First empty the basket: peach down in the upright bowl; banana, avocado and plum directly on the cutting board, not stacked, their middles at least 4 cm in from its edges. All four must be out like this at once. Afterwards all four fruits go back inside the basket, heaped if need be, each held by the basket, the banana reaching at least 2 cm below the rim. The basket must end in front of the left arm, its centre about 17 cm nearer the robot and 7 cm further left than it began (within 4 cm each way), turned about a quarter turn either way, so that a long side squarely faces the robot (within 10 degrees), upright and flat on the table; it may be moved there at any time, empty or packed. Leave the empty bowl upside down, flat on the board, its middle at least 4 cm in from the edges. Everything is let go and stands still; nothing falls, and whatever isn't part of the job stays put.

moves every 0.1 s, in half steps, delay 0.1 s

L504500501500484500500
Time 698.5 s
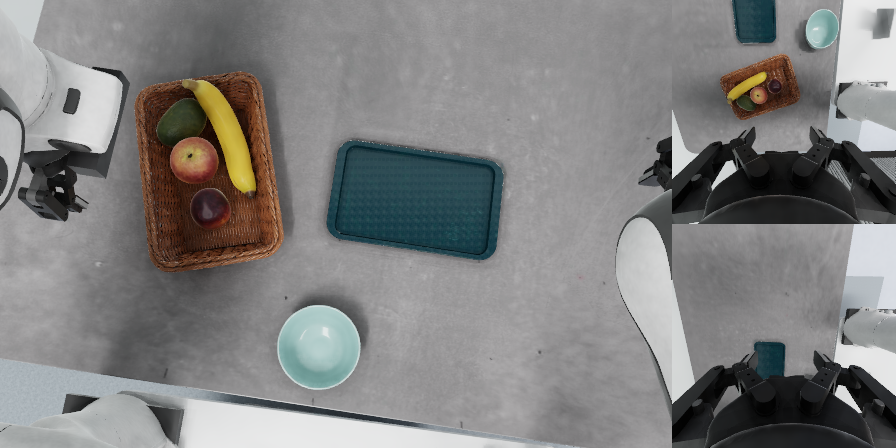C578 R572668286501600503490503401085e559590165 L424670303500600500485500401085e408590185

L508500503500468500500
L517502508500442500500
L522504511500422500500
L524508511500416500500
L523510509500416500500
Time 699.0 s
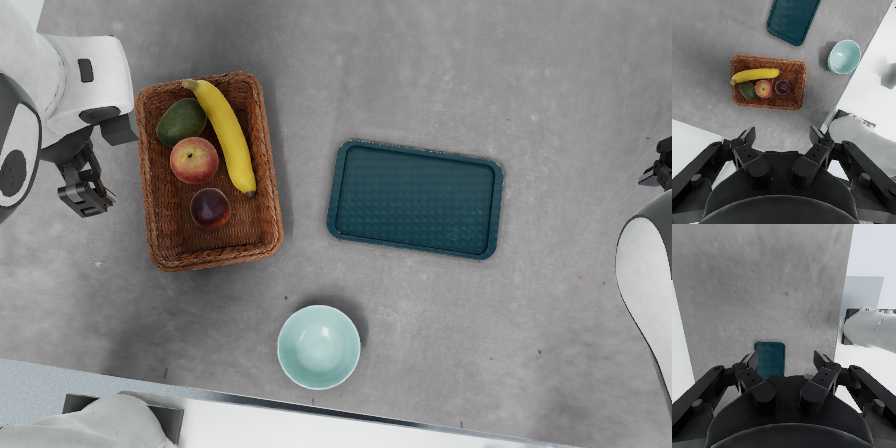C578 R572668286501600503490503401085e559590165 L427671304500600500540500408085e414590186

L521514509500416500500
L519520510500418502500
L517520510500430502500
L515518506500442500500
L517528508500466498500
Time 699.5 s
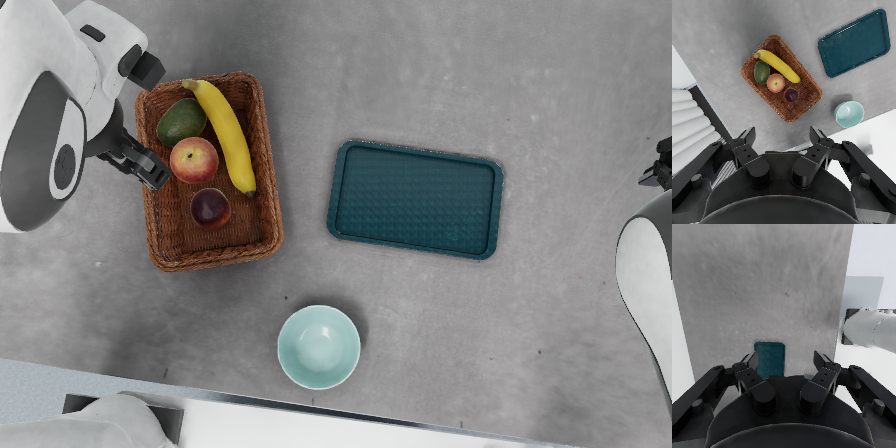C578 R572668286501600503490503401085e559590165 L432675306500600500589500455085e422589189

L519542510500484500500
L526588513
L528620513
L526644511
L522640511
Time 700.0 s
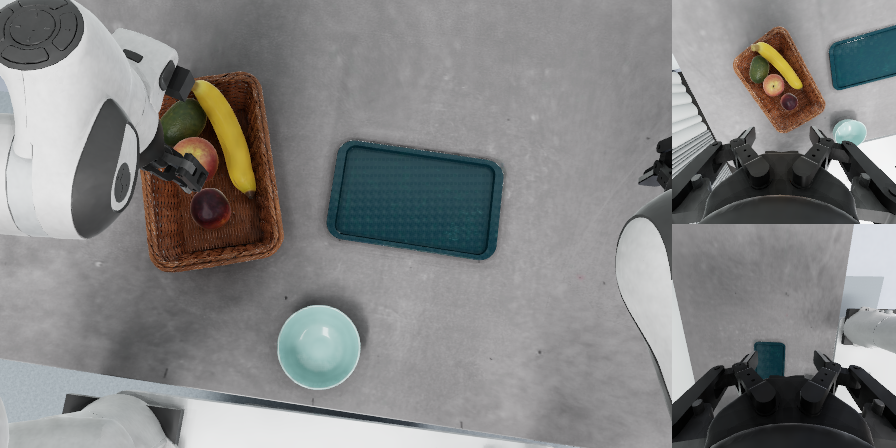C578 R572668286501600503490503401085e559590165 L438699308500600499592500461085e424586201

L518618512
L515604510
L509570509
L507546507
L501514506
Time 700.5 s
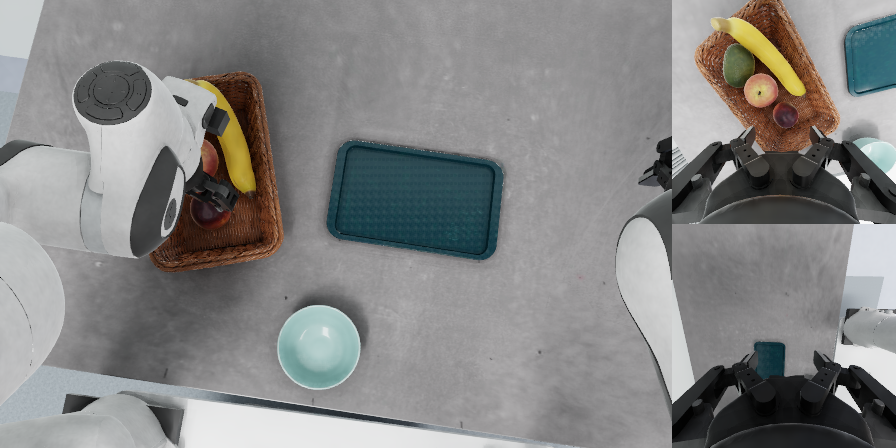C578 R572668286501600503490503401085e559590165 L441722309500600500592500462085e423582223

hold
hold
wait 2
L504520498
L508538497
L510570497
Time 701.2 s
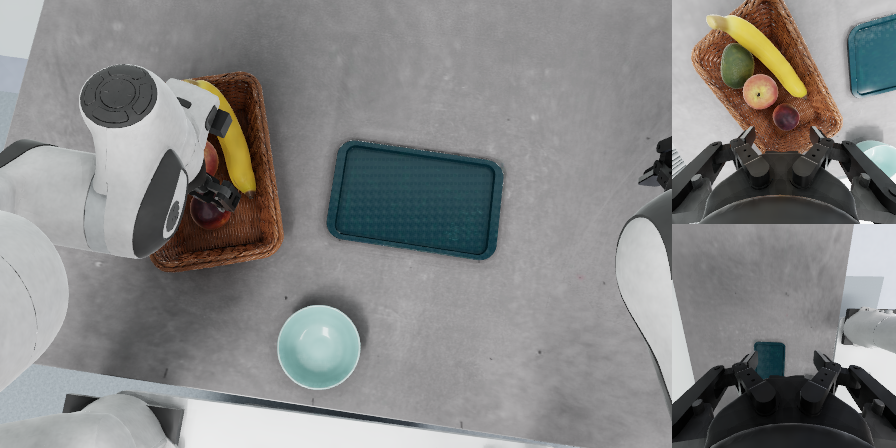C578 R572668286501600503490503401085e559590165 L442725309500600500592500462085e421583229

L508584499
L504574501
L501554504
L497532506
L500526502
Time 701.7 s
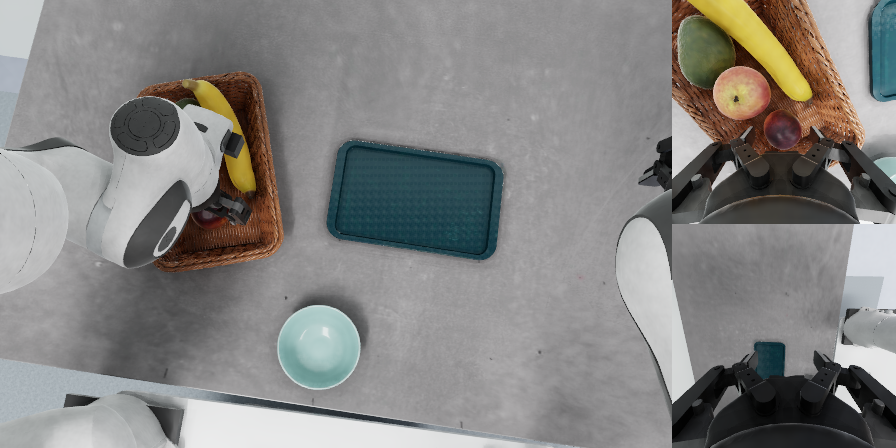C578 R572668286501600503490503401085e559590165 L442741309500600500592500462085e416586248

L504516499500500500460
L502506502500500500460
L500500502500500500460
L500502500500500500460
L500502498500502500460
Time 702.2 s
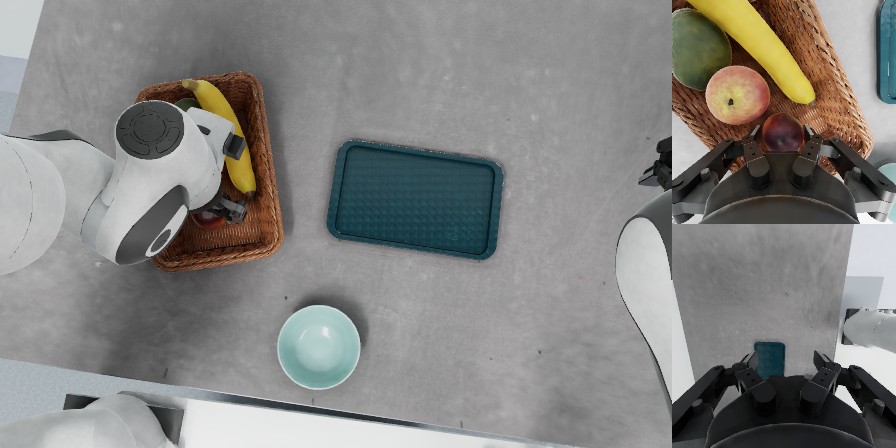C578 R572668286501600503490503401085e559590165 L443743309500600500592500462059e415587252

L500502498500500500460
L500502498500500500460
L500502498500500500460
L502476500
L504452499
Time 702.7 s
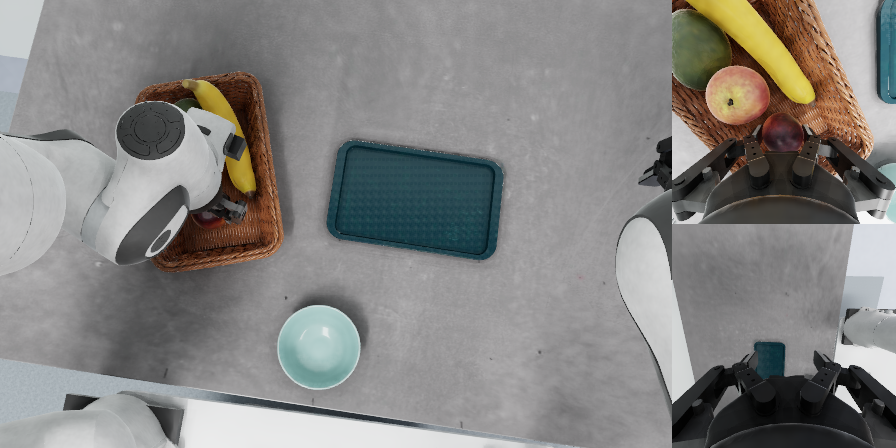C578 R572668286501600503490503401085e559590165 L443742309500600500592500461059e417586248

L536414501
L569396501500502500490
L613422504498506500490
L628458508498508500490
L635496515498506498490
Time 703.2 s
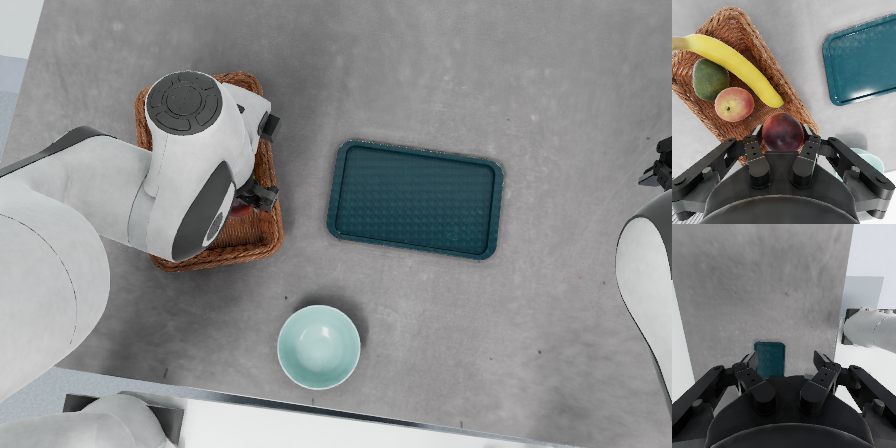C578 R572668286501600503490503401085e559590165 L463723310499600501591501458059e424584234

L637502517498504498490
L635508515500506502490
L637514513500506502490
L614532512
L588542513
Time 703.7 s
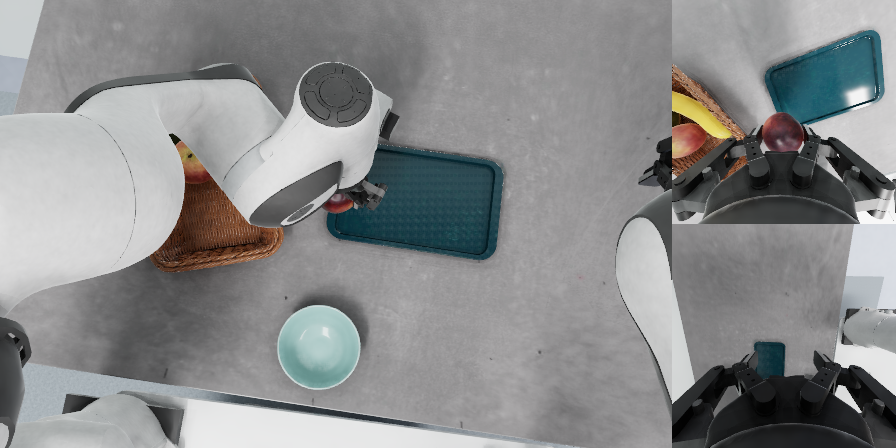C578 R572668286501600503490503401085e559590165 L497727312501600499589499454059e425590254

L552538512
L533528508
L509510507
L503502506
L502496504
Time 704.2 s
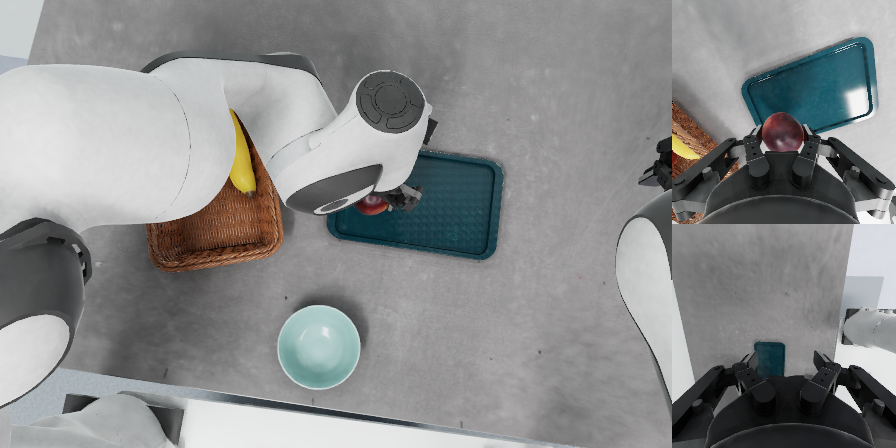C578 R572668286501600503490503401085e559590165 L504734313500600499589500454059e429596266

L502496504
L502496502
hold
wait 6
L497516506
L494532513
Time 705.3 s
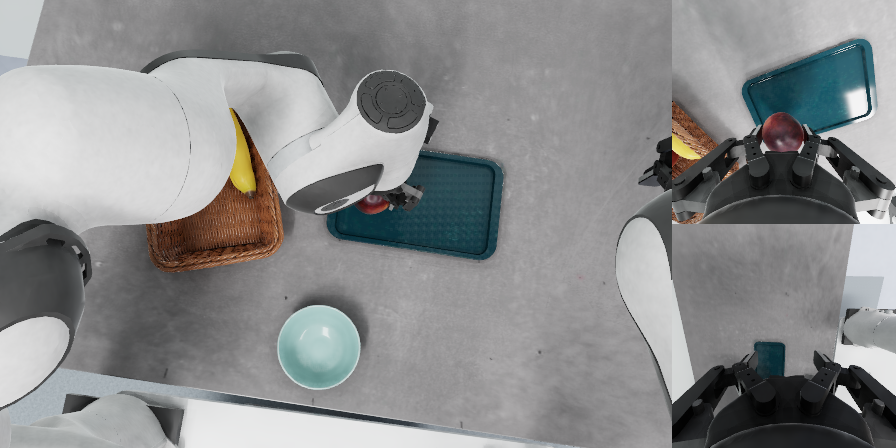C578 R572668286501600503490503401085e559590165 L504734313500600500589500454059e429597266

L495546511
L503548506
L504534501
L504524503
L503512506500502500514
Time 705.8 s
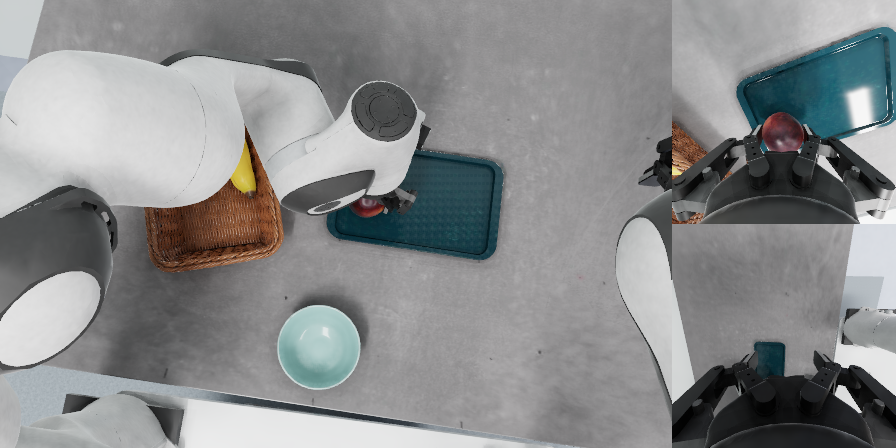C578 R572668286501600503490503401085e559590165 L503743314500600500589500454059e431601271

L502506504500502500514
L502504502500500500514
L502502502500500500508
hold
hold
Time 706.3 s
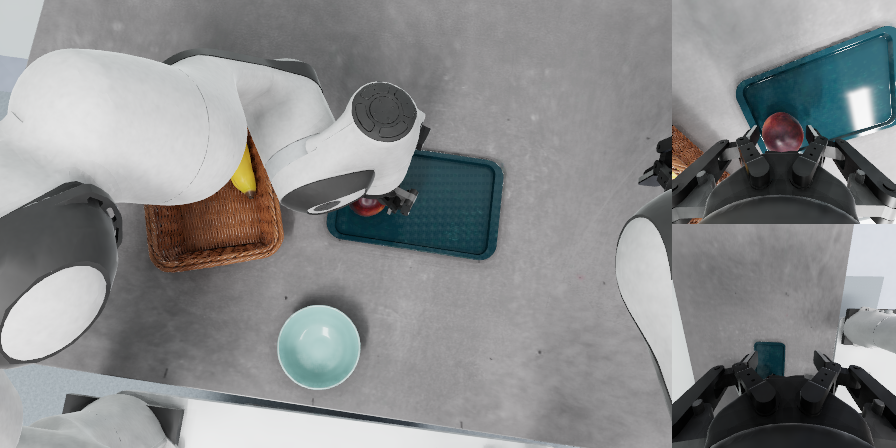C578 R572668286501600503490503401085e559590165 L503744315500600500588500453073e431601272

hold
hold
hold
hold
L500478498
L498456500
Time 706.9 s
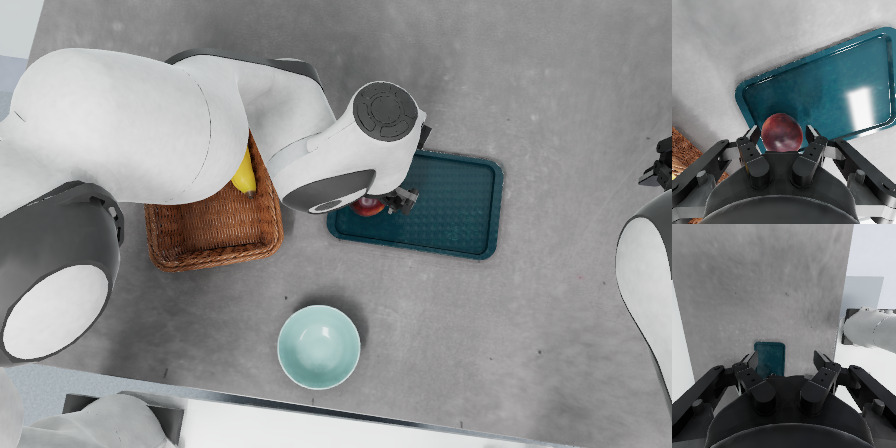C578 R572668286501600503490503401085e559590165 L504744315500600500588500453073e430599269

L480412501
L462386503
L422398508498496500500
L397426511498492500500
L375470516498490498506
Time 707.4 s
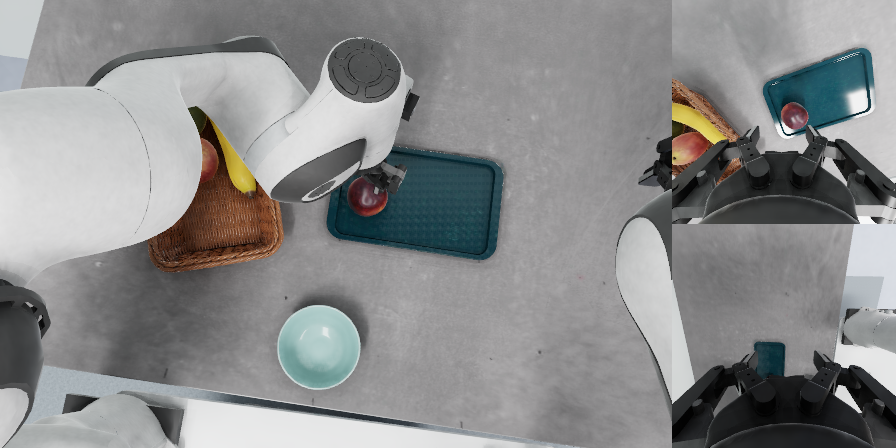C578 R572668286501600503490503401085e559590165 L491721318499600500590501456073e425589253

L371488518500490498506
L373500518500490500506
L373502518500492500500
L376500520502492500500
L376500522502492500500
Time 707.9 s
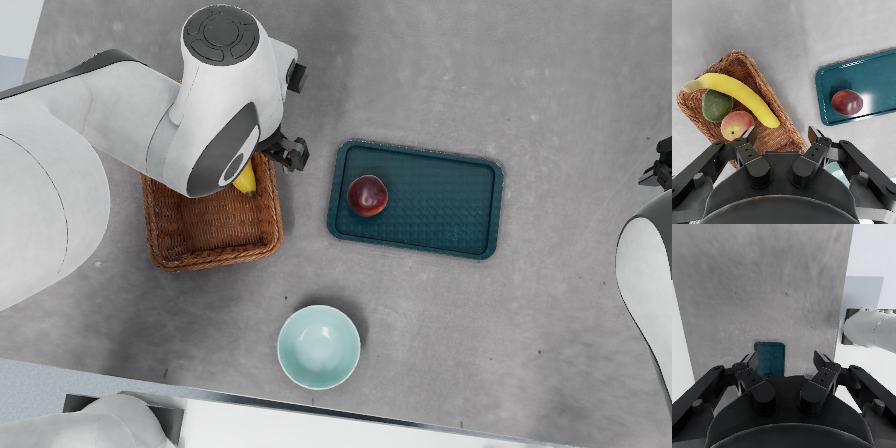C578 R572668286501600503490503401085e559590165 L458719324500600500593500464080e420584241

L391500516500492500500
L409500514500494498500
L442500507
L462498503500498500500
L486500500
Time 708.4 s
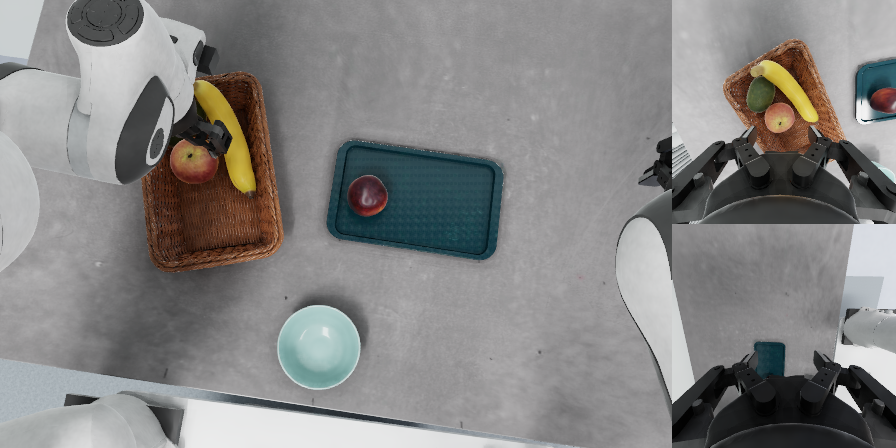C578 R572668286501600503490503401085e559590165 L437719327500600500595500469080e418583238

L494500499
hold
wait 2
L498518498500492502500
L498538498500486502500
L500570500502488500500
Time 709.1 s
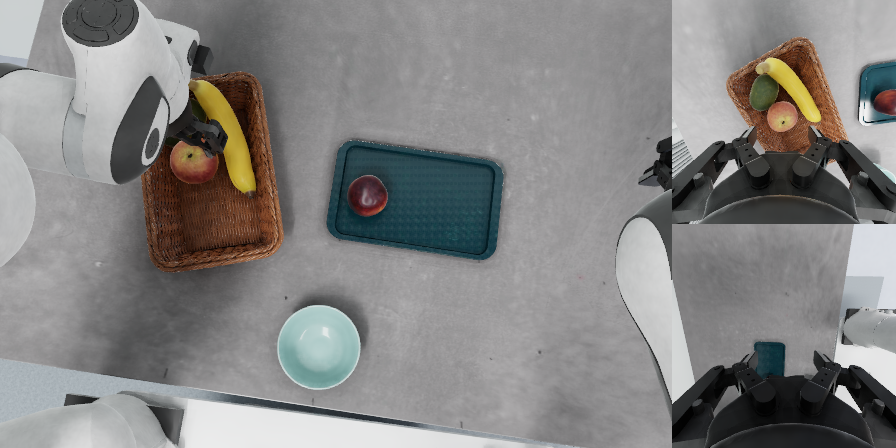C578 R572668286501600503490503401085e559590165 L436722327499600499597501474080e417584242

L500584502502490500500
L496572502502494500500
L496552502
L501530504
L502526502
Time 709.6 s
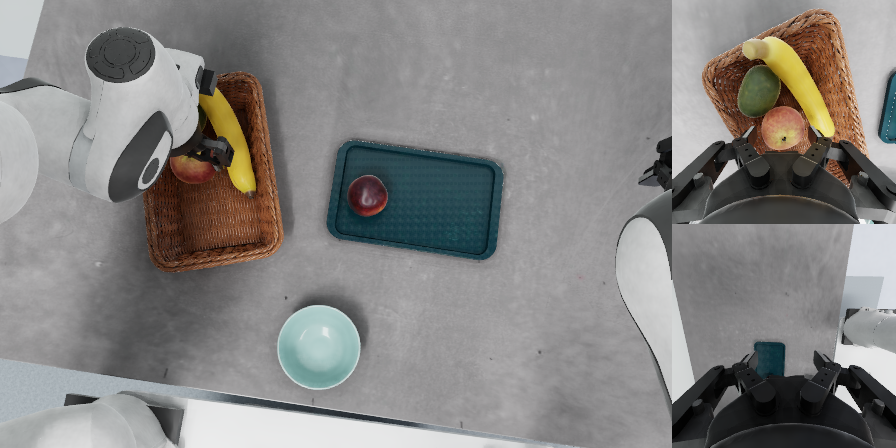C578 R572668286501600503490503401085e559590165 L436738327500600500598500478080e412588255

L502516504500500500460
L499506504500500500460
L500500502500500500460
L500500500500500500460
L500502498500500500460
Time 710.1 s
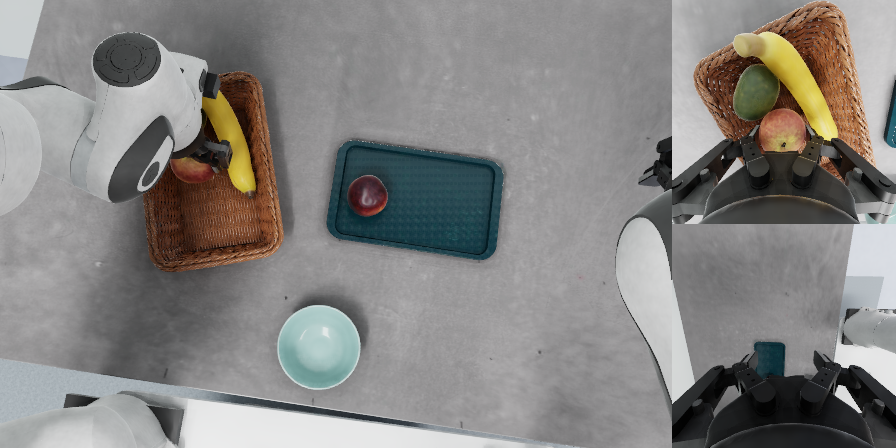C578 R572668286501600503490503401085e559590165 L436740327500600500597500478065e411590258

L500502498500500500460
L500502498500500500460
hold
L502480498
L501458496
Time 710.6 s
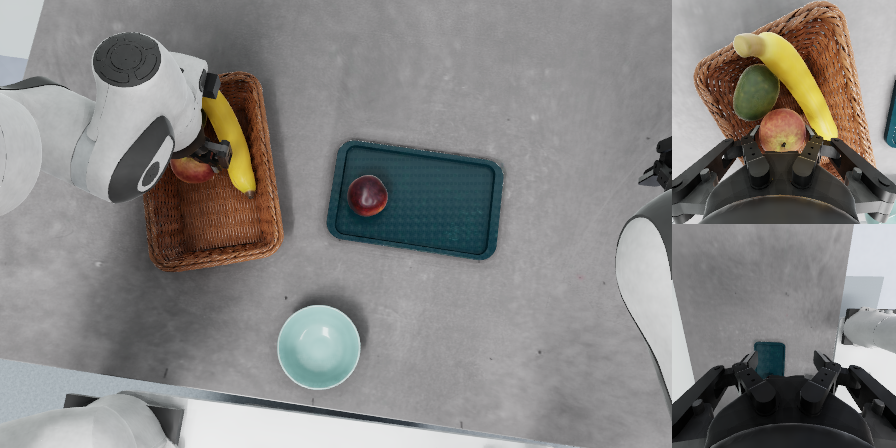C578 R572668286501600503490503401085e559590165 L436739327500600500598500478064e413588253

L517420474
L530400452
L556422416500502500490
L566452401500504500490
L573488392
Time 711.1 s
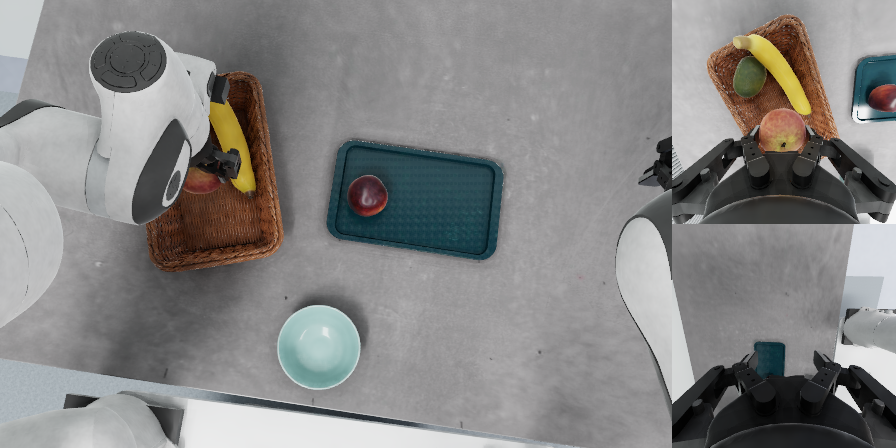C578 R572668286501600503490503401085e559590165 L446722312499600500597501476064e421583229

L570494396500504498490
L572496396
L573496394500504500490
L573498392
L571498394502502500490
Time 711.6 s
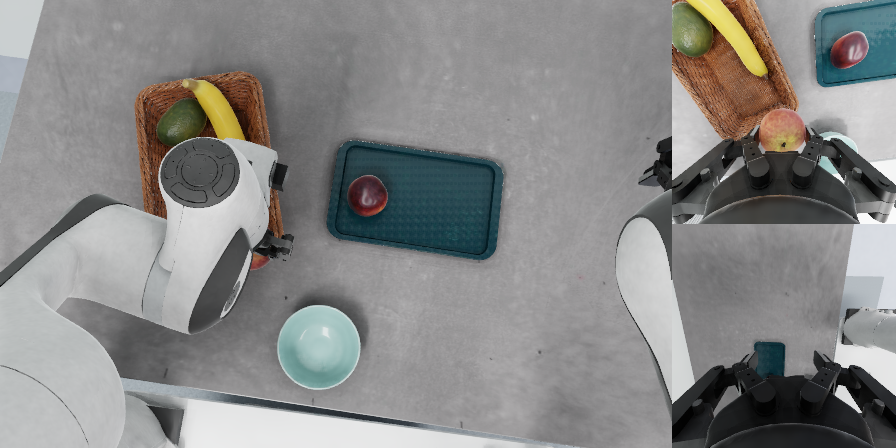C578 R572668286501600503490503401085e559590165 L465721285499600499596500473064e423584206

L570500396502504500490
L570500396
L561504412500502500490
L551508427
L533512456
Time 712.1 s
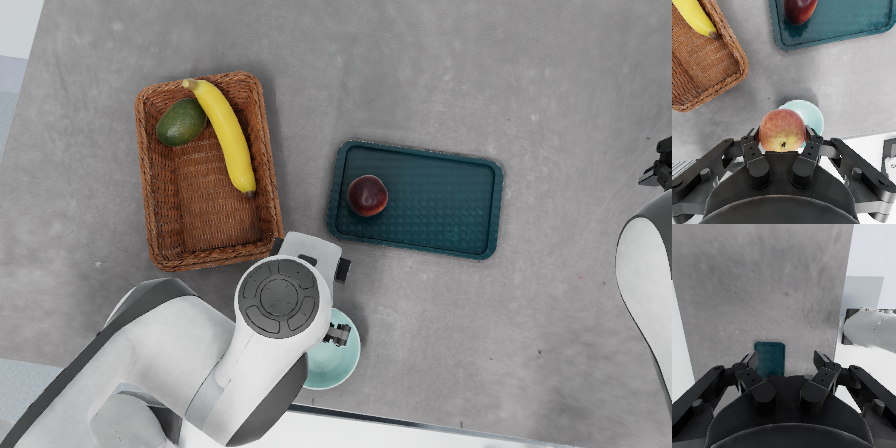C578 R572668286501600503490503401085e559590165 L480722261499600500595501470064e419587194

L523514473
L511508491e512502500
L506502499e509502495
L502498502
hold
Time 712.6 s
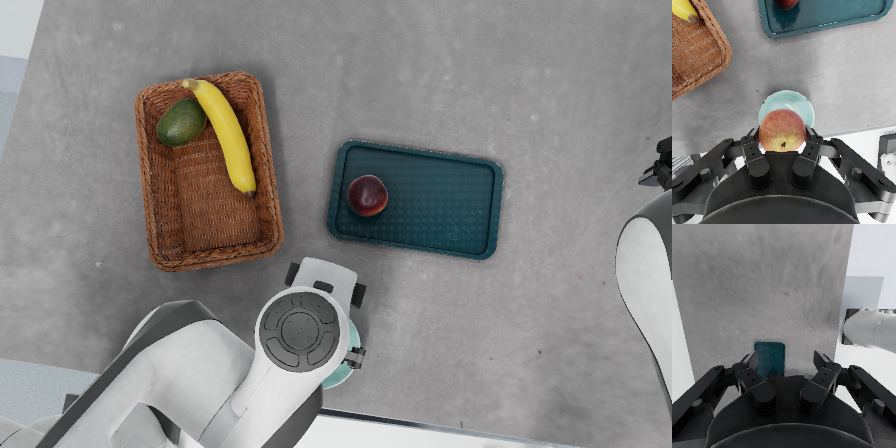C578 R572668286501600503490503401085e559590165 L483724257499600500595501470064e421586195

hold
hold
L510526501
L516552500500502500490
L516574500
L509574505
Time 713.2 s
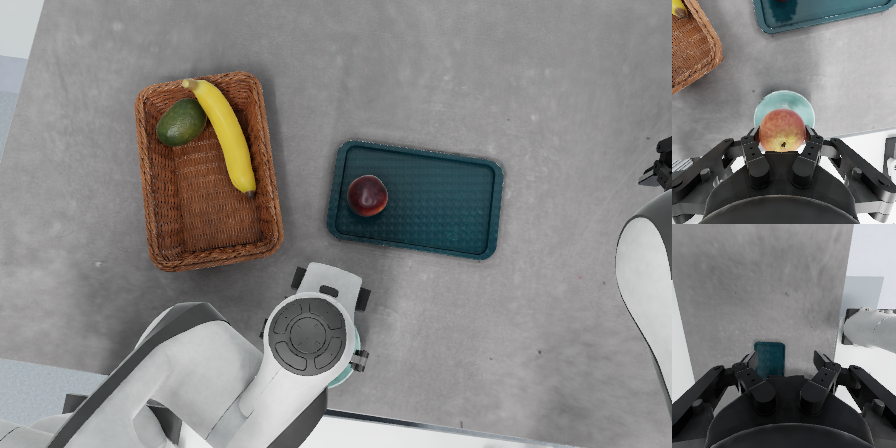C578 R572668286501600503490503401085e559590165 L485733256499600500595500469064e425585206

L503554506
L504536501
L502516502502500500514
L504506498502500500509
L503502496500500498509
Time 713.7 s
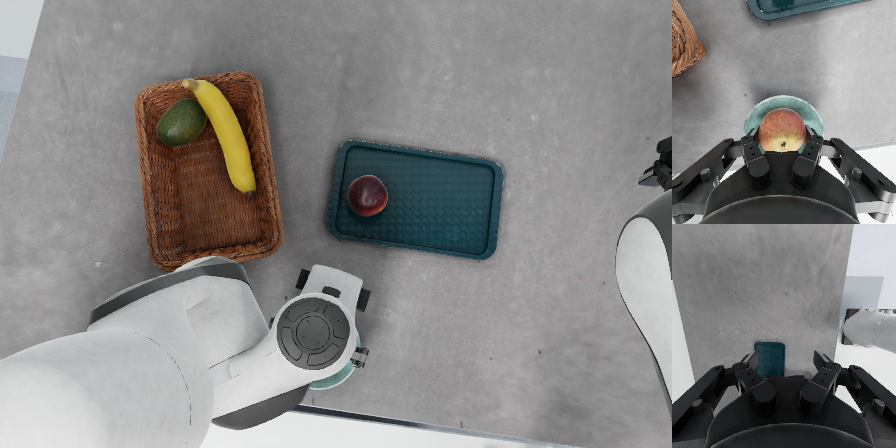C578 R572668286501600503490503401085e559590165 L485741257499600500595501469070e431584230

hold
hold
hold
L502476500
L500452502
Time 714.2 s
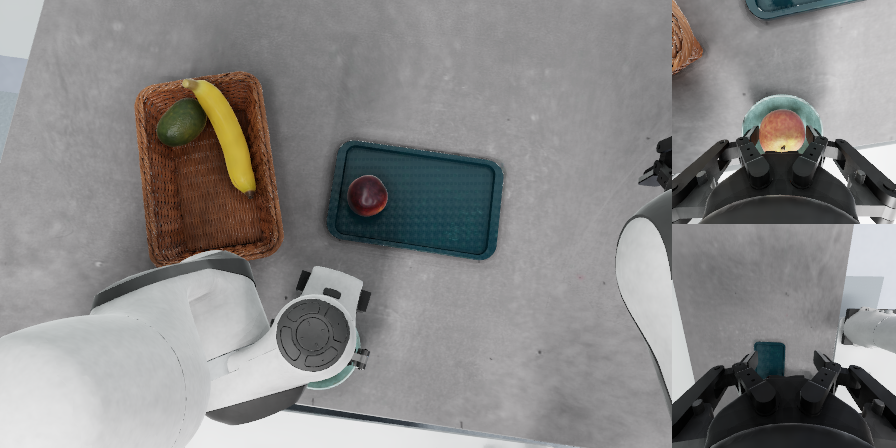C578 R572668286501600503490503401085e559590165 L485741257499600500595501469073e428585225

L491408523500498498500e464506279
L491370539499494492500e428518269
L477382575497478478491e430518346
L458420602498464472491e460510441
L431488622501462480489
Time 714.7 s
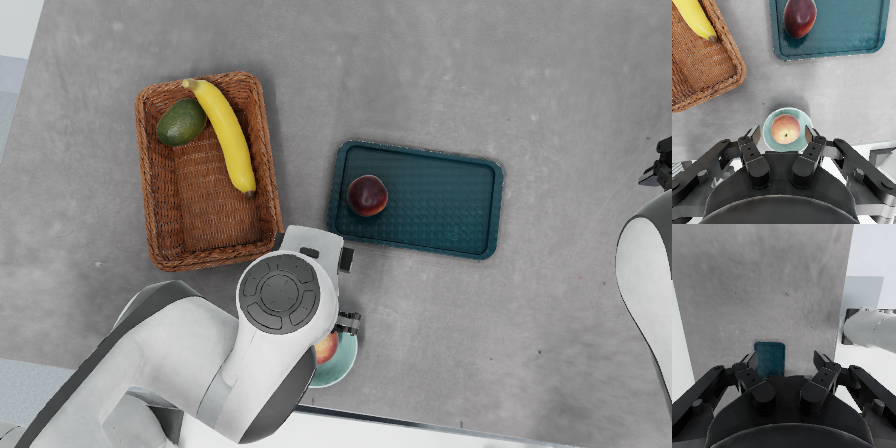C578 R572668286501600503490503401085e559590165 L479719273508600503599492485064e422586198

L437508621502466484495
L446502618506470483491
L440500614506470483495
L434502615508466483500
L434502613510462481500
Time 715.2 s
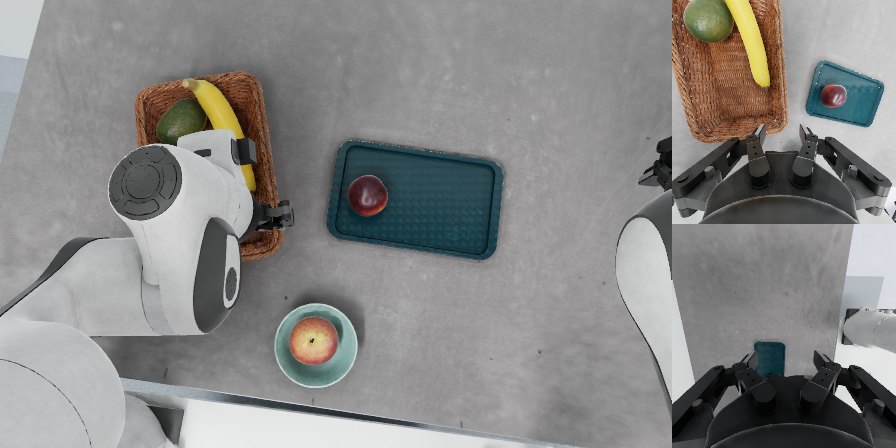C578 R572668286501600503490503401085e559590165 L461720303521597513596477516054e423583215

L434502613514462482500
L431504610514464484500
L442504596512470486500
L448502583511476489500
L467502555507484493500
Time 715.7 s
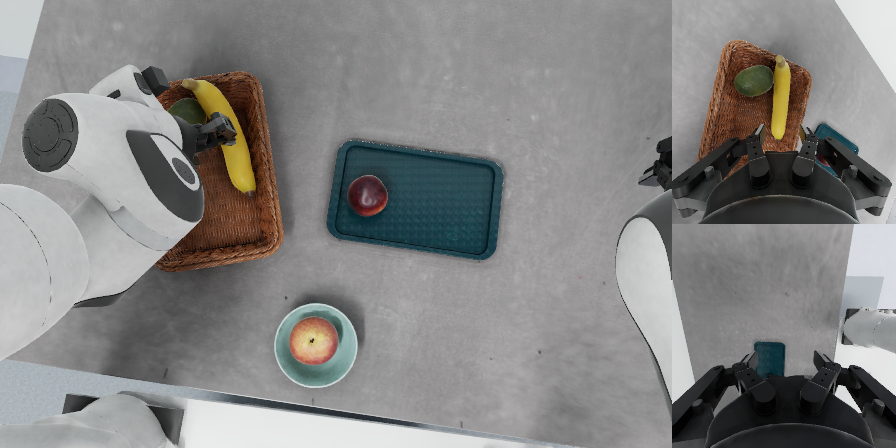C578 R572668286501600503490503401085e559590165 L444720329527591531583462541054e420583234

L478500535504490498500
L492502515
L497502506
hold
hold
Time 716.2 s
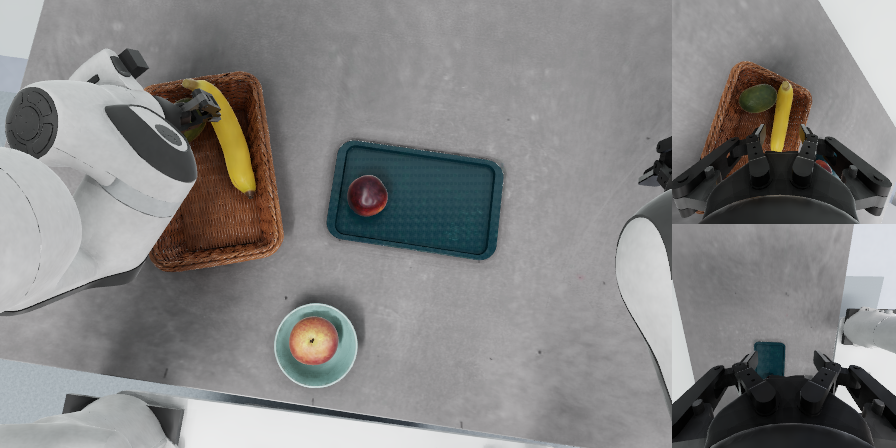C578 R572668286501600503490503401085e559590165 L442720334526590534581460544054e419584241

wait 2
L507522511500498498507
L513542521500498498507
L520576534502500500506
L527592541
L525580537
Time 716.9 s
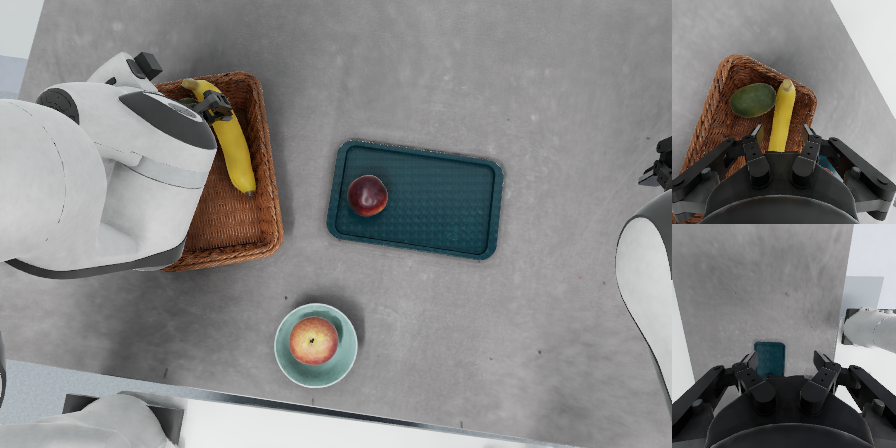C578 R572668286501600503490503401085e559590165 L445733338527590534580459544062e420589255

L518560530
L506532519
L507524511
L505516507500500500460
L501506506500500500460
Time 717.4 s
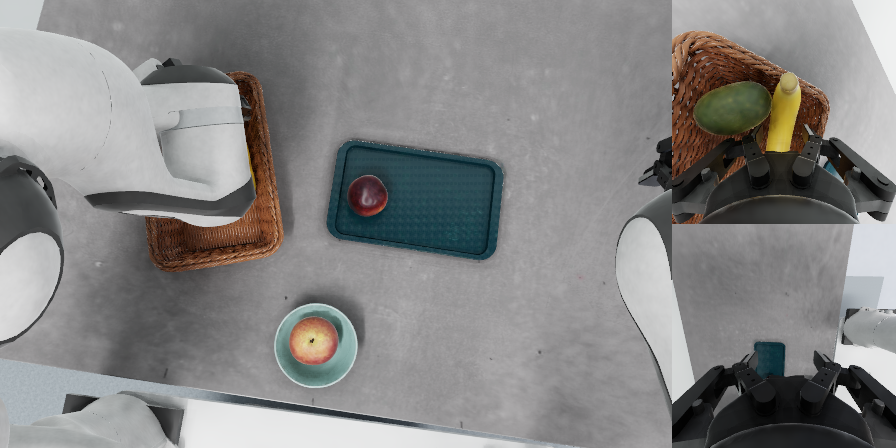C578 R572668286501600503490503401085e559590165 L449743343527590534580459544059e422598270

L498498502500500500460
L500498500500500500460
L500498498500500500460
L500498498500500500463
L500498498500500500464
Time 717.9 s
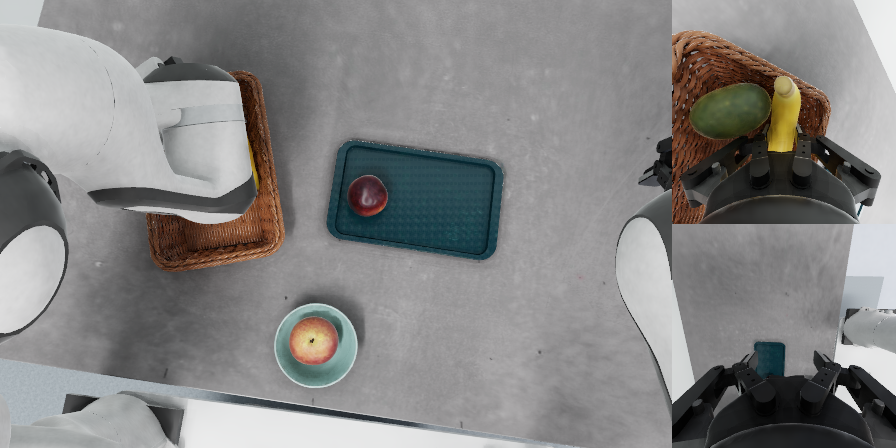C578 R572668286501600503490503401085e559590165 L449743343527590534580459544036e422598270

L500498500500500500464
hold
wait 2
L493478491
L486456482
L490420465
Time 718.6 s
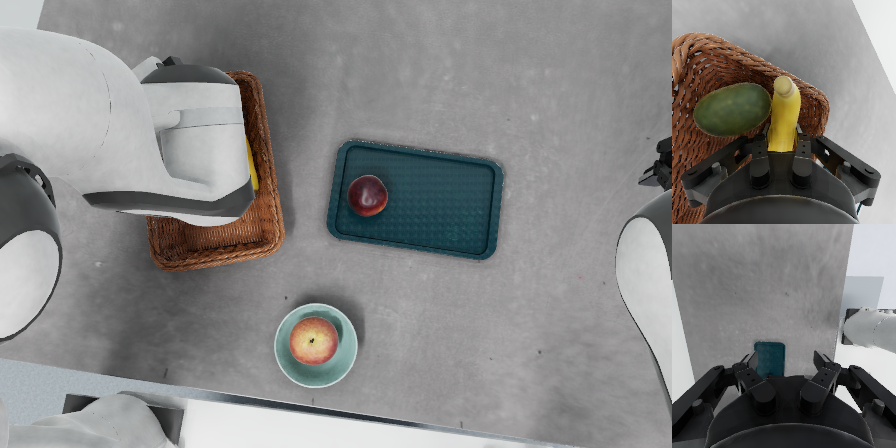C578 R572668286501600503490503401085e559590165 L447739342527590535580459544036e422595265

L500404454
L554428449498512502490
L595460452497522506490
L628492464495524509490
L629500472497522508490
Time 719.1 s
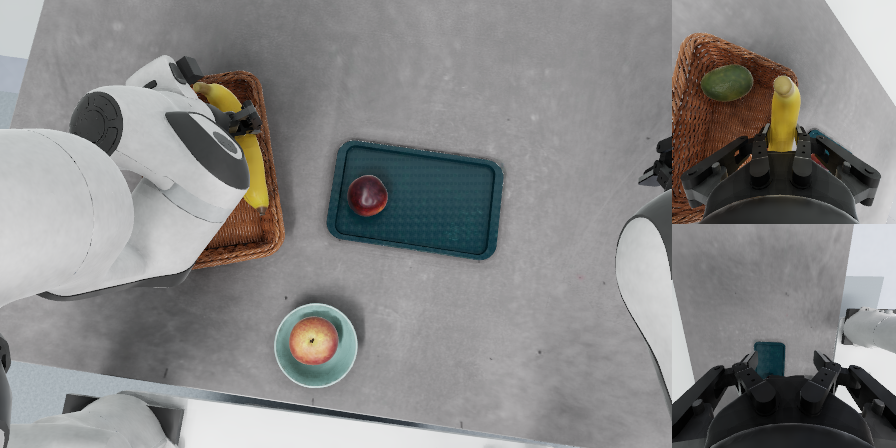C578 R572668286501600503490503401085e559590165 L464724331528591530587463533036e424586247

L627504472499520508490
L626504474499520508490
L630502473501520508490
L632502475499520508490
L628512480499522508490
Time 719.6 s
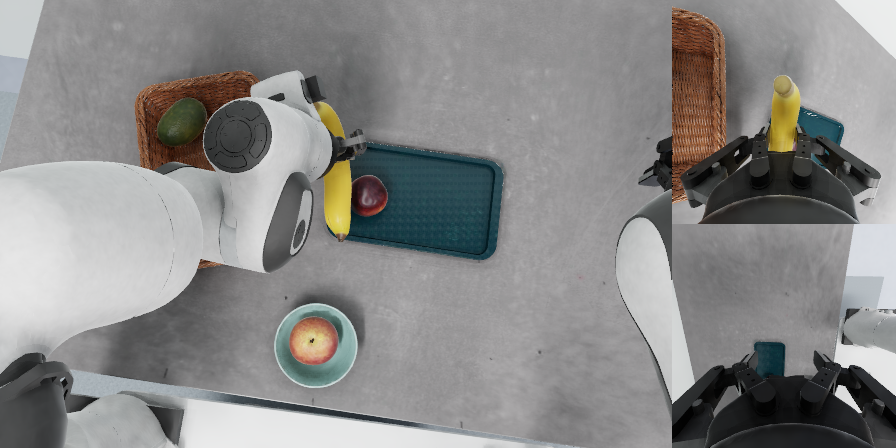C578 R572668286501600503490503401085e559590165 L498724322527593525594468515036e433589248

L627522484499522508490
L604538495501512504490
L583550502
L549544508
L532532510
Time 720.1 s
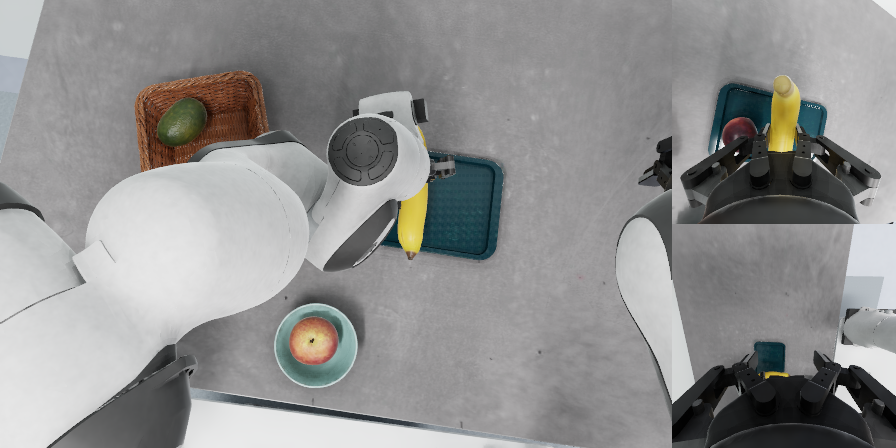C578 R572668286501600503490503401085e559590165 L523733319527594521596472506036e447596252

L511512507
L503504506
hold
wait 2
L504508503503500512490
L509514505505500522490
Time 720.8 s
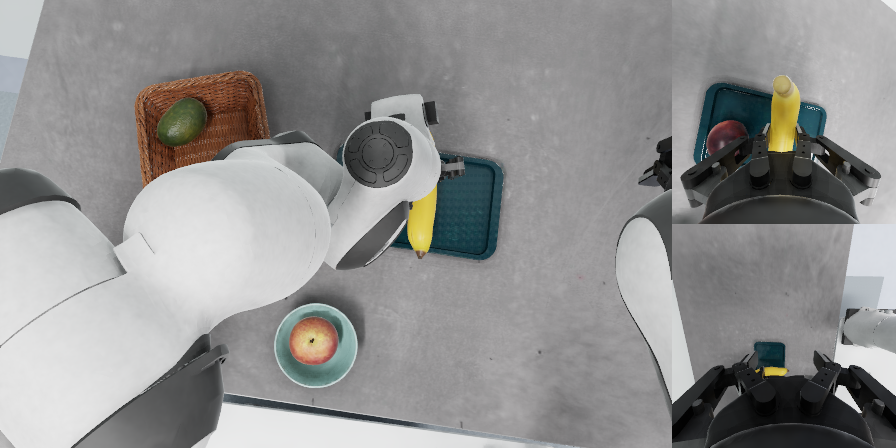C578 R572668286501600503490503401085e559590165 L523735321524594522596474505036e452599253

L517518504503500524490
L513520508502500518490
L498530516503500510490
L500536514
L507532505
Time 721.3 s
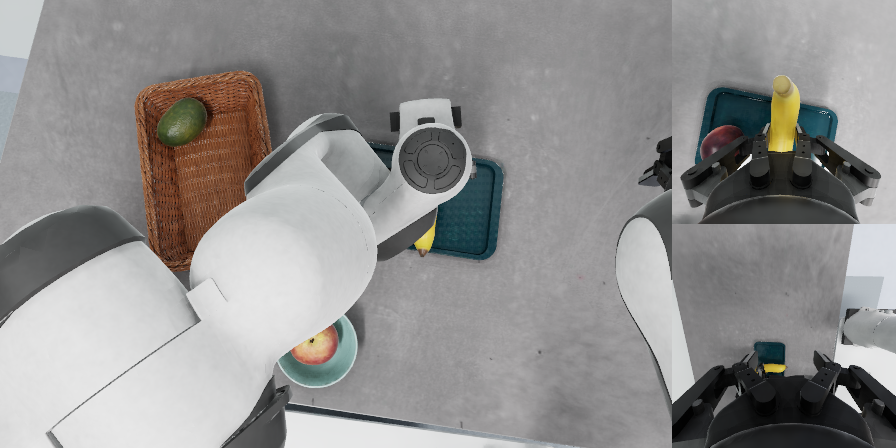C578 R572668286501600503490503401085e559590165 L526741322512596525599486504036e460603249

L505524507
L503508506498500498524
L501504504498500498524
L500502500500500500524
L502500500500500500517
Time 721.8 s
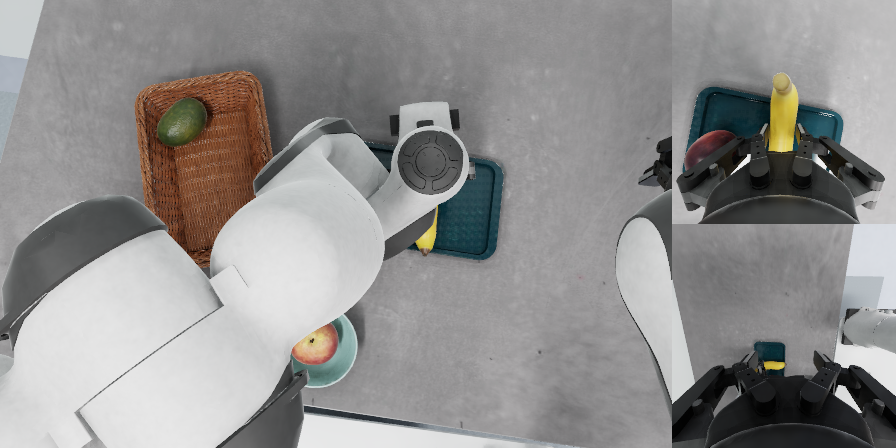C578 R572668286501600503490503401085e559590165 L526744323513596524599486505051e463606251

L502500498500500500509
hold
hold
hold
hold
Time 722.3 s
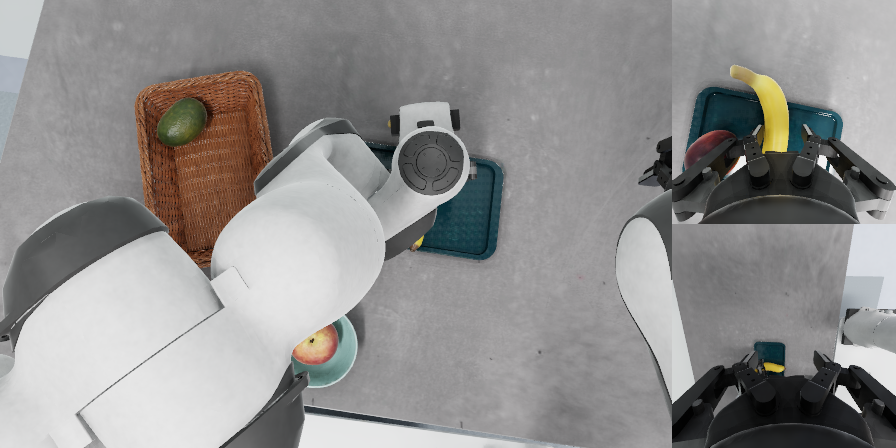C578 R572668286501600503490503401085e559590165 L527744323513596524599486505060e462606250

hold
hold
L495478495
L491454489
L460416487498502502500
L430398487499504504500
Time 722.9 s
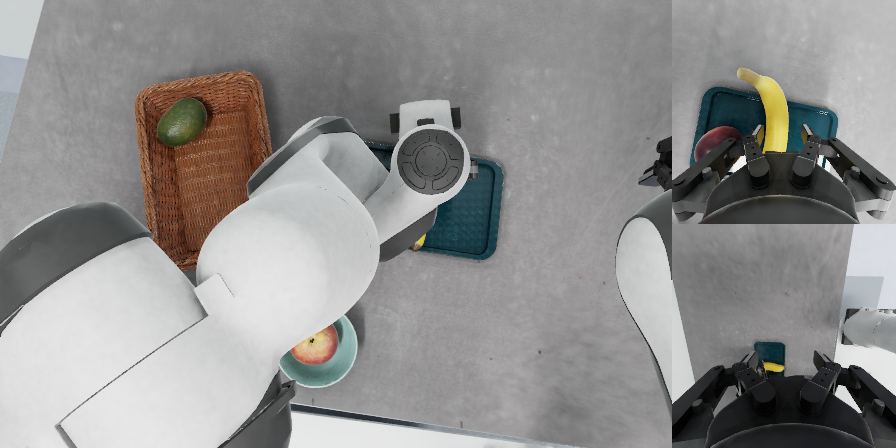C578 R572668286501600503490503401085e559590165 L525736321513596524599486504060e457601248

L390420504494514517506
L373452514489524528506
L369484531490524530508
L372492536493522525500
L369500531493522525506
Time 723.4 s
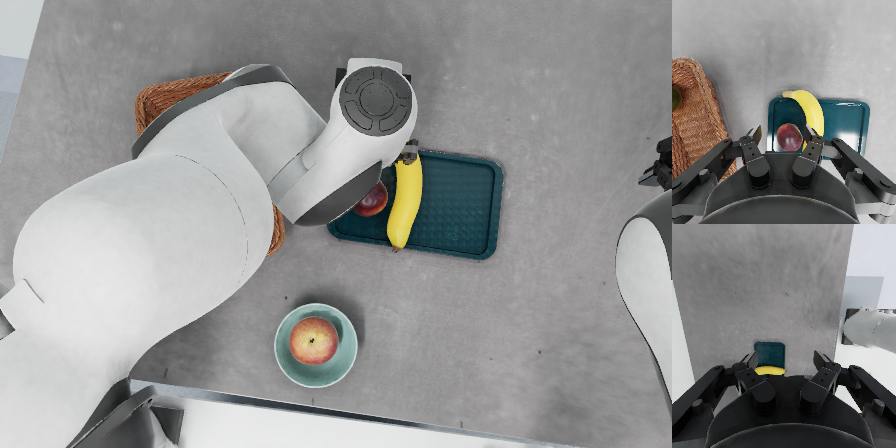C578 R572668286501600503490503401085e559590165 L494724326497599516599505487070e440590245

L369498531495522527500
L369494535497520527507
L369496533497520527500
L367498533499522526507
L369498535501522526500
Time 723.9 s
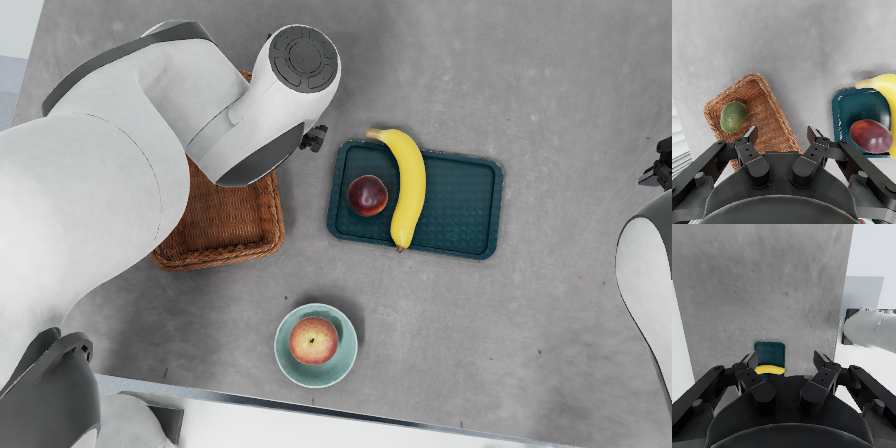C578 R572668286501600503490503401085e559590165 L459724335476596515590528467078e432588247

L389496528503518522506
L404496524500516518500
L438496518502512512500
L459498511501508508500
L484498504
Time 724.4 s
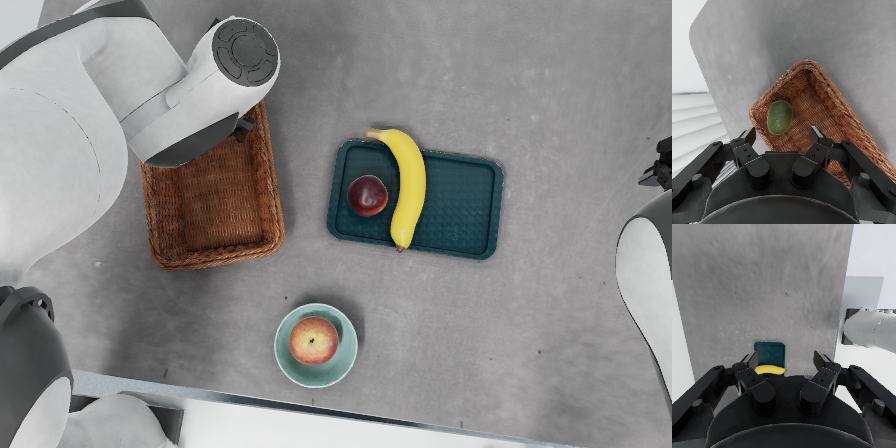C578 R572668286501600503490503401085e559590165 L438723340464592519580540456084e428588249

L494500501
hold
hold
L490518501502498500500
L480536504
L471564512
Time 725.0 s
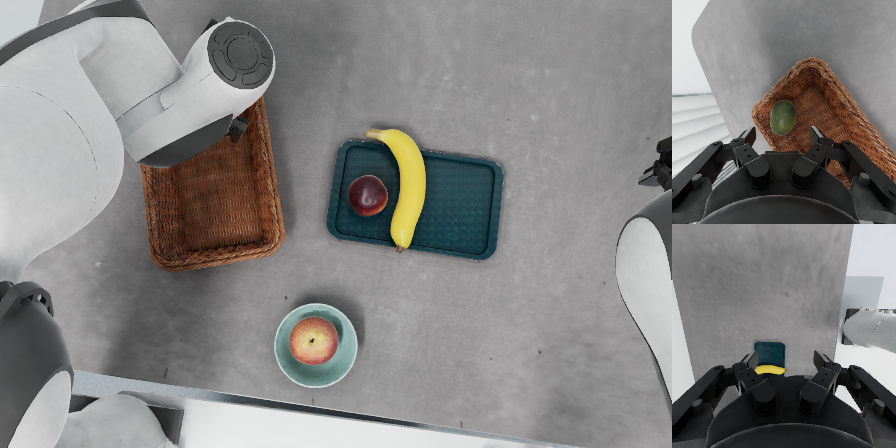C578 R572668286501600503490503401085e559590165 L436726341464591519580541456084e430589251

L468576516502498500500
L474566517
L482548514
L491528511
L491522507
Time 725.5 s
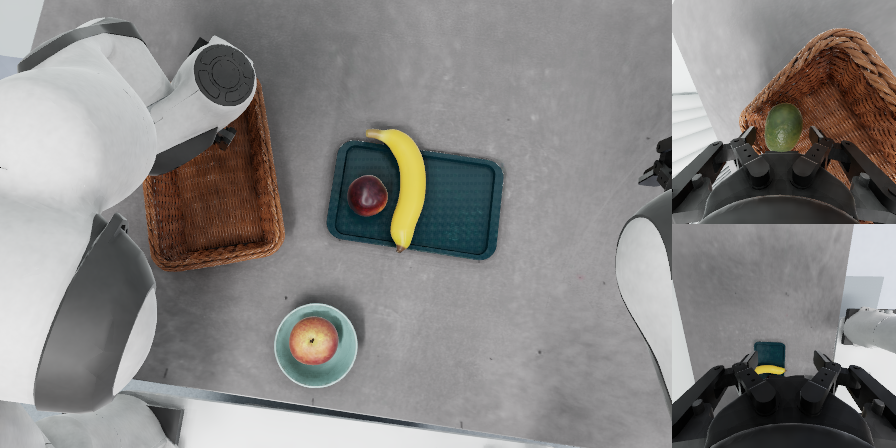C578 R572668286501600503490503401085e559590165 L430741343464591519581541457084e437596260

L495514505500500500460
L499506504500500500460
L502498504500500500460
L500500502500500500460
L500500500500500500460
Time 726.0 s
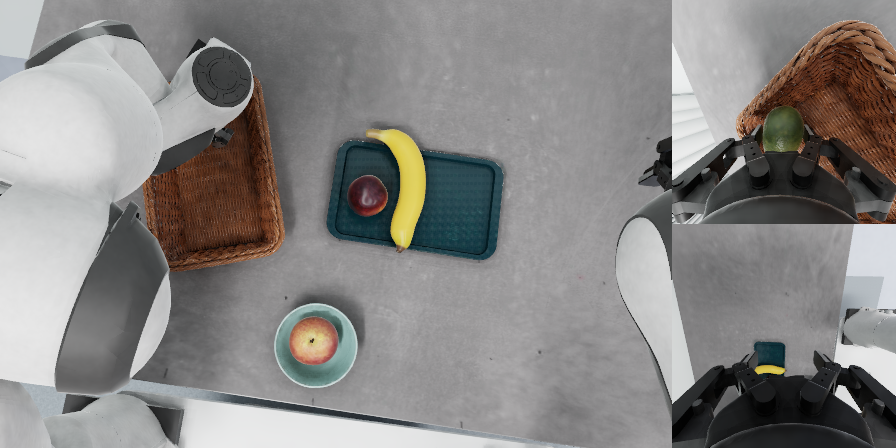C578 R572668286501600503490503401085e559590165 L429743344464591519581541457056e438597262

L500500500500500500460
L500500500500500500460
L500500500500500500460
L506478497
L511454495
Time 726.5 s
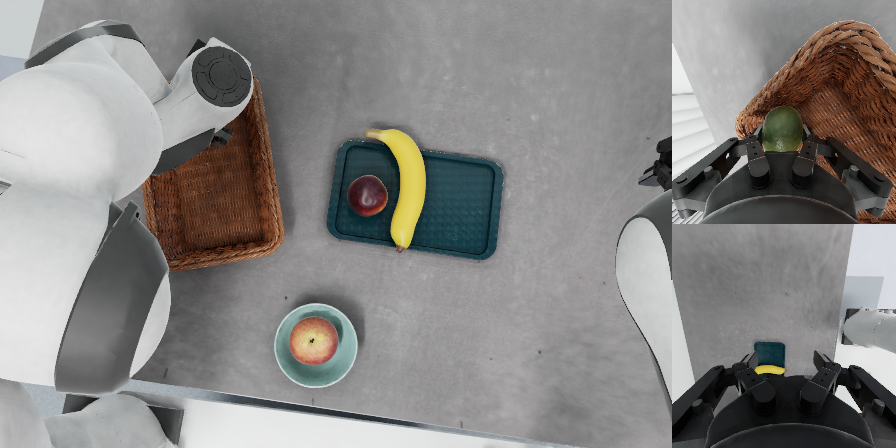C578 R572668286501600503490503401085e559590165 L429742344464591519581541457055e436595260

L542420483
L567406471498496498490
L604428461495488493490
L618456459492480487490
L624490462492478485490
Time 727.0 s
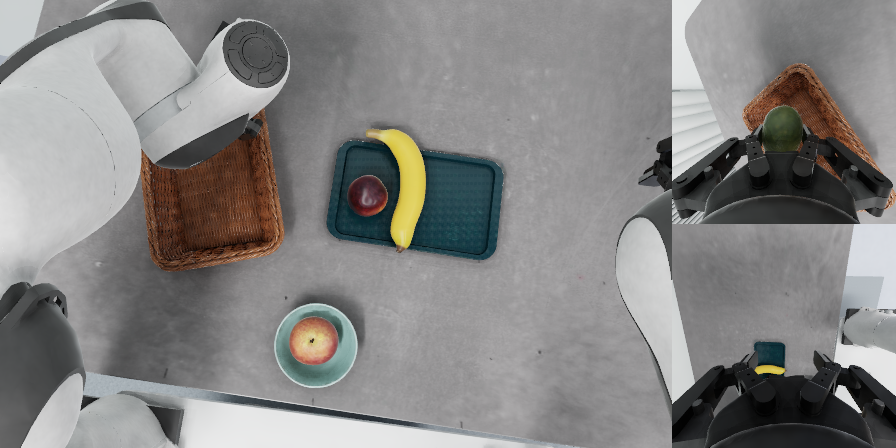C578 R572668286501600503490503401085e559590165 L449724337468594515586535463055e431589249

L626500462492480487490
L627504466494480487490
L628504464494480487490
L629502466496482486490
L626502464496482486490
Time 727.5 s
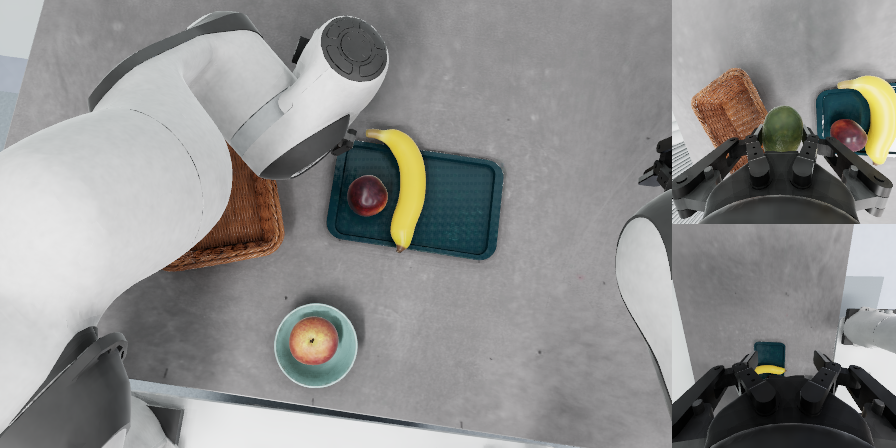C578 R572668286501600503490503401085e559590165 L482724328479598506595522477055e439591249

L627502466496480484490
L626502464496480484490
L627502468498482486490
L628504464498482486490
L627514466498478484490
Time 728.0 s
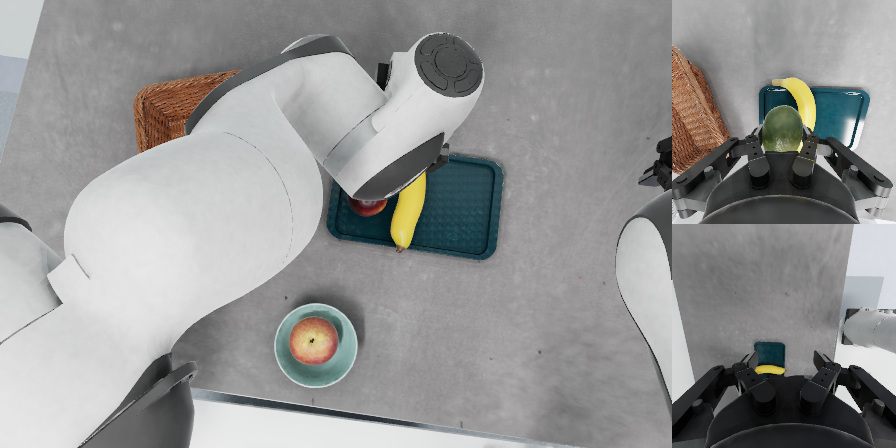C578 R572668286501600503490503401085e559590165 L515724318492600501599508494055e449596250

L623522468500476482490
L602536475501486490490e559540503
L582546478e561544502
L549540490
L526530501
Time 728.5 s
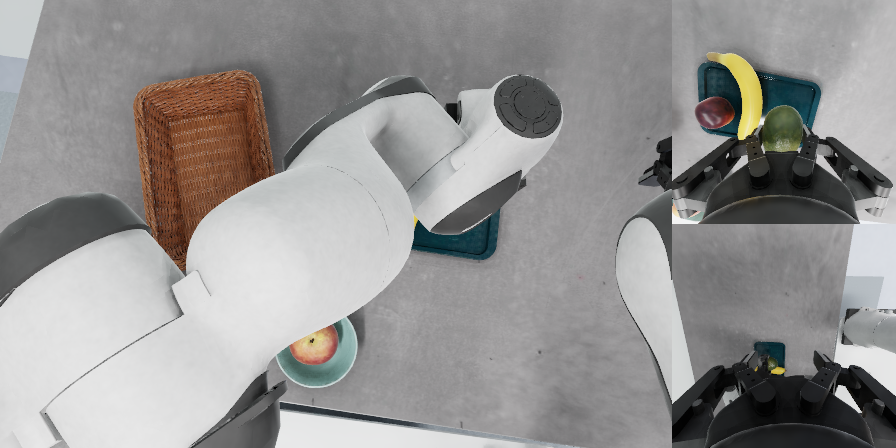C578 R572668286501600503490503401085e559590165 L540733311500600500600500504055e460604251

L504512503
L504502501
hold
hold
hold
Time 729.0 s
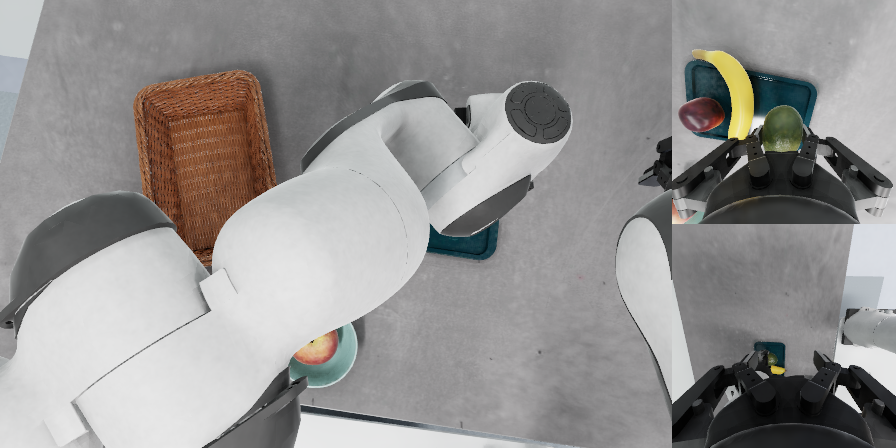C578 R572668286501600503490503401085e559590165 L540734311500600500600500504055e463607252

hold
L498520498
L498536498
L500546500
L504542499
L504528499
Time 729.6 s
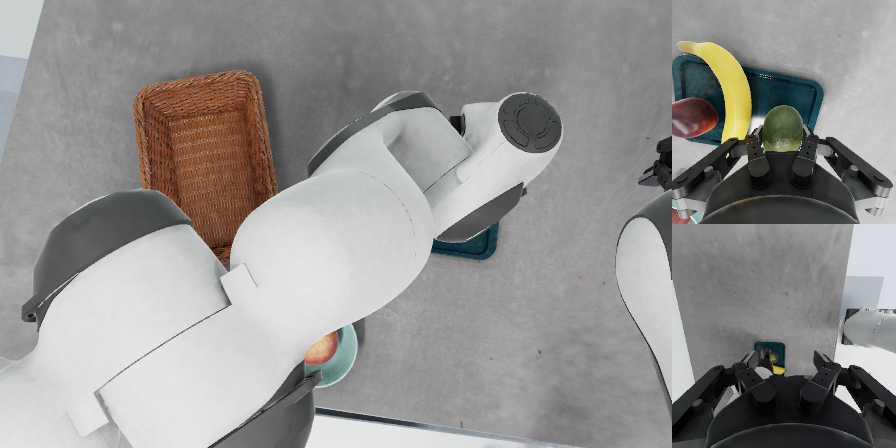C578 R572668286501600503490503401085e559590165 L540742311499600500600501505055e465609253

L502520502
L502510502500502500514
L502506502500502500514
L502506502500500500514
L500504502500500500508
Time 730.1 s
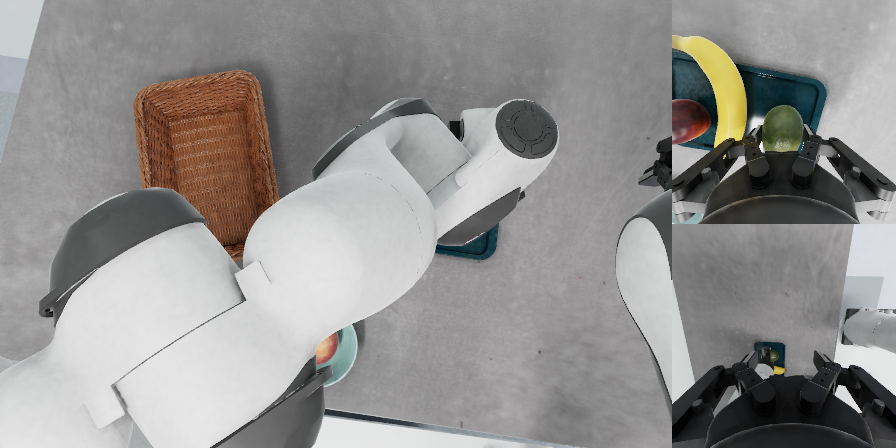C578 R572668286501600503490503401085e559590165 L540745311499600500600501504069e466611253

hold
hold
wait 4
L500478500
L500458500
L490416503
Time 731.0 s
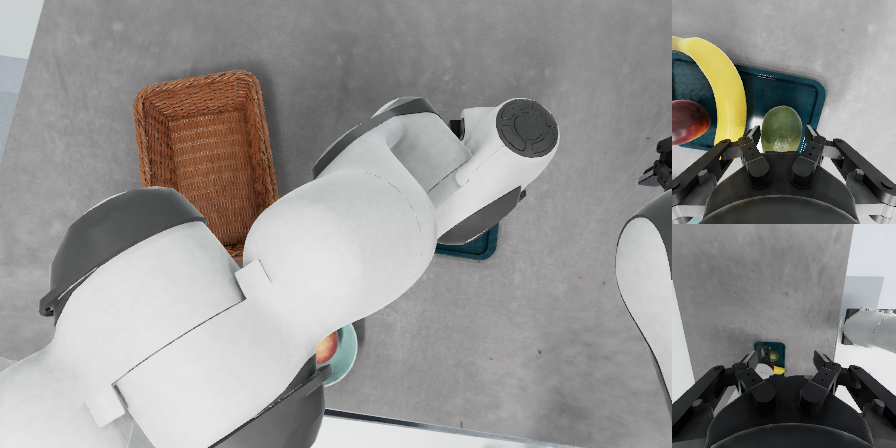C578 R572668286501600503490503401085e559590165 L541741311500600500600500504069e464609253

L481392508
L453394528500502500500
L435412543
L424456550500504500493
L433480545500506500493
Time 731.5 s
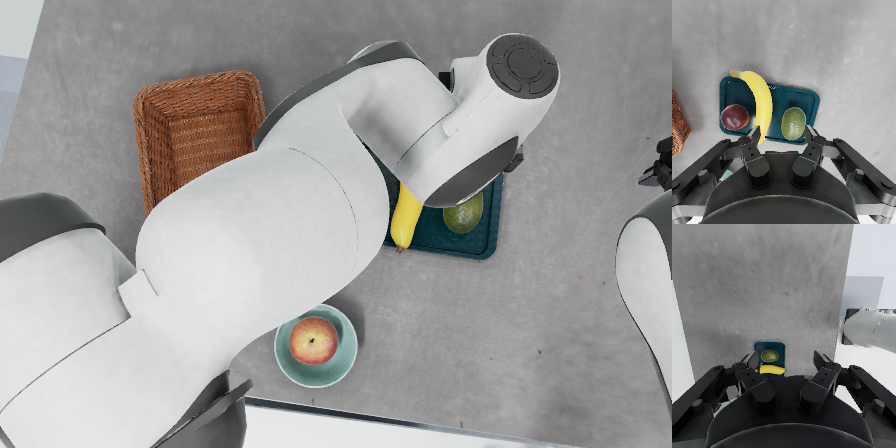C578 R572668286501600503490503401085e559590165 L528718320500600500600500502067e453598250

L459498525500506500495
L472500520
L489500507
hold
hold
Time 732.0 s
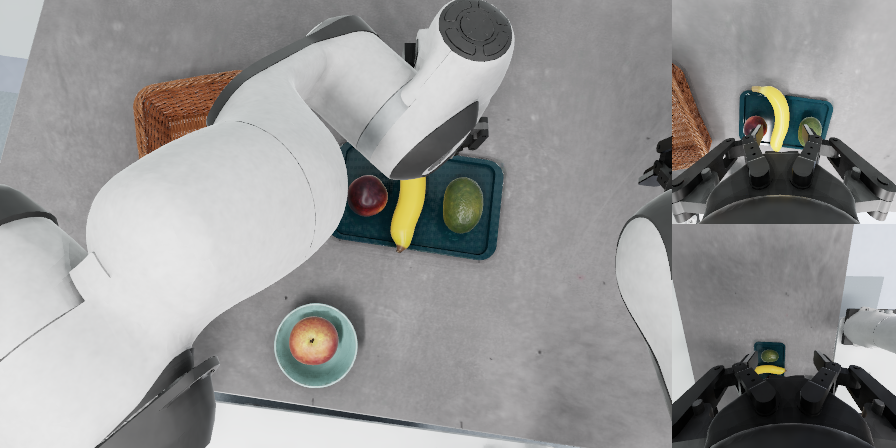C578 R572668286501600503490503401085e559590165 L522718324499600500600501499062e450597251

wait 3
L498524502500502500500
L495546507
L495584509500502500500
L499602508
L502588504
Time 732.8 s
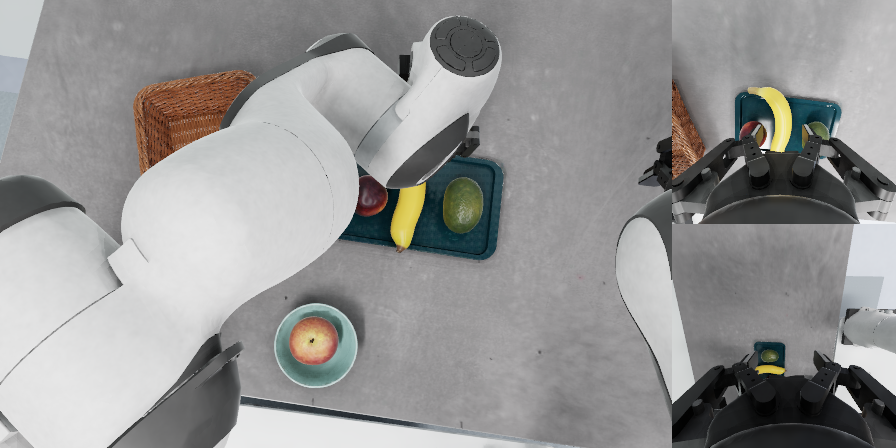C578 R572668286501600503490503401085e559590165 L521732325499600500600501498062e454601254

L504564501
L504534503
L502528504
L502518502500502500460
L504508501500502500460
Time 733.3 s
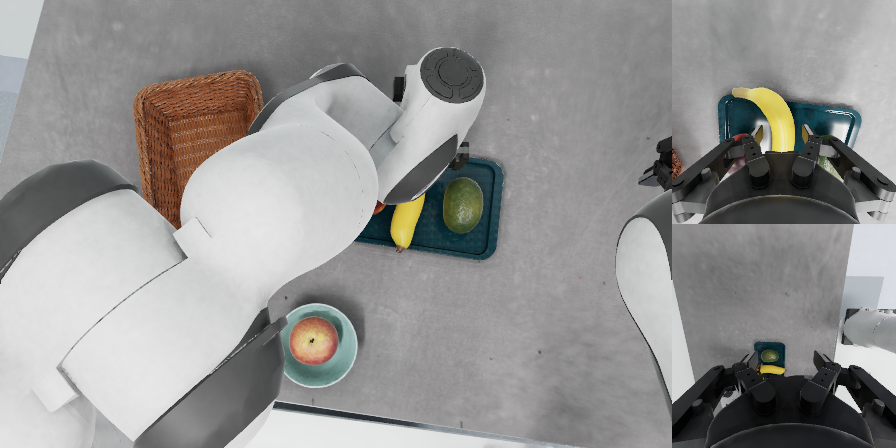C578 R572668286501600503490503401085e559590165 L521743325499600500600501498059e459607258

L504498501500500500460
L500500502498500500460
L498502500498500500460
L500502500498500500463
L500502500500500500463
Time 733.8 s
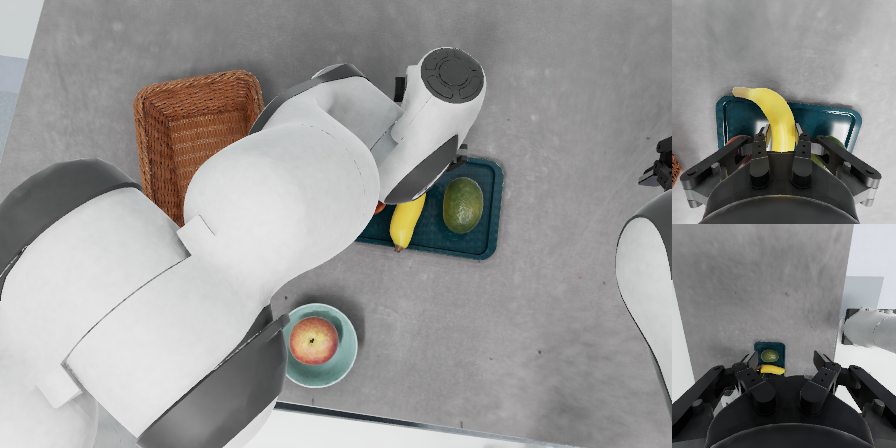C578 R572668286501600503490503401085e559590165 L521743325500600500600500497037e458606257

L500502500500500500463
L500480500
L500458500
L488412502
L474386503
L431408509500490500490
L399446513500480500490
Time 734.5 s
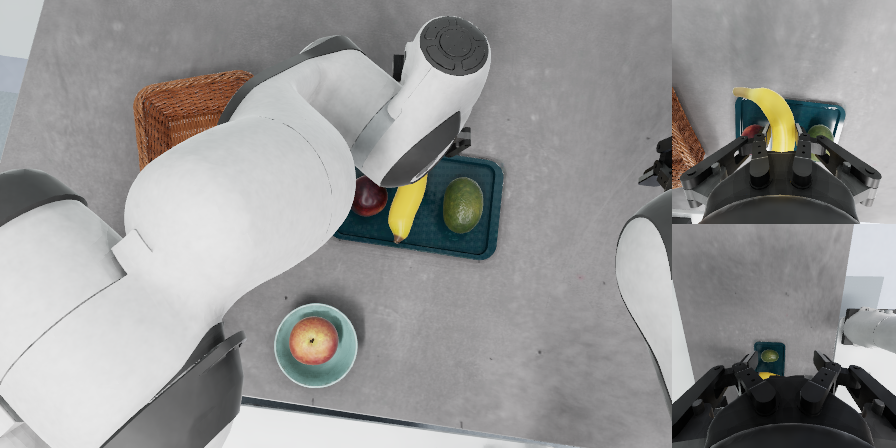C578 R572668286501600503490503401085e559590165 L516723326500600500600500500037e450598254

L371488518500476500490
L374496520502478500490
L377496518502478500490
L377496518502480500490
L374496520502480500490
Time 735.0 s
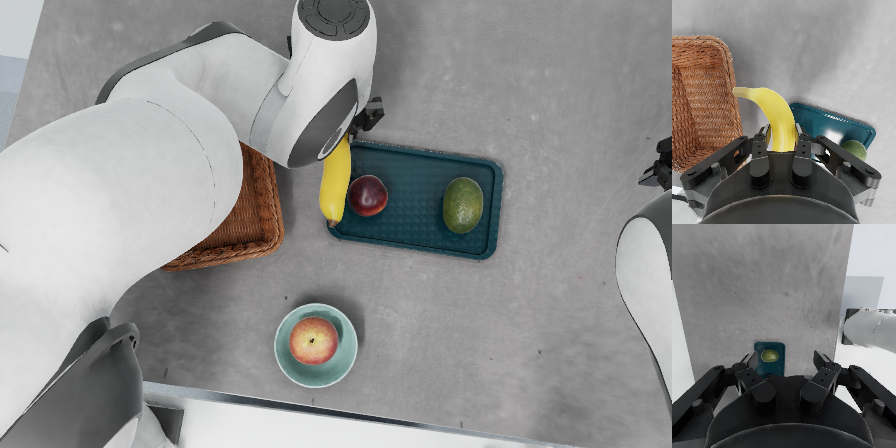C578 R572668286501600503490503401085e559590165 L483723332499600500598501521037e436591250

L374494520502478500490
L376498520500478500490
L379500519500478498490
L399512517502484498490
L419524512502490498490
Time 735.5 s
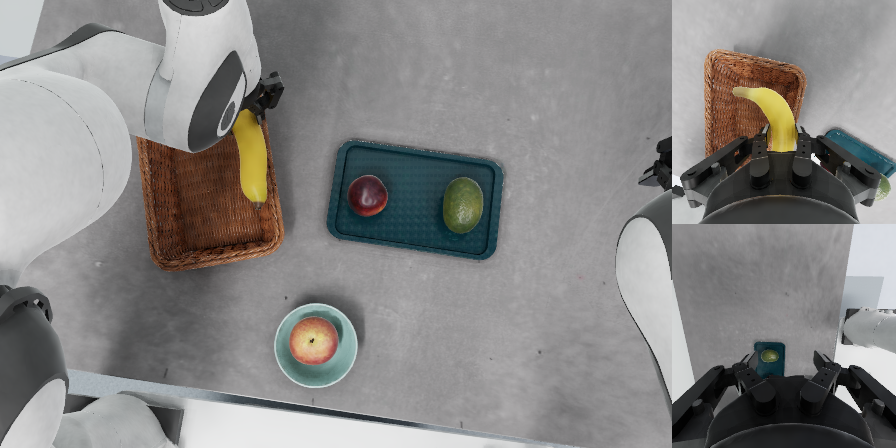C578 R572668286501600503490503401085e559590165 L451723338500600500592501540037e427588250

L458530503
L478526505
L495512505
hold
L502496502
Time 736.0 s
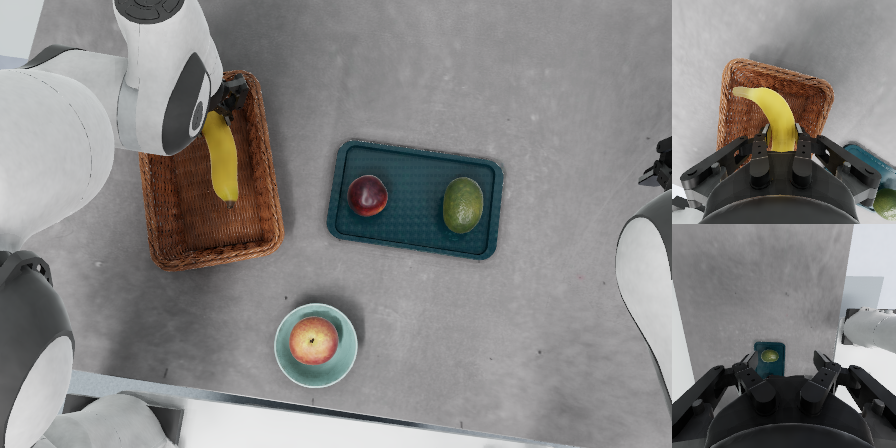C578 R572668286501600503490503401085e559590165 L444729338500600500591500542037e427589253

L502496502
L502496500
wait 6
L500522502
L499546504
L501564504
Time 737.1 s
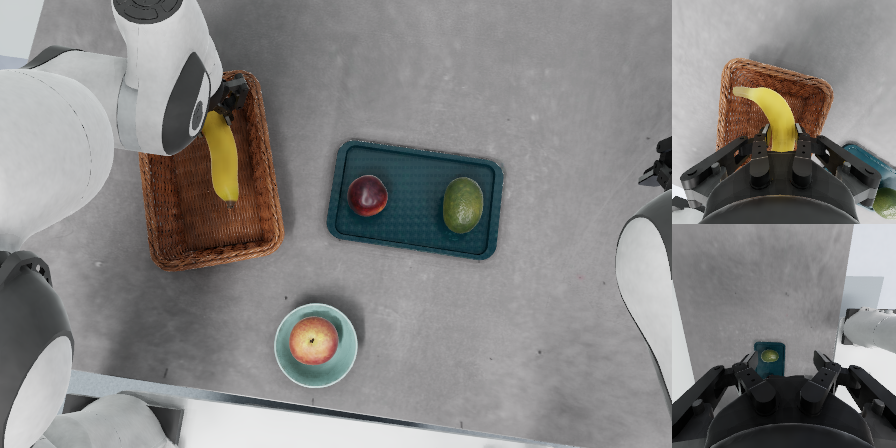C578 R572668286501600503490503401085e559590165 L444732338500600499591500542037e428590254

L503562506
L505540505
L501526506
L499514504500502500514
L501506504500502500510
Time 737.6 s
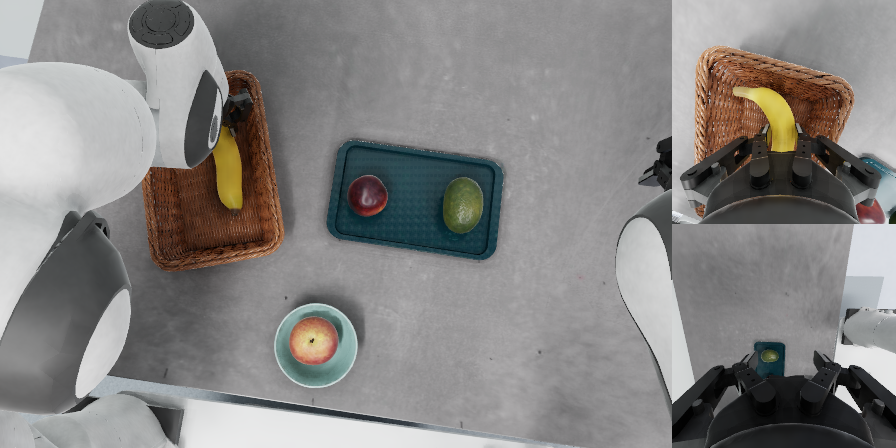C578 R572668286501600503490503401085e559590165 L444742338500600500591500541037e433595261

L502502504500500500510
L502502504500500500505
hold
hold
hold
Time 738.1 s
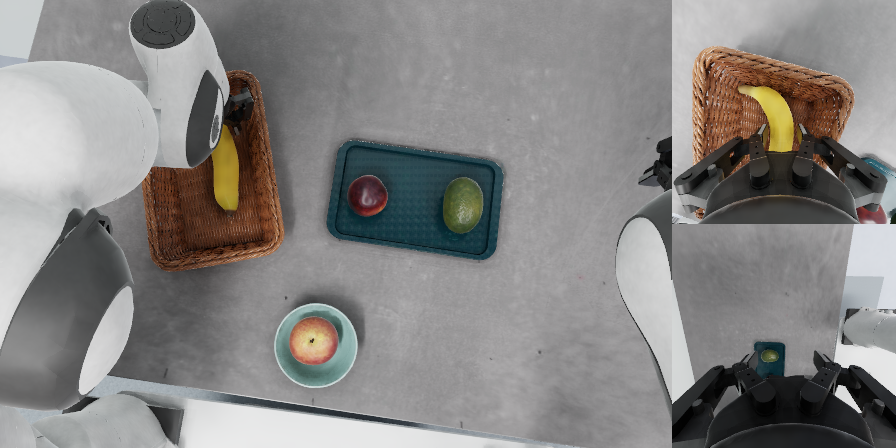C578 R572668286501600503490503401085e559590165 L445742339500600500591500541047e433595261

hold
hold
L502478500
L502454498
L527416491
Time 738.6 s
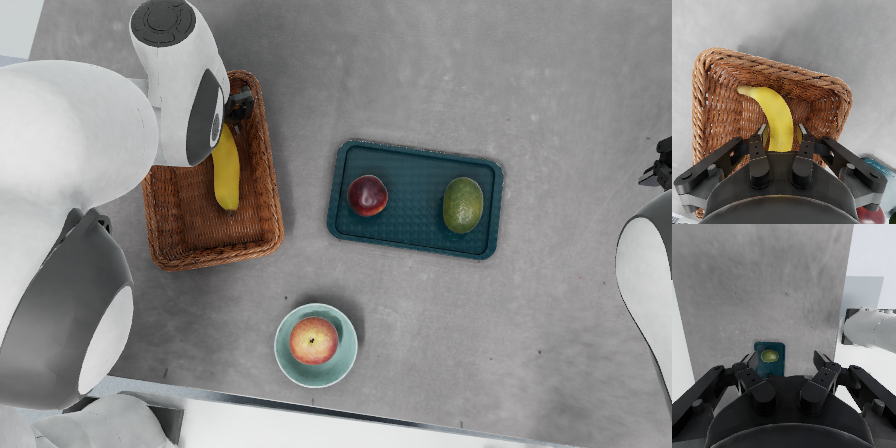C578 R572668286501600503490503401085e559590165 L445738339500600500591500541047e432593258

L548396480500504502500
L589420469500518502507
L606452462500528502507
L620492461500528502509
L622500464500526502505
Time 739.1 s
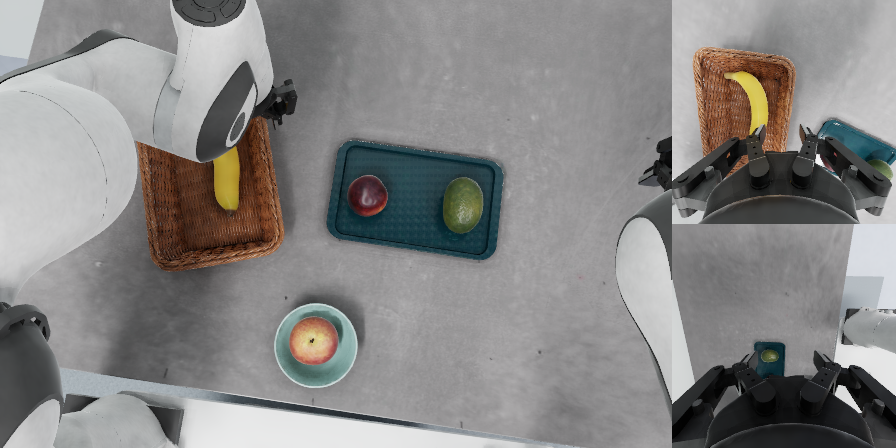C578 R572668286501600503490503401085e559590165 L468722332500600500597500525055e429588247

L621502467500526500508
L619500467500526500505
L621500465500524500508
L622500464498524502505
L623500468500524502508
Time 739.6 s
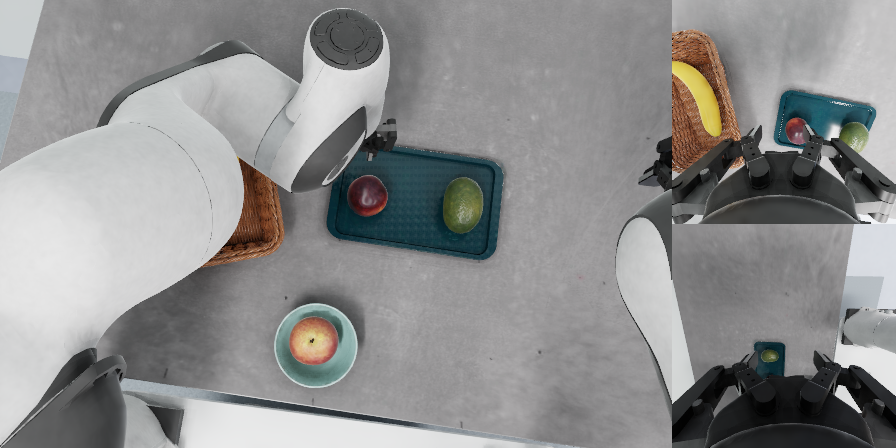C578 R572668286501600503490503401085e559590165 L500722322500600500600500501068e440591247

L623500468500526500505
L621500469500526500508
L619502467498524502505
L604500475500520502506
L588500479500518500500
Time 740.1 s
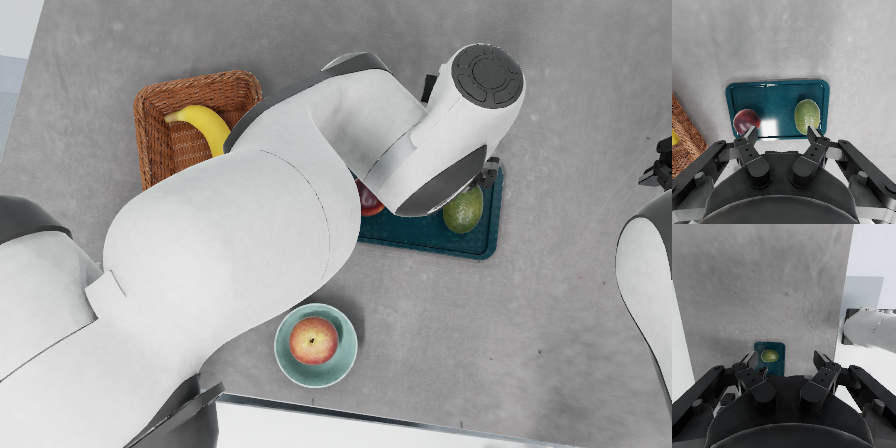C578 R572668286501600503490503401085e559590165 L531722313500600500598500478079e452597249

L553498487500512500500
L533498492500508502500
L514500498
L506500499
hold
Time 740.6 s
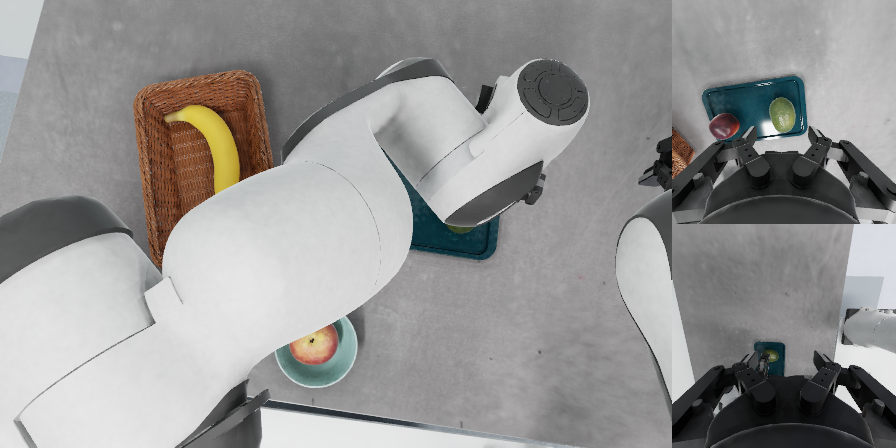C578 R572668286501600503490503401085e559590165 L540722311499600500596500472081e457601249

hold
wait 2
L498518500500488500500
L500538500500476500500
L502570500502476498500
L506584499502480498500
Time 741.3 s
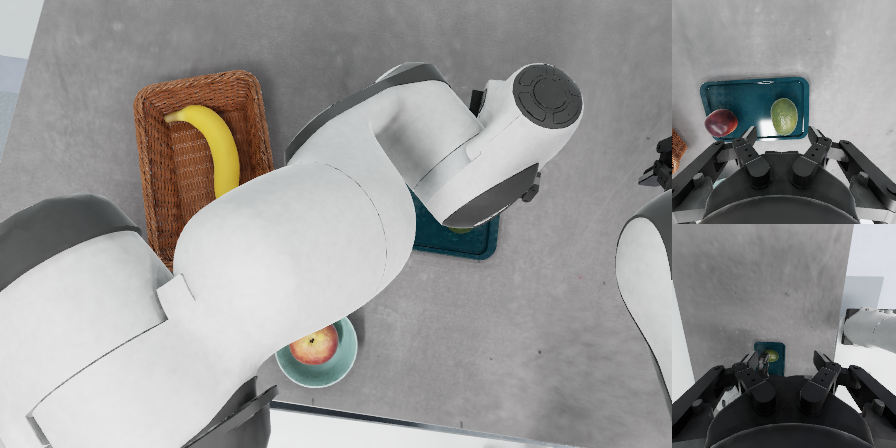C578 R572668286501600503490503401085e559590165 L539729311499600500599501485081e459603250

L502572500500488498500
L502550504
L504528503
L504524501
L504516499500502500460
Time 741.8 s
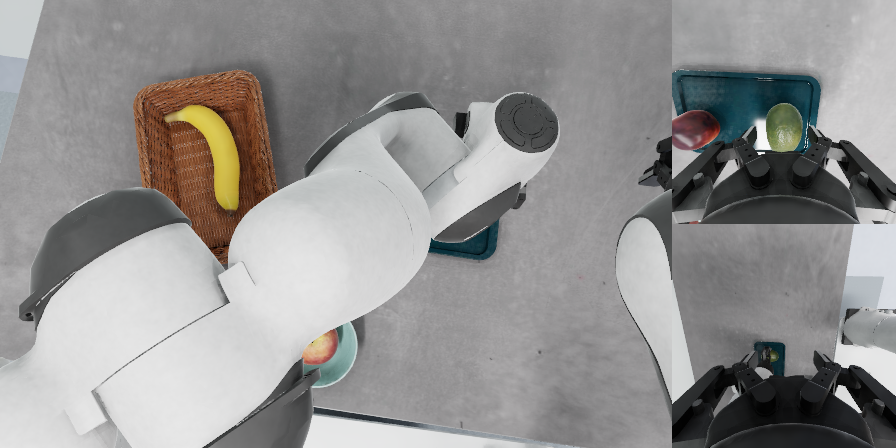C578 R572668286501600503490503401085e559590165 L539742311499600500599501490081e465609253

L504508501500502500460
L504500501500500500460
L502500500500500500460
L500502500500500500460
L500502500500500500460
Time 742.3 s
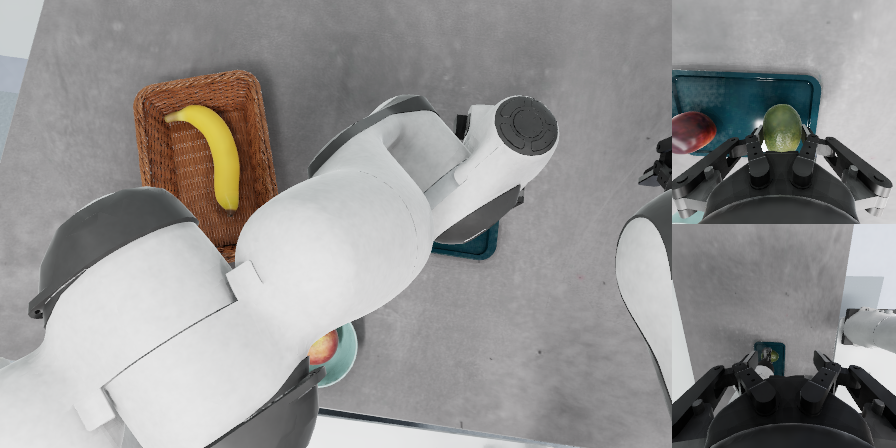C578 R572668286501600503490503401085e559590165 L540743311499600500599501489054e465610253

L500504500500500500460
L500504500500500500460
L498480500
L496456501
L468416500500506498490
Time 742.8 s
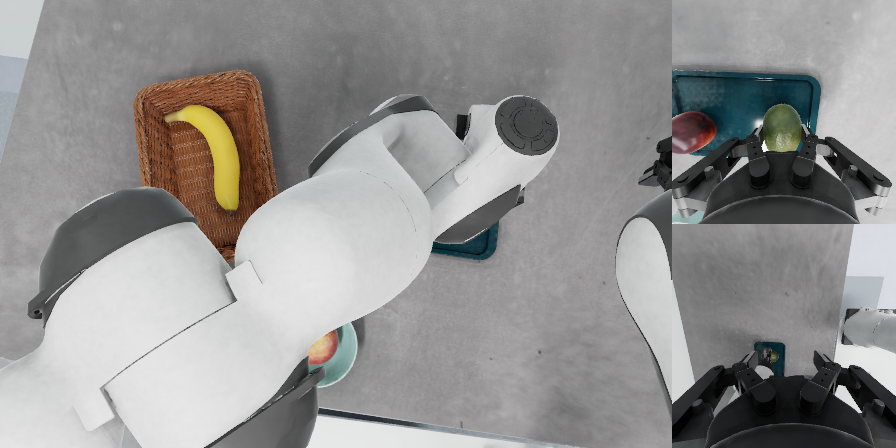C578 R572668286501600503490503401085e559590165 L540740311500600500599500489054e462607252

L439392500499510496490
L397416499497532488490
L377452499496552482490
L365490497494554481490
L367496497492550483490
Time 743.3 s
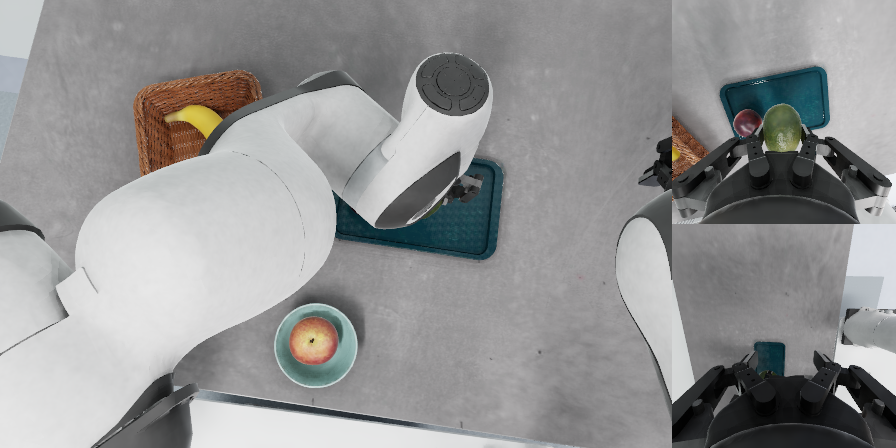C578 R572668286501600503490503401085e559590165 L515724312508600496590491458054e443593248

L374494494490548483490
L375492498490546483490
L369494497488546485490
L371494496488548487490
L373494498486548488490
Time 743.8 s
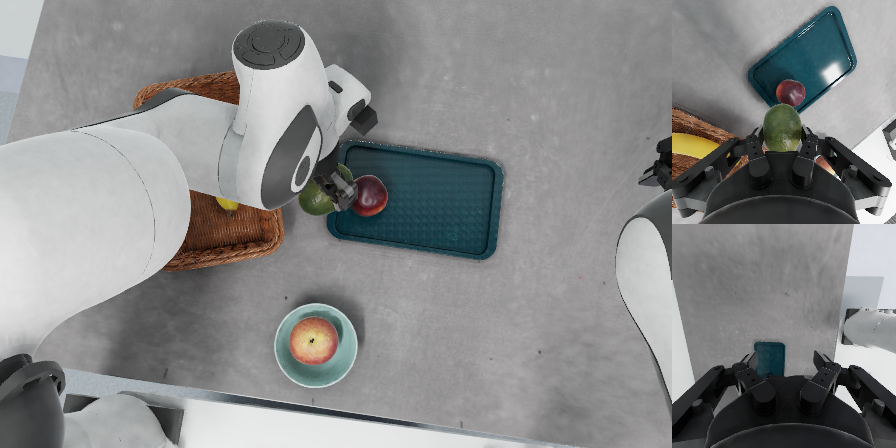C578 R572668286501600503490503401085e559590165 L481724311515597481562475425054e428587245

L371494498487548490490
L371498496483552492490
L372500496481556492490
L395512495485538496490
L413522495494520497490
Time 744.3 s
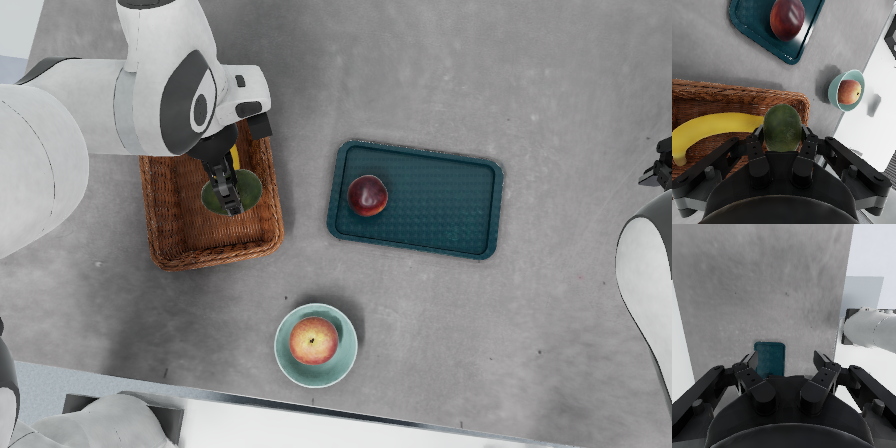C578 R572668286501600503490503401085e559590165 L448725310509592461523460411054e421586247

L450526486500510498490
L472522487
L492510497
hold
L502496502
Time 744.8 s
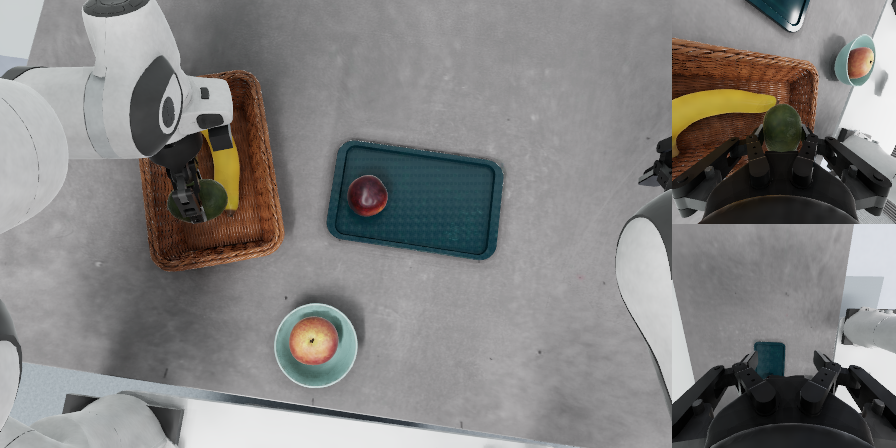C578 R572668286501600503490503401085e559590165 L440729308508591460519459411054e421587250

L502496500
hold
hold
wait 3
L497520490
L492540481
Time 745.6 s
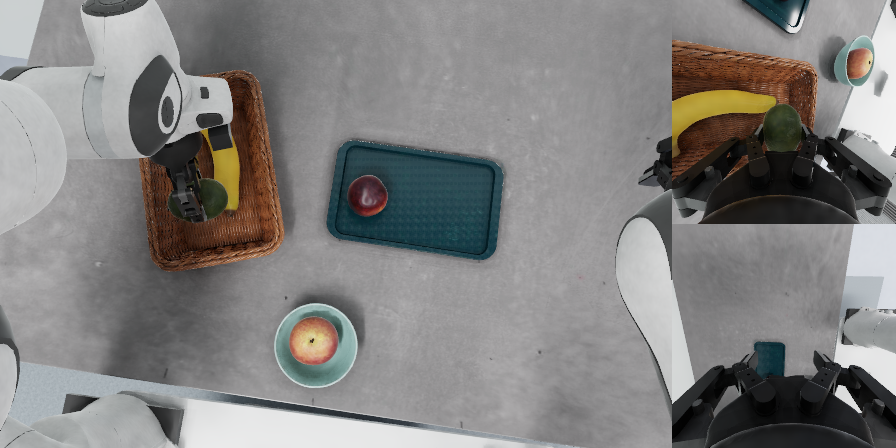C578 R572668286501600503490503401085e559590165 L441729308509591460519459411054e421587251

L495556476
L501556480
L508540487
L505530491
L502514498500498500514
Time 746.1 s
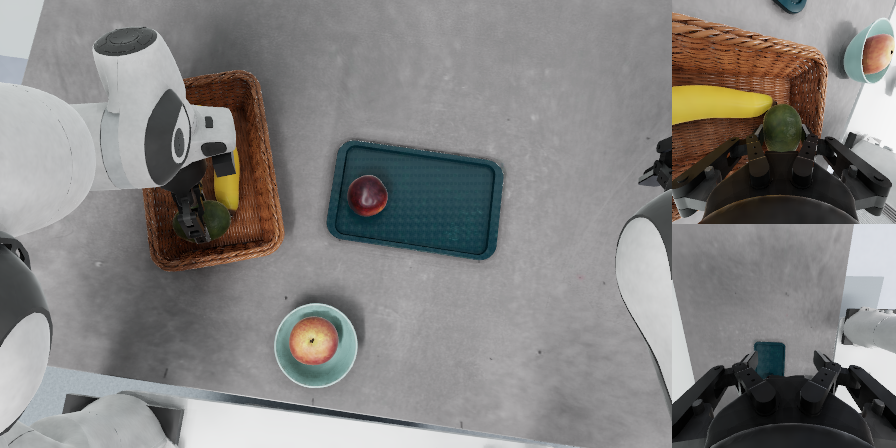C578 R572668286501600503490503401085e559590165 L440741302509591460519459411054e424589255

L500506500500498500510
L500502502500500500510
hold
hold
hold
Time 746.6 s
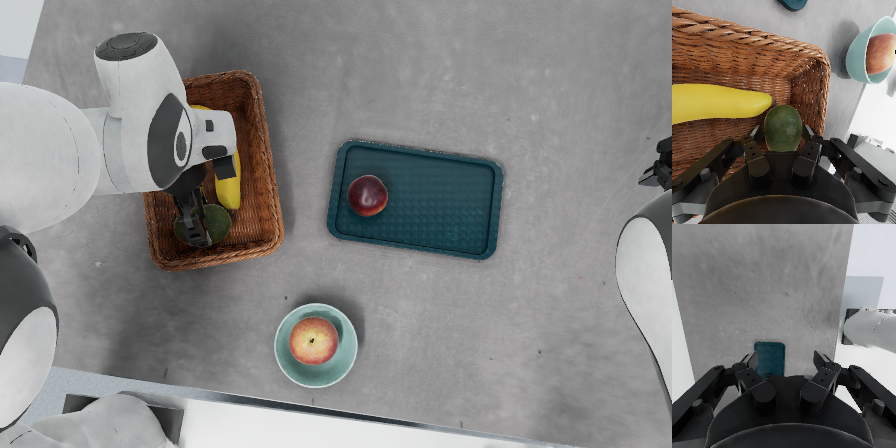C578 R572668286501600503490503401085e559590165 L440741302509591460520459411064e423589254

L500478512
L499454522
L525414537502498502500
L550394544504498501500
L597420536517494506507
L624458523525488509507
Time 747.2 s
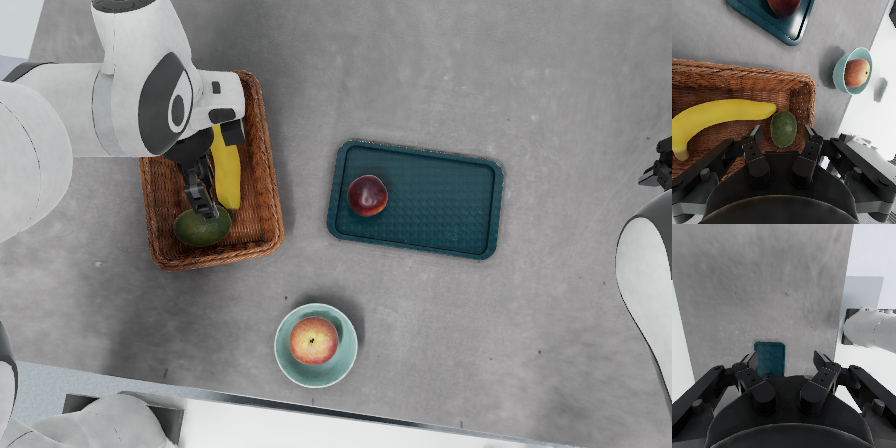C578 R572668286501600503490503401085e559590165 L450722312509594466522465409066e422586247

L640498506529488508509
L638504505525488509505
L632502511523488509509
L634502511523490509505
L620502509521492509507
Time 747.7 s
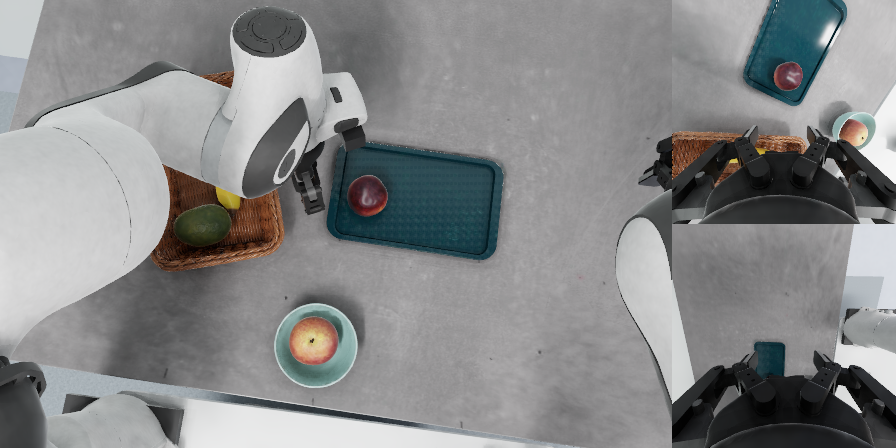C578 R572668286501600503490503401085e559590165 L487722314504599489533489406080e429587245

L602502509519492508500
L566500510513494506500
L543500509508496503500
L514500502
hold
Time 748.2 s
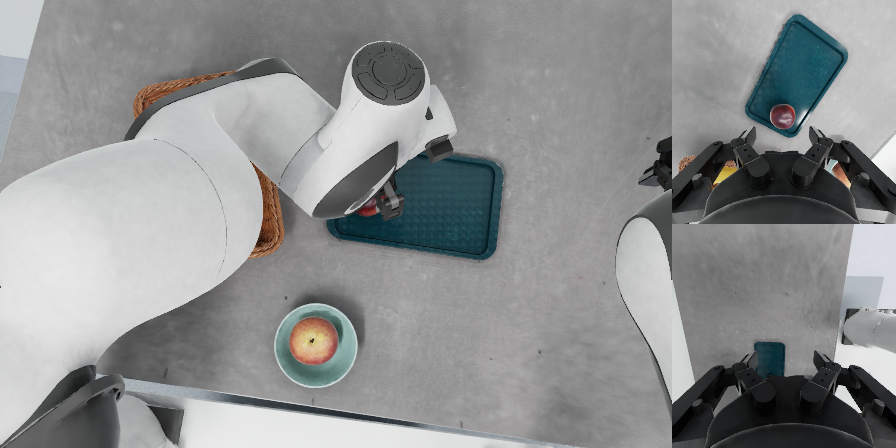C578 R572668286501600503490503401085e559590165 L504722315500600500538500407083e437590247

hold
hold
L496520501
L496540499
L498568498
L500580500
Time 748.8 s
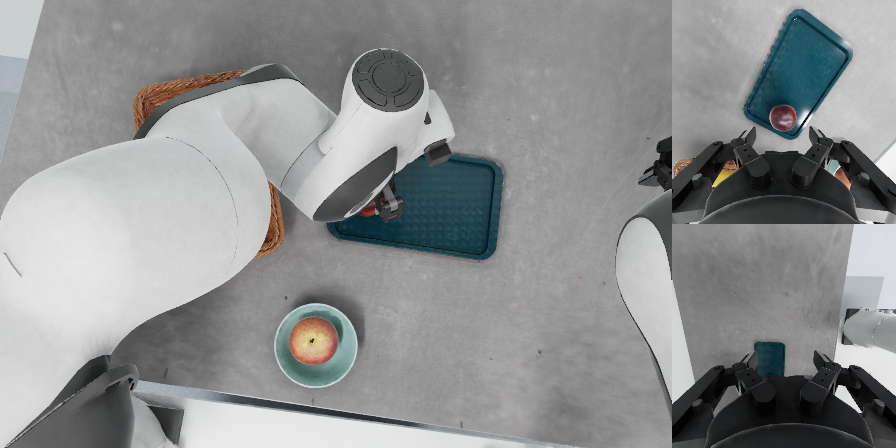C578 R572668286501600503490503401085e559590165 L503729315500600500538500407083e440592249

L502568500
L504550499
L504528501
L504522501
L502514502500500500460
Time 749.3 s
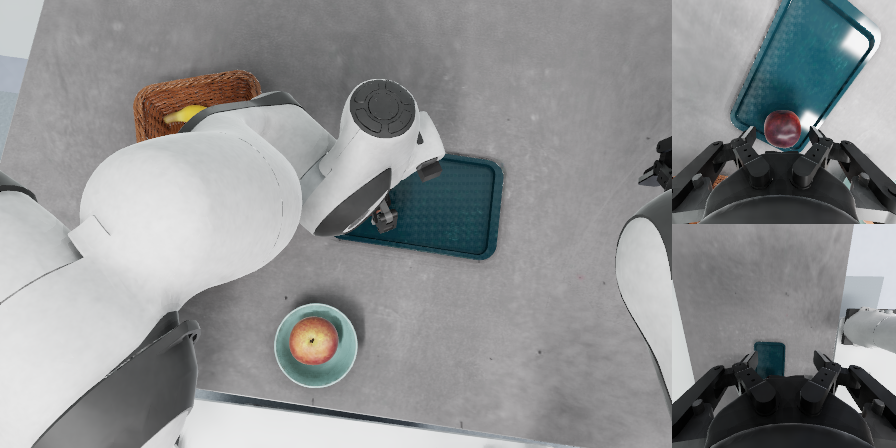C578 R572668286501600503490503401085e559590165 L503741315500600500538500407083e446597255

L502506500500500500460
L502498502500500500460
L502498500500500500460
L502500500500500500460
L502500498498500500460
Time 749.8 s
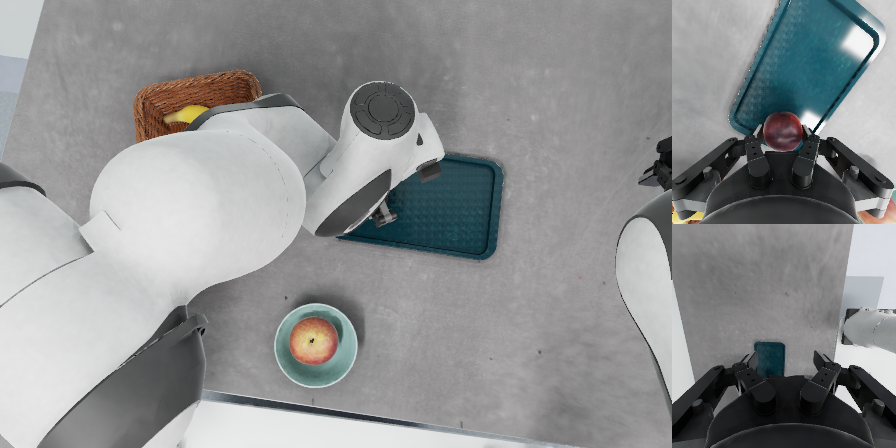C578 R572668286501600503490503401085e559590165 L503742315500600500538500407057e447598256

L502500500500500500460
L502500500500500500460
hold
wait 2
L498476500
L496452501
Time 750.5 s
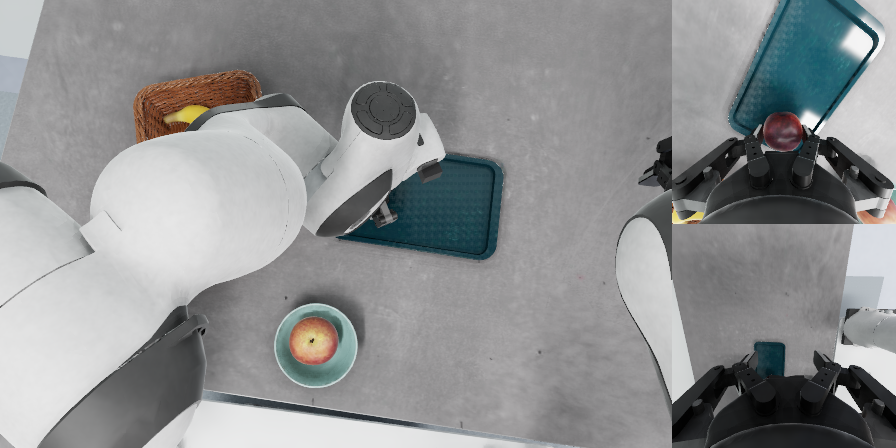C578 R572668286501600503490503401085e559590165 L503742315500600500538500407057e444596254

L469412506500496502490
L443392511
L402416522504482503490
L380450527506468503490
L367490529507468505490
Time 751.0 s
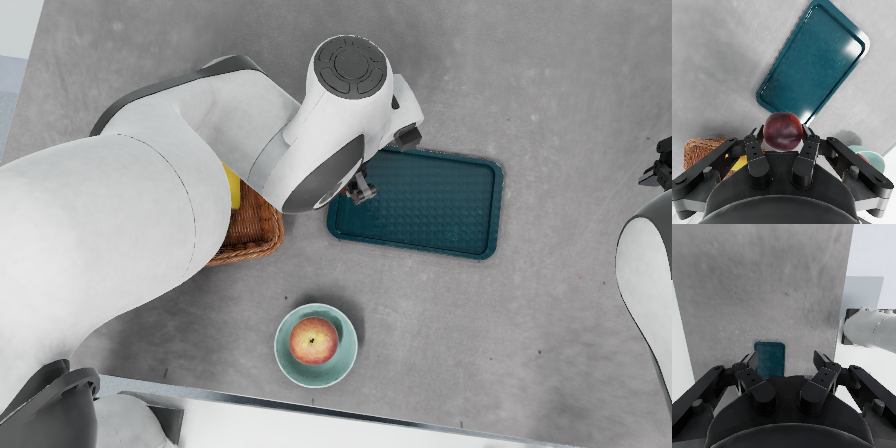C578 R572668286501600503490503401085e559590165 L486721320498600503550503414057e432588245

L371498530507472505490
L371498532507472505490
L371498532509472505490
L371502532507470505490
L373506532507468507490
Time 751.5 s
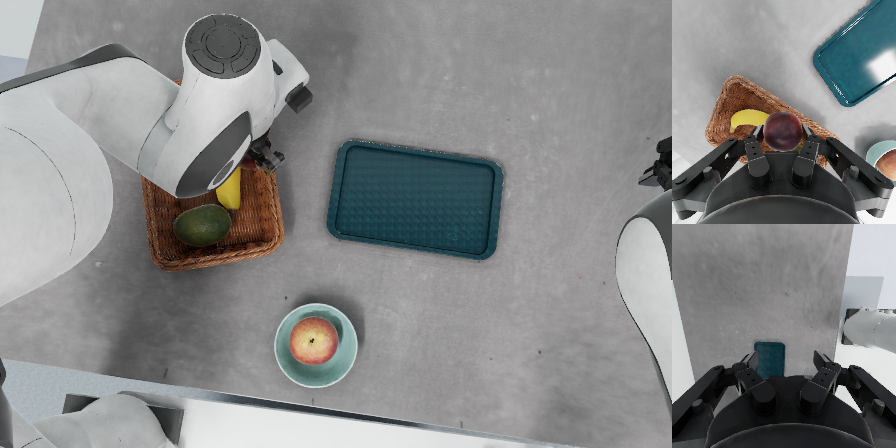C578 R572668286501600503490503401085e559590165 L452721329492599507572511431057e422585243

L393516528505478505490
L412526523504490503490
L449530512
L469526510
L493512505
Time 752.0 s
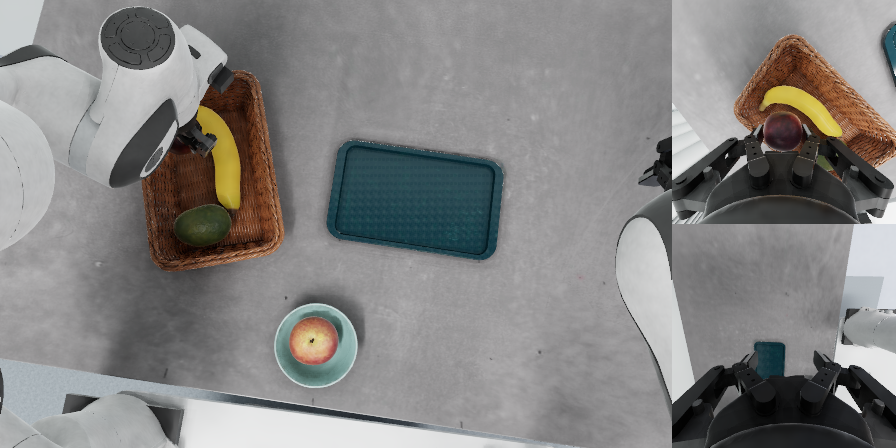C578 R572668286501600503490503401085e559590165 L432727334488599509578515440057e419586247

hold
hold
hold
hold
hold
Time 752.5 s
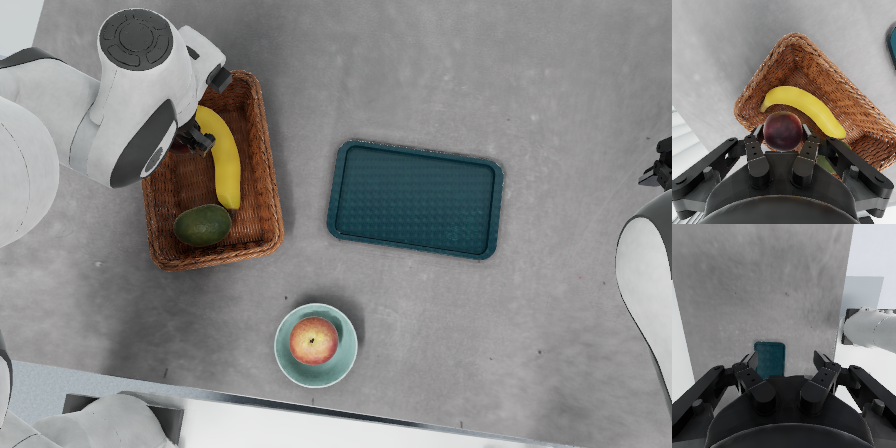C578 R572668286501600503490503401085e559590165 L432727334488599509578515440057e420586248

L500506498505514507490
L502516498512526515490
L504524498516524514490
L502528500513518510490
L491540509507510505490
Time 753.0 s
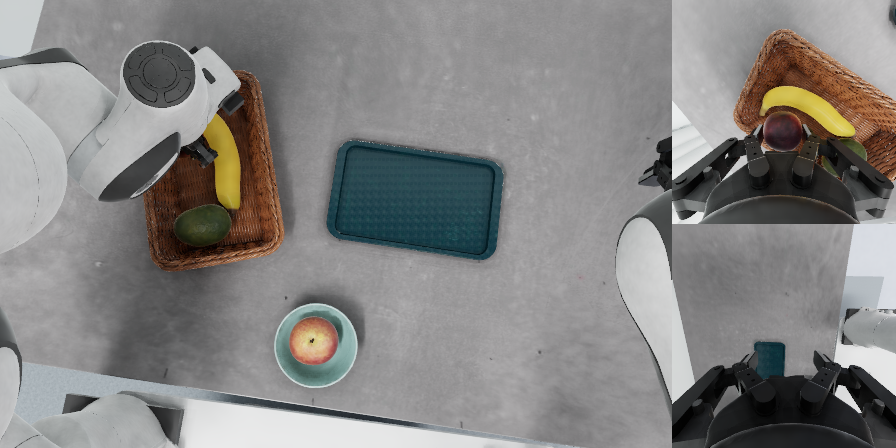C578 R572668286501600503490503401085e559590165 L433731334482597519565526429057e422588251

L488554514
L492552513
L498536512
L501510506500500500514
L500502502500500500510
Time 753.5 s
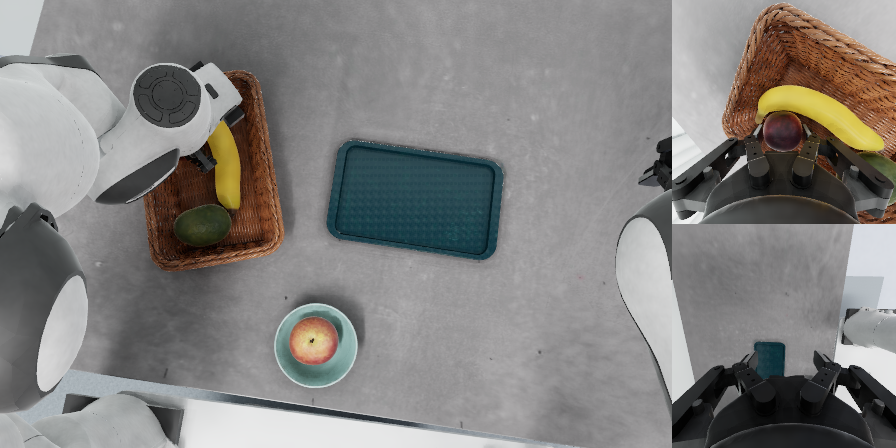C578 R572668286501600503490503401085e559590165 L431741336481596520564527428057e427592259

L500500500500500500510
hold
hold
hold
L507476493
L513452488
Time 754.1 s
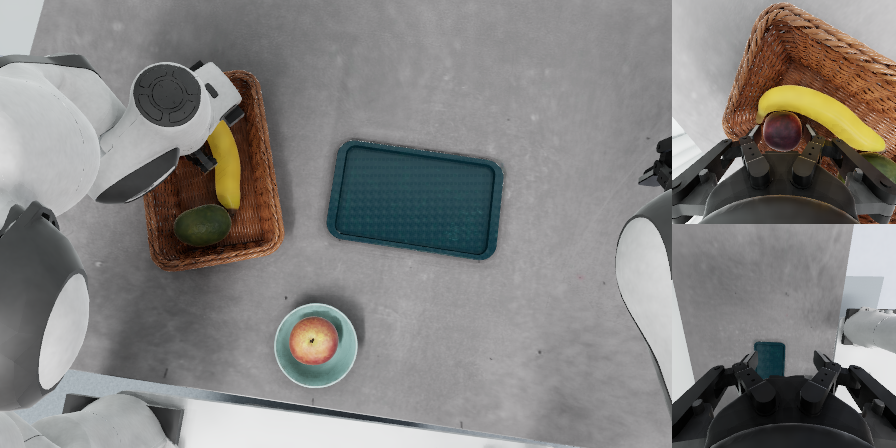C578 R572668286501600503490503401085e559590165 L431740336481596520564527428067e425590254

L529416460
L544402436
L564420403493512495500
L571446392489524491500
L574484382487524490500
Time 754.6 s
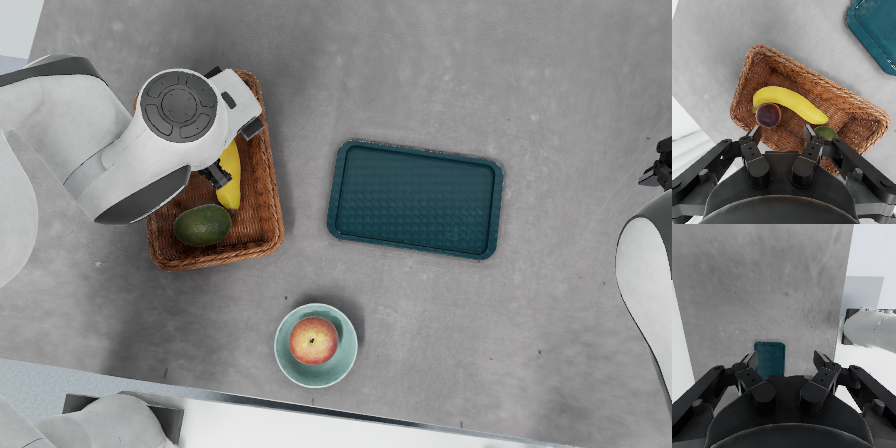C578 R572668286501600503490503401085e559590165 L444720319486597518558523422067e412583235

L576496382489522493500
L580500381489522493506
L578500383489522493506
L574498384487522494505
L576498382487522496500
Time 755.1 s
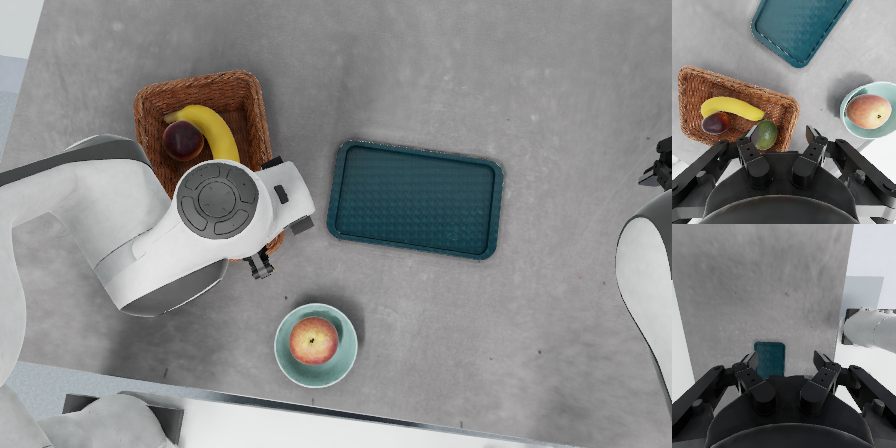C578 R572668286501600503490503401085e559590165 L464720289495599511541512410073e403582223

L578498381487522496500
L578500383487520496500
L566500399489518495500
L557500412490516497500
L537500443494510499500
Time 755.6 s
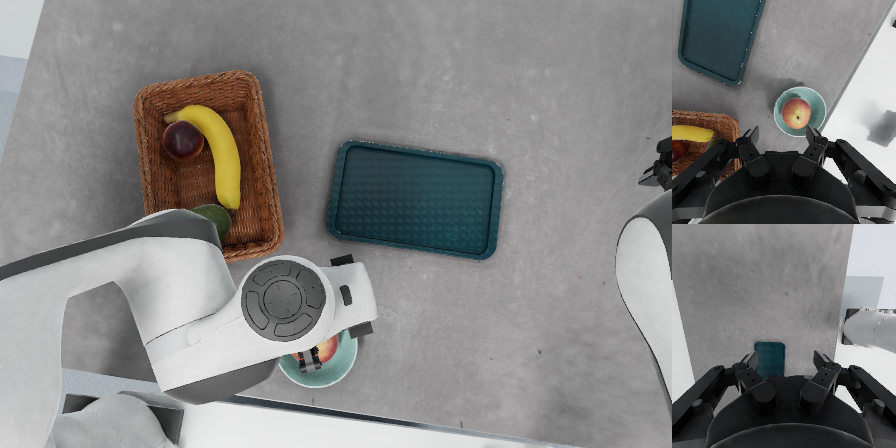C578 R572668286501600503490503401085e559590165 L482720262500600502524502403074e401582222

L525500462494506499500
L510500487
L503500494e505500493
Le505500493
hold
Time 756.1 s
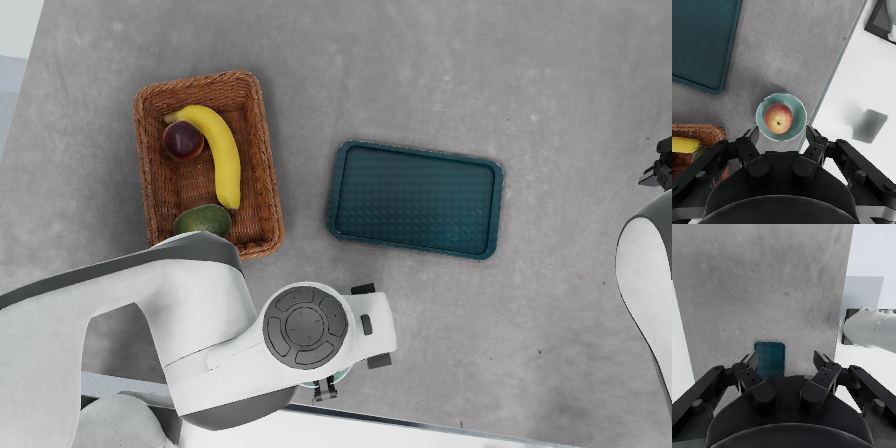C578 R572668286501600503490503401085e559590165 L485719257500600499521499402074e403582223

hold
hold
L494520503
L488540503
L487568506
L489582505502500500500
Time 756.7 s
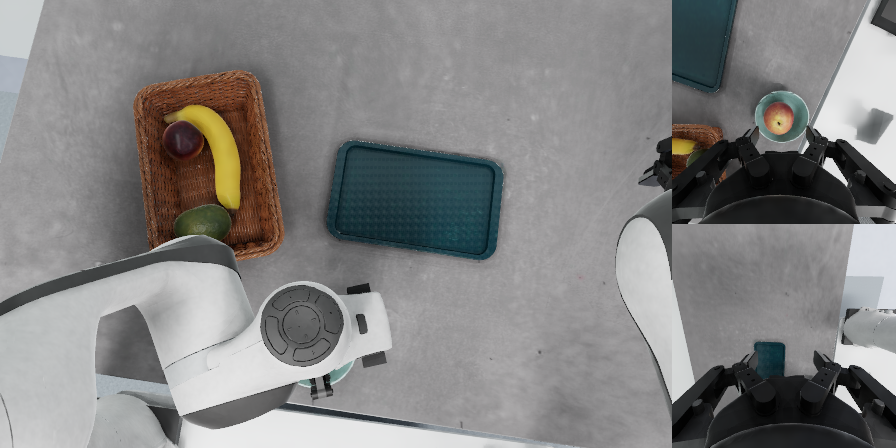C578 R572668286501600503490503401085e559590165 L483727257500600499521499402074e409582225

L497570504
L502554500
L506530499
L502526502
L502516502500500500460
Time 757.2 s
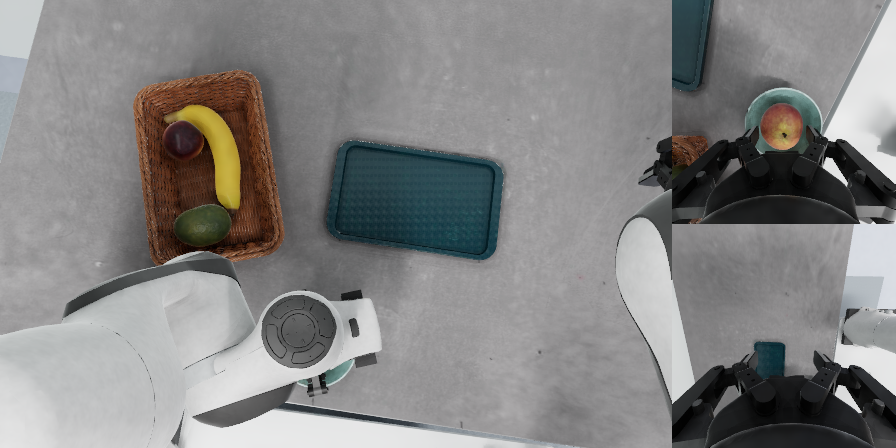C578 R572668286501600503490503401085e559590165 L482740258500600500521500402074e426583230

L502506502500500500460
L504496501500500500460
L500498500500500500460
L500498500500500500460
L500498500500500500460
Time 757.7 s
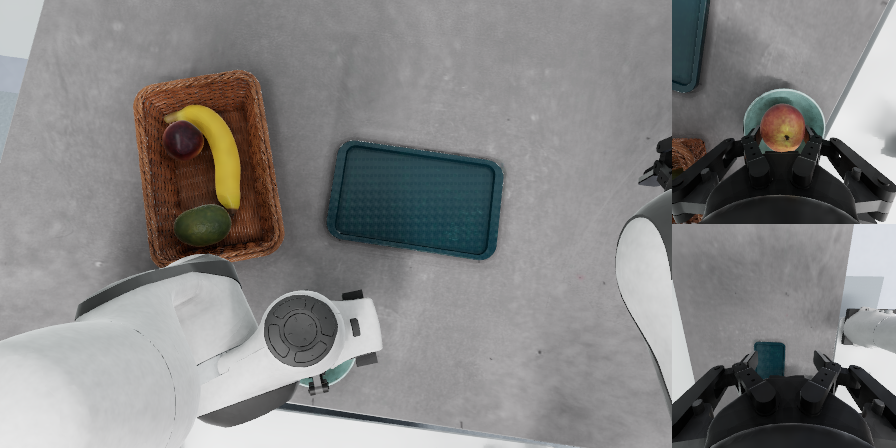C578 R572668286501600503490503401085e559590165 L482741258500600500521500402063e426583230

L498474500500500500460
L498448502
L481408527502506500490
L464390549502512500490
L438418586504528501490
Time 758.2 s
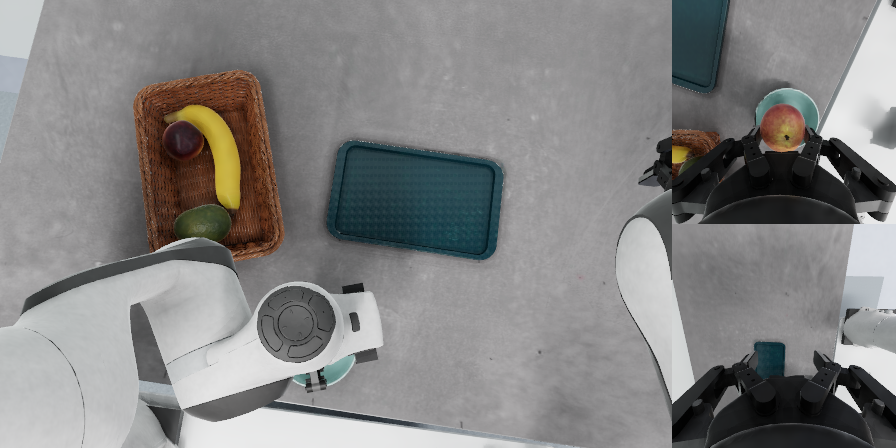C578 R572668286501600503490503401085e559590165 L480725263500600501517501401063e411582226

L428454604506544501490
L420494617508548501490
L420500615508546499490
L415502612508546497490
L411502608508548497490
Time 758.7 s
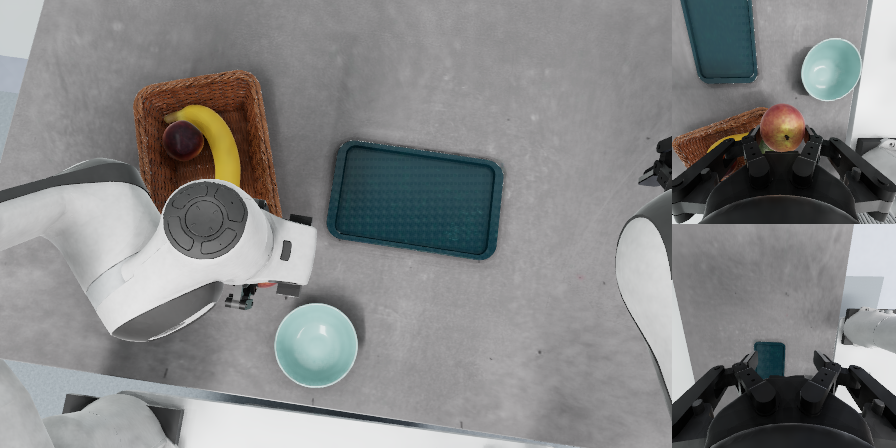C578 R572668286501600503490503401085e559590165 L459719290502600507476507403063e394583223

L406504605508550497490
L404504601508552497490
L416518587506540497490
L433528575504530498490
L468532548502516498490
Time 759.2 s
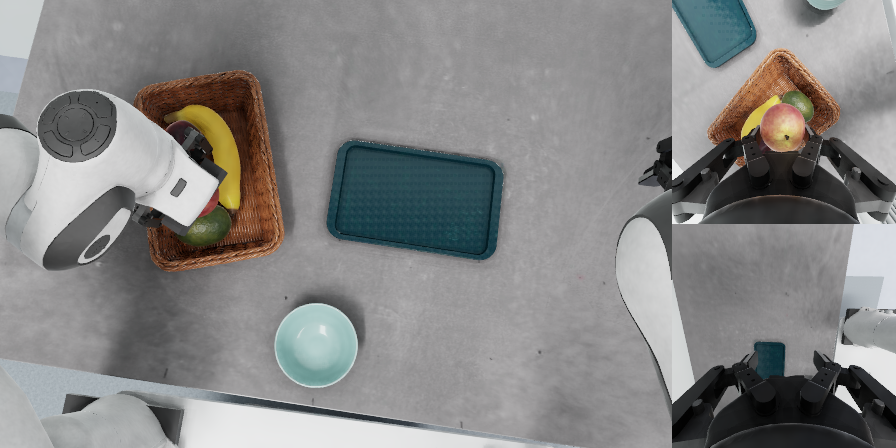C578 R572668286501600503490503401085e559590165 L436722314508599511441513421063e393584229

L486528532
L500516512
L499506506
L501498504
hold
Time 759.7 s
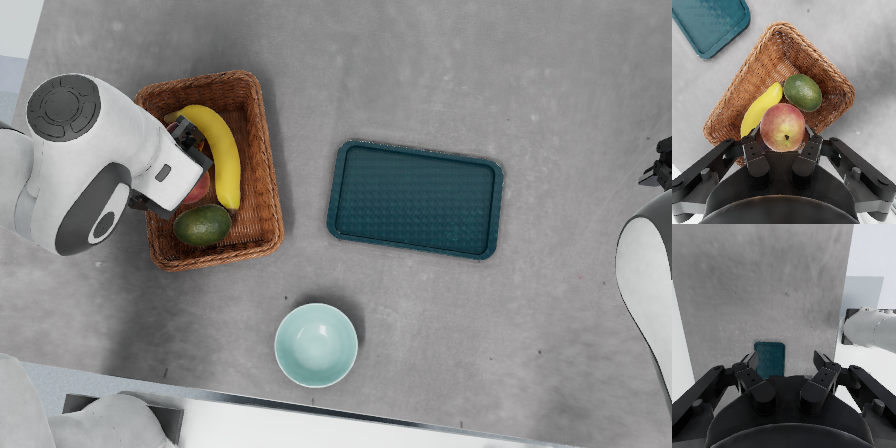C578 R572668286501600503490503401085e559590165 L434726318508599511440514422063e401584237

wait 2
L501520506
L501544510
L503560510
L505536509
L503538512e667522515
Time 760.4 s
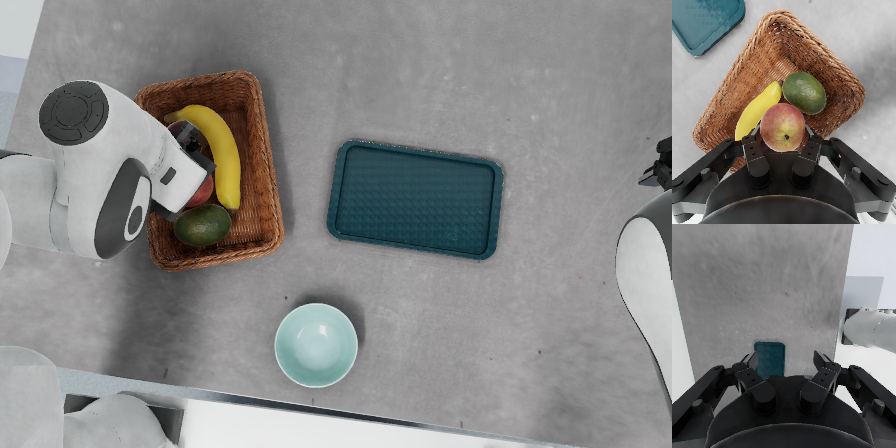C578 R572668286501600503490503401085e559590165 L436733318508599510439513422063e410584243

L496540515e652528521
L498548512e670534523
L501544510501500504514e685532515
L497538508501500506510e690530504
L491532507501500506510e685526497
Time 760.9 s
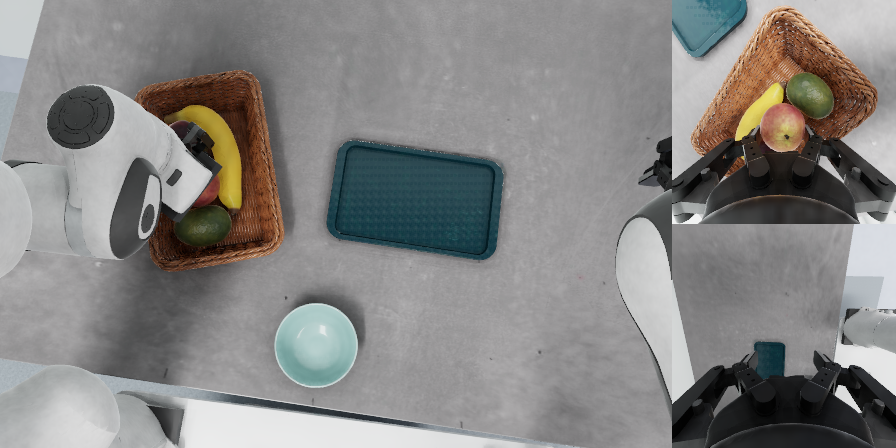C578 R572668286501600503490503401085e559590165 L437736319511599510440515422068e412585247

L489526507e680524489
L491516507e677520480
L495508509e670518470
L499500506e661514464
L499496506e654514460
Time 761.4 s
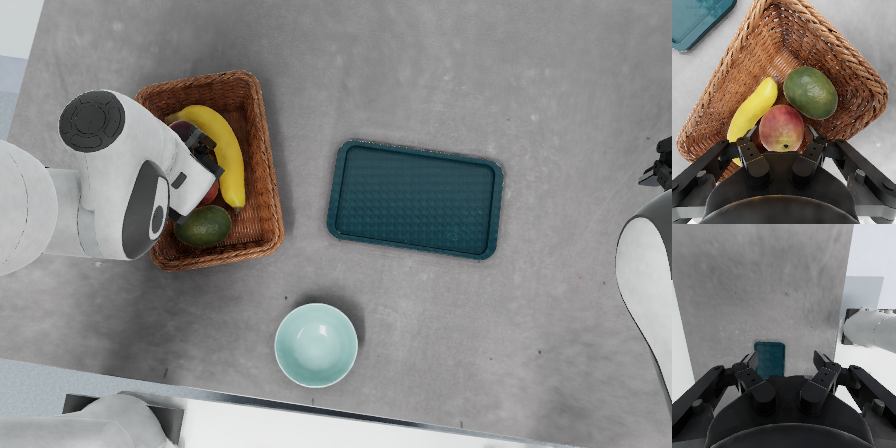C578 R572668286501600503490503401085e559590165 L435739319508599510439513422073e416587251

L501496504e656514458
L502496504e656514458
L502496504e656514458
Le656514458
Le656514460
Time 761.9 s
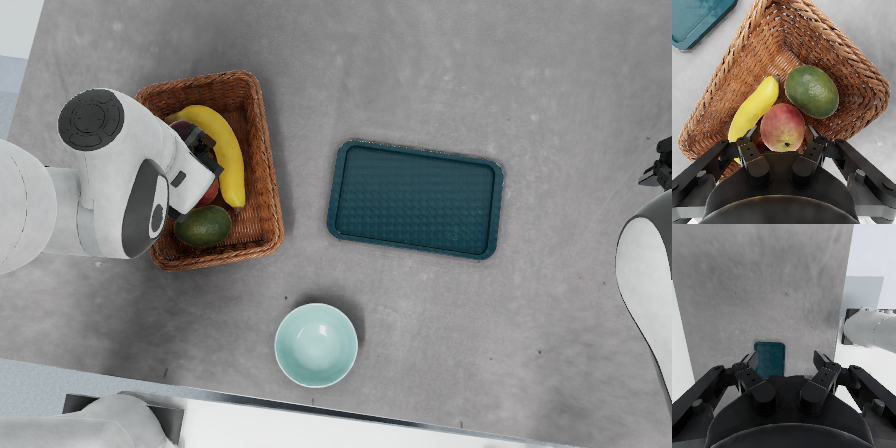C578 R572668286501600503490503401085e559590165 L435739320508599511439513422073e416586249

Le656514460
Le654514460
Le654514460
L500478498
L499458496
L514436496
L528434498
L537454503493510505500
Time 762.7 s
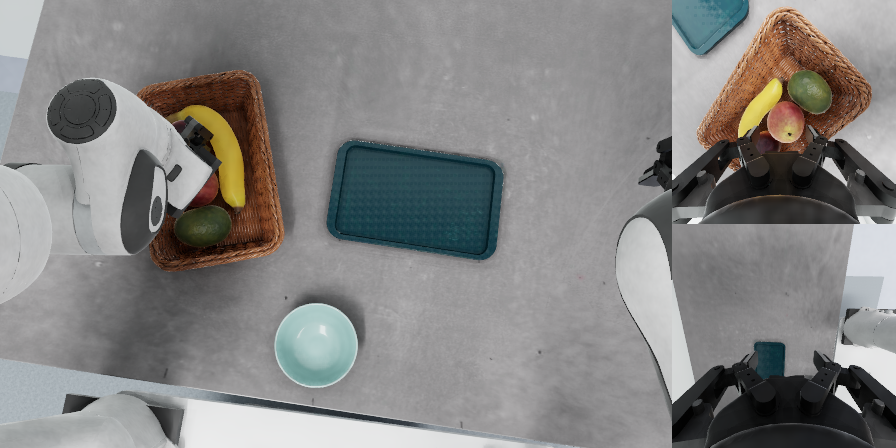C578 R572668286501600503490503401085e559590165 L438728319508599511439514422073e418584241

L533472506487520510500
L549482518477538523488e508506533
L568480526470552532488e494514567
L593486535471558540483
L600494540475558541491
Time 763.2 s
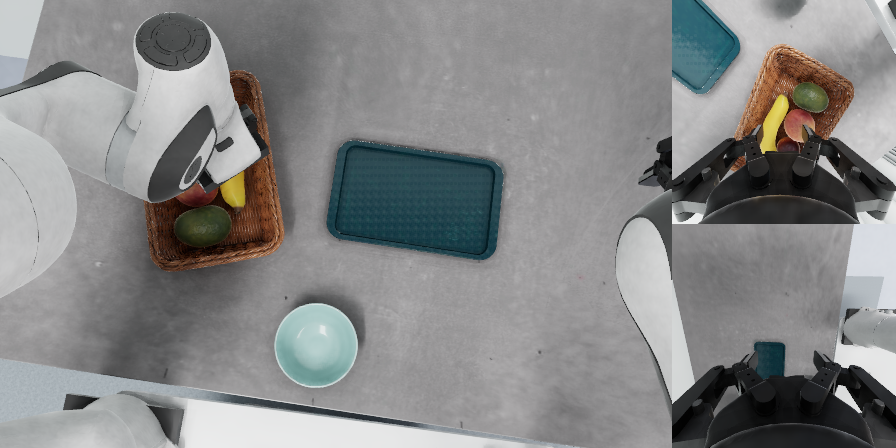C578 R572668286501600503490503401085e559590165 L453722323487599493414485451060e418587246

L589504533483548538486e455566655
L576500531488540536494e460576644
L548494532495530525493e461566608
L542498527498518516500
L514504502499508506500
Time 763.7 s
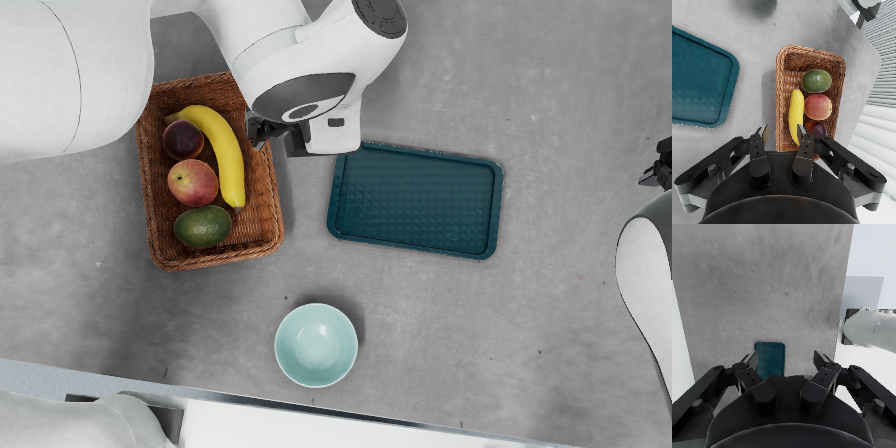C578 R572668286501600503490503401085e559590165 L471722329460591491410459484043e414598272

Le499502504
L495498505e493504505
L496504502
L500506500
hold
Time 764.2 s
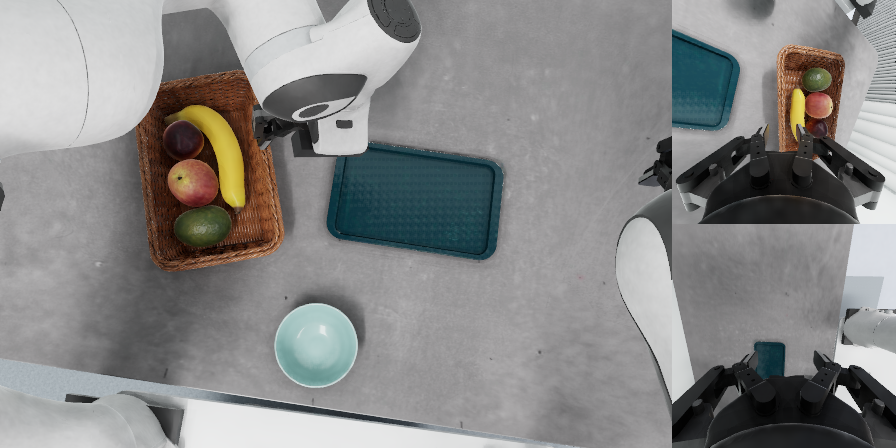C578 R572668286501600503490503401085e559590165 L470722329459591493411458484043e414600274

hold
L496502502
hold
hold
hold
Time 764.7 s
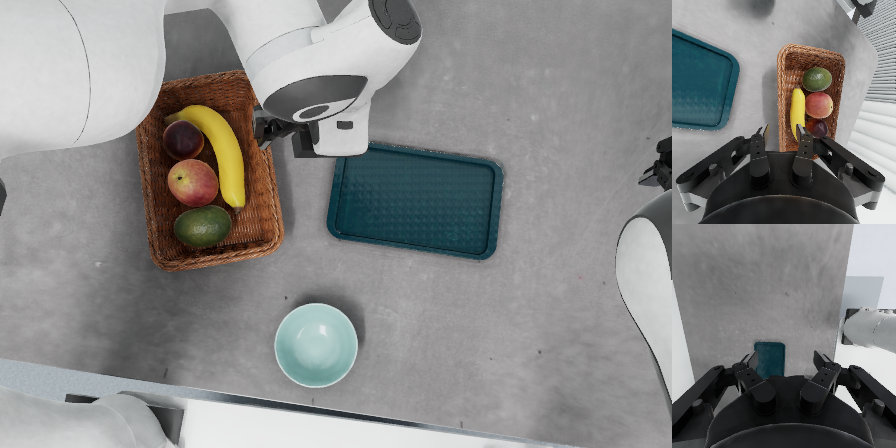C578 R572668286501600503490503401085e559590165 L470722329459591493411458484043e414601275

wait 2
L496516501
L490534499
L480558499e467538542
L473570497e456548550
L475558497
L477542497
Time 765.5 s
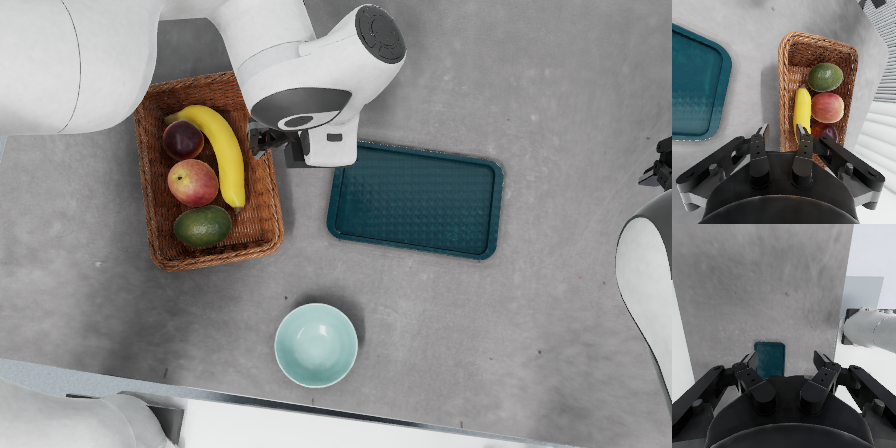C578 R572668286501600503490503401085e559590165 L465736329459591492411458484043e409608282

L490520497
L494518497e478522517
L494514499500500500460e472526520
L496508501500500500460
L496498502500500500460
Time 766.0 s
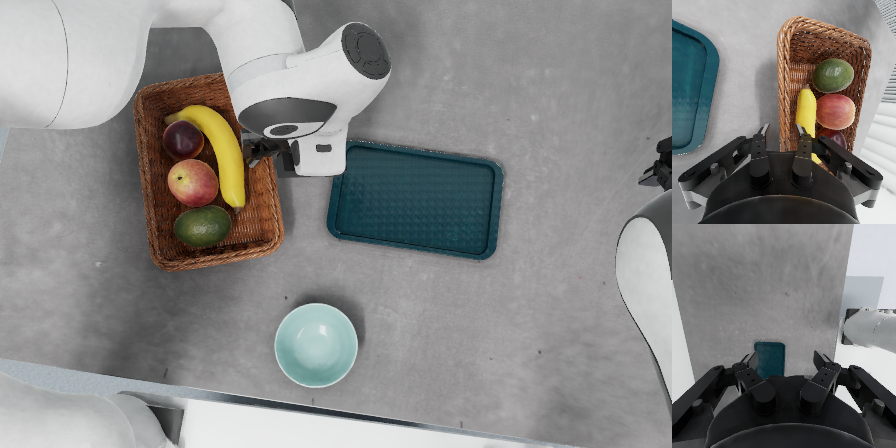C578 R572668286501600503490503401085e559590165 L463740328459591492411458484031e404612285

L502494498500500500469
L499498496500500500478e490508503
L498500498500500500486e489508505
L500500498500500500486
L500500500500500500486
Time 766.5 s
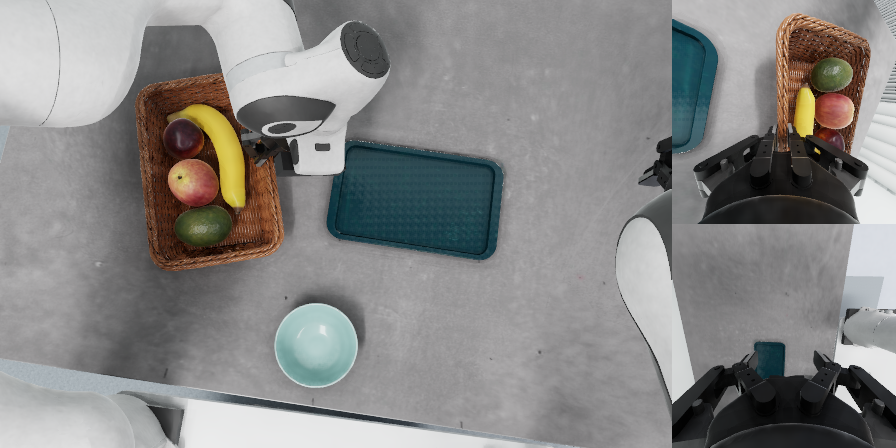C578 R572668286501600503490503401085e559590165 L463739328458591493411458485014e403613286

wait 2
L498484498
L496468497
L481464490500484500490
L468472488500470502490e470488484
L440490473498444500490e449494482
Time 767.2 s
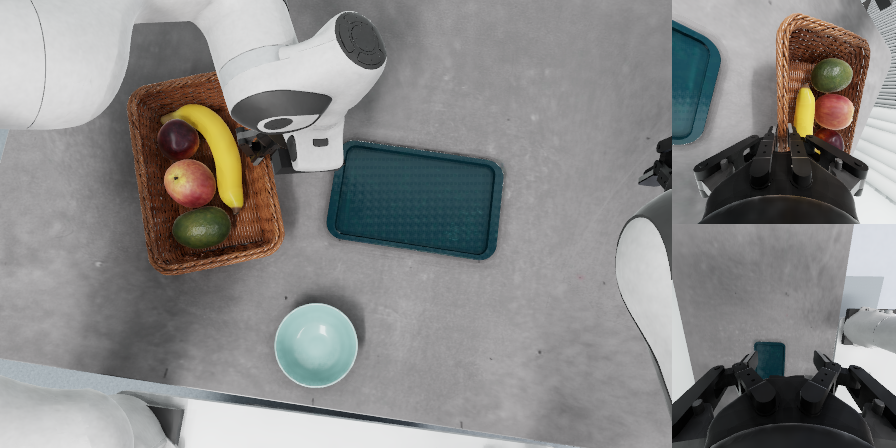C578 R572668286501600503490503401085e559590165 L460734327459591488413458475014e399610282

L423498465500426500490
L408498455498422498490
L410496455500428500490
L417496446500432502490
L419498446502436502490
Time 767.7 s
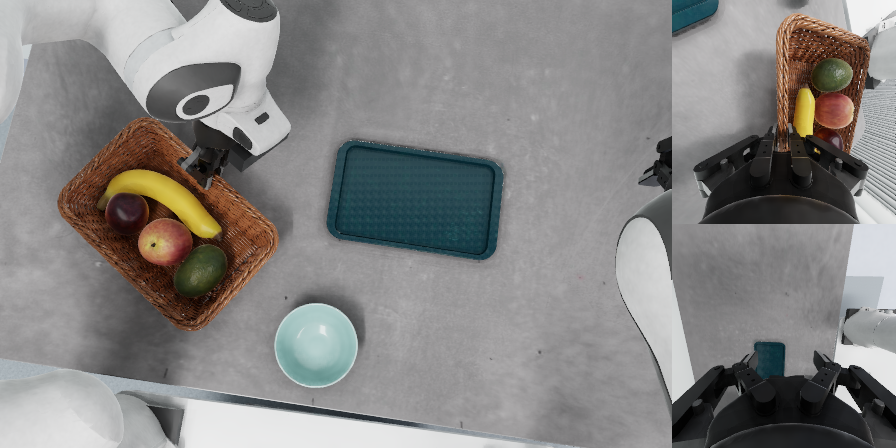C578 R572668286501600503490503401085e559590165 L439735316476590464449457426014e385605272

L417498448502440500490e446470426
L419500450500442500490e450474426
L441504461500456500490
L462510475500472500490
L491514489500488502490
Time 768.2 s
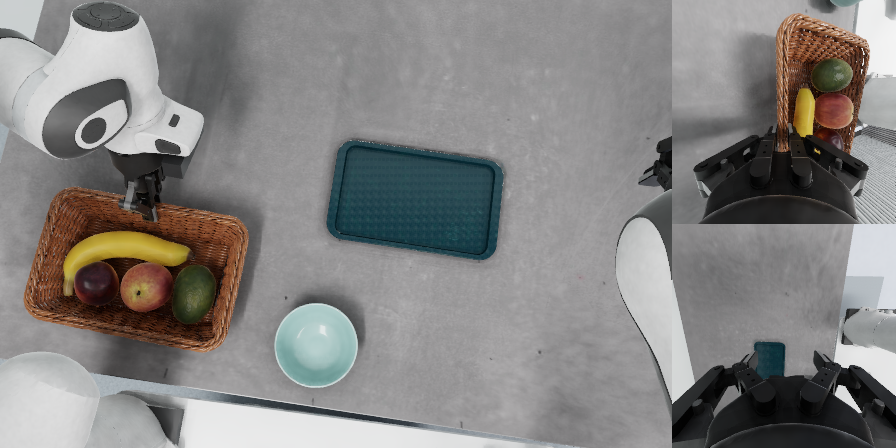C578 R572668286501600503490503401085e559590165 L421737305494591458487458410014e376600259

L498518496
L498514500500502500522
L500506500500502500522
L498498502500500500522
L498498502500500502514
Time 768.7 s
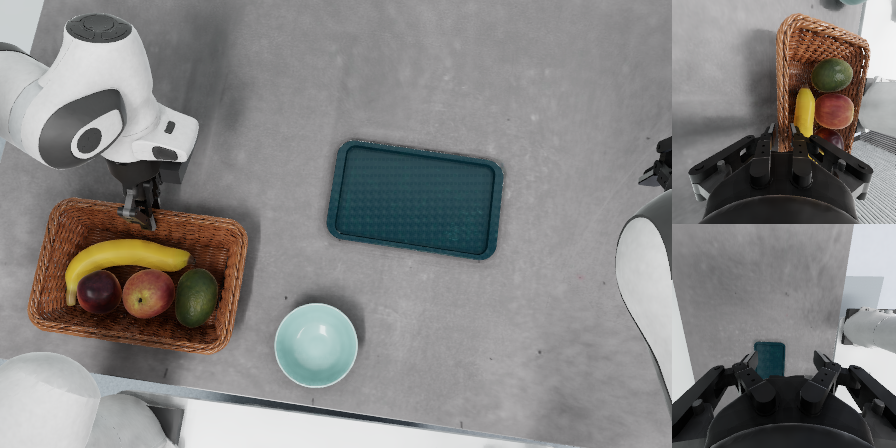C578 R572668286501600503490503401085e559590165 L421739305495590458488457410031e375600259

L500498502500500502505
hold
hold
hold
hold
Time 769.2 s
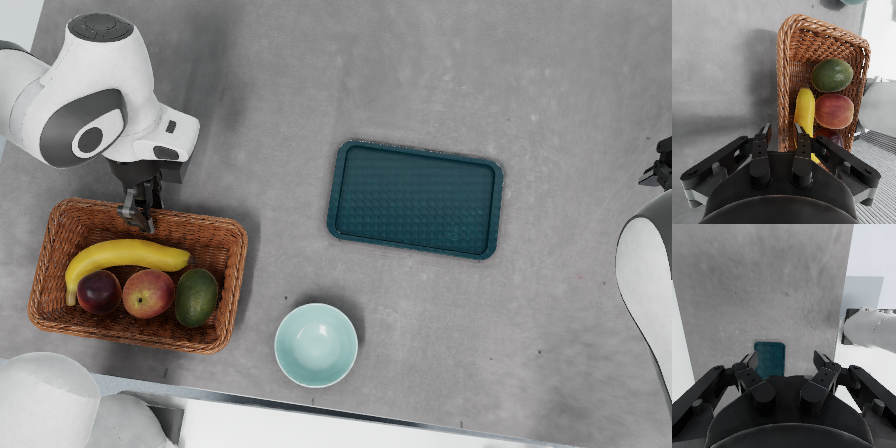C578 R572668286501600503490503401085e559590165 L421739305494590458488457410036e376600259

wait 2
R483514492499494506500 L501480508
R464526484496486513500 L502460518
R431552466493474525489 L499418536504500498500
R412566459492466533489 L494392545508502499500
R399576452491464539485 L483384544520500497519
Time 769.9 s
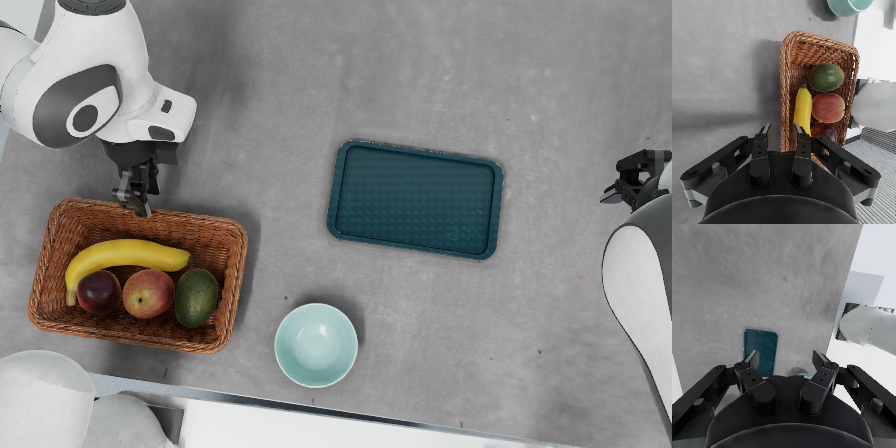C578 R560677280485599496507497400074e563590165 L421725312495592461488461409036e376597252

R442544475495480523493 L487428522516500498519
R443542477495478523495 L480430517524500495516
R423552467494468529493 L477414527531500494523
R393582449489462540493 L470376546542500495516
R400584456491464537487 L468396532532500496524
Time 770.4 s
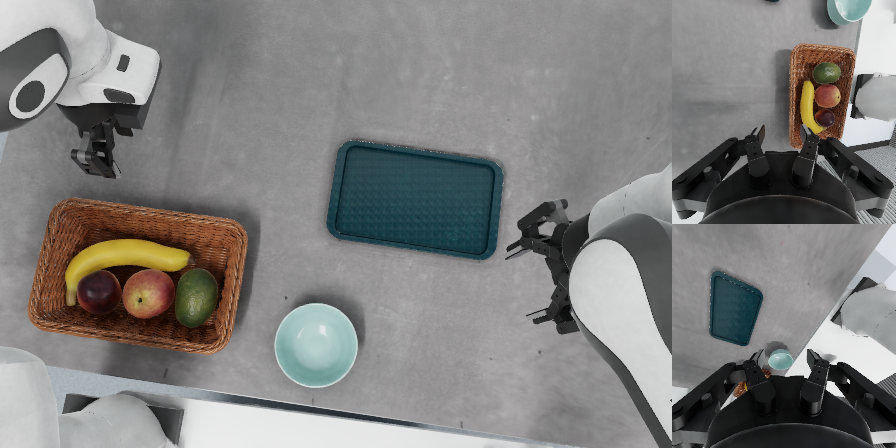C578 R539693270462591482536496407060e571588173 L415700322498599486487486402065e374592232

R402572460491464537492 L482428520524500495516
R402570460491462537487 L496456515516502500511
R398576458491462537493 L495466511512502500500e498502472
R402576460489464538488 L496490501
R403574464491464537493
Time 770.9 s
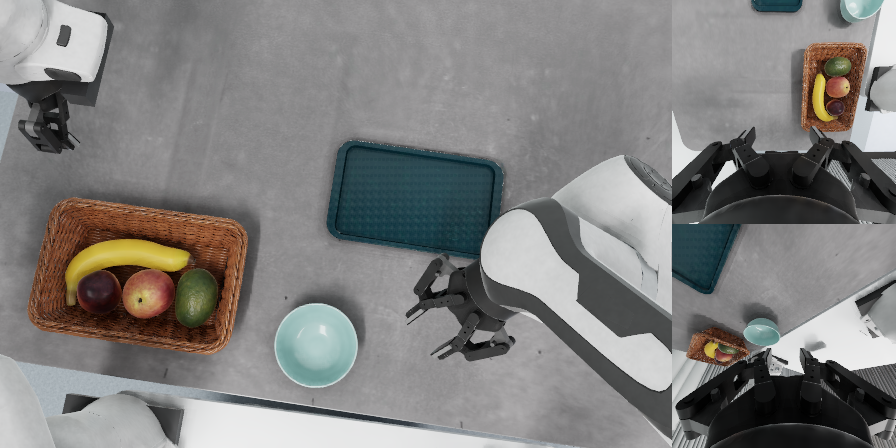C578 R514712257445572457566506425044e569583200 L412687327499600501487500401085e366595220

R414562471492470531488 L503506496
R426552473493474527493 L504504499
R451530482494482519493
R468520490496490513500
R488508500499496506500
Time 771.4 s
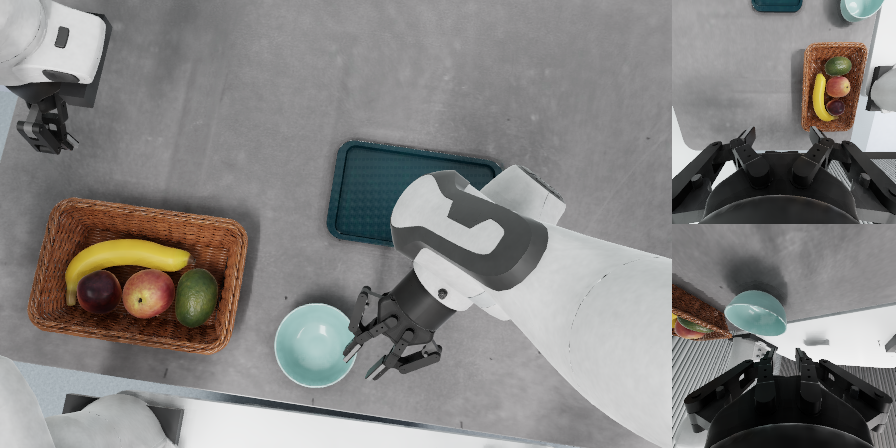C578 R498724250443557441578516440030e552586225 L412688326500600500486500401085e366595219

R496500499
hold
hold
R489518491
R478538483
R477556481
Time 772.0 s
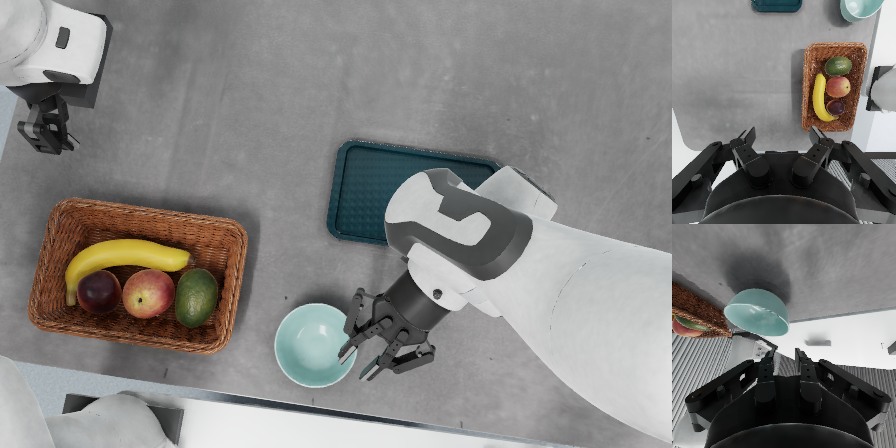C578 R496727249442556441578517440030e549588229 L412688326500600500486500401085e367595219

R482558488
R492542501
R498534502
R500518502502500500470
R498506502502500500470
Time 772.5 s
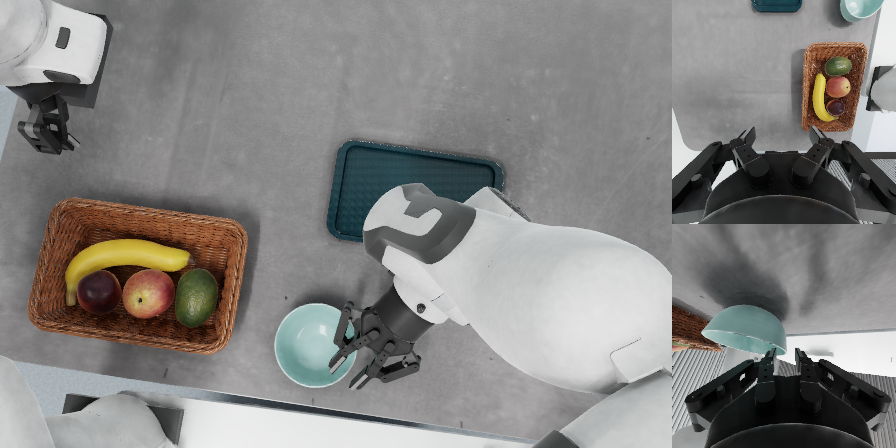C578 R494738247442556441578517440027e541592236 L412688326500600500486500401085e367595219

R496498502502500500474
R498500500500502500483
R500502498500502500492
R500502498500500500494
R500500500500500500494
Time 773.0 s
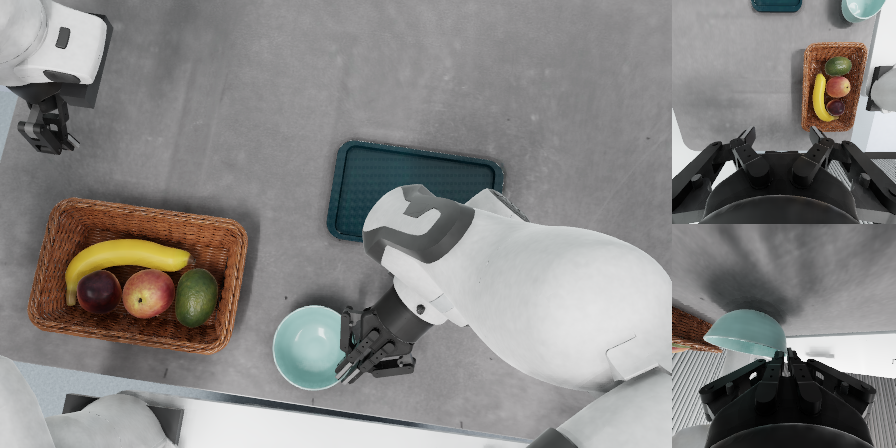C578 R494737247442557441578517440006e541592236 L412688326500600500486500401085e367595219

R500500502500500500494
hold
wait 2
R500476500
R500452500
R503438510496504497494
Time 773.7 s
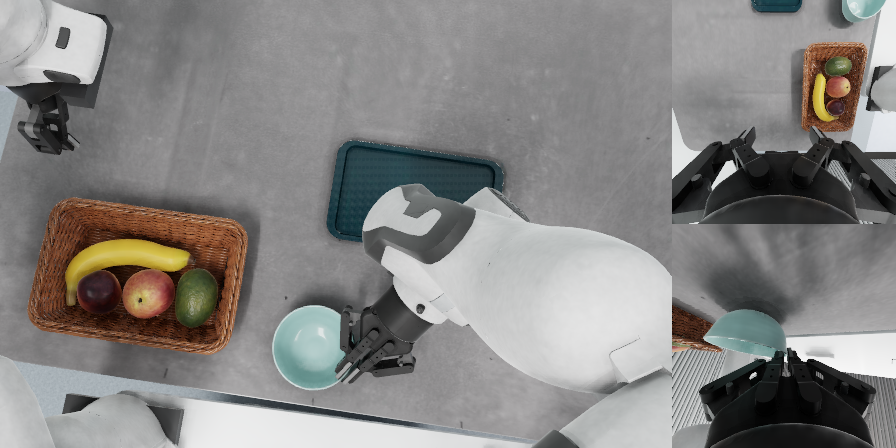C578 R493734247442557441578517440006e543591235 L412688326500600500486500401085e367595219

R508444517489510495494
R515460536468526484494
R517464552449542476494
R521462570442546473494
R521464574440548471494
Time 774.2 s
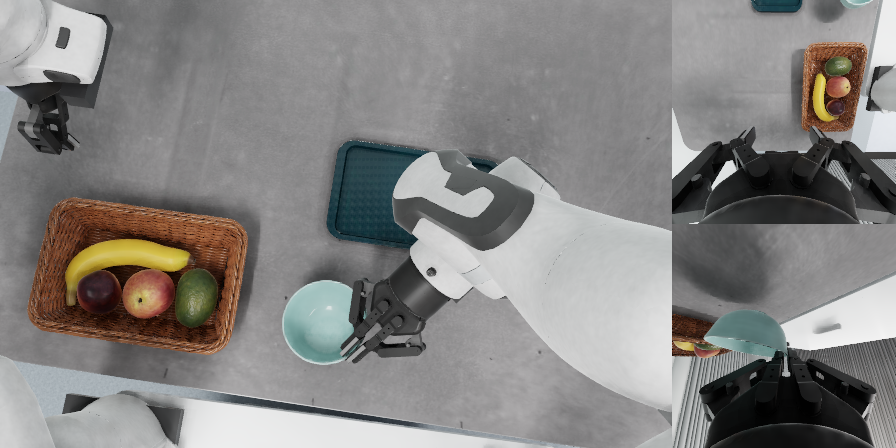C578 R497722258434547442558483420006e549589233 L412688326500600500486500401085e367595219

R521466574440548469494
R519464572440550469494
R519466572440552471494
R519470572440550471494
R519480574440550471494
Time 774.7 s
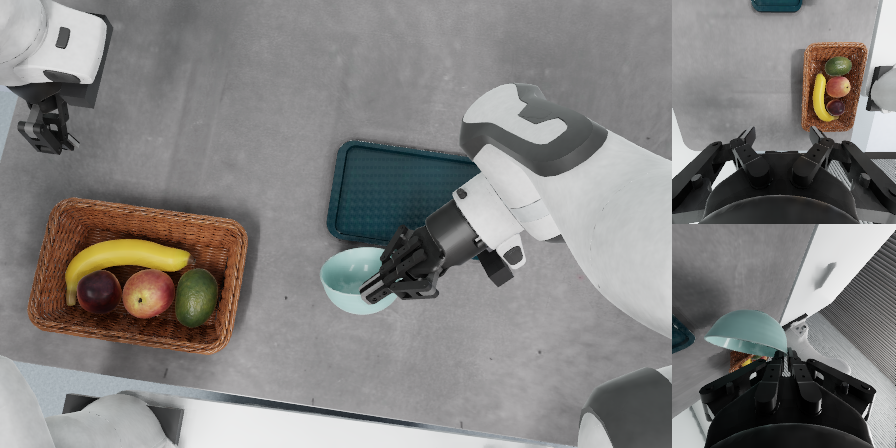C578 R503714277421538452507428431006e552591239 L412688326500600500486500401085e367595219

R518486576442550471494
R517494574436546476494
R519498572431542481494
R520510578426538487494
R520516578426536491494
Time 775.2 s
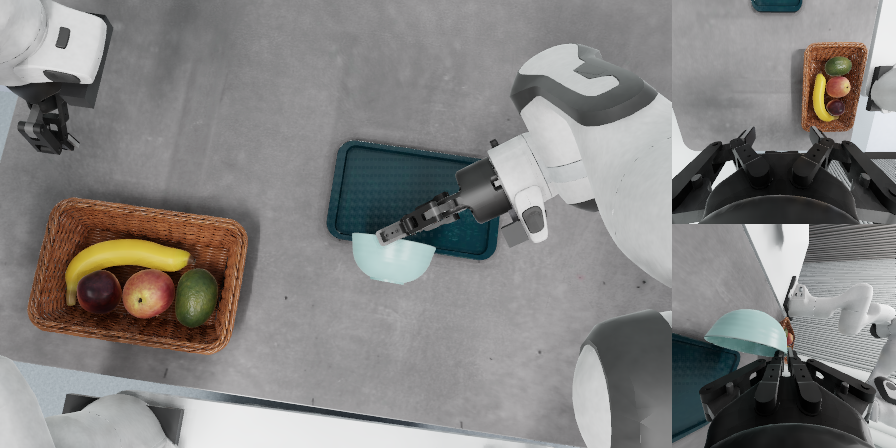C578 R508714296412532466470405491006e553597248 L412688326500600500486500401085e367595219

R518520578425534493494
R520528578425534493494
R518532578425534493494
R518534578424536491494
R518532578424536491494
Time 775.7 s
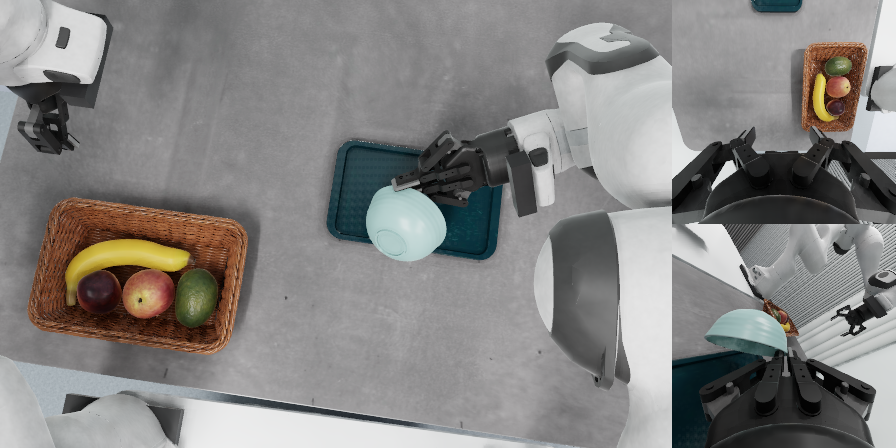C578 R514722315404519479472428564006e554611264 L412688326500600500486500401085e367595219

R518530578427534493494
R517528568435530494494
R516528561445526495494
R507516541463518497494
R504508528475512497494
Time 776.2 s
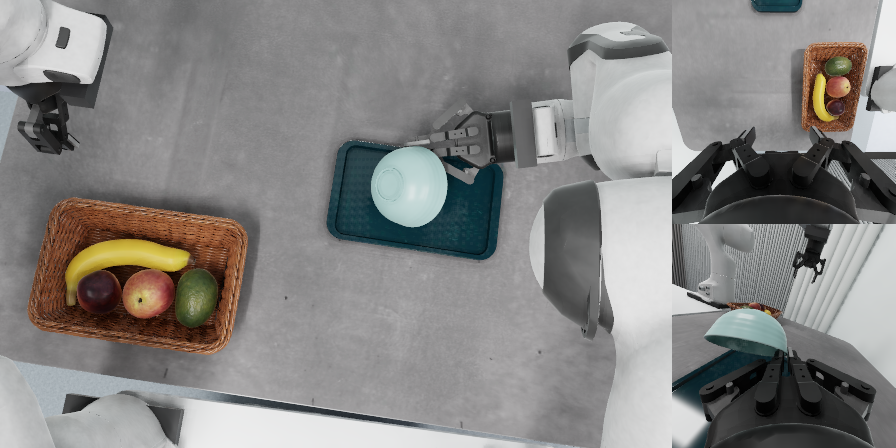C578 R518729331402517494490474596006e556620271 L412688326500600500486500401085e367595219

R500502512488506498494
R501500506
hold
hold
R498512502
R498528502
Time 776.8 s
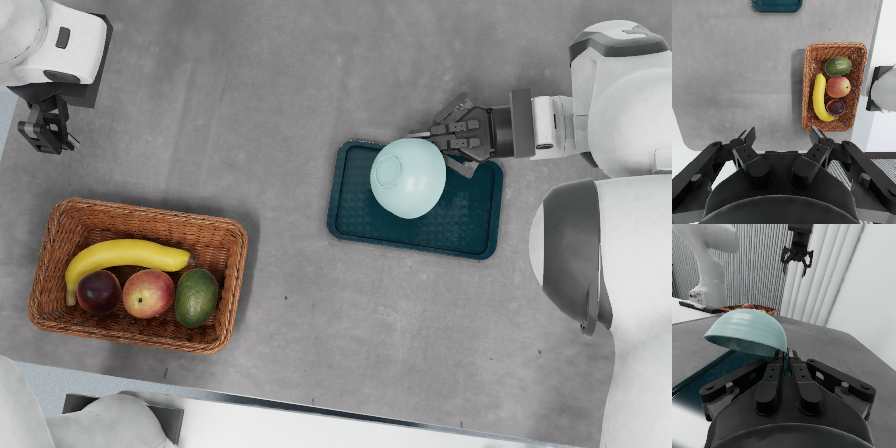C578 R518730332402518496492480598006e556622272 L412688326500600500486500401085e367595219

R498534502
R500530502
R502518504
R502514504
R500510502500500502516
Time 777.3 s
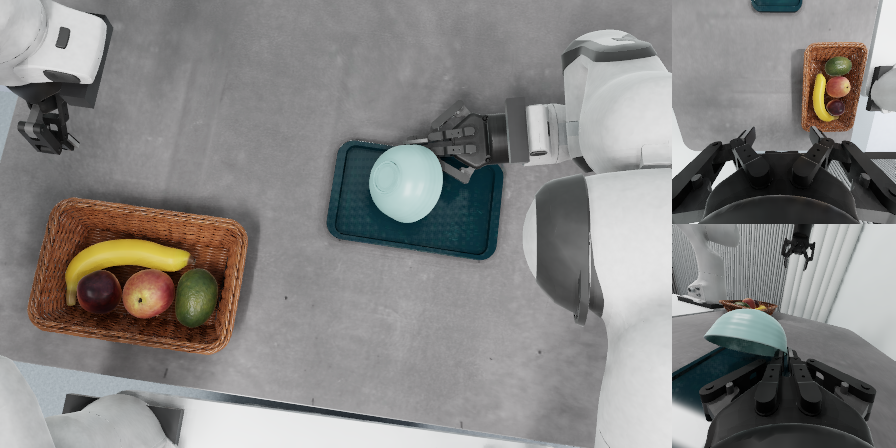C578 R518737332402518496492480598006e556626274 L412688326500600500486500401085e367595219

R498504502500500502516
R498498502500500502515
R500498502502502500507
R506506503491504489500
R514514502479506478500
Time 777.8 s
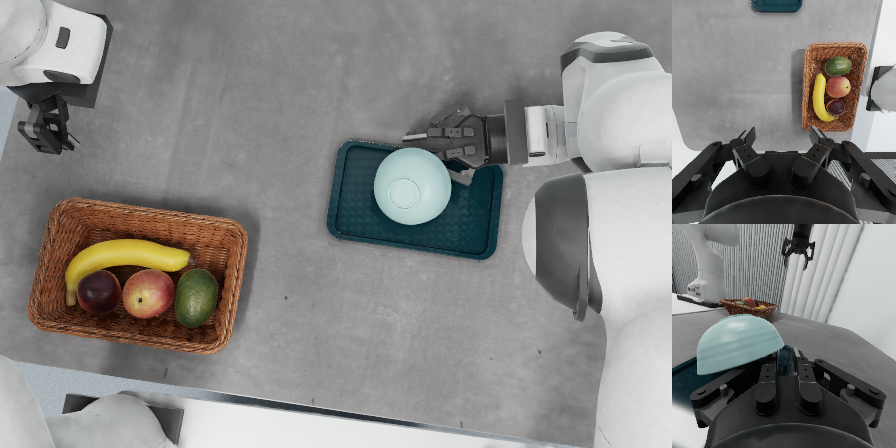C578 R519739333402519497493482598022e556626274 L412688326500600500486500401085e367595219

R516514502474506471500
R516512500472508471500
R522518499484506472500
R526518499496500472500
R526514501501500476500
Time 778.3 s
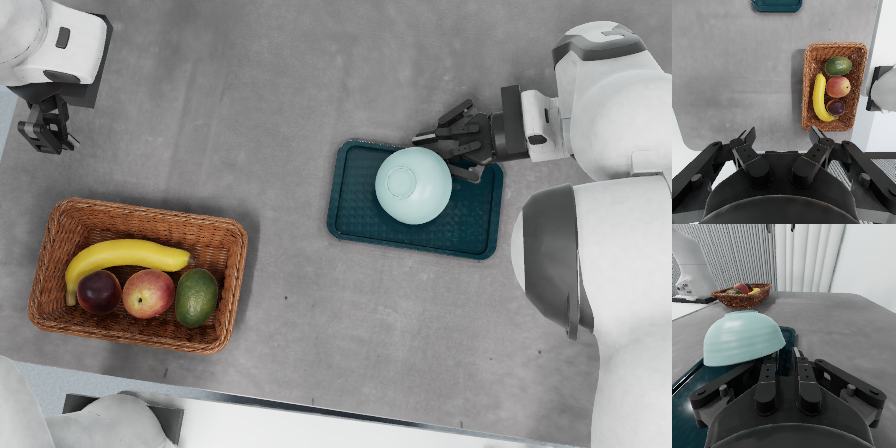C578 R524744333410542497496500600022e552621271 L412688326500600500486500401085e367595219

R522508501502500482500
R522502499501500490500
R524500497
R524498499
R522498501
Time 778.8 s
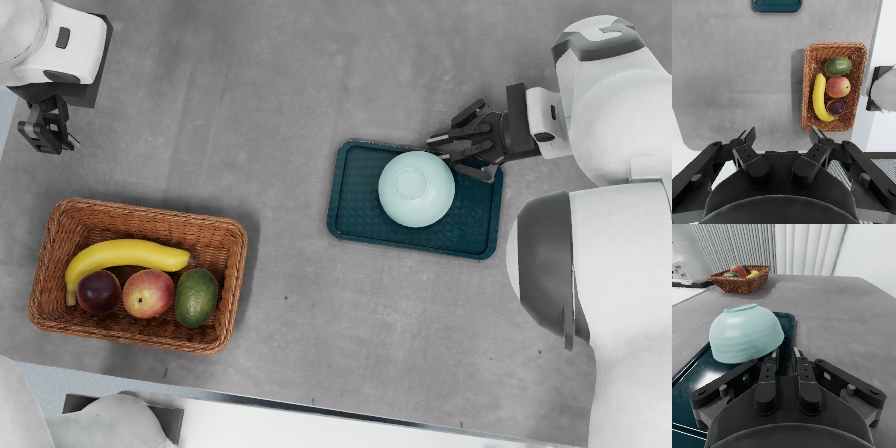C578 R530745333414550497497500600022e551619269 L412688326500600500486500401085e367595219

R522500501
R520500501
R512500500e493508505
R504498499e490508503
hold
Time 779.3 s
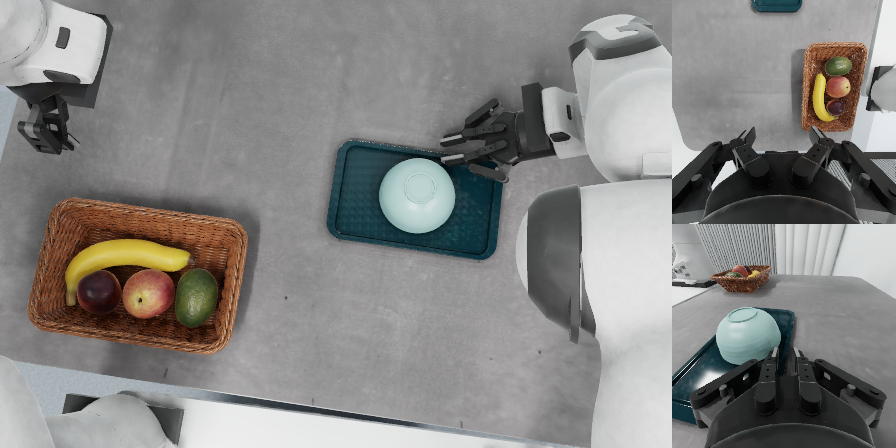C578 R534744333413550497496500600022e553619270 L412688326500600500486500401085e367595219

hold
hold
hold
hold
hold
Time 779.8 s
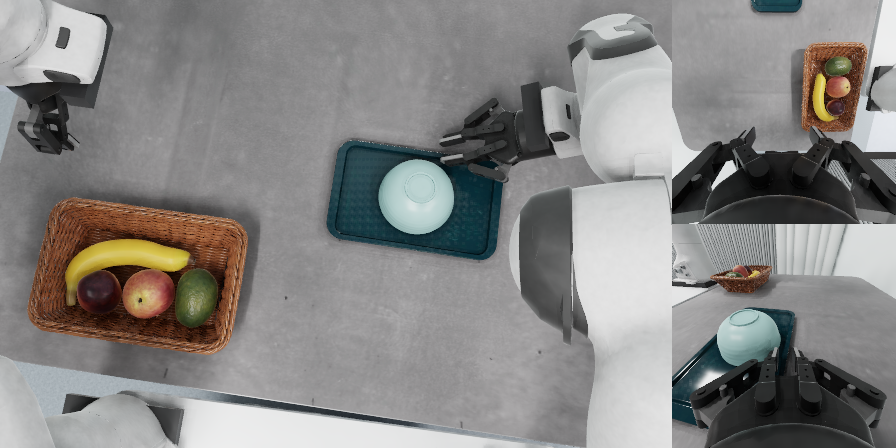C578 R534745333414550497496500600022e552618269 L412688326500600500486500401085e367595219

R516494502
R534486502
R558452493501494494517
R564424484500490486517
R556396477501488478538
R541396471502486471529
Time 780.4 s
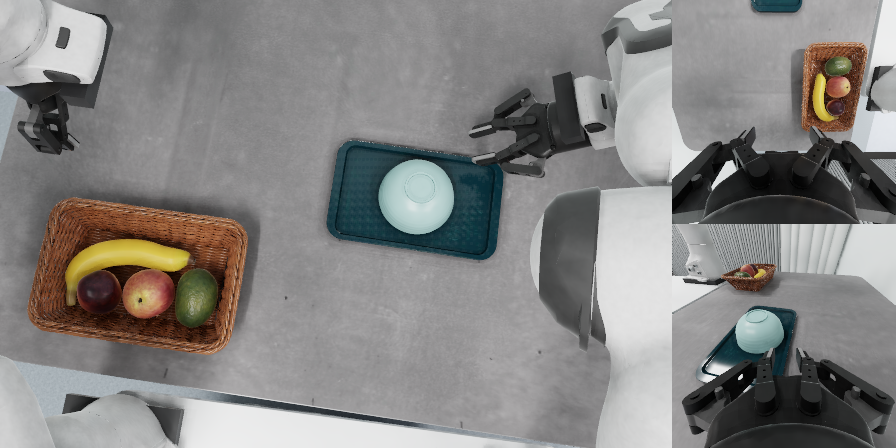C578 R547731332418558493491499600042e554612264 L412688326500600500486500401085e367595219

R530420470501486474537
R527434474499490480528
R524458483500494488525
R516472486501496490517e483486478
R505490493499498494509e479496491
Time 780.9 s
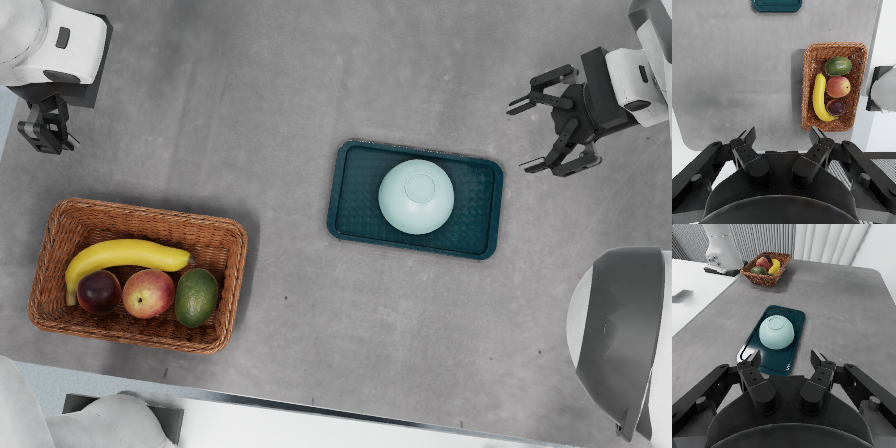C578 R554715327429570488483499599085e554599251 L412688326500600500486500401085e367595219

R498498496
hold
R506500499
hold
hold
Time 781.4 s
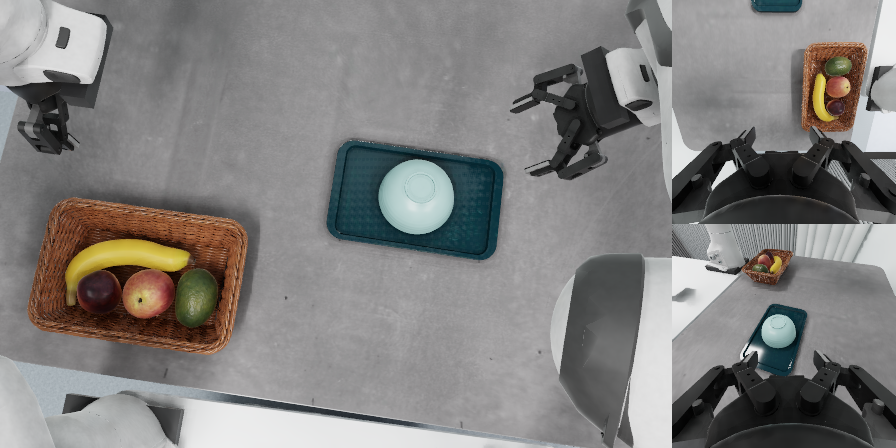C578 R553715327431571487482500598085e552598250 L412688326500600500486500401085e367595219

hold
hold
hold
hold
hold
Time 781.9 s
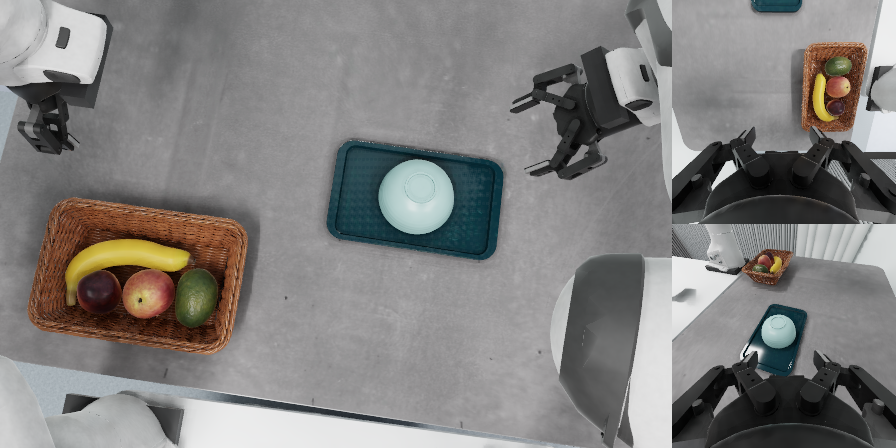C578 R553715327430571487482500598085e552598250 L412688326500600500486500401085e367595219

hold
hold
hold
hold
hold
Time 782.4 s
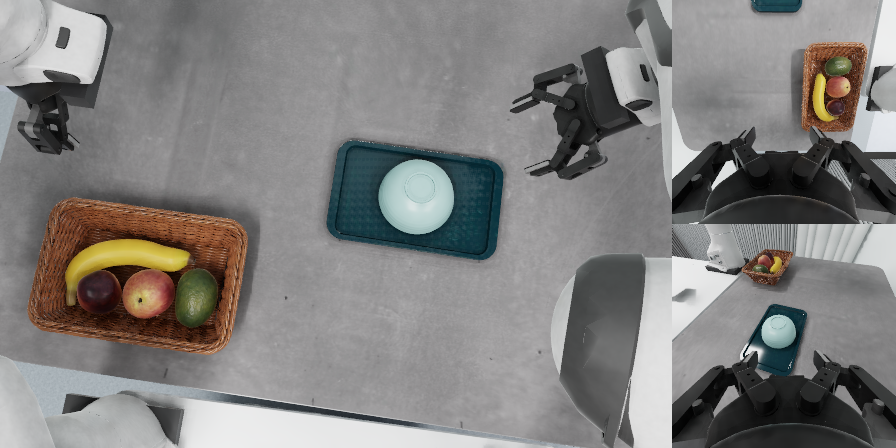C578 R553715327430571487482500598085e552598250 L412688326500600500486500401085e367595219

hold
hold
hold
hold
hold
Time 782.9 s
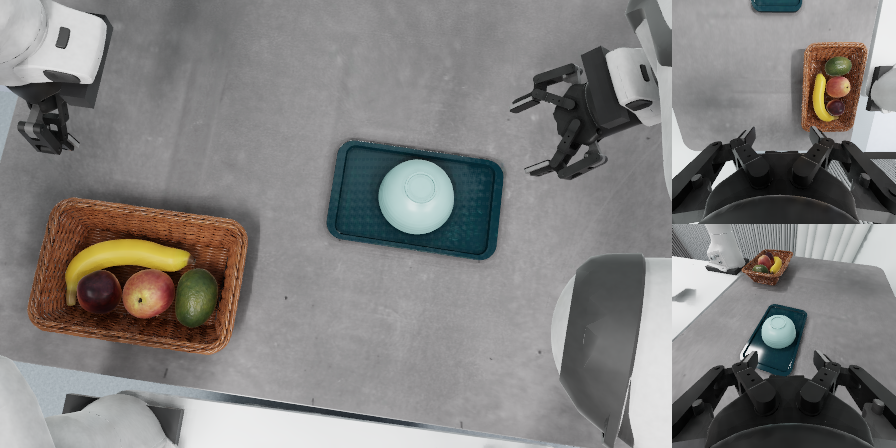C578 R553715327430571487482500598085e552598250 L412688326500600500486500401085e367595219

done
